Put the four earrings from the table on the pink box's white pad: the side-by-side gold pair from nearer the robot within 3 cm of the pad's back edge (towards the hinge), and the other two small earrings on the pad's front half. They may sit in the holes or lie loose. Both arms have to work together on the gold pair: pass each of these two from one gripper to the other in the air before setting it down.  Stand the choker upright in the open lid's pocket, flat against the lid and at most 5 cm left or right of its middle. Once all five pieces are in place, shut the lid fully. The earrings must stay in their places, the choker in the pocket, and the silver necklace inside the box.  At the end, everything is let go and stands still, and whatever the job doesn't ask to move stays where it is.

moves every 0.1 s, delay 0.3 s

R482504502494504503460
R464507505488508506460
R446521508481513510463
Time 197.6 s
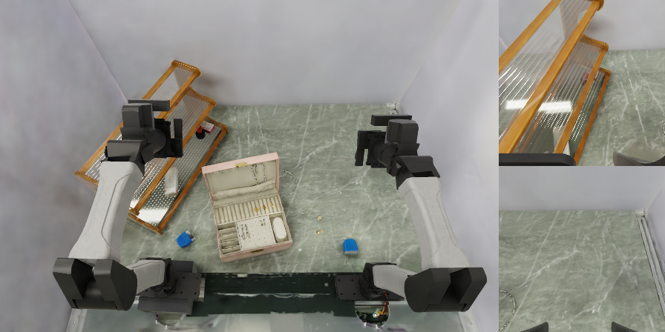C560 R584695370500567574600501499072 L437677370504569572600500494074

R440536510477519512485
R438545509475523513506
R436545509475525513500
R435543509476526514500
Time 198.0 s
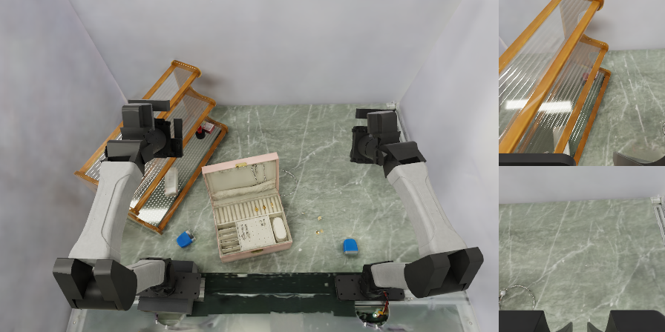C560 R571697372498576564600507496019 L437677370504569572600500494074

R433542509476526514500
R432542508475525514500
R428543506475524515500
R430546506477522514500
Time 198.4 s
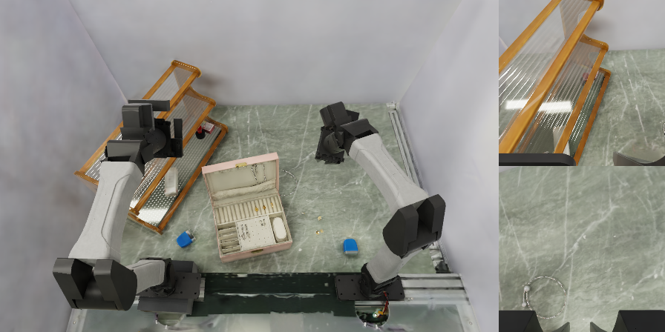C560 R550710375498591541596513474023 L437677370504569572600500494074

R434548504478520513500
R450546503483514509500
R464543502488510506500
R477535501492506503500
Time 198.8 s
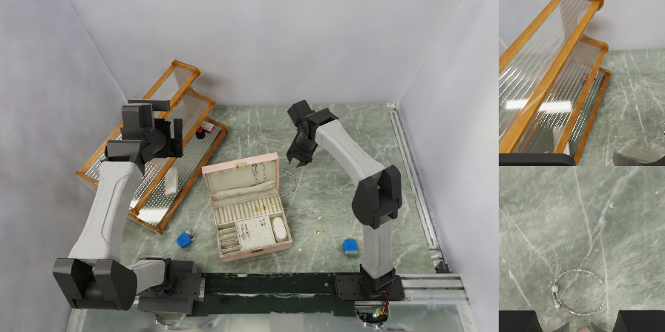C560 R528723379493598521586517452023 L437677370504569572600500494074

R483528502495504502500
R489521499496502500500
R493516497497501500500
R495512496497501500500
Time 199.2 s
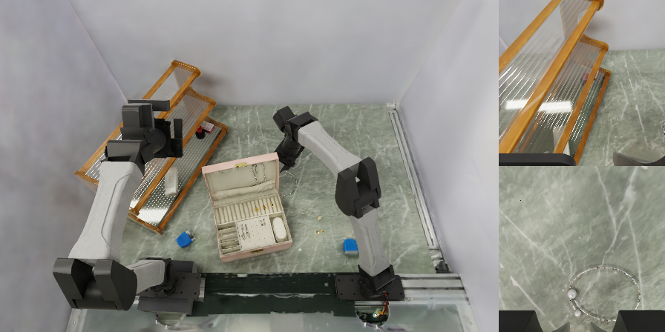C560 R518734382488599512580517442023 L437677370504569572600500494074

R496512496497501499500
R497512494496501499500
R497512495496501499500
R498512495496500499500
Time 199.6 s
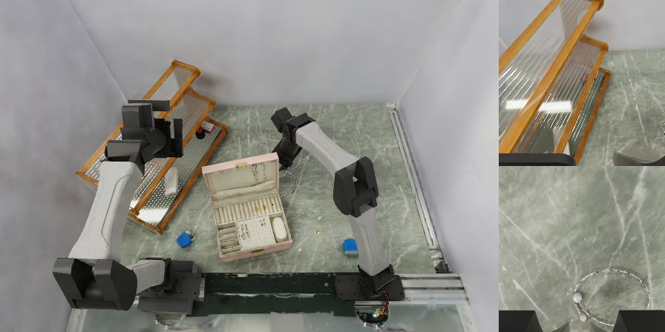C560 R516736383487598513579518442023 L437677370504569572600500494074

R498512494496500499500
R498512495496500499500
R498512495496500499500
R498512495496500499500
R498512495496500499500
R498512495496500499500
R498511495496500499500
R498508495
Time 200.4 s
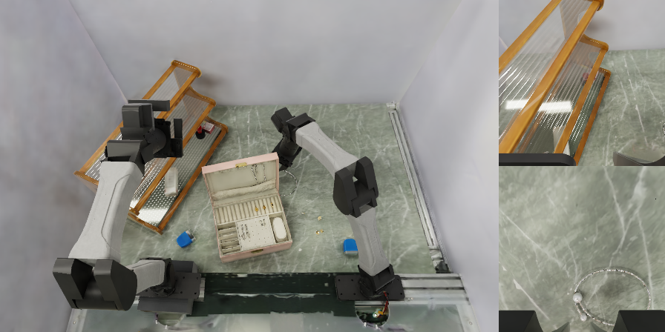C560 R516736383487598512579518441023 L437677370504569572600500494074

R499503497
R499500498
hold
hold
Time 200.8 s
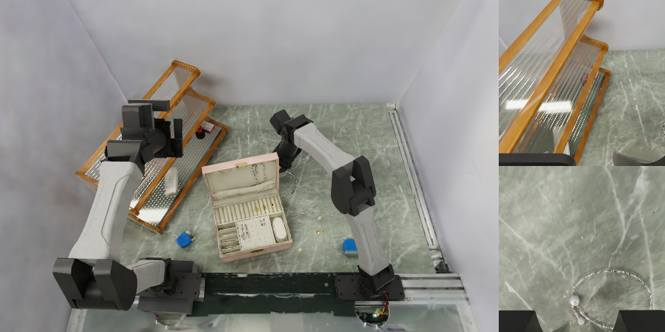C560 R516739382488599509579515441023 L437677370504569572600500494074

R493502507502499501500
R486503515503497502500
R488503513503497502500
R495512504500497500500
R501516497498498498500
R502519497498498498500
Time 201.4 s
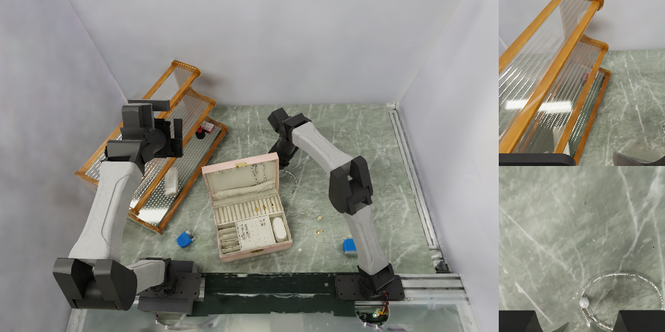C560 R513739385486598512579518442023 L437677370504569572600500494074

R502520496498498498500
R503520494497498498500
R505519492497498497500
R505520492497498498500
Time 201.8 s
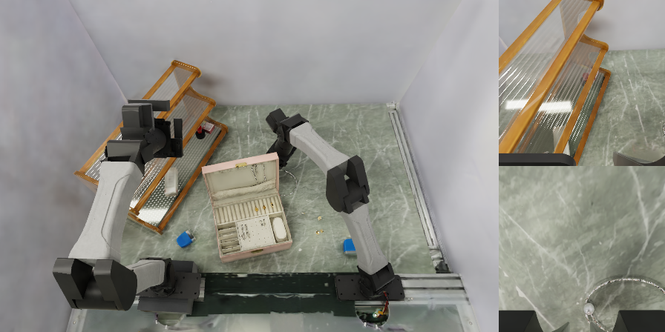C560 R512741386486598512579518442023 L437677370504569572600500494074

R504520493497498498500
R504520493497498498500
R504520494498498498500
R505518493497498498500
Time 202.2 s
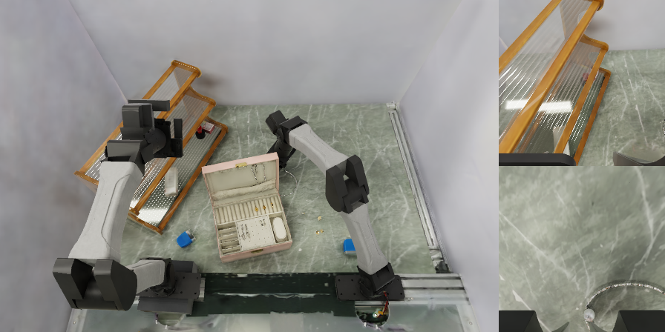C560 R512743386486598511580518442023 L437677370504569572600500494074

R505516492497498497500
R505513493497498498500
R505512493497498498500
R505512493497498498500
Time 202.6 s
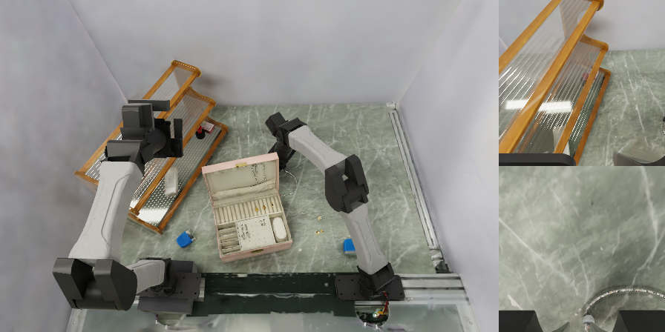C560 R512746386486598511580518442023 L437677370504569573600500494074

R505512493498498498500
R505512493498498498500
R505512493497498498500
R505512493497498497500
R505511493498498497500
R505511493498498498500
R505511493498498498500
R505511493497498497500
R505511493497498497500
R505511493498498498500
R505511494498498498500
R505511493497498497500
R505511493497498497500
R505511493498498498500
R505511494498498498500
R505511493497498497500
R505511493497498497500
R505511493498498498500
R505511494498498498500
R505511493497498497500
R508517490496497496500
R510522488496496495500
R510522487496496495500
R510522487496496495500
R508517491496498496500
R505511494497499497500
R505512494497499497500
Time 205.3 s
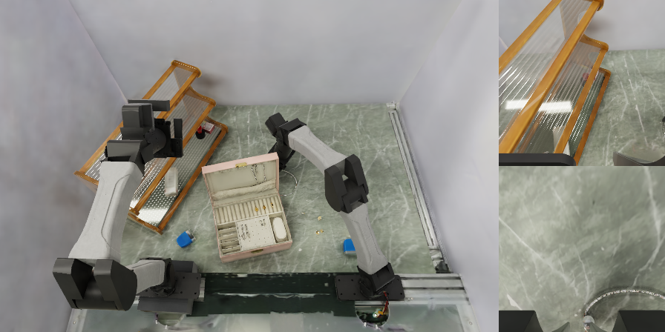C560 R511746386485598511580519443023 L437677370504569573600500494074

R505512494498499497500
R505512494498499497500
R505512494497499497500
R505512494497499497500
R505512494497499497500
R505512494498499497500
R505512494498499497500
R505512494497499497500
R505512494497499497500
R505512494497499497500
R505512494498499497500
R505512494498499497500
R505512494497499497500
R505512494497499497500
R505512494497499497500
R505512494498499497500
R505512494498499497500
R505512494497499497500
R505512494497499497500
R505512494497499497500
R505512494498499497500
R505512494498499497500
R505512494497499497500
R505512494497499497500
R508517491496498496500
R510523488495498495500
R510523488495498495500
R510523488495498495500
R508517491496499496500
R505512494497499497500
R505512494497499497500
R505512494497499497500
R505512494497499497500
R505512494497499497500
R505512494497499497500
R505512494497499497500
R505512494498499497500
R505512495498499498500
R505512494497499497500
R505512494497499497500
R505512494497499497500
R505512495498499498500
R505512495498499498500
R505512494497499497500
R505512494497499497500
R505512494497499497500
R505512495498499498500
R505512495498499498500
R505512494497499497500
R505503494497499497506
R505494494497499497506
R503494497499499498505
R499492504
R497488508505499502500
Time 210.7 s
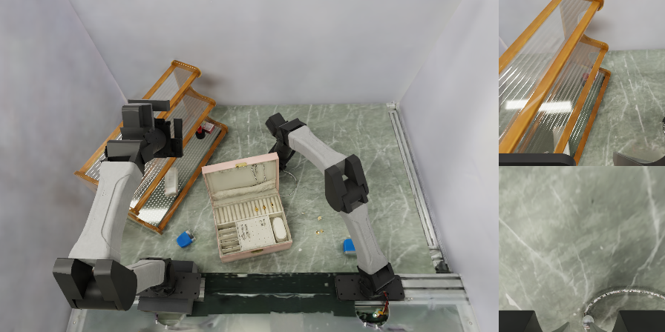C560 R512746384487599509580516443026 L437677370504569573600500494074

R497488508505499502500
R497488508505499502500
R497487508505499502500
R497487508505499502500
R497488508505500502500
R497488508505500502500
R497488508505500502500
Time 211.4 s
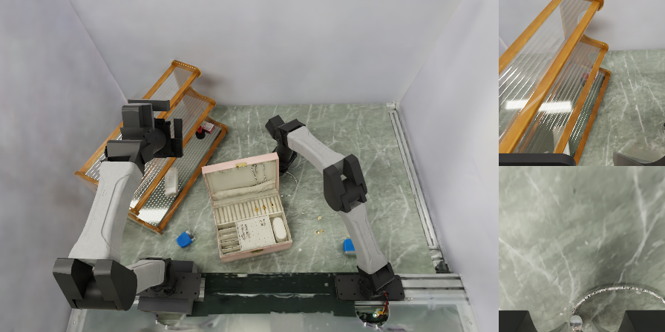C560 R513748382489599504581511443028 L437677370504569573600500494074

R498488507504500502500
R498488507504500502500
R498488507504500502500
R498488507504500502500
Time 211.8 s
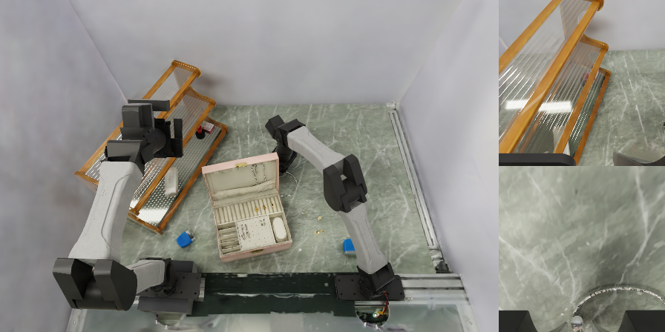C560 R513748382489599505581512443028 L437677370504569573600500494074

R498488507504500502500
R498488507504500502500
R498489506504500501500
R499490504503500501500
R500492503
R500492502
R500492502
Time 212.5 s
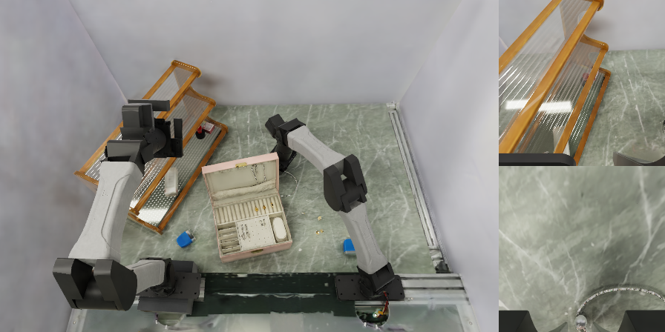C560 R513747383488599506581513443028 L437677370504569573600500494074

R500492502
R500492502
R500492502
R500492502
R500492502
R500492502
R500491502503499501500
R500490502505499502500
R500494501504499502500
R503501495
R506513491497500498500
R507521489494500496500
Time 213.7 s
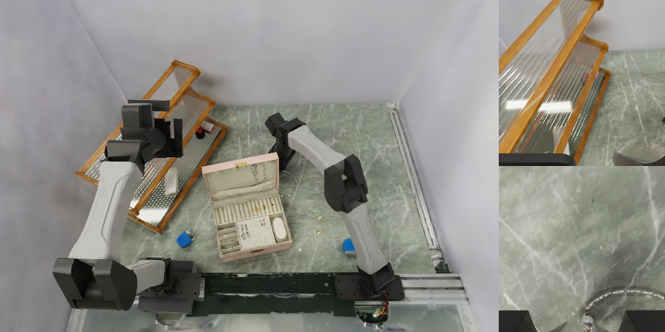C560 R512745385485598511581518445028 L437677370504569573600500494074

R506518489495500497500
R506516491495500497500
R506516490495500497500
R506516490495500497500
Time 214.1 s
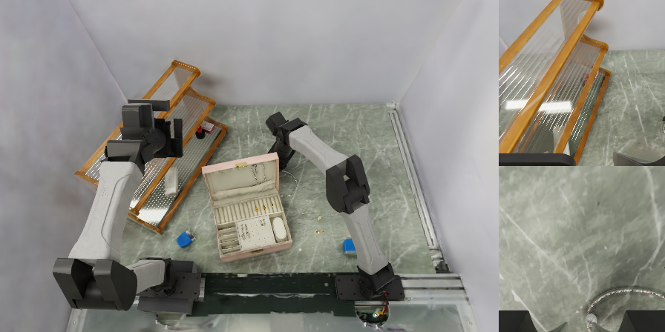C560 R511745386484598513581520445028 L437677370504569573600500494074

R506516490495500497500
R506516490495500497500
R506516490495500497500
R506516490495500497500
R505514492496500497500
R503510495497500498500
R502508496
R502508497
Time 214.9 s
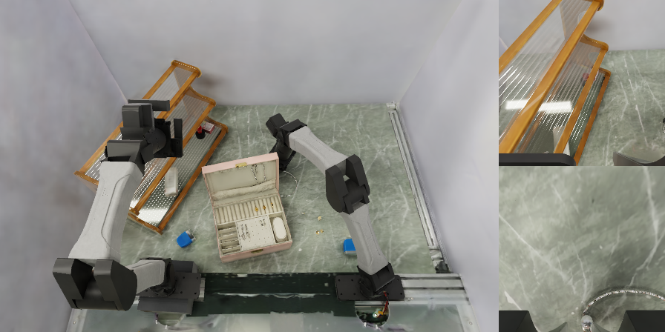C560 R512746384486598511581518445028 L437677370504569573600500494074

R502508497
R502508497
R502508497
R502508497
R502508497
R502508497
R502507497
R502507497
R502506497
R501505498
R501504498
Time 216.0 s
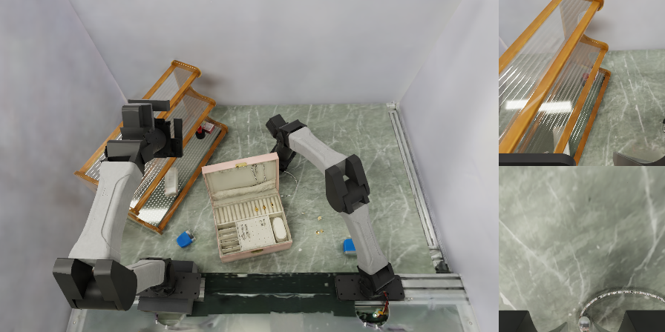C560 R512747384486598510582517445028 L437677370504569573600500494074

R501504498
R501504499
R501507497
R502510496
R502509497
R500503500
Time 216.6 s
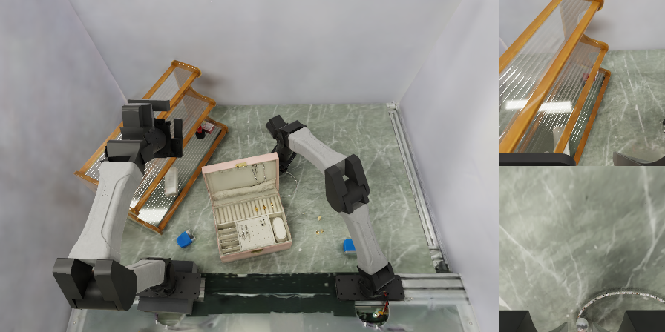C560 R513748384486599510582517445028 L437677370504569573600500494074

R499501501
R499498501
R499498502
R499498502
R499498502
R499498502
R499498502
R499498502
R499498502
R499498503
R498498503
R498498503
R498498503
R498498503
R498498503
R498498503
R498498503
R498498503
R498498503
R498498503
R498498503
R498498503
R498498503
R498498503
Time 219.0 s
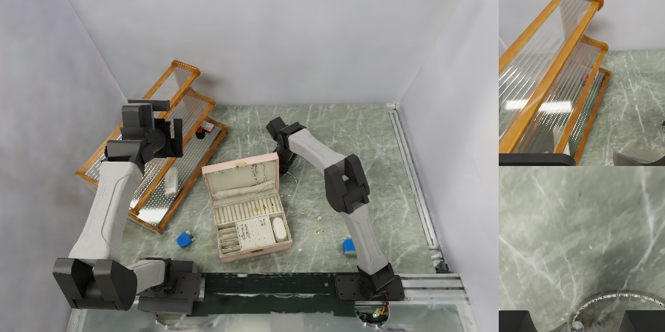C560 R513749383487599508582515445028 L437677370504569573600500494074

R498498503
R499498502
R499499501
hold
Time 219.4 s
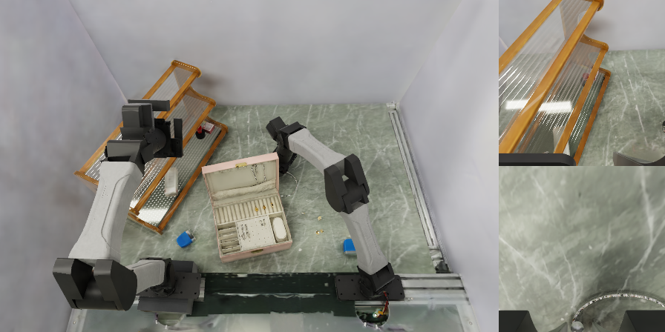C560 R513749383487599508582515444028 L437677370504569573600500494074

R499499501500500500472
R499499501500500500472
R499499501500500500486
R499499501500500500489
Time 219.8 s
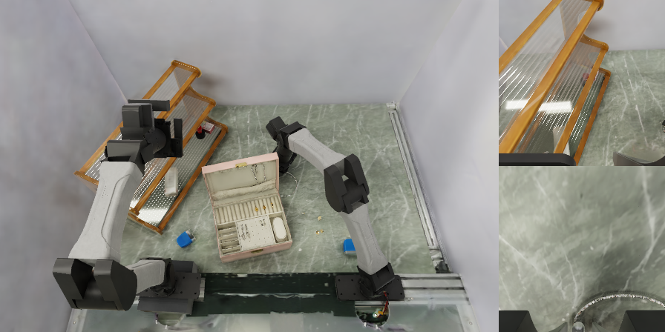C560 R513749383487599508582515445021 L437677370504569573600500494074

R499499500500500500489
R499499500501500500489
R499498501
R499499500
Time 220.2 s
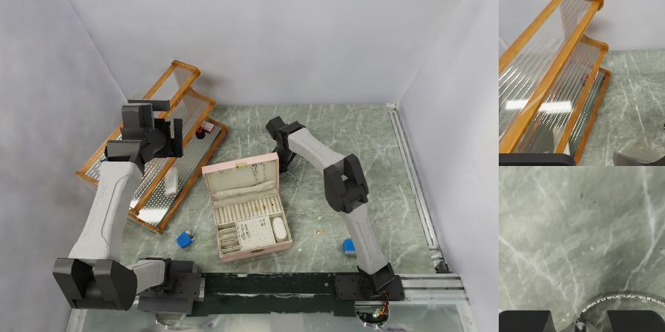C560 R513749383488599508582515444011 L437677370504569573600500494074

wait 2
R504483497
R509468494502500501490
R518450491504500502490
R526432489506500503490
R539423490516498503490
R553426494524497503490
R567437493531496501490
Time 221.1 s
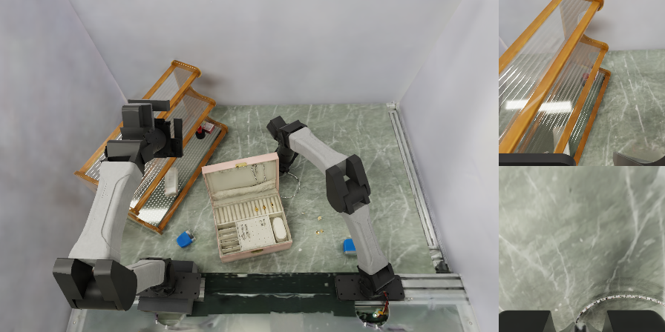C560 R515744380489599506583513445011 L437677370504569573600500494074

R574446491534495498490
R565454483536494496490
R553458478537493495490
R525463469537492495490
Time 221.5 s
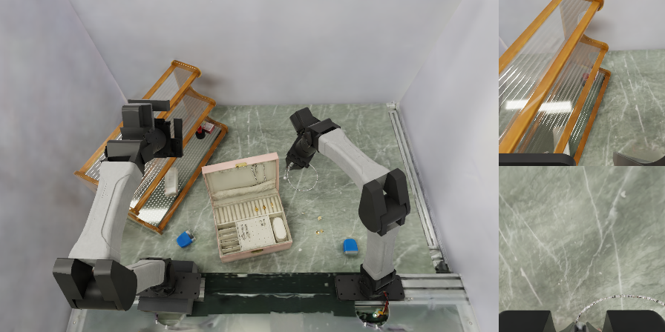C560 R530722378484593532583531453011 L437677370504569573600500494074

R506467464537493495490
R484472460536494495490
R471477457535495496490
R460490461529499495490
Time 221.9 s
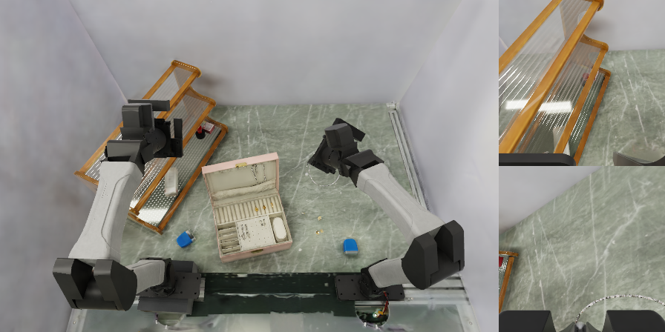C560 R542707373481570569585546477011 L437677370504569573600500494074

R456502466523502494490
R453506471520505494490
R454507475519507494490
R451498476520508496490
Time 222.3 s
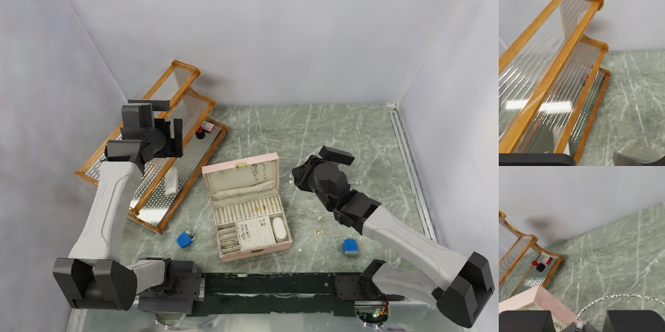C560 R525697359470537588586550508011 L437677370504569573600500494074

R449489477520507498490
R450488478520507497490
R450485480520506496490
R463489494515506494490
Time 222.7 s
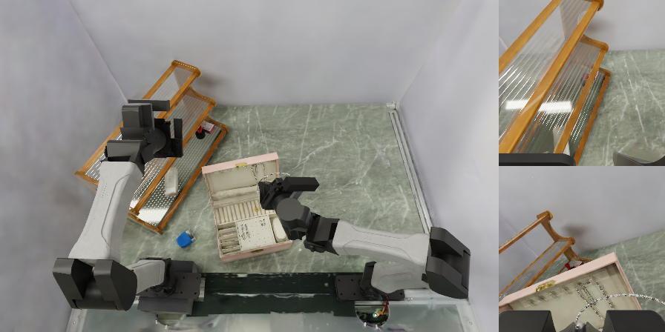C560 R500695349467514593585548522011 L437677370504569573600500494074

R476495509511505490490
R489495519506504492490
R495492523504503495490
R503497519502502497490
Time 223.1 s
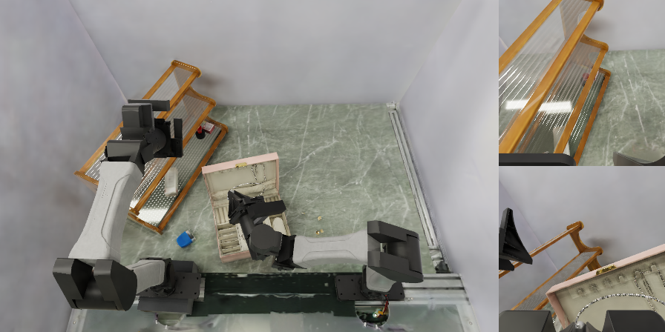C560 R480693342468495595584544530011 L437677370504569573600500494074

R506506511501500496490
R504506504500499497490
R503506503
R504506503
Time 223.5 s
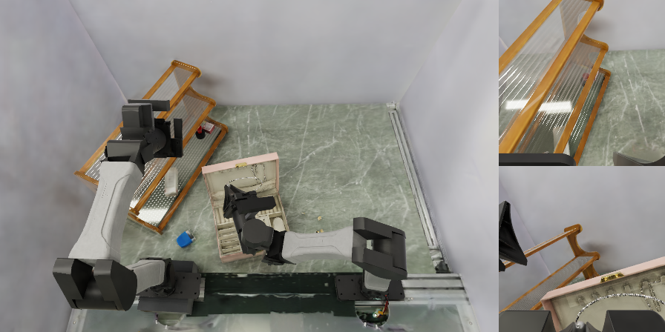C560 R478693347472494596588538528011 L437677370504569573600500494074

R503505503
R504505503
R504505503
R503505503
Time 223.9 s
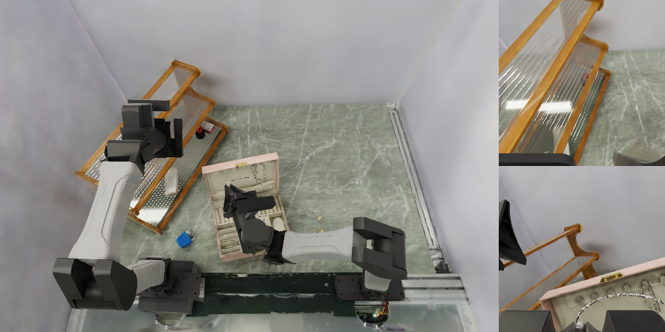C560 R478693347472494596588537528011 L437677370504569573600500494074

R504505503
R504505503
R504505503
R504505503
R504505503
R504505503
R503503502
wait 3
R502499500
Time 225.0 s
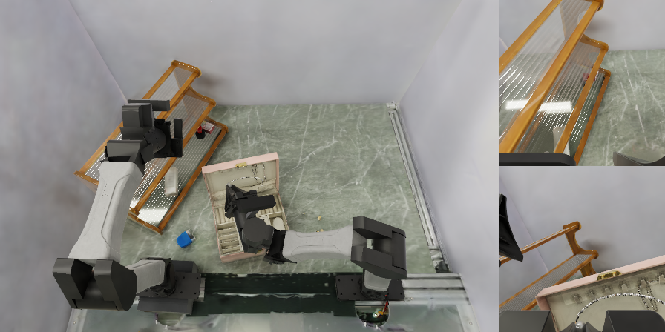C560 R479695348471495596589535529011 L437677370504569573600500494074

R501498500
R501497500
R501497501
R501497501
R501497500
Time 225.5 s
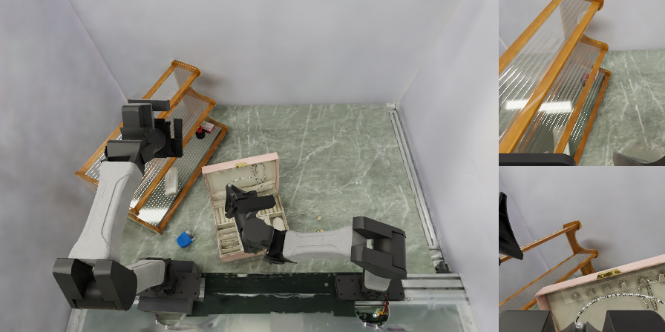C560 R479695348471495596589535529011 L437677370504569573600500494074

R501497500
R501497500
R498496510501499504490
R496495520502498507490
R493497524501499506490
R488503521499498503490
R485507511497497503490
R486505506496497504490
R488505504494498505490
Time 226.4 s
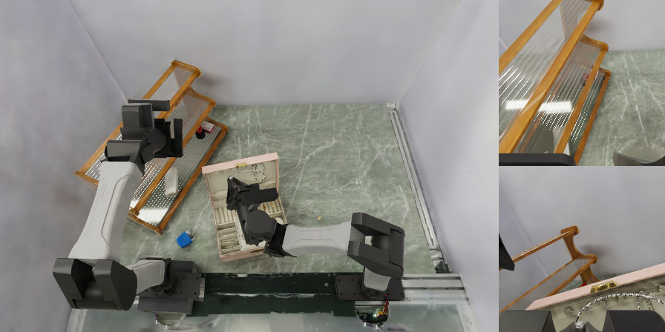C560 R480695354472493596588537529011 L437677370504569573600500494074

R489507505493499505490
R489506505493500506490
R489505504494500507490
R489504503494500507490
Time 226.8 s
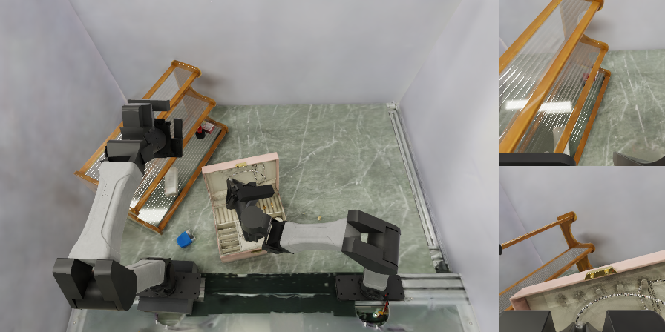C560 R479701356470499595589535529011 L437677370504569573600500494074

R489504503494500506490
R489501503495500507490
R489498503496500507490
R492497502498500506490
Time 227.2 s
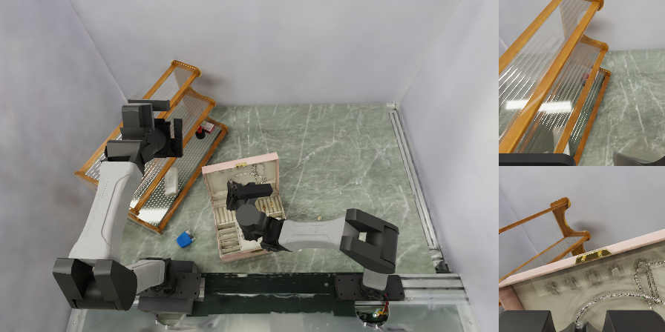C560 R478708356470508595590536525011 L437677370504569573600500494074

R493497502499500505490
R495499502499500504490
R497501501
R498503501499500502490
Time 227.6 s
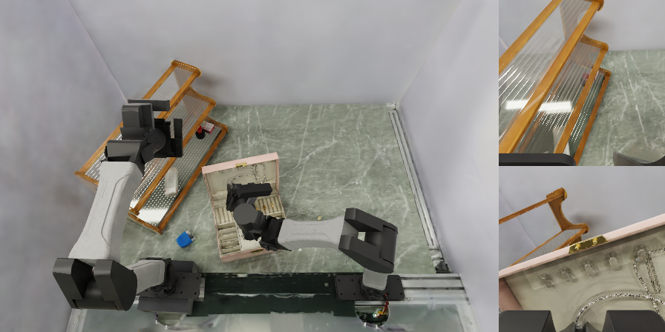C560 R478711356470512595589538524011 L437677370504569573600500494074

R498504501
R498504501
R498505501
R497506501
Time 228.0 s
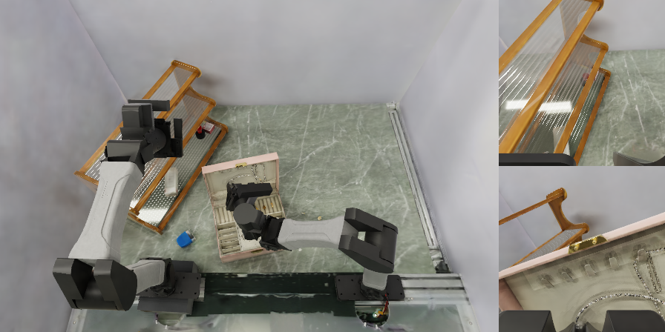C560 R478711356469512594589539524011 L437677370504569573600500494074

R498506501
R498505501
R498504501
R498504501
R498504501
R498504501
R498504501
R499504500
hold
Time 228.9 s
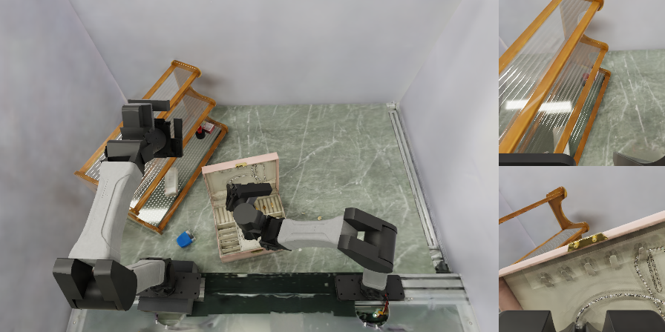C560 R478711356469512594589539524011 L437677370504569573600500494074

hold
hold
R500500500500500499514
R500501500500500499507
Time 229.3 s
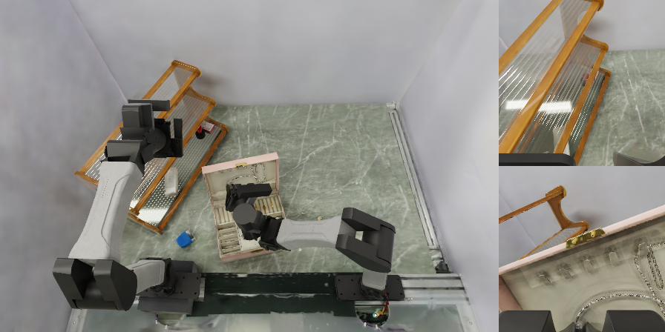C560 R477712357469512594589540524011 L437677370504569573600500494074

R500501500500500499507
R500501500500500499495
hold
hold
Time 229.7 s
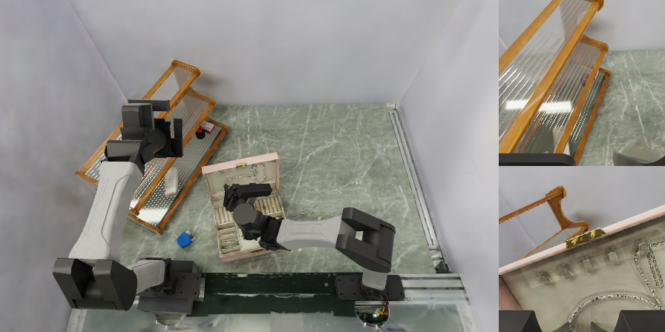C560 R477712357469512594588540524024 L437677370504569573600500494074

hold
hold
hold
hold
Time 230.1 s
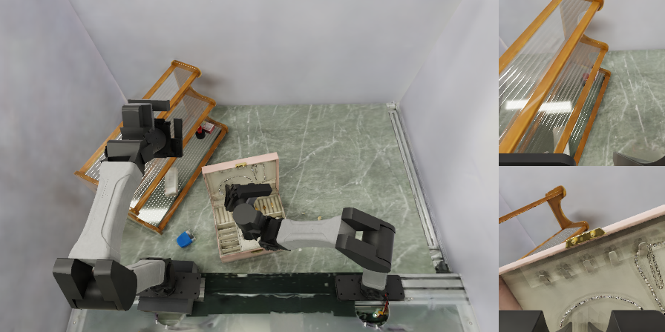C560 R477712357469512594588540524017 L437677370504569573600500494074

R502494496
R505488492500500501500
R507484483
R510480476501501504500
R522476464497499502500
R532475455493497499500
R543465464486494498500
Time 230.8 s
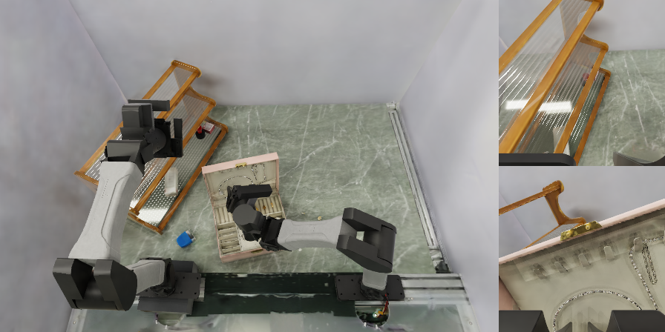C560 R479714355470515594590537523017 L437677370504569573600500494074

R545455475480492499500
R545462482475490499500
R541468487473488500500
R539480486472486497500
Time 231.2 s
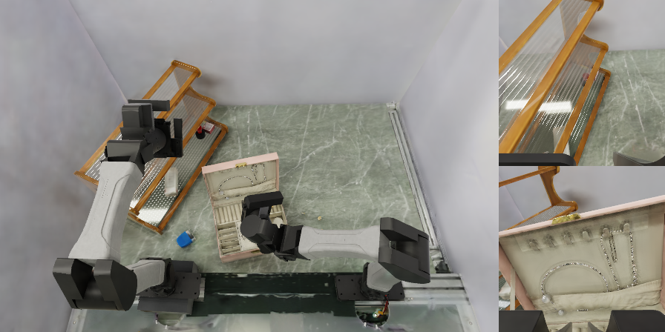C560 R493713342470533590595522524017 L437677370504569573600500494074

R540490483471484494500
R539501482470482490500
R540509483469481487500
R541513484470480487500
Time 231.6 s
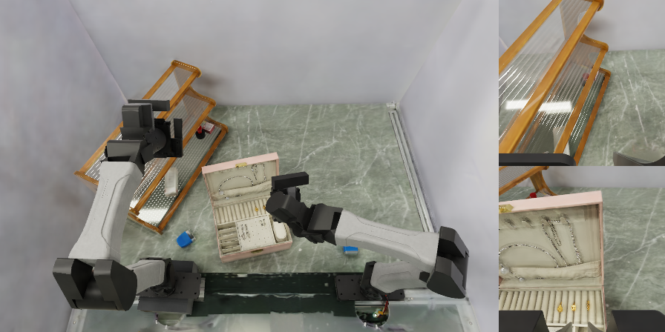C560 R516711339475565572597513522017 L437677370504569573600500494074

R542518486471479487500
R544530484471479487500
R545540483472480487500
R529542488482484492500
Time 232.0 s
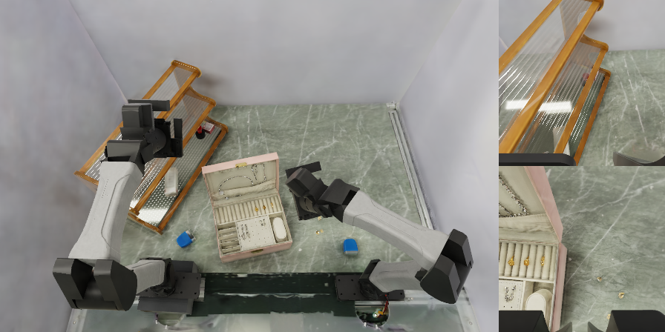C560 R536718333487591539596502529017 L437677370504569573600500494074

R515542492490487496500
R502530498497491501500
R500522500499495502500
R501512499500497501500
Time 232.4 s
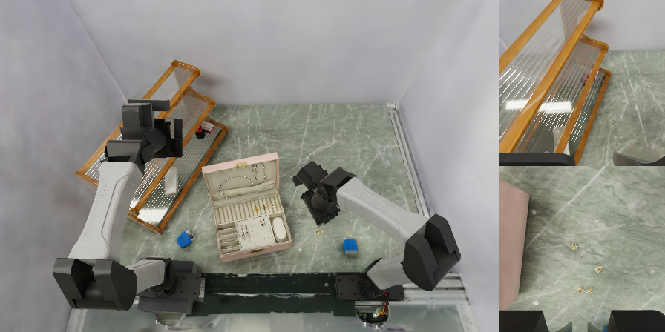C560 R550732329498599510591498541017 L437677370504569573600500494074

R500505499
hold
R498500501
R498500501
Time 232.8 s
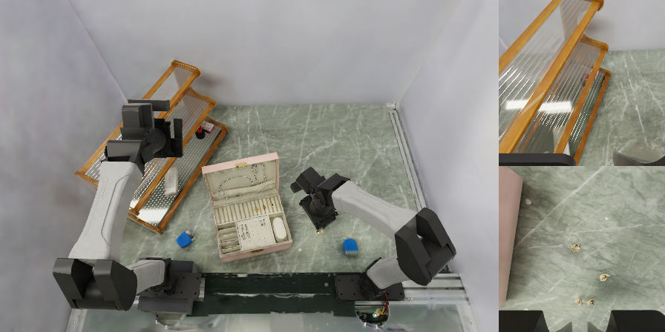C560 R551739328497600507589499546017 L437677370504569573600500494074

R498500501
hold
hold
hold
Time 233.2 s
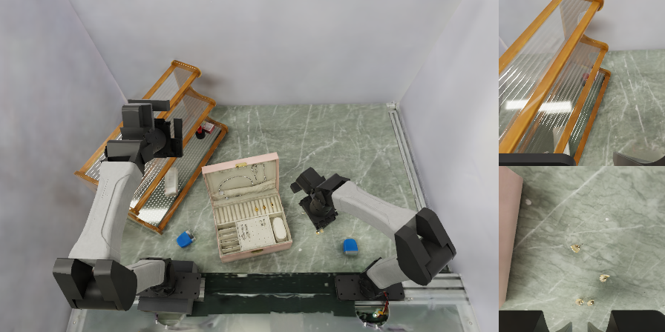C560 R550739328497600508589499546017 L437677370504569573600500494074

hold
R500505501
R500510502
R502513500
R502512499
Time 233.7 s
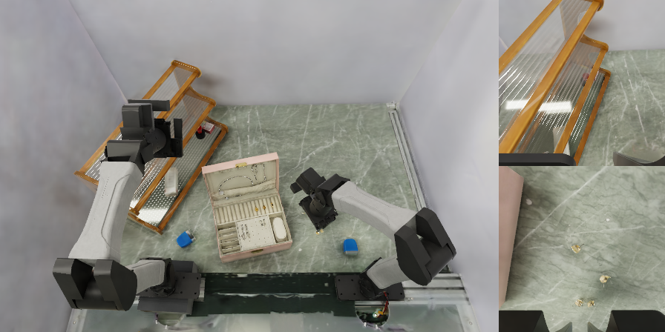C560 R550740329497600508588499547017 L437677370504569573600500494074

R503512499
R502511500
R503511500
R503511500
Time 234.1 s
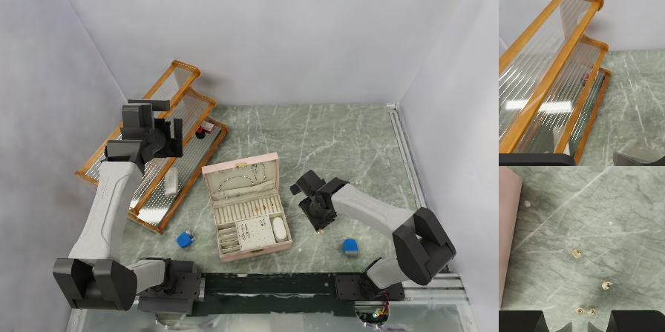C560 R550743329495599510588500547017 L437677370504569573600500494074

R503510500
R503508500
R503505500
R503503500
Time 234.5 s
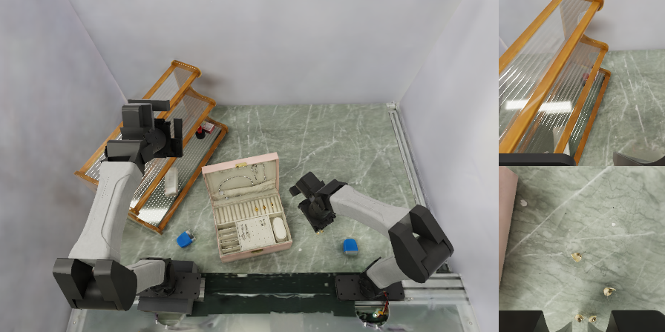C560 R550746329495599510588500548017 L437677370504569573600500494074

R503503500
R503503500
R502503500
R502502501
R502502501
R502502501
R502502501
R502502501
R502502501
hold
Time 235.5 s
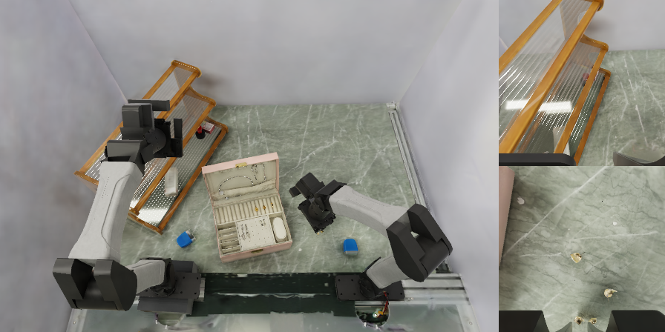C560 R550747329496599509588500548017 L437677370504569573600500494074

hold
hold
hold
R500500500500501500483 L510496483501500500460
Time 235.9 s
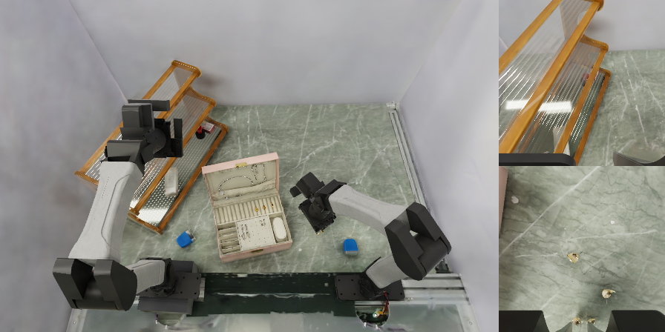C560 R551747329496600508588499547017 L437677370504569573600500494074

R500500500500501500483 L519492466502501499460
R499500500500501500495 L535493454505506497463
L545499453507511495485
L553510455506516494505
L555517458506519493500
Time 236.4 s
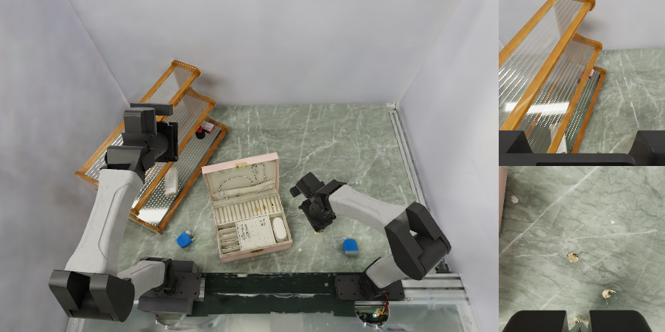C560 R551747329496600508588500547000 L441674364507567574600500491027

R497482505502500502500 L556520460506520492500
R493465510505500504500 L556521460506521492500
R491446511507497507500 L557524465506522493500
R489433512510493511500 L558529468506523493500
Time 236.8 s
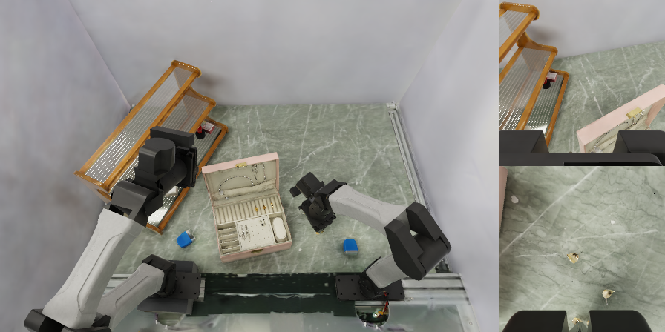C560 R551747329496600508588500547000 L460674348529556577595495468021

R488441510512483517500 L558538472505523495500
R489456507513475521500 L558546473504524498500
R491468501511469521500 L557550477505525499500
R491474497510465522500 L557554479507526500500
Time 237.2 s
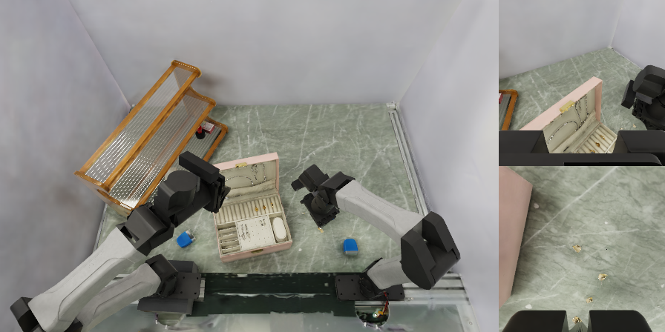C560 R550734329492599511587502550000 L482678336558541570579491440021

R491478494510463522500 L555559481508529501500
R491479491510462522500 L555563481509531501500
R487471496513461523500 L557556486509529502500
R484463501516461525500 L560547488508527502500
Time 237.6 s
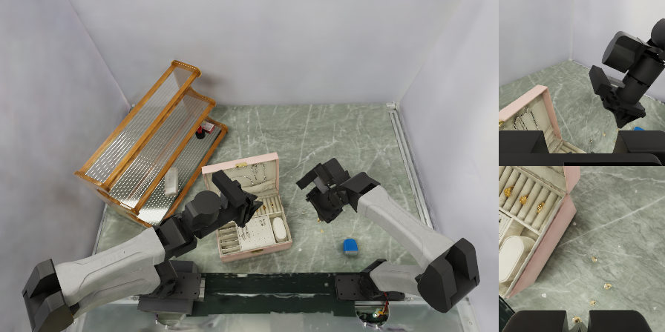C560 R548723331467593516570512571000 L504688331578525557560492420021

R483466502515461525500 L549537492505519502500
R482466504516461527500 L542524497504513501500
R482467503516461527500 L532511499503508500500
R482468503517461527500 L527508501502505500500
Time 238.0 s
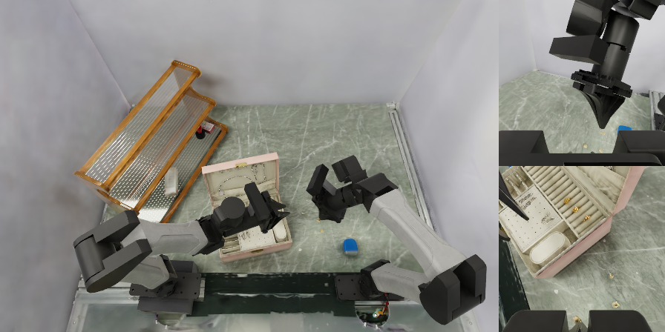C560 R547718330444582508539518590000 L523704330591518537538499407021

R478467505519462529500 L512512497500503502500
R476468507522464530500 L501518493499503504500
R475480504520474524500 L498514493499502503500
R476491501518484517500 L498513493499502503500
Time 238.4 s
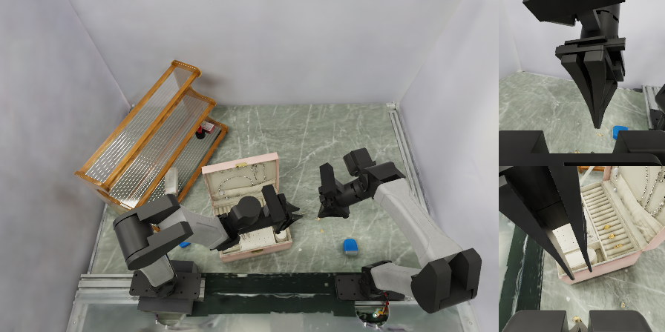C560 R544711329426567489501519598000 L532709331593518531531500405021

R483497498510492509500 L498513493499502503500
R490502492502495504500 L497513493499502503500
R495500493500497502500 L497514493499502503500
R496499495 L497514493499502504500
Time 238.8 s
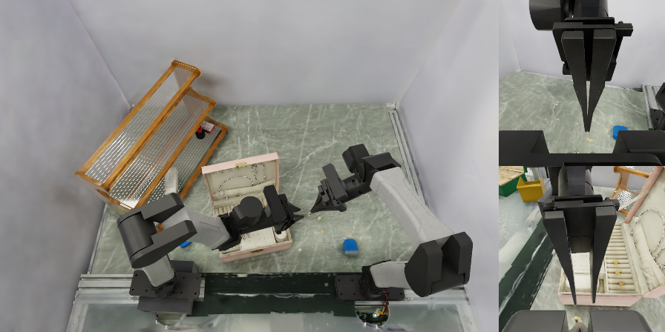C560 R539708331418553479477502597000 L533710331593518531531500405021

R497499495 L497515493499502504500
R497499495 L497514493499502504500
R497500495 L497515493499502504500
R497500495 L497515493499502504500
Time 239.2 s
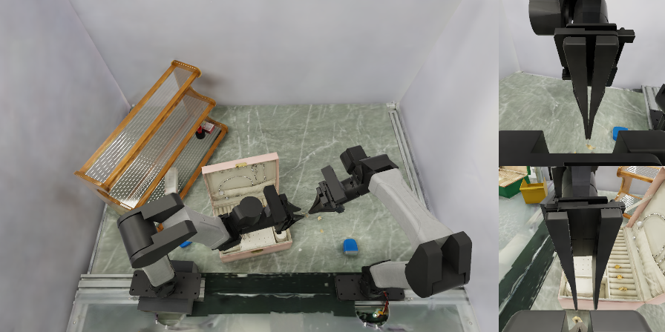C560 R537708330417551478475501597000 L533709331594517531531500405021

R497500495 L497515493499502504500
R497500495 L497515493499502504500
R497500495 L497515493499502504500
R498499497 L497512494499502503500
R499498498 L498506497
R500498499 L499502498
R500498499
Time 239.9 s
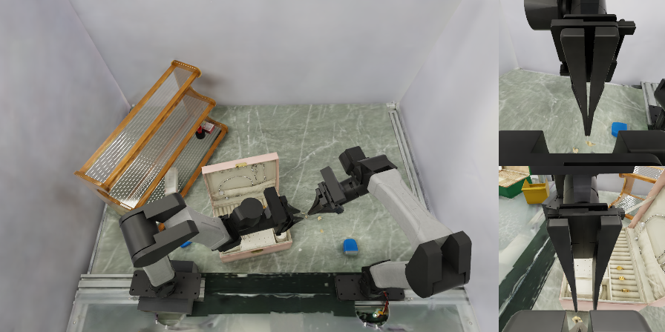C560 R536709329417551477474501596000 L532712330593520530530500405021

hold
hold
hold
R500498499
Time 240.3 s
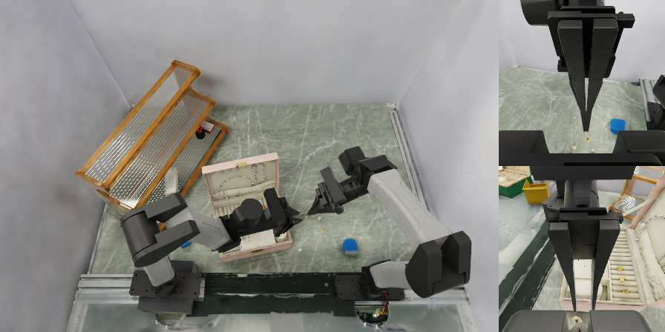C560 R536708329417550477473500596000 L532713329593521529530500405021

hold
hold
hold
hold
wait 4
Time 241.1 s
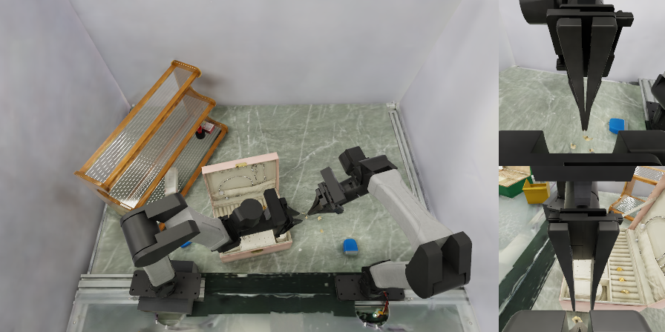C560 R536708329417550477473500596000 L532713329594521528529500404021

R494502500500499498500
R489504500501499495500
R487506500500500493500
R490508500499502491500
R494508501498503491500
R496508501498503492500
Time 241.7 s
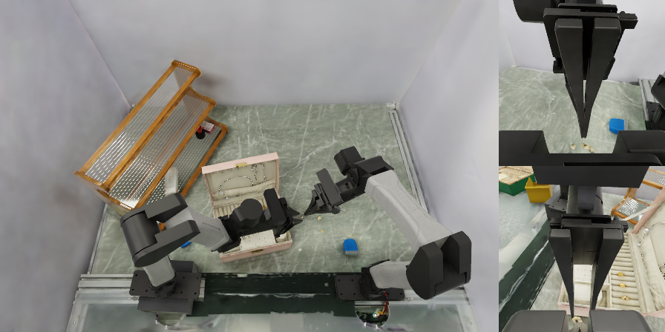C560 R534708329417551475470497595000 L532713329594521528529500404021

R500506502498504494500
R502505503499504495500
R503504504499503496500
R502504503499502497500
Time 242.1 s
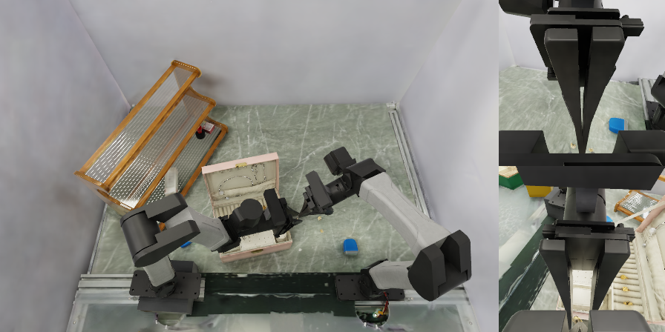C560 R530710328421555474468498595000 L532713329594521528529500404021

R502503503500502497500
R502503503500502497500
R502503503499502498500
R502503503
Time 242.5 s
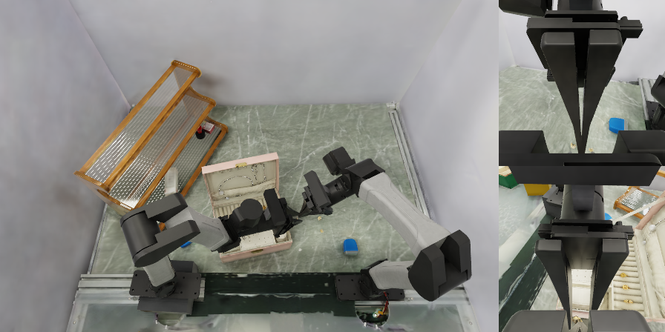C560 R530710328421557475470500595000 L532713329594521528529500404021

R502503503
R502503503
R502503503
R502503503
R502502503
R502503503
R501502502
R501502502
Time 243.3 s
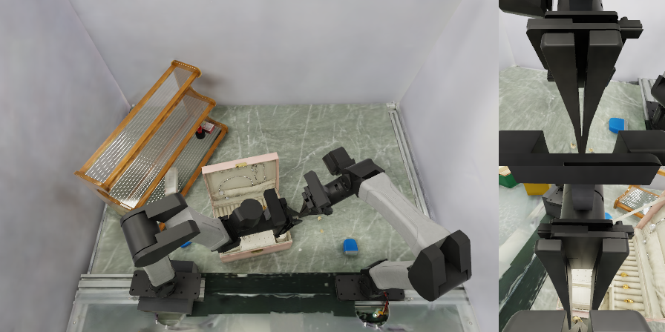C560 R530710328422557475470500595000 L532713329594521528529500404021

R501502502
R500502502
R500502502
R501502502
R501502502
R501502502
R500502502
R500502502
R501502502
R501503504501501498500
R500504505502502497500
R500503505502502497500
R501503502
R501502500
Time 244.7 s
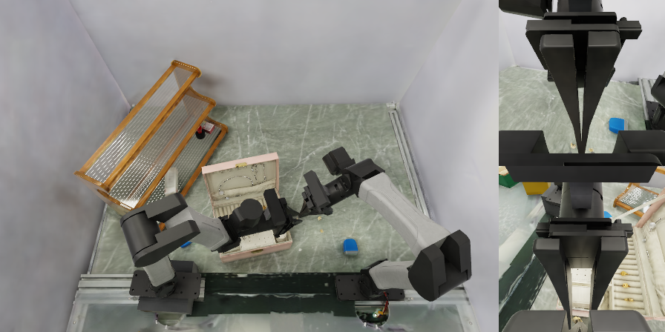C560 R530710329422558476471500596000 L532713329594521528529500404021

hold
hold
hold
L501500500500500500478
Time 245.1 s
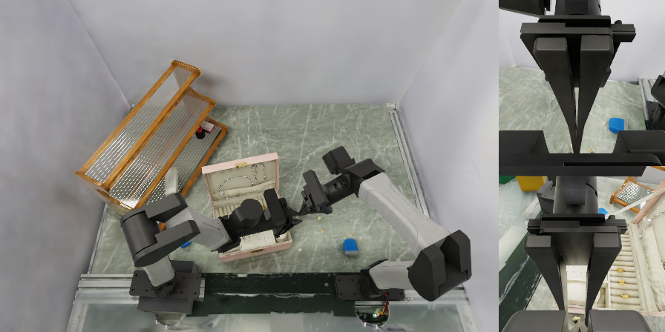C560 R530711330423559478472500596000 L532713329594521528529500404021

L501500500500500500478
L502499498500501500491
L502499497500502500492
L502499497500502500492
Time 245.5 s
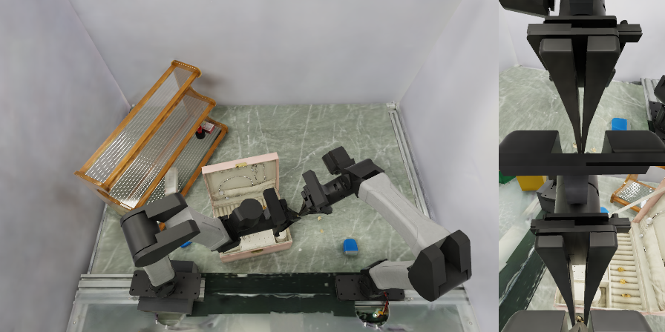C560 R530711329423560478472500596000 L531713329593521530530501405009

L502499497500502500492
L502499497
L502499496
L502499497
L502499497
L502499497
L502499497
L502499496
L502499497
L502499497
L502499497
L502499497
L502499497
L502499497
L502499497
L502499497
L502499497
L502499497
L502499497
L502499498
L502499498
L502499498
L502499498
L502498498
L502498498
L502499498
R500500500500500501514 L502498498
R500500500500500501509 L502498498
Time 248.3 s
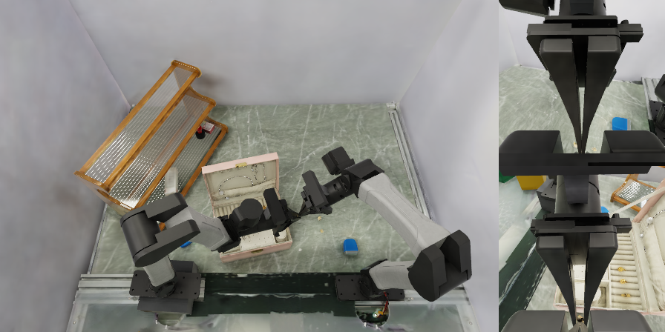C560 R530711329423560478472500596000 L531713330593521530530501405008

R500500500500500500508 L501498498
R499500500499499500506 L501498499
R499500500499500500506 L501498499
R499499501500500501507 L501498499
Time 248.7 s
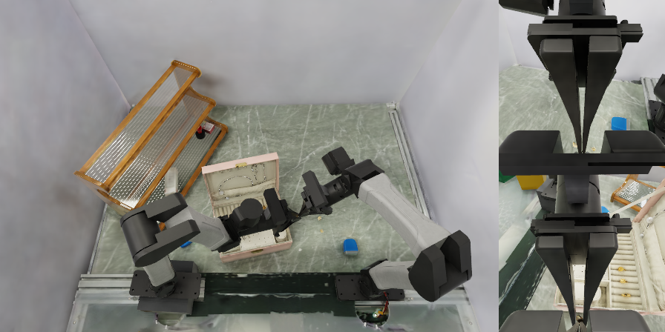C560 R530711329423560478472500596002 L531713329593522529530501405008

R499499501499500500507 L501498499
R499499501499500500507 L501498499
R502492504501500501507 L501498499
R504484507502500502507 L501498499
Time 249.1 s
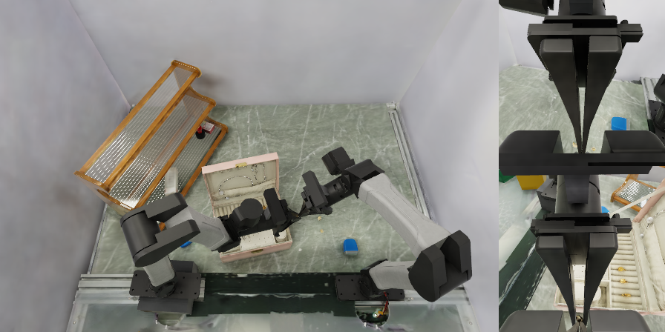C560 R530711329423560478472500596002 L531713329593522529530501405008

R511478509503499502507
R517474514504500502507 L499500502
R523478516503509497507 L484500500499497502492
R529486517502519491507 L469502497498496505492
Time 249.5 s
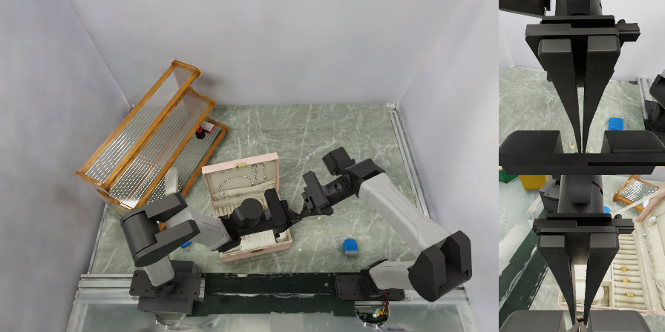C560 R531711328424560477471501596002 L532713328594521527528501404008

R532501514498529483507 L456503501497498516492
R538518513494538472507 L449504507496501526492
R532529503485542471500 L449499517498502530493
R527533494479544474500 L458484526503504528495
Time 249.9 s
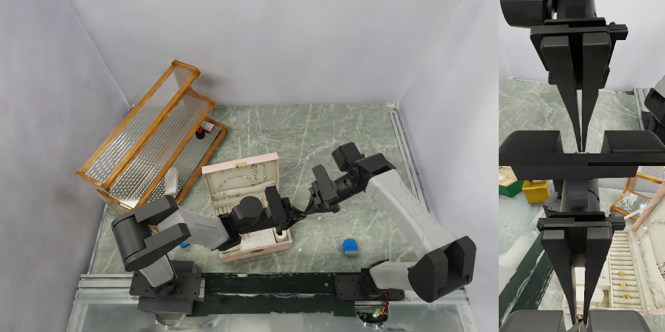C560 R535703329421558481477501597004 L532707327595520525525501403007

R523531492479544475500 L463486528504506528495
R522528492480544476500 L460499528503507532495
R521529494481544475500 L465513528504506528495
R520530495482545475500 L471524528505505523495
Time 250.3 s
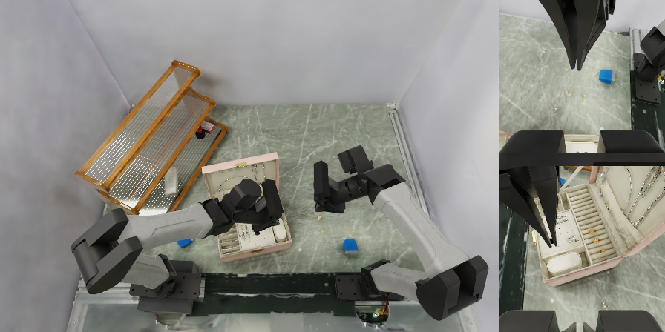C560 R543710333435576505515507599008 L513712325578561513519495402005

R520529495483545474500 L476533521505502516495
R521526494484544474500 L478537516505499512495
R521531494486544475500 L481528513505497508495
R519536495488543476500 L479524510504496508495
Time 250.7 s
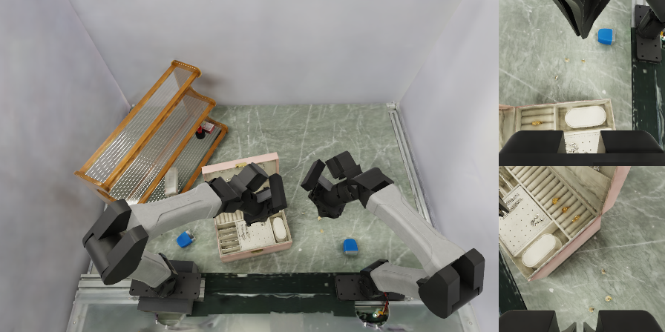C560 R548717332459590513554513583008 L505716327560580502510495401005

R514541495491533481500 L479519509503495508495
R510544495494523487500 L481516511503495508495
R507536494496513492500 L481516511503495508495
R506529492496507495500 L481515511503494508495
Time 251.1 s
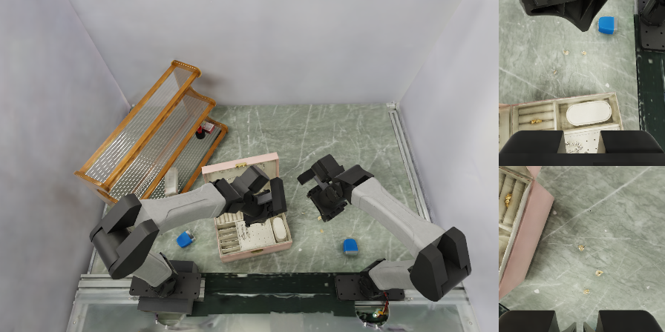C560 R552727331486598511584506553008 L504720328558581502507497400005

R504518493496504496500 L481515511503494507495
R503511492496503497500 L481514511503494507495
R502506493496502497500 L481514511503494507495
R502505493496501498500 L481514511503494507495
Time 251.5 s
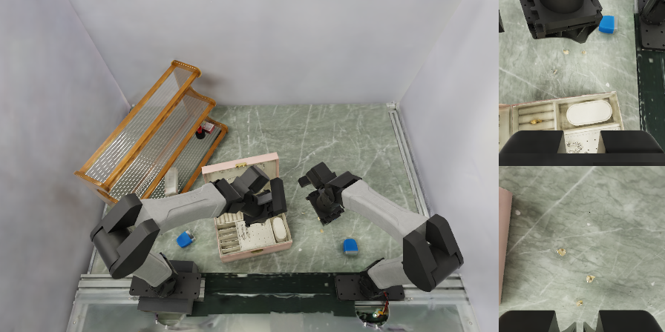C560 R554737331494599512591501542008 L504720328558581502507497400005

R502505494496501498500 L481514511503494507495
R502505494496501498500 L481514511503494507495
R502505494496501498500 L481514511503494507495
R502505494496501498500 L484512509503495506495
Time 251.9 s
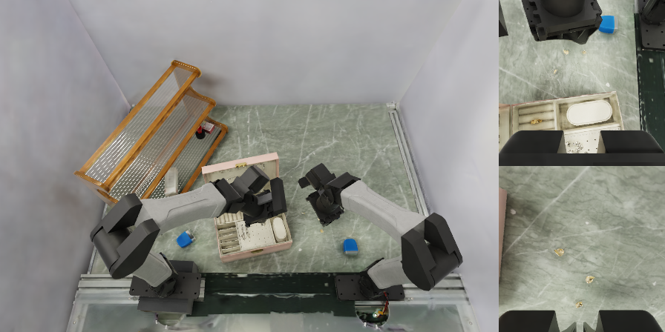C560 R554738331494599511591500541008 L504720328558581502507497400005

R502505494496501498500 L490509506502497505495
R502504494497501498500 L495505503502499503495
R502502495 L497503503
R502501495 L498502502
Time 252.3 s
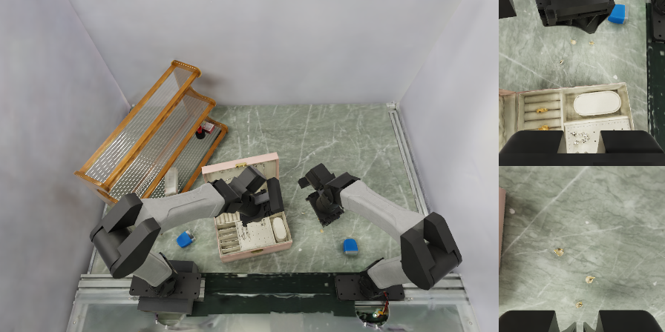C560 R554739331495599511591500540008 L501723330554584505511499401005

R502501496 L498502501
R502501496 L498502501
R502501496 L498502501
R502501496 L498502501
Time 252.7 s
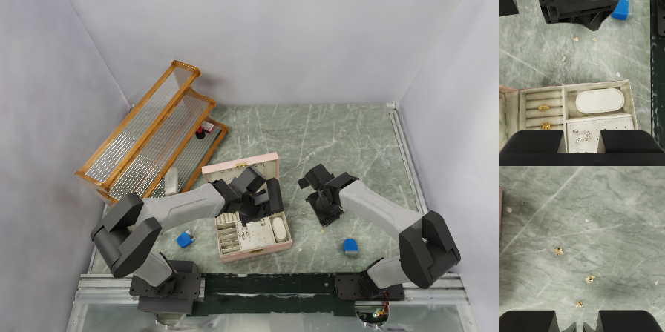C560 R554739331496599510592500540008 L500723331553584506511500401005

R502501496 L498502501
R501501497 L498502501
L498501501
L499501501
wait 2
R501508500499500500508 L500505500
R501514500499500500508 L500508500
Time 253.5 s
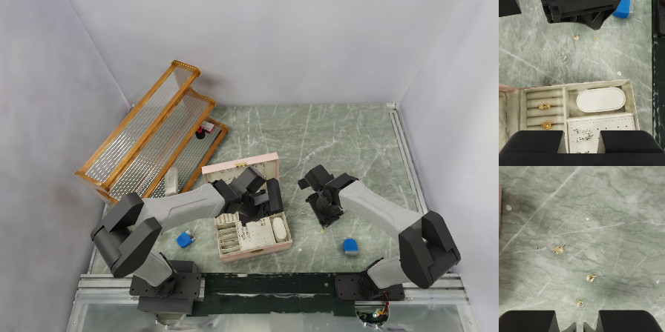C560 R554740330496599509592500540008 L500724331553585507511501401005

R501516500499500499505 L499510499
R500514503 L498509498
R499511504 L499506499
R499509504 L499505499
R499509504 L500505500
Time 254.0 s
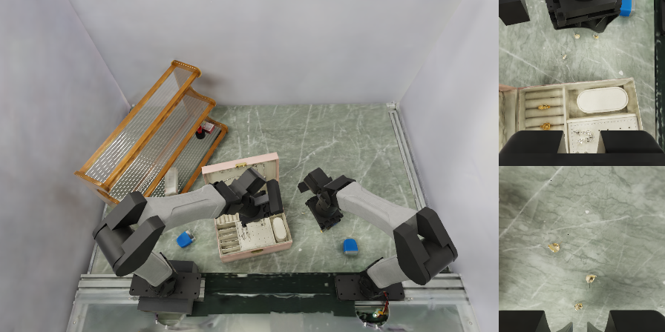C560 R555743329498600507592500540016 L500725331553585507511501401005

R499506504 L500504499
R500503503 L499506499
R499500504 L499507499
R499500505 L499507499
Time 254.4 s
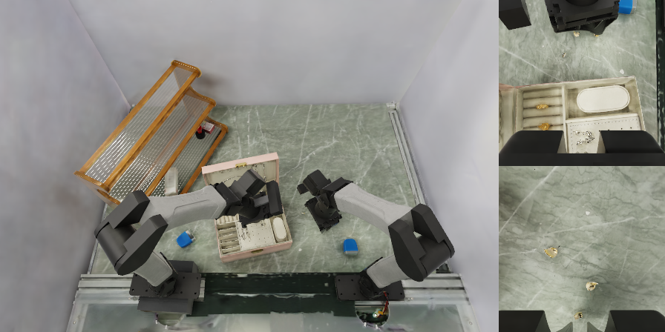C560 R555747329498600507592499540016 L500727331553585507511501401005

R499500505 L499505499
R499500505
R499500505
R499500505
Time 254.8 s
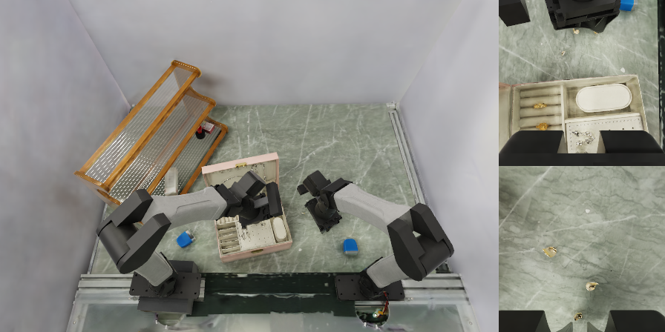C560 R555747329498600506592499540016 L500729331553585507511501401005

R499500503
R499500502
hold
hold
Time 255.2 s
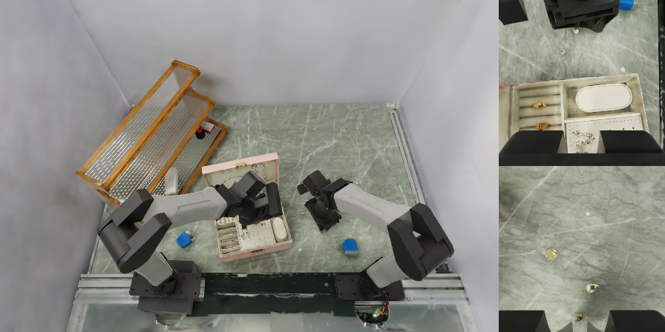C560 R555748329497600507592499540016 L499730331553585507511501401005

R500500503500500502500
R499499505500501504500
R499499504499500504500
R499499502499500503500
R498499501
R498499501
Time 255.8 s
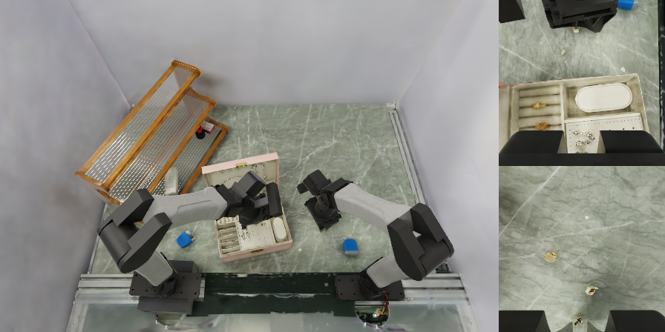C560 R555748330497600508592500539016 L499730331553585507511501401005

R498499501
R498499501
R498499501
R498499501
R498499501
hold
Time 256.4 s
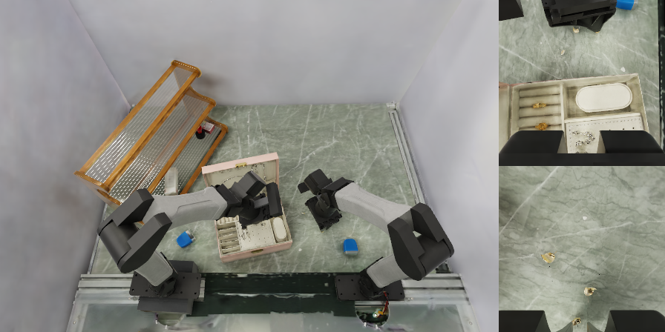C560 R555748330496600508592501539016 L499730331553585507511501401005

hold
hold
hold
R500499501501500500484 L500500500500500500517
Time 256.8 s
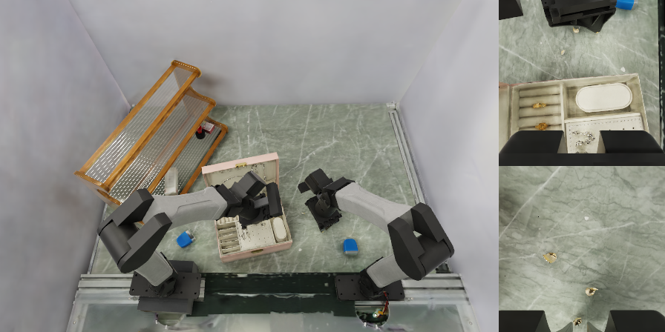C560 R555748330495600507592502539016 L499730331553585507511501401005

R500499501501500500484 L500500500500500500517
L500500500500500500515
hold
hold
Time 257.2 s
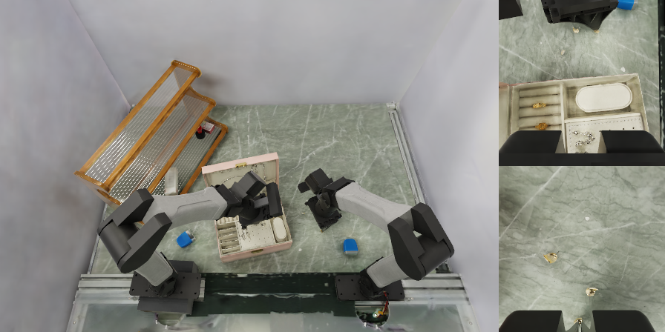C560 R554748330494600507592503539001 L499730331553585507511501401015

hold
hold
hold
hold
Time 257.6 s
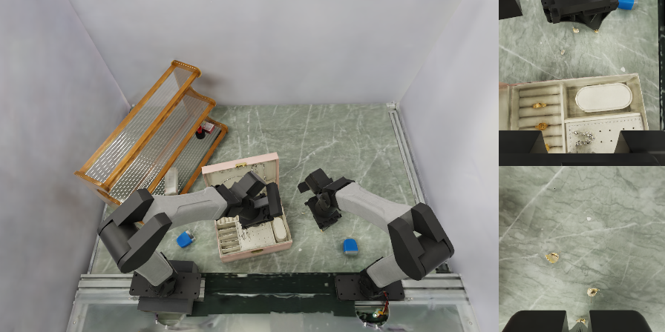C560 R554748330494600507592503540000 L499730331553585507511501401022

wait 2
R497482506503500501500 L505484504501500498500
R494465510505500503500 L510469508503500496500
R492446511508496507500 L510457508504500495500
R490436511509492510500 L513446510506499492500
R488445507511482515500 L521447505508498482500
R486459504512474519500 L527454498508496473500
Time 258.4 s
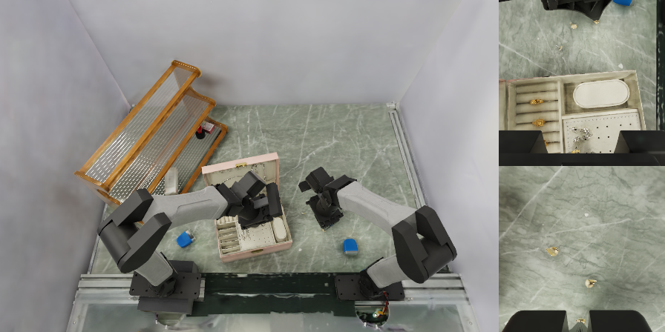C560 R555742330494600507592503540000 L498729330550586505511499401022

R486473497509467520500 L532464488506495466500
R486480493508464521500 L529476476501495466500
R485482491508462521500 L531485472498496467500
R485482488508461522500 L531489471497497468500
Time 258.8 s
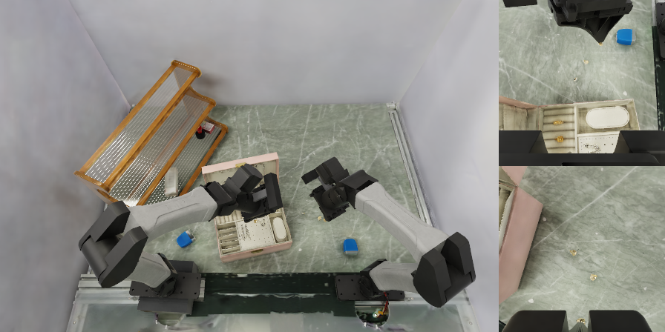C560 R553726332479596518583508554000 L505715334567572517516509402022

R482475492510460523500 L534495475496497471500
R480470495513460524500 L537502480495496474500
R478471498513460525500 L538509491494496485500
R477471500513460526500 L537510501493497493500
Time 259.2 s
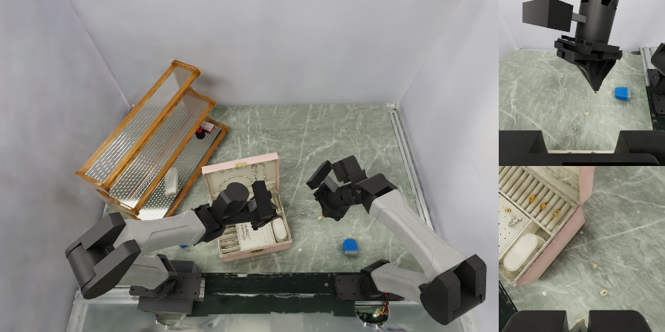C560 R551720333457589518562514577000 L515709331588541525523510403022

R477470501513459526500 L532503507496497496500
R477471501514460527500 L533490510500498494500
R474471503517461528500 L519494502500500496500
R472471504519462530500 L506503495498500500500
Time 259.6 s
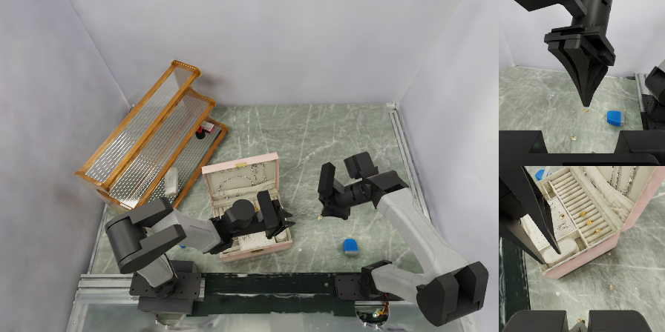C560 R547714330434575503523516596000 L528713327594522527527502404022

R471482502517473524500 L503502494
R473494501515484518500 L503499494
R481500498507492511500 L503499494
R489504490497496505500 L504499493
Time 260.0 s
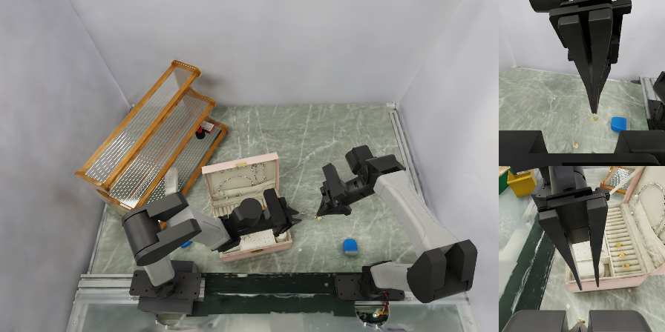C560 R542708329421559481483509598000 L531714329594521529529502404022

R493502493496498503500 L504499493
R493502495496498503500 L504499493
R494502494496498502500 L503499494
R494502494496498502500 L503499494
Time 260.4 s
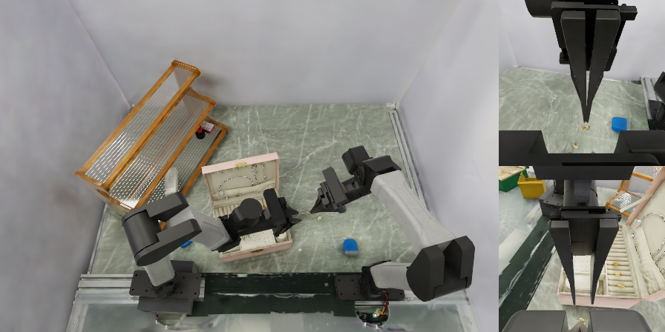C560 R538708330418553480475497597000 L531714330593521529529502404022

R495502495496498502500 L503499495
R495502495496499502500 L503499496
R495502495496499502500 L502499496
R495502495496499502500 L502499496
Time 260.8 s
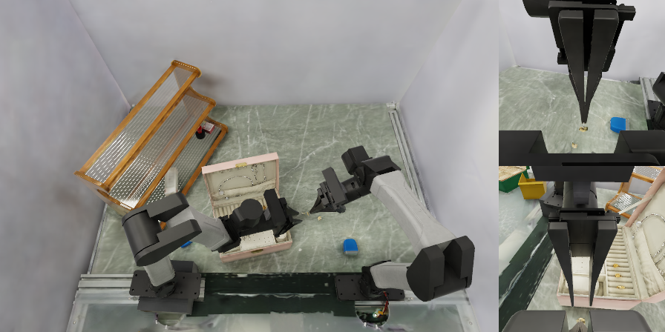C560 R538708330417553480474497597000 L532714329593521529529501404022

R495502495496499502500 L502499496
R495502495496499502500 L502499496
R496502495496499501500 L502499496
R497502496496499501500 L502499496
R497502496496499501500 L502499498
R497502496496499501500 L501498499
R497501496497499501500 L501498500
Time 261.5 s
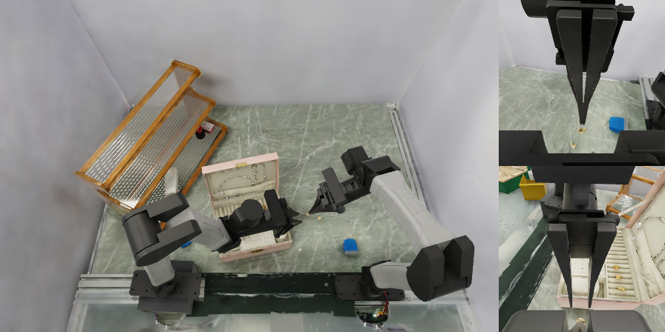C560 R537708330417552479474497597000 L532714328594521528529501404022

R497501496497499501500 L501498500
R498501496497499501500 L501498500
R498501496 L501498500
R498501497 L501498500
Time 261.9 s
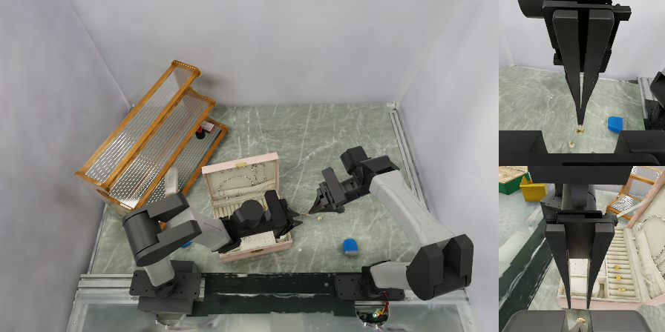C560 R537708330417551479474497596000 L532714328594521528528500404022

R498501497 L501498500
R499501497 L501498500
R499501497 L501498500
R499501497 L501498500
R498501498 L501498500
R498501498 L501498500
R499501497 L501498501
R499501497 L501498501
R493504495498498498500 L501498501
R488506493498497495500 L501498501
R487508492497498493500 L501498501
R490509492496500491500 L501498501
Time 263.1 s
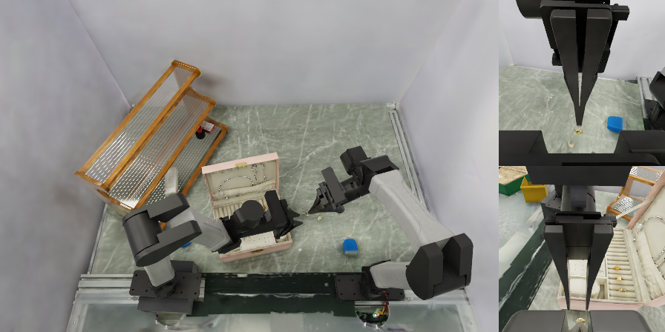C560 R537708330417551478473498596000 L532714328594522528528500404022

R493509494496501491500 L501498501
R496508494496501492500 L501498501
R499507497496502494500 L501498501
R501505499497502496500 L501498501
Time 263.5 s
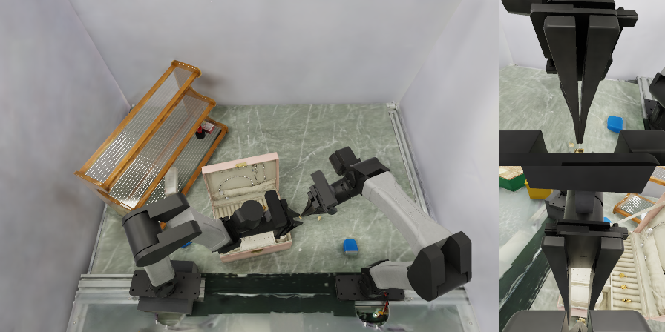C560 R531709328420554475468498595000 L532714328594522528528500404022

R501504500498502497500 L501498501
R501504499498501497500 L500498501
R501504499499501497500 L501498501
R500503499 L501498501
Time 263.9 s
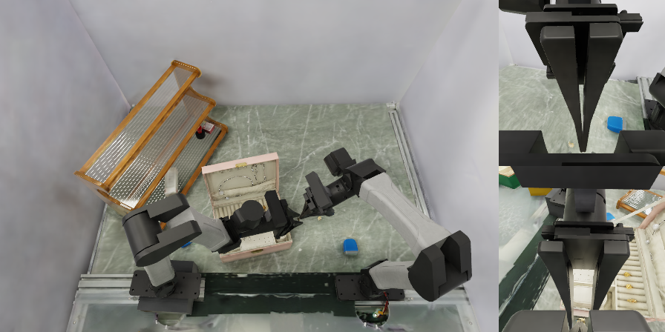C560 R531710327422557474469501595000 L532714328594522528528500404022

R500503499 L501498501
R501503499 L501498501
R501503500 L501498501
R501503499 L501498501
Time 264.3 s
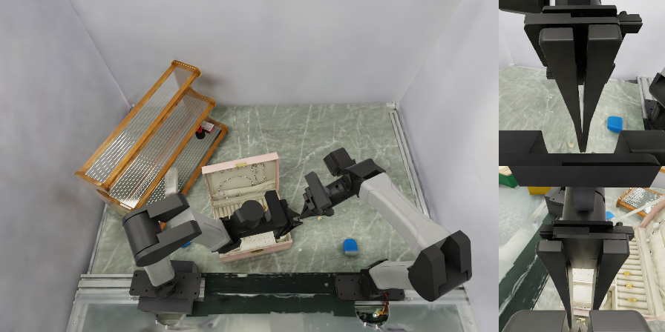C560 R531710327422557474469501595000 L532714328594522528528500404022

R501503499 L501498501
R501503499 L501498501
R501503499 L500498501
R501503499 L500498501
R500502499 L501498501
L501498501
L501498501
L500498501
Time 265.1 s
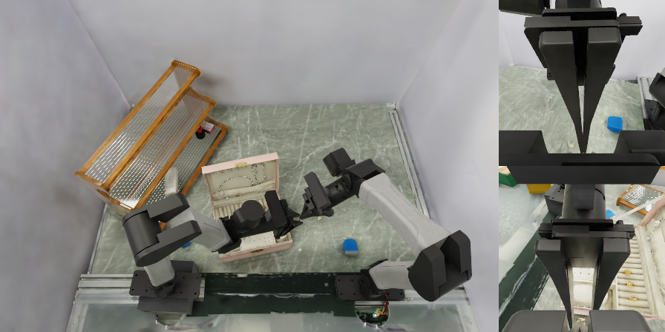C560 R531711327423558474469502595000 L532714328594522528528500404022

L500498501
L501498501
L501498501
L501498501
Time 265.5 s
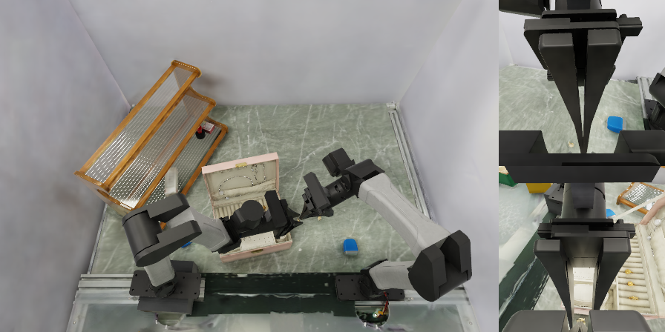C560 R531711327423558474470503595000 L532714328594522528528500404022

L501498501
L501498501
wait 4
L500500499500501500477
L500500497500502500477
L500499498500501500492
L500499498500501500493
L500499499500501500493
hold
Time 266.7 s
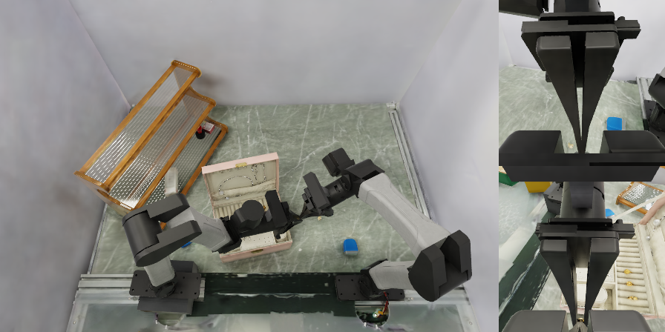C560 R531711327423559474470502595000 L532714327594521527528500404007

hold
L500499498
L500499498
L500499498
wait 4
R500500500500500501514
R500500501500500501509
R500500500500500501508
R500500501500500501507
R500500501500500501507
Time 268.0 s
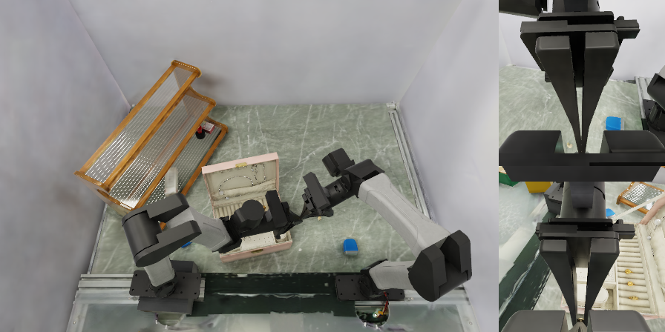C560 R531711327423559474470503595001 L533714327594522526527500404007

R500500501500500501507
R500500501500500501507
R500500501500500501507
R502492504501500501507
R504485506502500501507
R509480510503499502507
R515477516506500502507 L499502503
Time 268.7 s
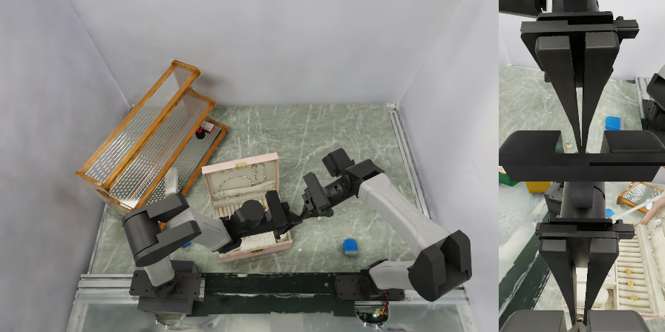C560 R531711327423559474470503595001 L533714327594522526527500404007

R524478521507508497507 L486502501499498502493
R532480525508516492507 L472503498499497504493
R533498525503526483507 L456504502497499516493
R538519525499534473507 L446508507495502527493
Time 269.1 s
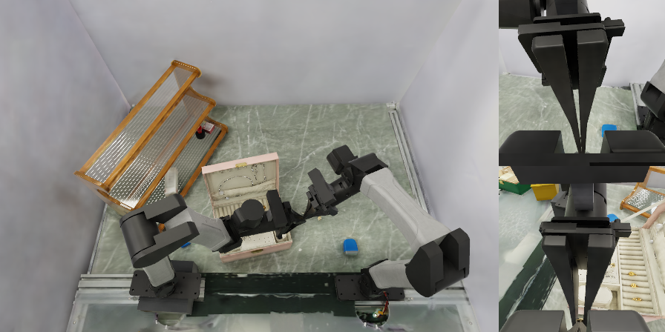C560 R533707326422556470468506595001 L534710326596517524524500403007

R526524515492536475500 L449496511498506529493
R523526508486540476500 L458484513501510527493
R520523509486541476500 L460489515501513529493
R518520508487542477500 L458501515500514532493
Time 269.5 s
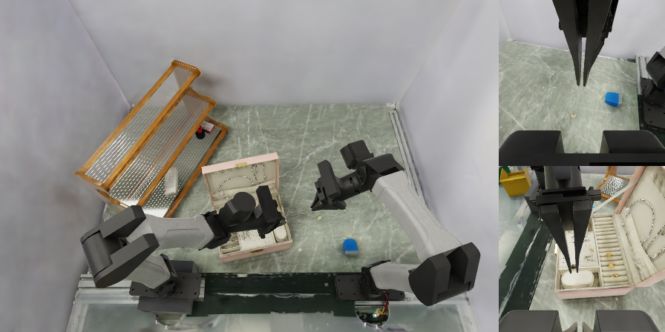C560 R540706332423563489490505599005 L518714326587544524528497404007

R518522510487543477500 L467511515501513527493
R518525511487543476500 L476521516502511521493
R516521516490543478500 L483532510501507514493
R514517519492543479500 L486538505501504510493
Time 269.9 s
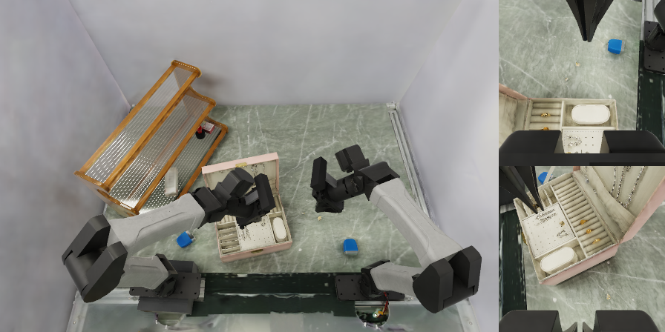C560 R544714335438579504528517595005 L500713328565575511520498402007

R515513519494543479500 L490530502500502506493
R514511519495543479500 L488525497498501506493
R513520518496541479500 L490518498498501505493
R513530517496540479500 L492515499498500504493
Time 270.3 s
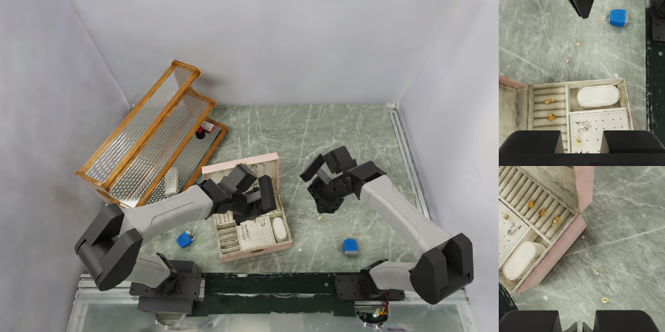C560 R548721336458590511560519578005 L497718330557582508513502401007

R510534514499530484500 L492515499498500504493
R508535510501520489500 L493515499498500504493
R506528505502511493500 L493515499498500504493
R504523503502507496500 L492515499498500504493
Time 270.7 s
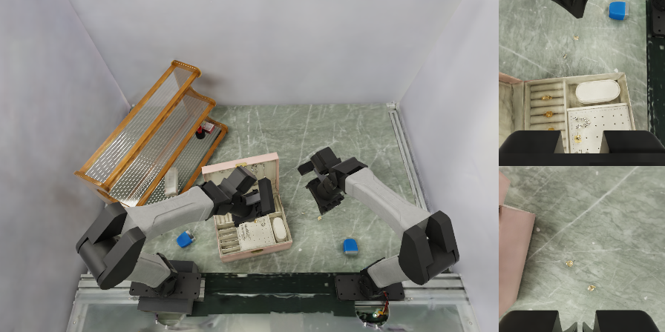C560 R552729338484598510587509548005 L496720330556583508511502401007

R502513504502504497500 L492515499498500505493
R501506504502503498500 L492515499498500505493
R500502505503502498500 L492515499498500504493
R500501505503502498500 L493515499498500504493
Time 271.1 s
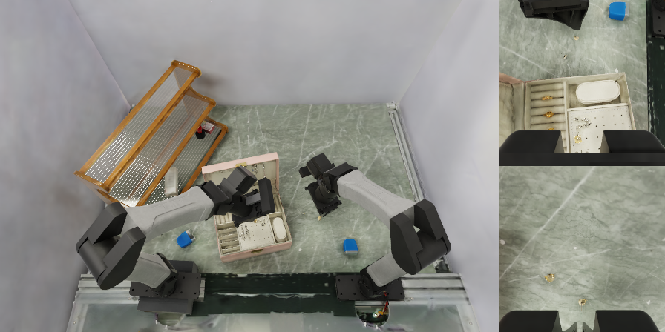C560 R553740339493599511594502534005 L496720330556583508511502401007

R500501505502502498500 L493515498498500504493
R500501505502502499500 L492515498498499504493
R500501505502501499500 L492515498498499505493
R500500505503501499500 L492515498497500505493
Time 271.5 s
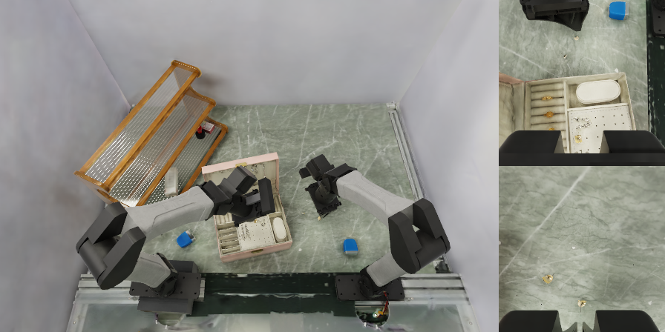C560 R554741339494599511594502533005 L496720330556583508511502401007

R500500505503501499500 L493515498497500504493
R500500505503501499500 L493514498497500504493
R500500505503501499500 L493514498498500504493
R500500505503501499500 L493514498498500504493
R500499504 L493514498497500504493
R500499503 L493514498497500504493
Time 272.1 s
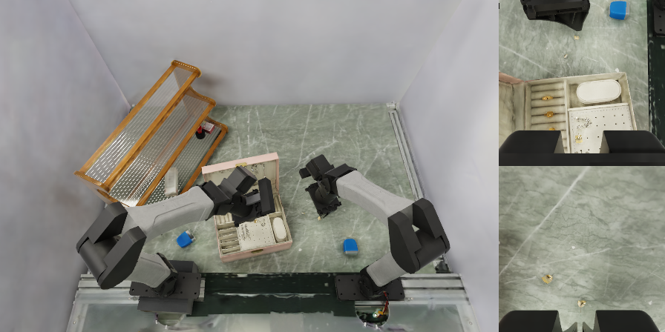C560 R554741339494599511594502533005 L496721330555583508511502401007

R500499503 L493514498498500504493
R500499503 L493514498498500504493
R500499503 L493514498497500504493
R500499503 L493514498497500504493
R500499503 L493514498498500504493
R500499502 L493514498498500504493
L493514498498500504493
L493514498497500504493
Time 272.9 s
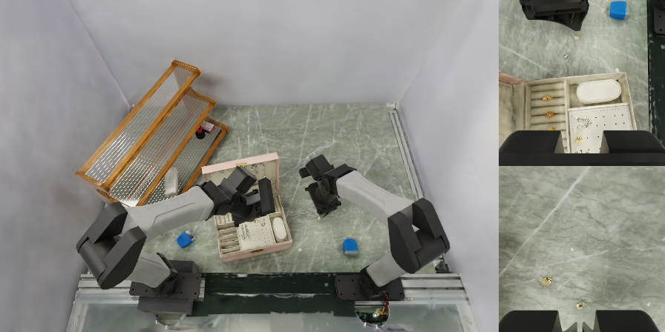C560 R554742340495599513594501533005 L496721330555583508511502401007

L493514498497500504493
L493512498498499504493
L494511498498500503493
L494511498498500503493
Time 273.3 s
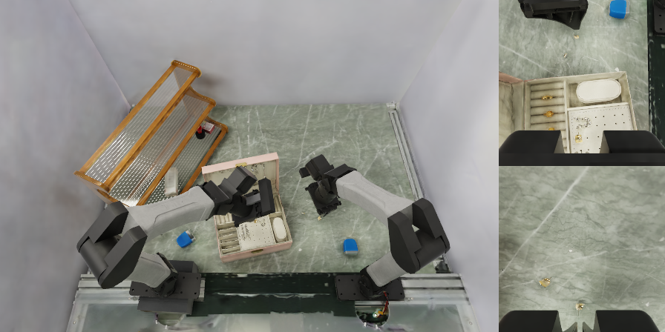C560 R554742340496599513595500532005 L495721330555583508511502401007

R499509501500500500516 L492518497498500504493
R499516501500500500516 L491524497497499505493
R501517498499500499507 L490524497497499505493
R503518495497500498500 L491521497497499505493
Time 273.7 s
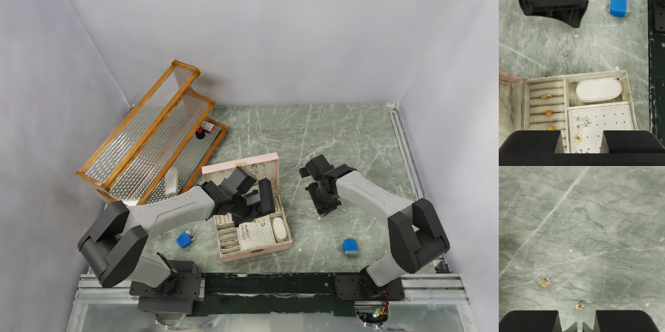C560 R554742340496599513595500532005 L495721330555583508511502401007

R502518496497500498500 L493517499498499504493
R502518497497500498500 L494516500499499503493
R502513496497500498500 L493514499499499503493
R503509496497500498500 L492515498498499503493
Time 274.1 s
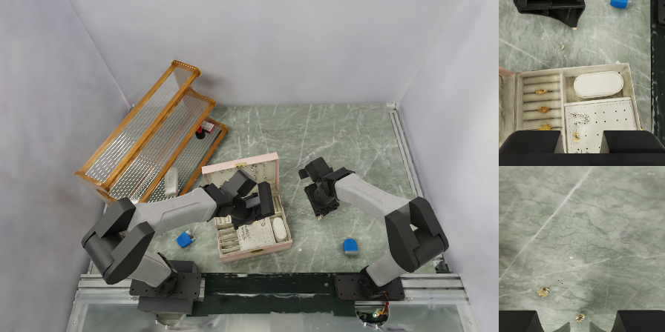C560 R553745342494599516595500532022 L494726329553585507511501401007

R502506497 L493517498498499503493
R502506497 L493516498498500503493
R502506497 L493514497498500504493
R502506497 L494511498498500503493
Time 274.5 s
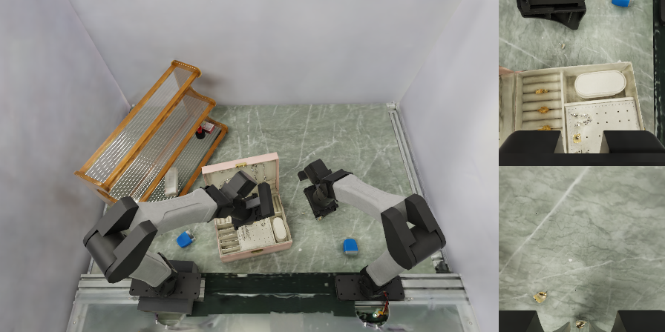C560 R553748341495599516595500532022 L494727330553584507512501401007

R502506497 L496507499
R502506497 L497505500499500501493
R502504497 L498504500
R501502499 L498504500
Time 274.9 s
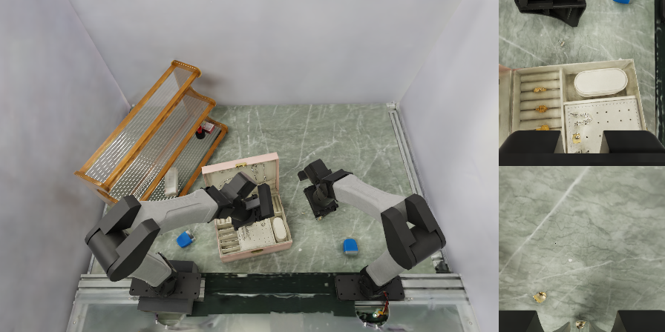C560 R553748342495599516595500532022 L494729330553585507512501401007

L498504500
L498504500
L498504500
L498504500
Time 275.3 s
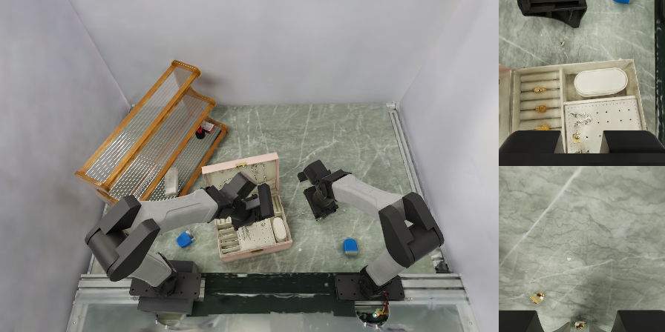C560 R554749341496599514595500532022 L494729330553585507512501401007

L498504500
L498504500
L499503499
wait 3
R500499500500500501478 L500501499500500500514
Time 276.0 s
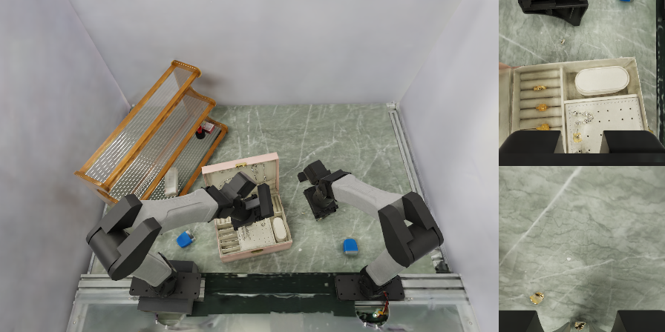C560 R554749341496599514595499532022 L494729330552585507512501401007

R500499500500500501478 L500501499500500500513
R500500500500500500492 L500501499500500500512
R500500500500500500493
R500500500500500500493
R500500500500500500493 L499501499
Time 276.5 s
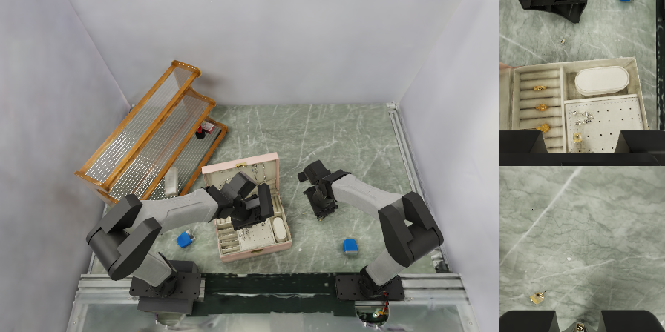C560 R553749341496599513595500532007 L494729330552585507512501401021

L499502499
L499501499
L499501499
L499501499
L499501499
R497482505503501502493 L503486503502500498500
R494465511505500503493 L508471507504500496500
R494445512506500504493 L507458507504499496500
R492431515509500505493 L509446511506498494500
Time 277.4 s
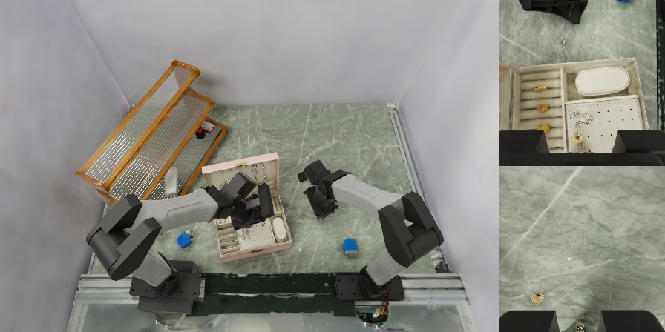C560 R554749341496599513595500532007 L494729330553585507512501401020

R490423508509500506493 L497434512508488492500
R488422500508501505493 L483429511508477491500
R472441481508501505493 L469429511508466490500
R458460466508502506493 L464432513508460490500
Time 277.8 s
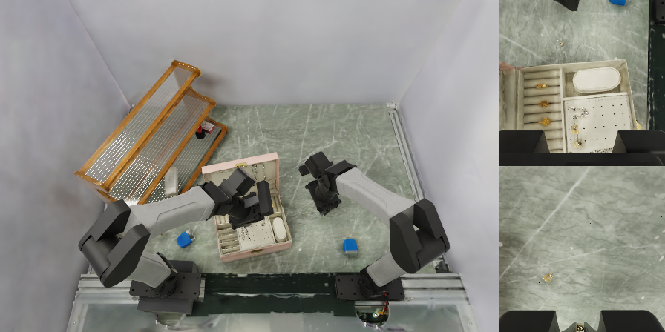C560 R554735340497599512595499532007 L492722329551586506512500401020

R446479457505503505493 L460436511507457490500
R441488458503507504493 L458438510506456491500
R434489468504509505493 L457437509506455490500
R430489475504511505493 L456437509507454490500
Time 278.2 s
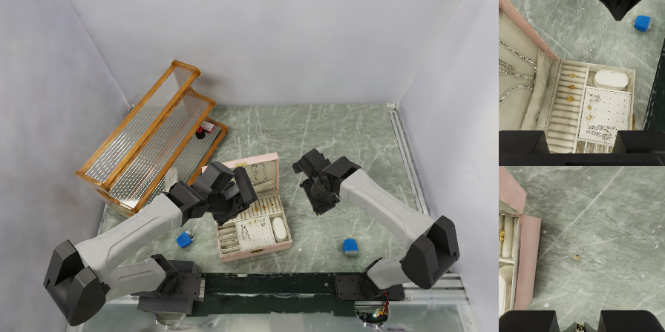C560 R547720334494598516593500536007 L483706329552582524536504407020

R428490487505511505493 L455439507508455490500
R427490495505510505493 L453440506508456490500
R438500503505509505493 L457452504508465492500
R450511506504507505493 L462463502508475493500
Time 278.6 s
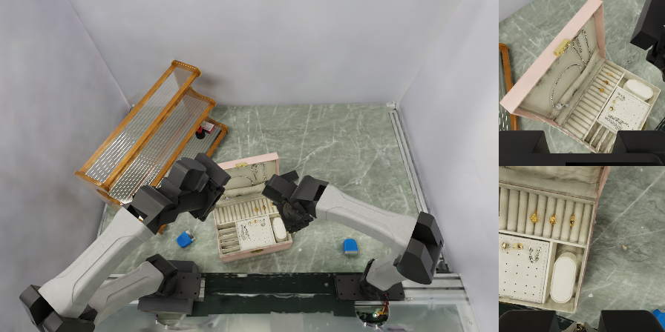C560 R523718319493598518593500536007 L466688330539578549576503435020

R475522504502506502493 L469479498505486496500
R493527501501504499493 L476489495503493498500
R502522499 L490496497501500499500
R506520497 L499502500499503500500
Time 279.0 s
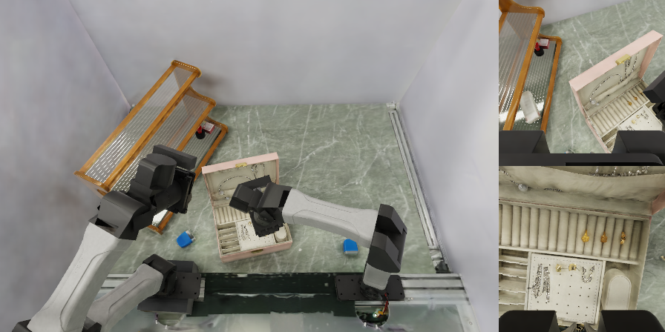C560 R504722319491597522595501531007 L452677331522574564594502465020

R502511498 L503502500498503499500
R501506498 L502501499
R500503498 L502500499
R500503498 L502499498
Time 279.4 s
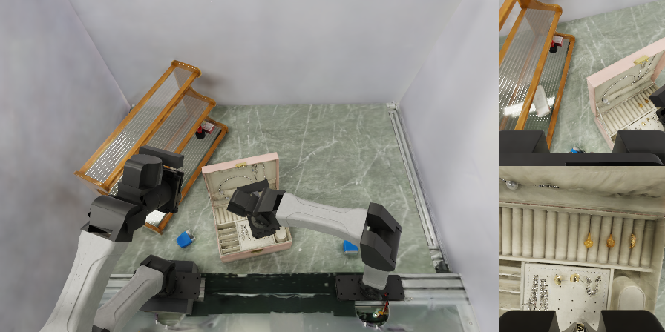C560 R503728320493597524596500528007 L447676331519573565596502470020

R500503498 L501499498
R500503498 L501499498
R501503499 L501499498
R501503499 L501499498
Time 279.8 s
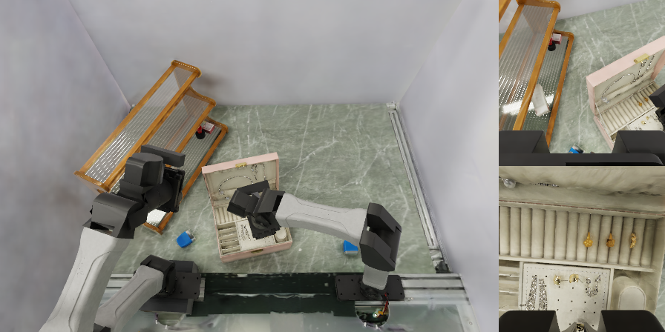C560 R503728320493597524596500528007 L448677331519575564595501470020

R501503499 L501499498
L501499498
L501499498
L501499498
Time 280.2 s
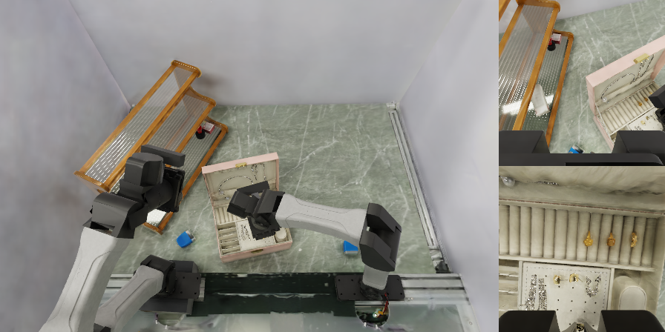C560 R503729319493597524596500528007 L448677331519575564595501470020

L500499499
L500499499
hold
hold
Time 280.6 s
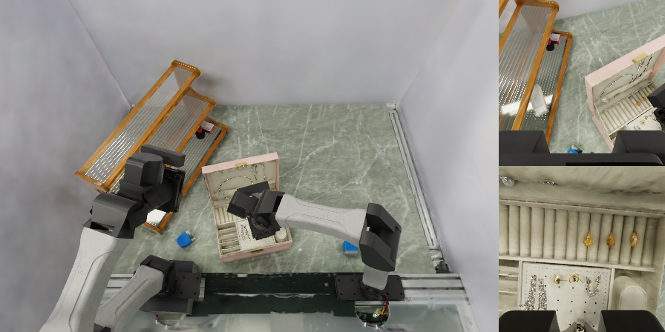C560 R503729319493597524596500528007 L448677331520575563595500469020

hold
hold
R500500500500500500514
R500500500500500500513
R500500500500500500512
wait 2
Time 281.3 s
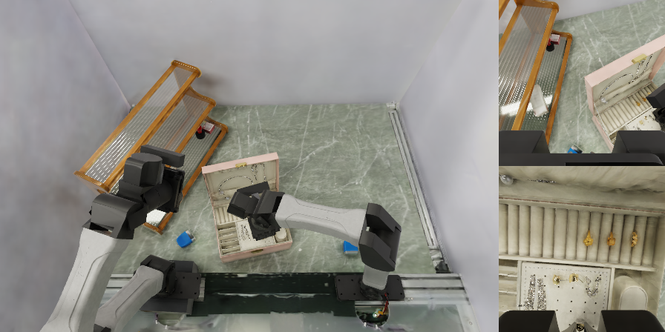C560 R503729319493597523596500528008 L448677331520574564595500469020

hold
hold
hold
hold
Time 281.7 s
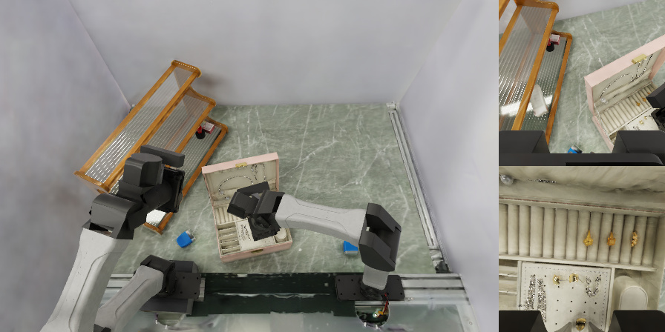C560 R504729319493597523596500528019 L448677331521574564595500469020

hold
R497486501500500502500
R494472503501500504500
R498457503502501505500
R499445505503502508500
R530455505501507506500
R557465507499513504500
R575478515497519503500
R577491523496523503500
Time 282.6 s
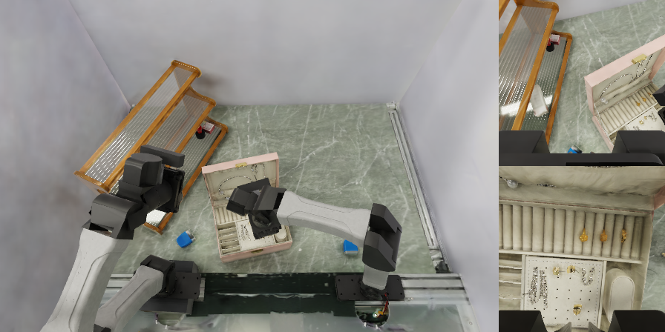C560 R505722318495597523596499528019 L448677331521574564595500469020

R561509538495525502500
R548522548494524501500
R527534555494521502500
R516542553493517502500
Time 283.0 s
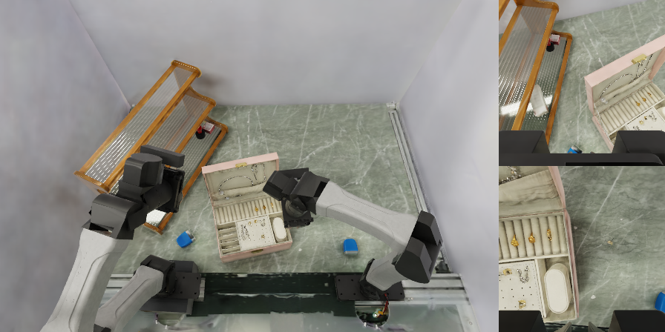C560 R529717324500598521600499505019 L448677331521574564595500469020

R507544532494510501500
R505541513495505501500
R503530501496501502500
R502523499497500502500
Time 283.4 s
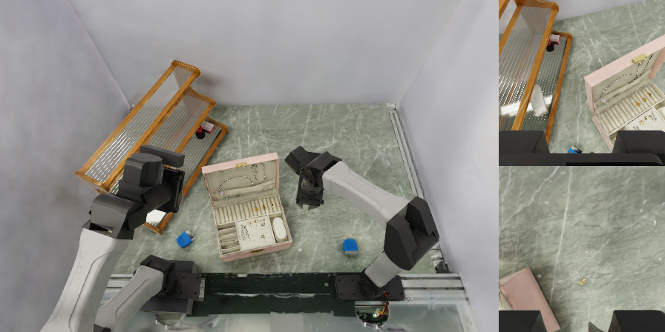C560 R539730344505598518598499478019 L448677331521574564595500469020

R502511500
R502504500
R501499501
R501498501
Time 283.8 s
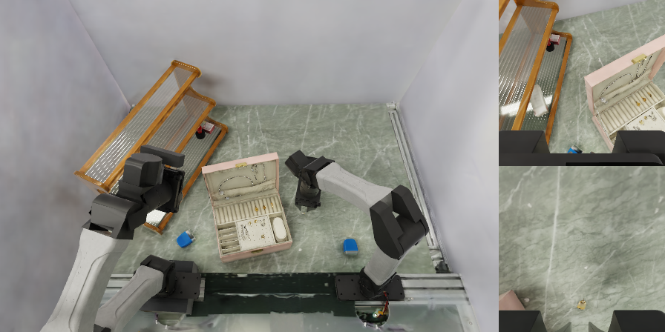C560 R539741345505599515597498476019 L448677331521574564595500469020

R502498501
R501498501
R501498501
R502498501
R501498501
R501498501
R502498501
R502498501
R501498501
R501498501
R502498501
R502498501
R502498501
R501498501
R501498501
R501498501
R501498501
R501498501
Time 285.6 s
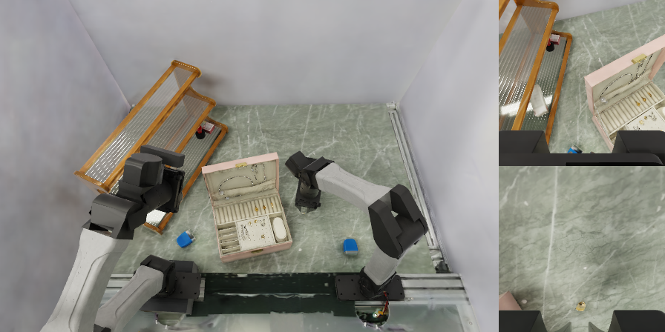C560 R539742345505599514597499475019 L448677331521574564595500469020

R501498501
hold
hold
hold
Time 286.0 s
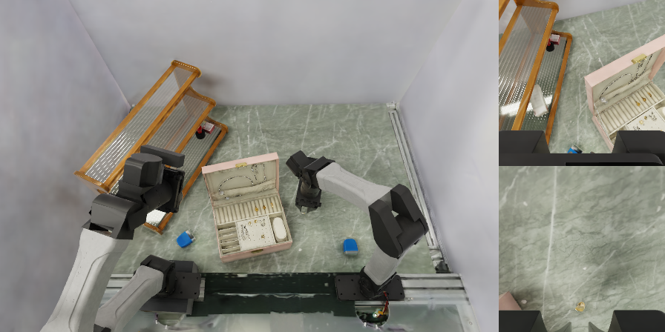C560 R540742345504599513597499475019 L448677331521574564595500469020

hold
R500505501
R500510501
R501514500
R502514498
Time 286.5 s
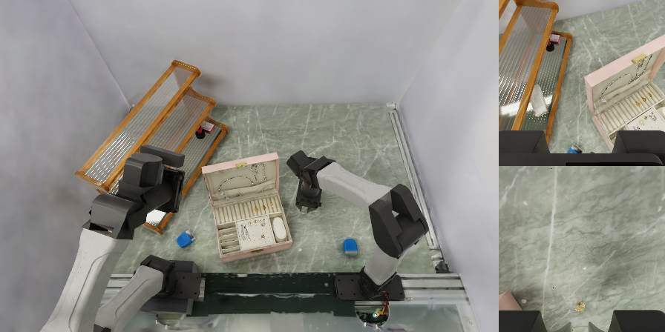C560 R539742345504599513597500476019 L448677331521574564595500469020

R502514498
R501513498
R501513499
R502512498
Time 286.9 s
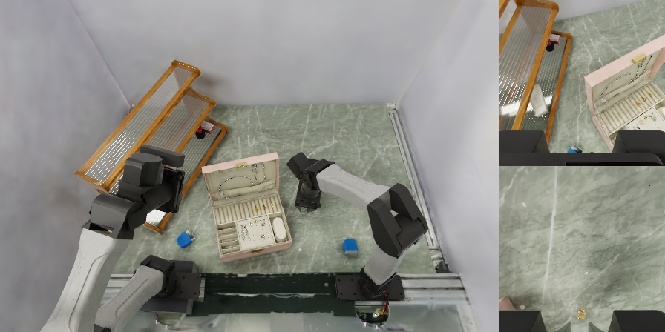C560 R539745346503599514597501476019 L448677331521574564595500469020

R502511498
R501508498
R501506499
R501504499
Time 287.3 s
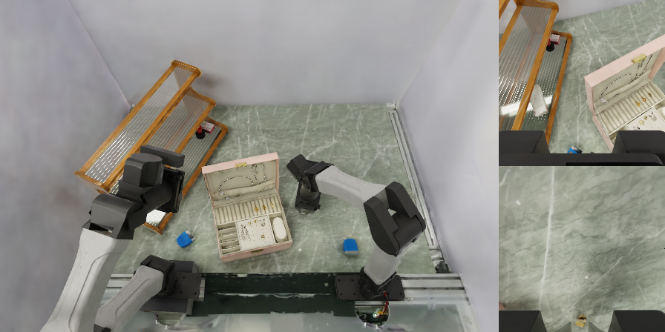C560 R539748346503599514597501476019 L448677331521574564595500469020

R501504500
R501504499
R500504499
R500504499
R500504499
R500504499
R500504499
R500503499
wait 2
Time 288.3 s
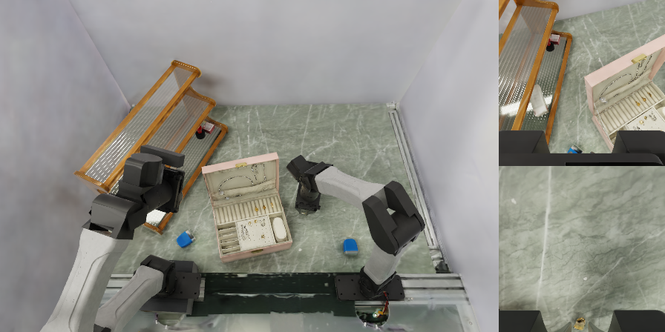C560 R540749345503599514597500476019 L448677331521574564595500469020

hold
R500501499500501500481
R500501500500501500481
R500501500500500500492
R500500500500500500493
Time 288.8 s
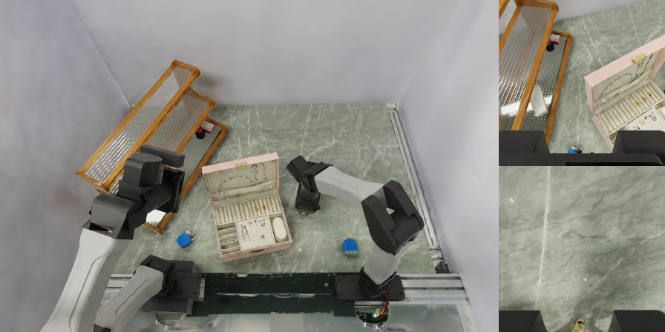C560 R540749345503599514597500476019 L448677331521574564595500469020

R500500500500500500493
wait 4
R497482505503500501493
R494464509505500503493
R493445510506500504493
R490429513508500506493
R490418509510499506493
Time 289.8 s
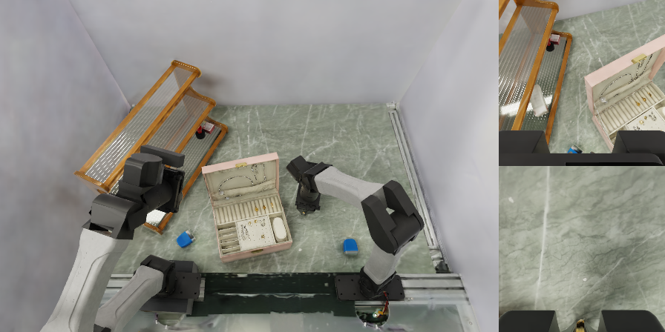C560 R540749345503599513597500476008 L448677331521574564595500469020

R491415501509498506493
R489439474507490504493
R485463451507483503493
R466476443507478503493
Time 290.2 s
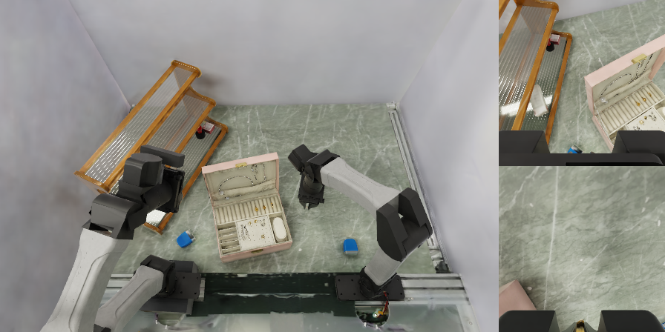C560 R540734344505599512597498476008 L448677331521574564595500469020

R454481448507478502493
R441487463507480502493
R434488473507483501493
R429490485507486501493
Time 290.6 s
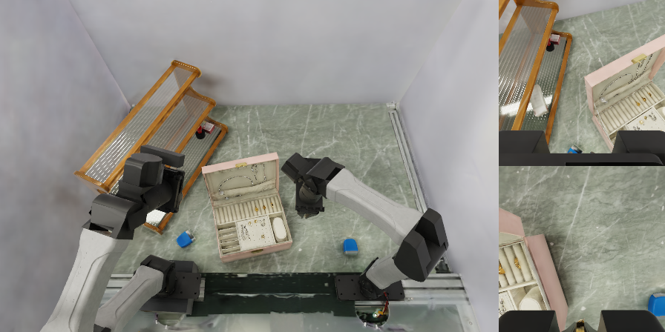C560 R533719329498599517600502496008 L448677331521574564595500469020

R428491491507487501493
R440499497507491503493
R451508500507493504493
R476518501504497501493
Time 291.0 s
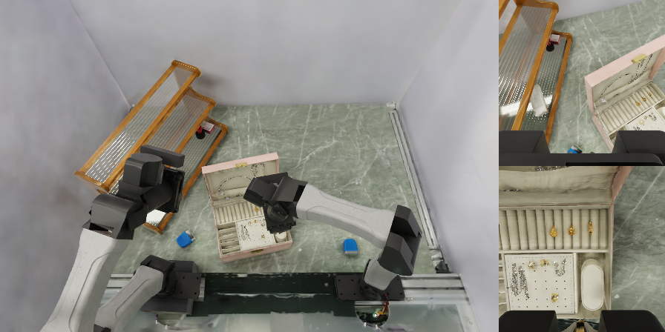C560 R511718319494598519598502520008 L448677331521574564595500469020

R493524500503499498493
R501519499502500498493
R504517498501500497493
R501509499
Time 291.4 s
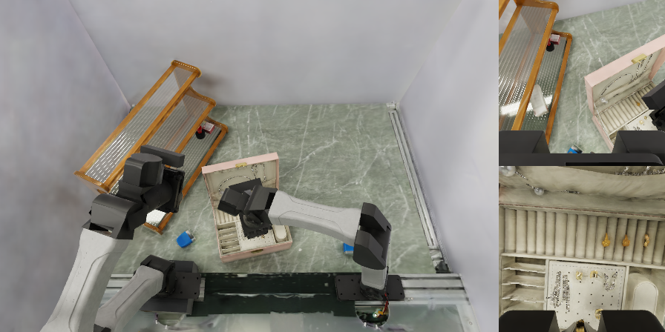C560 R497724318491597522596503528008 L448677331521574564595500469020

R500504499
hold
hold
hold
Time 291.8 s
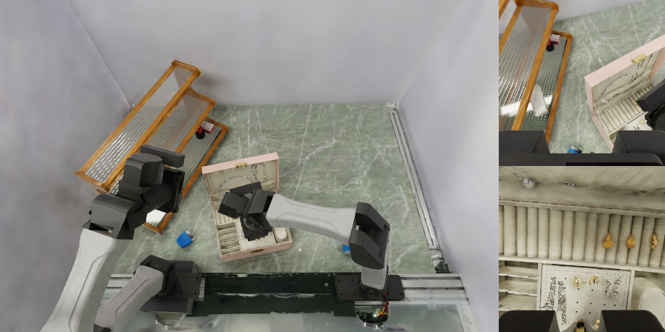C560 R498729318493597521596501528008 L448677331521574564595500469020

R500501499502499499514
R500501499502499499513
R500501499501500500512
hold
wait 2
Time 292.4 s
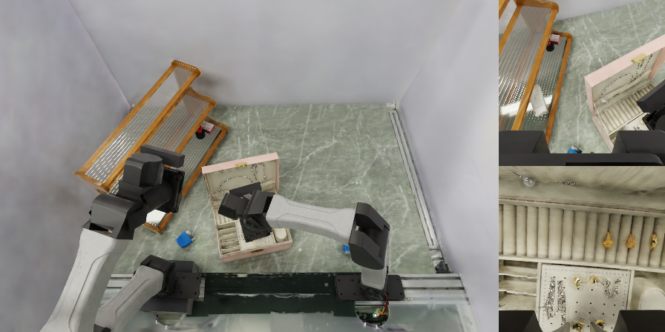C560 R498729318493597522596500528022 L448677331521574564595500469020

hold
hold
hold
hold
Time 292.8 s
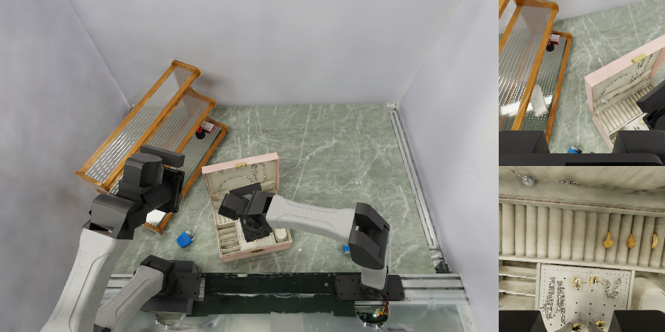C560 R498730318493597522596500528019 L448677331521574564595500469020

R496487501501500502500
R493476502502500503500
R494465502502500505500
R492457504504499507500
R503455505507495505500
R511451507512491504500
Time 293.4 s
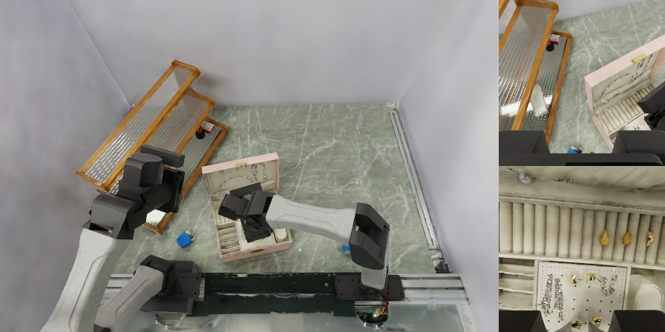C560 R499729318495597522596499528019 L448677331521574564595500469020

R518458509515487502500
R522467511516485500500
R518484509511488497500
R512499507506492495500
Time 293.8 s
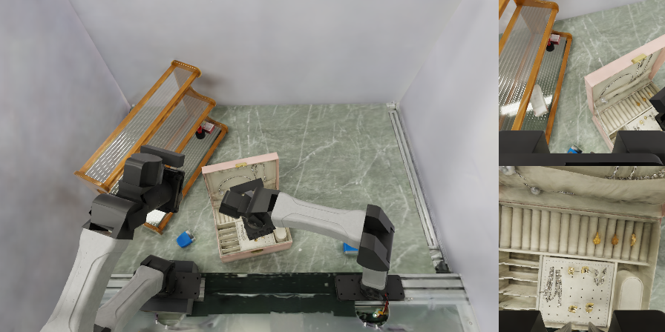C560 R501719318493596527595497532019 L448677331521574564595500469020

R505502504503495496500
R503500502501496498500
R501499501501497499500
hold
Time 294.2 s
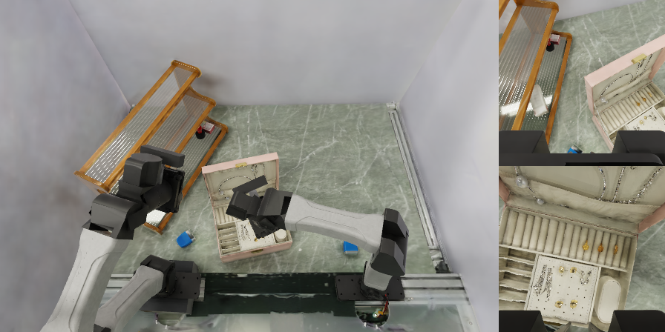C560 R505715320492593536591492540019 L448677331521574564595500469020

R501485511504488495540
R502470521507478491540
R502460530509469488540
R502458535511464487519
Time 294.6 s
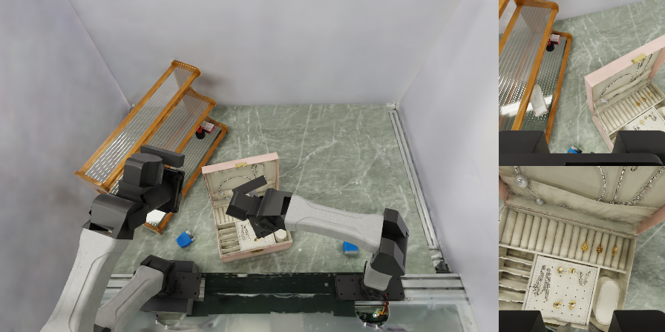C560 R506715321493593537590491542026 L448677331521574564595500469020

R507462538511462484506
R509465539511462482500
R510464539511461481500
R510463539512461481500
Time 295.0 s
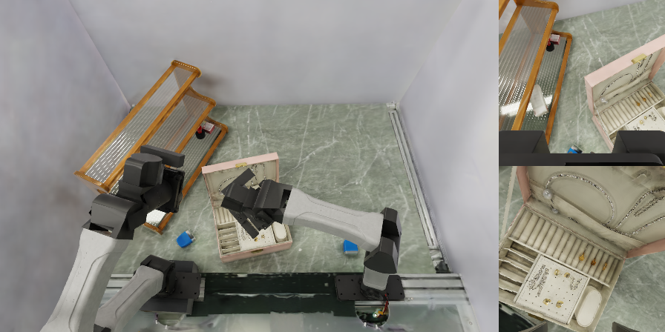C560 R506705326492591541573478564074 L448677331521574564595500469020

R510462539512460481500
R510462539512460480500
R509463543512461480500
R508464547512461479500
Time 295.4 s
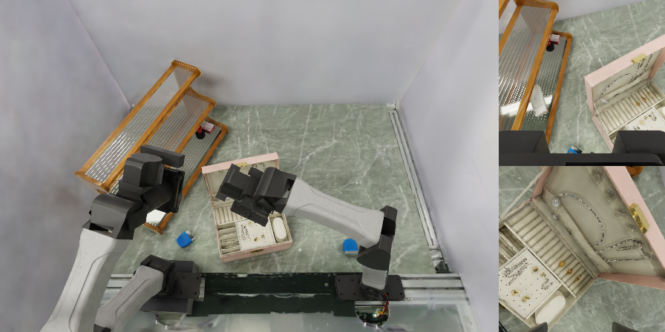C560 R508695336491588547540461583074 L448677331521574564595500469020

R500478560509470484500
R492492571506479488500
R490515559498486492500
R490532539491489494500
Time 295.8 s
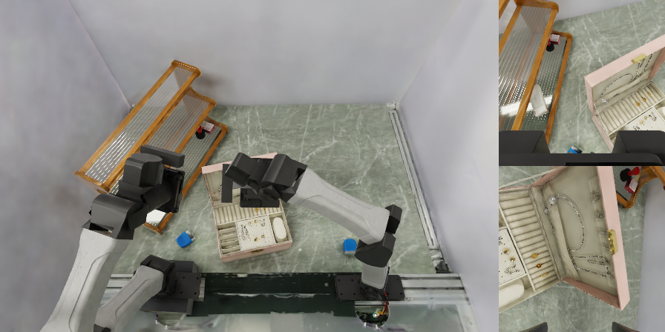C560 R510686346488585551506449586074 L448677331521574564595500469020

R495531517491491496500
R497522508494494500500
R502515504496496501500
R505511504497497501500
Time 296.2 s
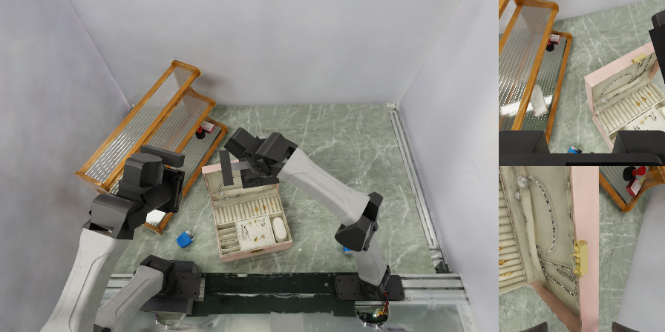C560 R509692366491587549486450586074 L448677331521574564595500469020

R504505505498498501500
R504503504498499500500
R503499503
R503498503
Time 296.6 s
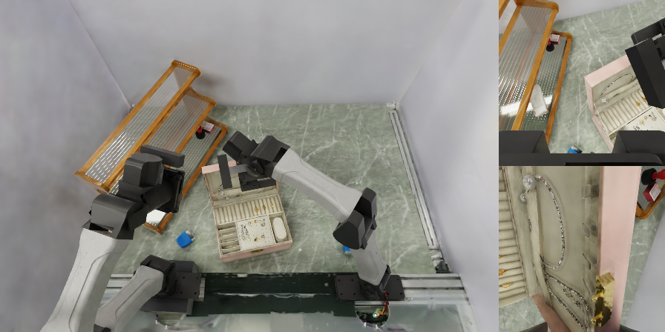C560 R507701367492589544483455587074 L448677331521574564595500469020

R503499503
R503498503
R503498503
R503499503
R503498503
R503498503
R503498503
R503498503
R503498503
R503498503
R503498503
R502498502
R501498501
R500498500
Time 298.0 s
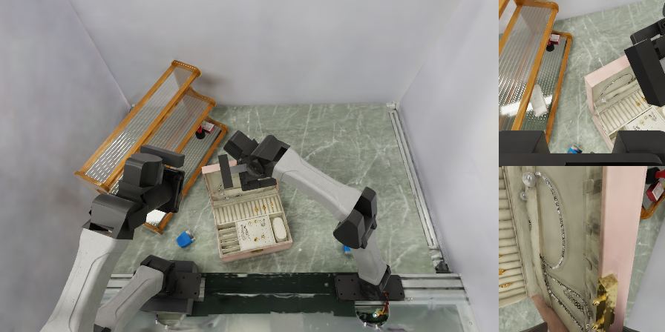C560 R508702368491590544482456588074 L448677331521574564595500469020

R500497500
R500497500
R500497500
R500497500
R500497500
R500497500
R500497500
R500497500
R500497500
R500497501
R499497501
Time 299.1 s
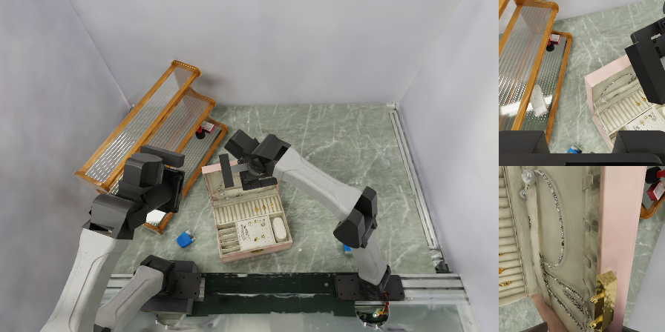C560 R508702368491590543482456588074 L448677331521574564595500469020

R501490497501500502484
R503484493502500503484
R506483485502500503500
R509486477500500502505
R511487470
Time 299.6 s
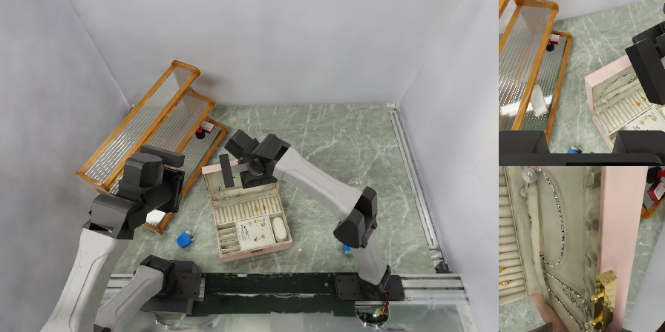C560 R508701368491590543481456588058 L448677331521574564595500469020

R508488465
R507491459
R508493457
R509495457506502503500
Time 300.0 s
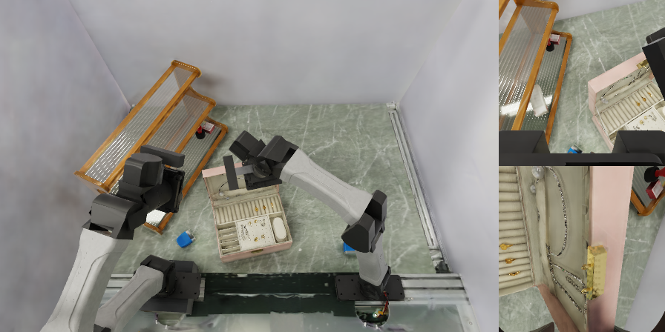C560 R511698363490590543482456588059 L448677331521574564595500469020

R509497459511503505500
R509500461517504506500
R512503462520505506500
R515510463522506506500
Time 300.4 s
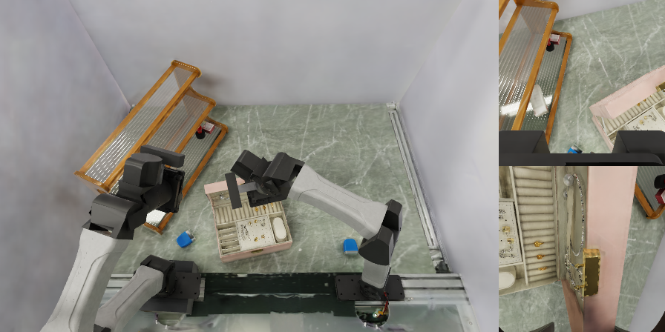C560 R513697350488589544480454587059 L448677331521574564595500469020

R517515465523506506500
R517520468523507506500
R516522471524508506500
R514528476524508505500
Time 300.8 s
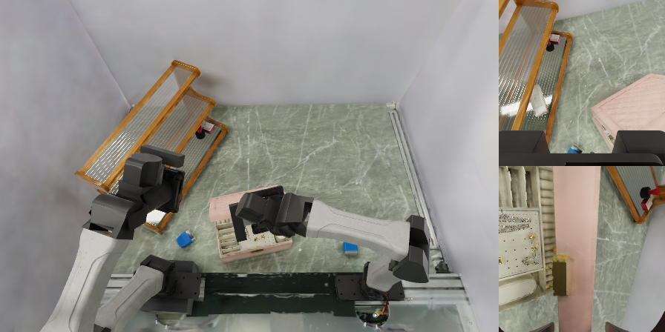C560 R513701336482578559482438576059 L448677331521574564595500469020

R512532480524507505500
R511528485521506505500
R510524489518506504500
R509515493513505504500
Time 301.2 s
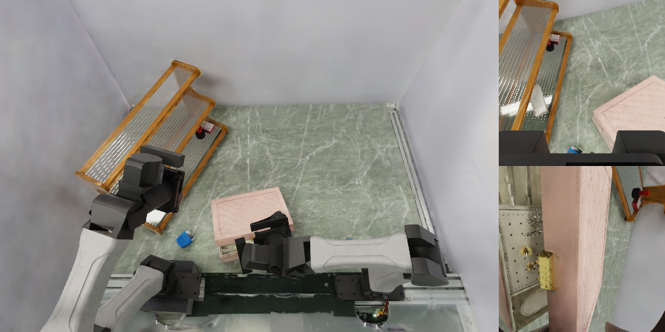C560 R516710326481566573484425564059 L448677331521574564595500469020

R506509496511504504500
R504501496508503504500
R502497493506502503500
R501495486504501503500
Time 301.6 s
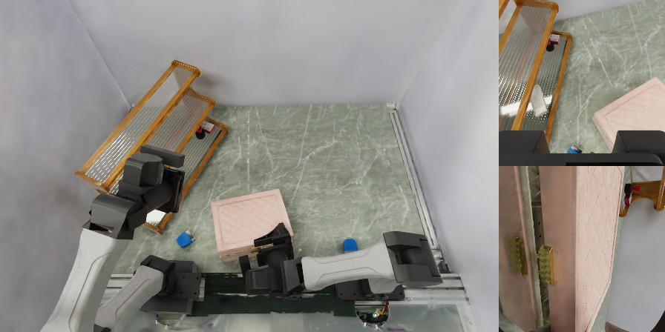C560 R518720321482553583488415551059 L448677331521574564595500469020

R498494480503501505500
R496491473502501507500
R497489469502501509500
R499476469498502511500
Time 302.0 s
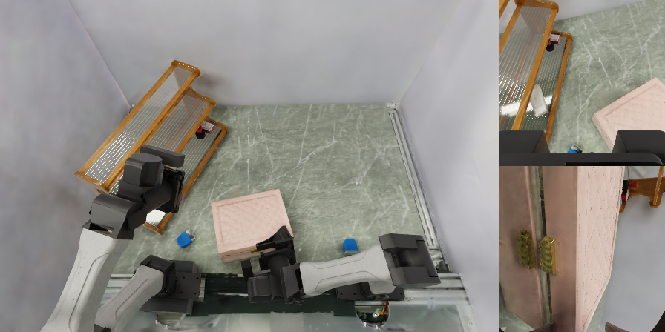C560 R520720318483550585487414548059 L448677331521574564595500469020

R501464471495502513500
R498455479491503513500
R498451485487502512500
R498474491490502508500
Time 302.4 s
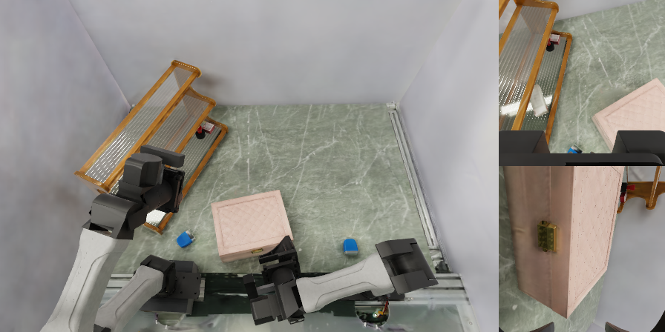C560 R521716311484549586483413547059 L448677331521574564595500469020

R499499494495501503500
R501510496
R501510497
R502508497
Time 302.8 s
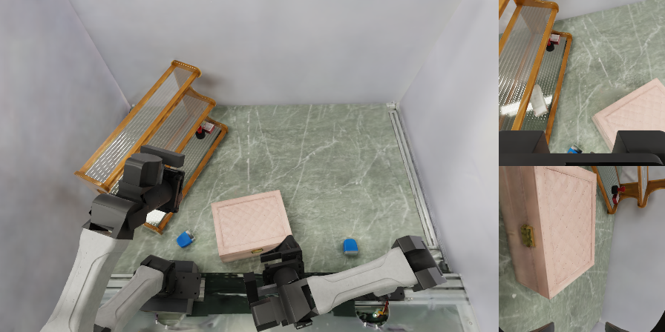C560 R521702306481554582491416554059 L448677331521574564595500469020

R502507498
R502507498
R502506498
R502506498
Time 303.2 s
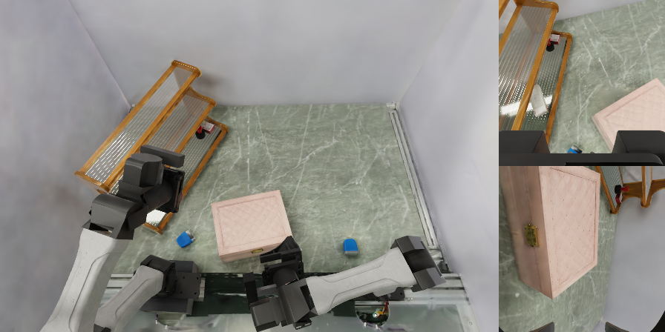C560 R521702306482556581490417555059 L448677331521574564595500469020

R502506498
R502507498
R502506498
R501506499
R501505499
R501505499
R501505499
R501505499
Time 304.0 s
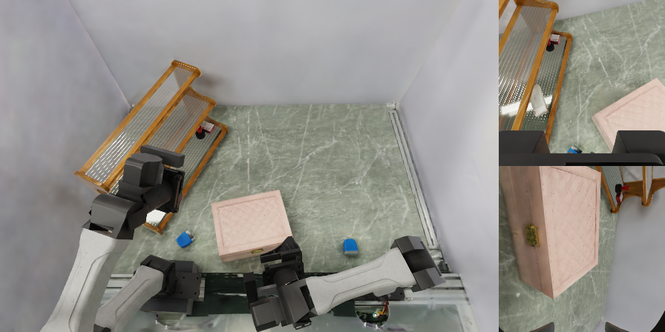C560 R521703306482556581491417555059 L448677331521574564595500469020

R502504499
R502503499
R500502499
R500502499
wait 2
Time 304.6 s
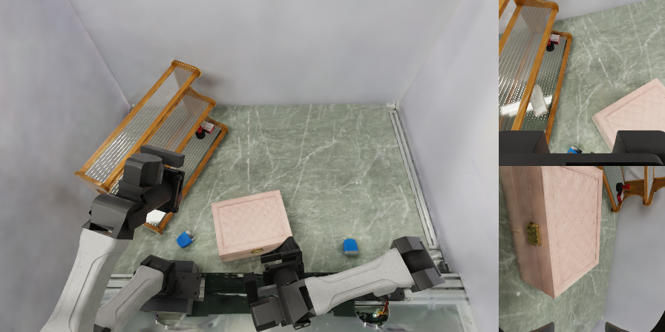C560 R522704306483556581490417555059 L448677331521574564595500469020

hold
hold
hold
hold
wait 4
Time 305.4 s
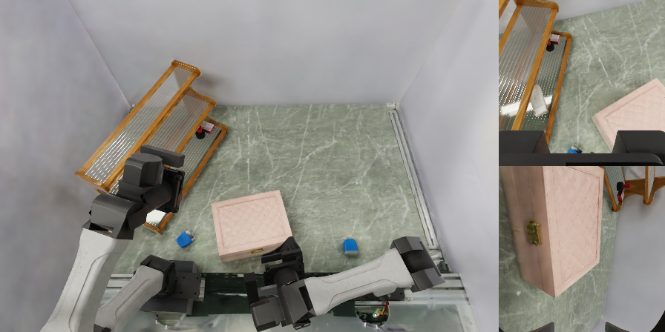C560 R522704306484556581490417555059 L448677331521574564595500469020

hold
hold
hold
hold
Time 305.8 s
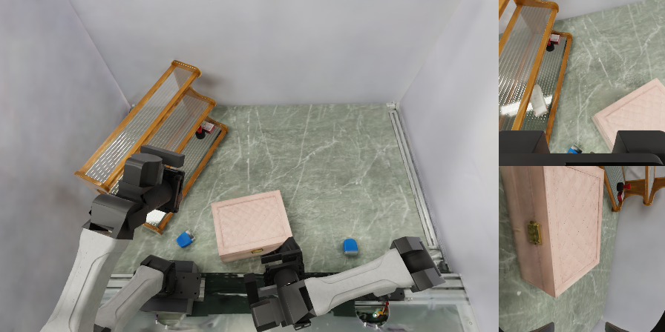C560 R522704305483556581490417555059 L448677331521574564595500469020

hold
hold
hold
hold
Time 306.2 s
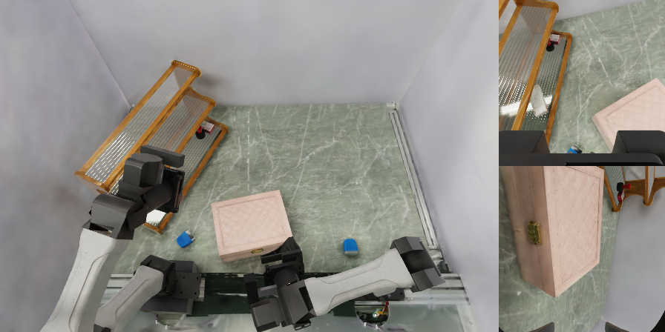C560 R522704305483556581490417555059 L448677331521574564595500469020

done
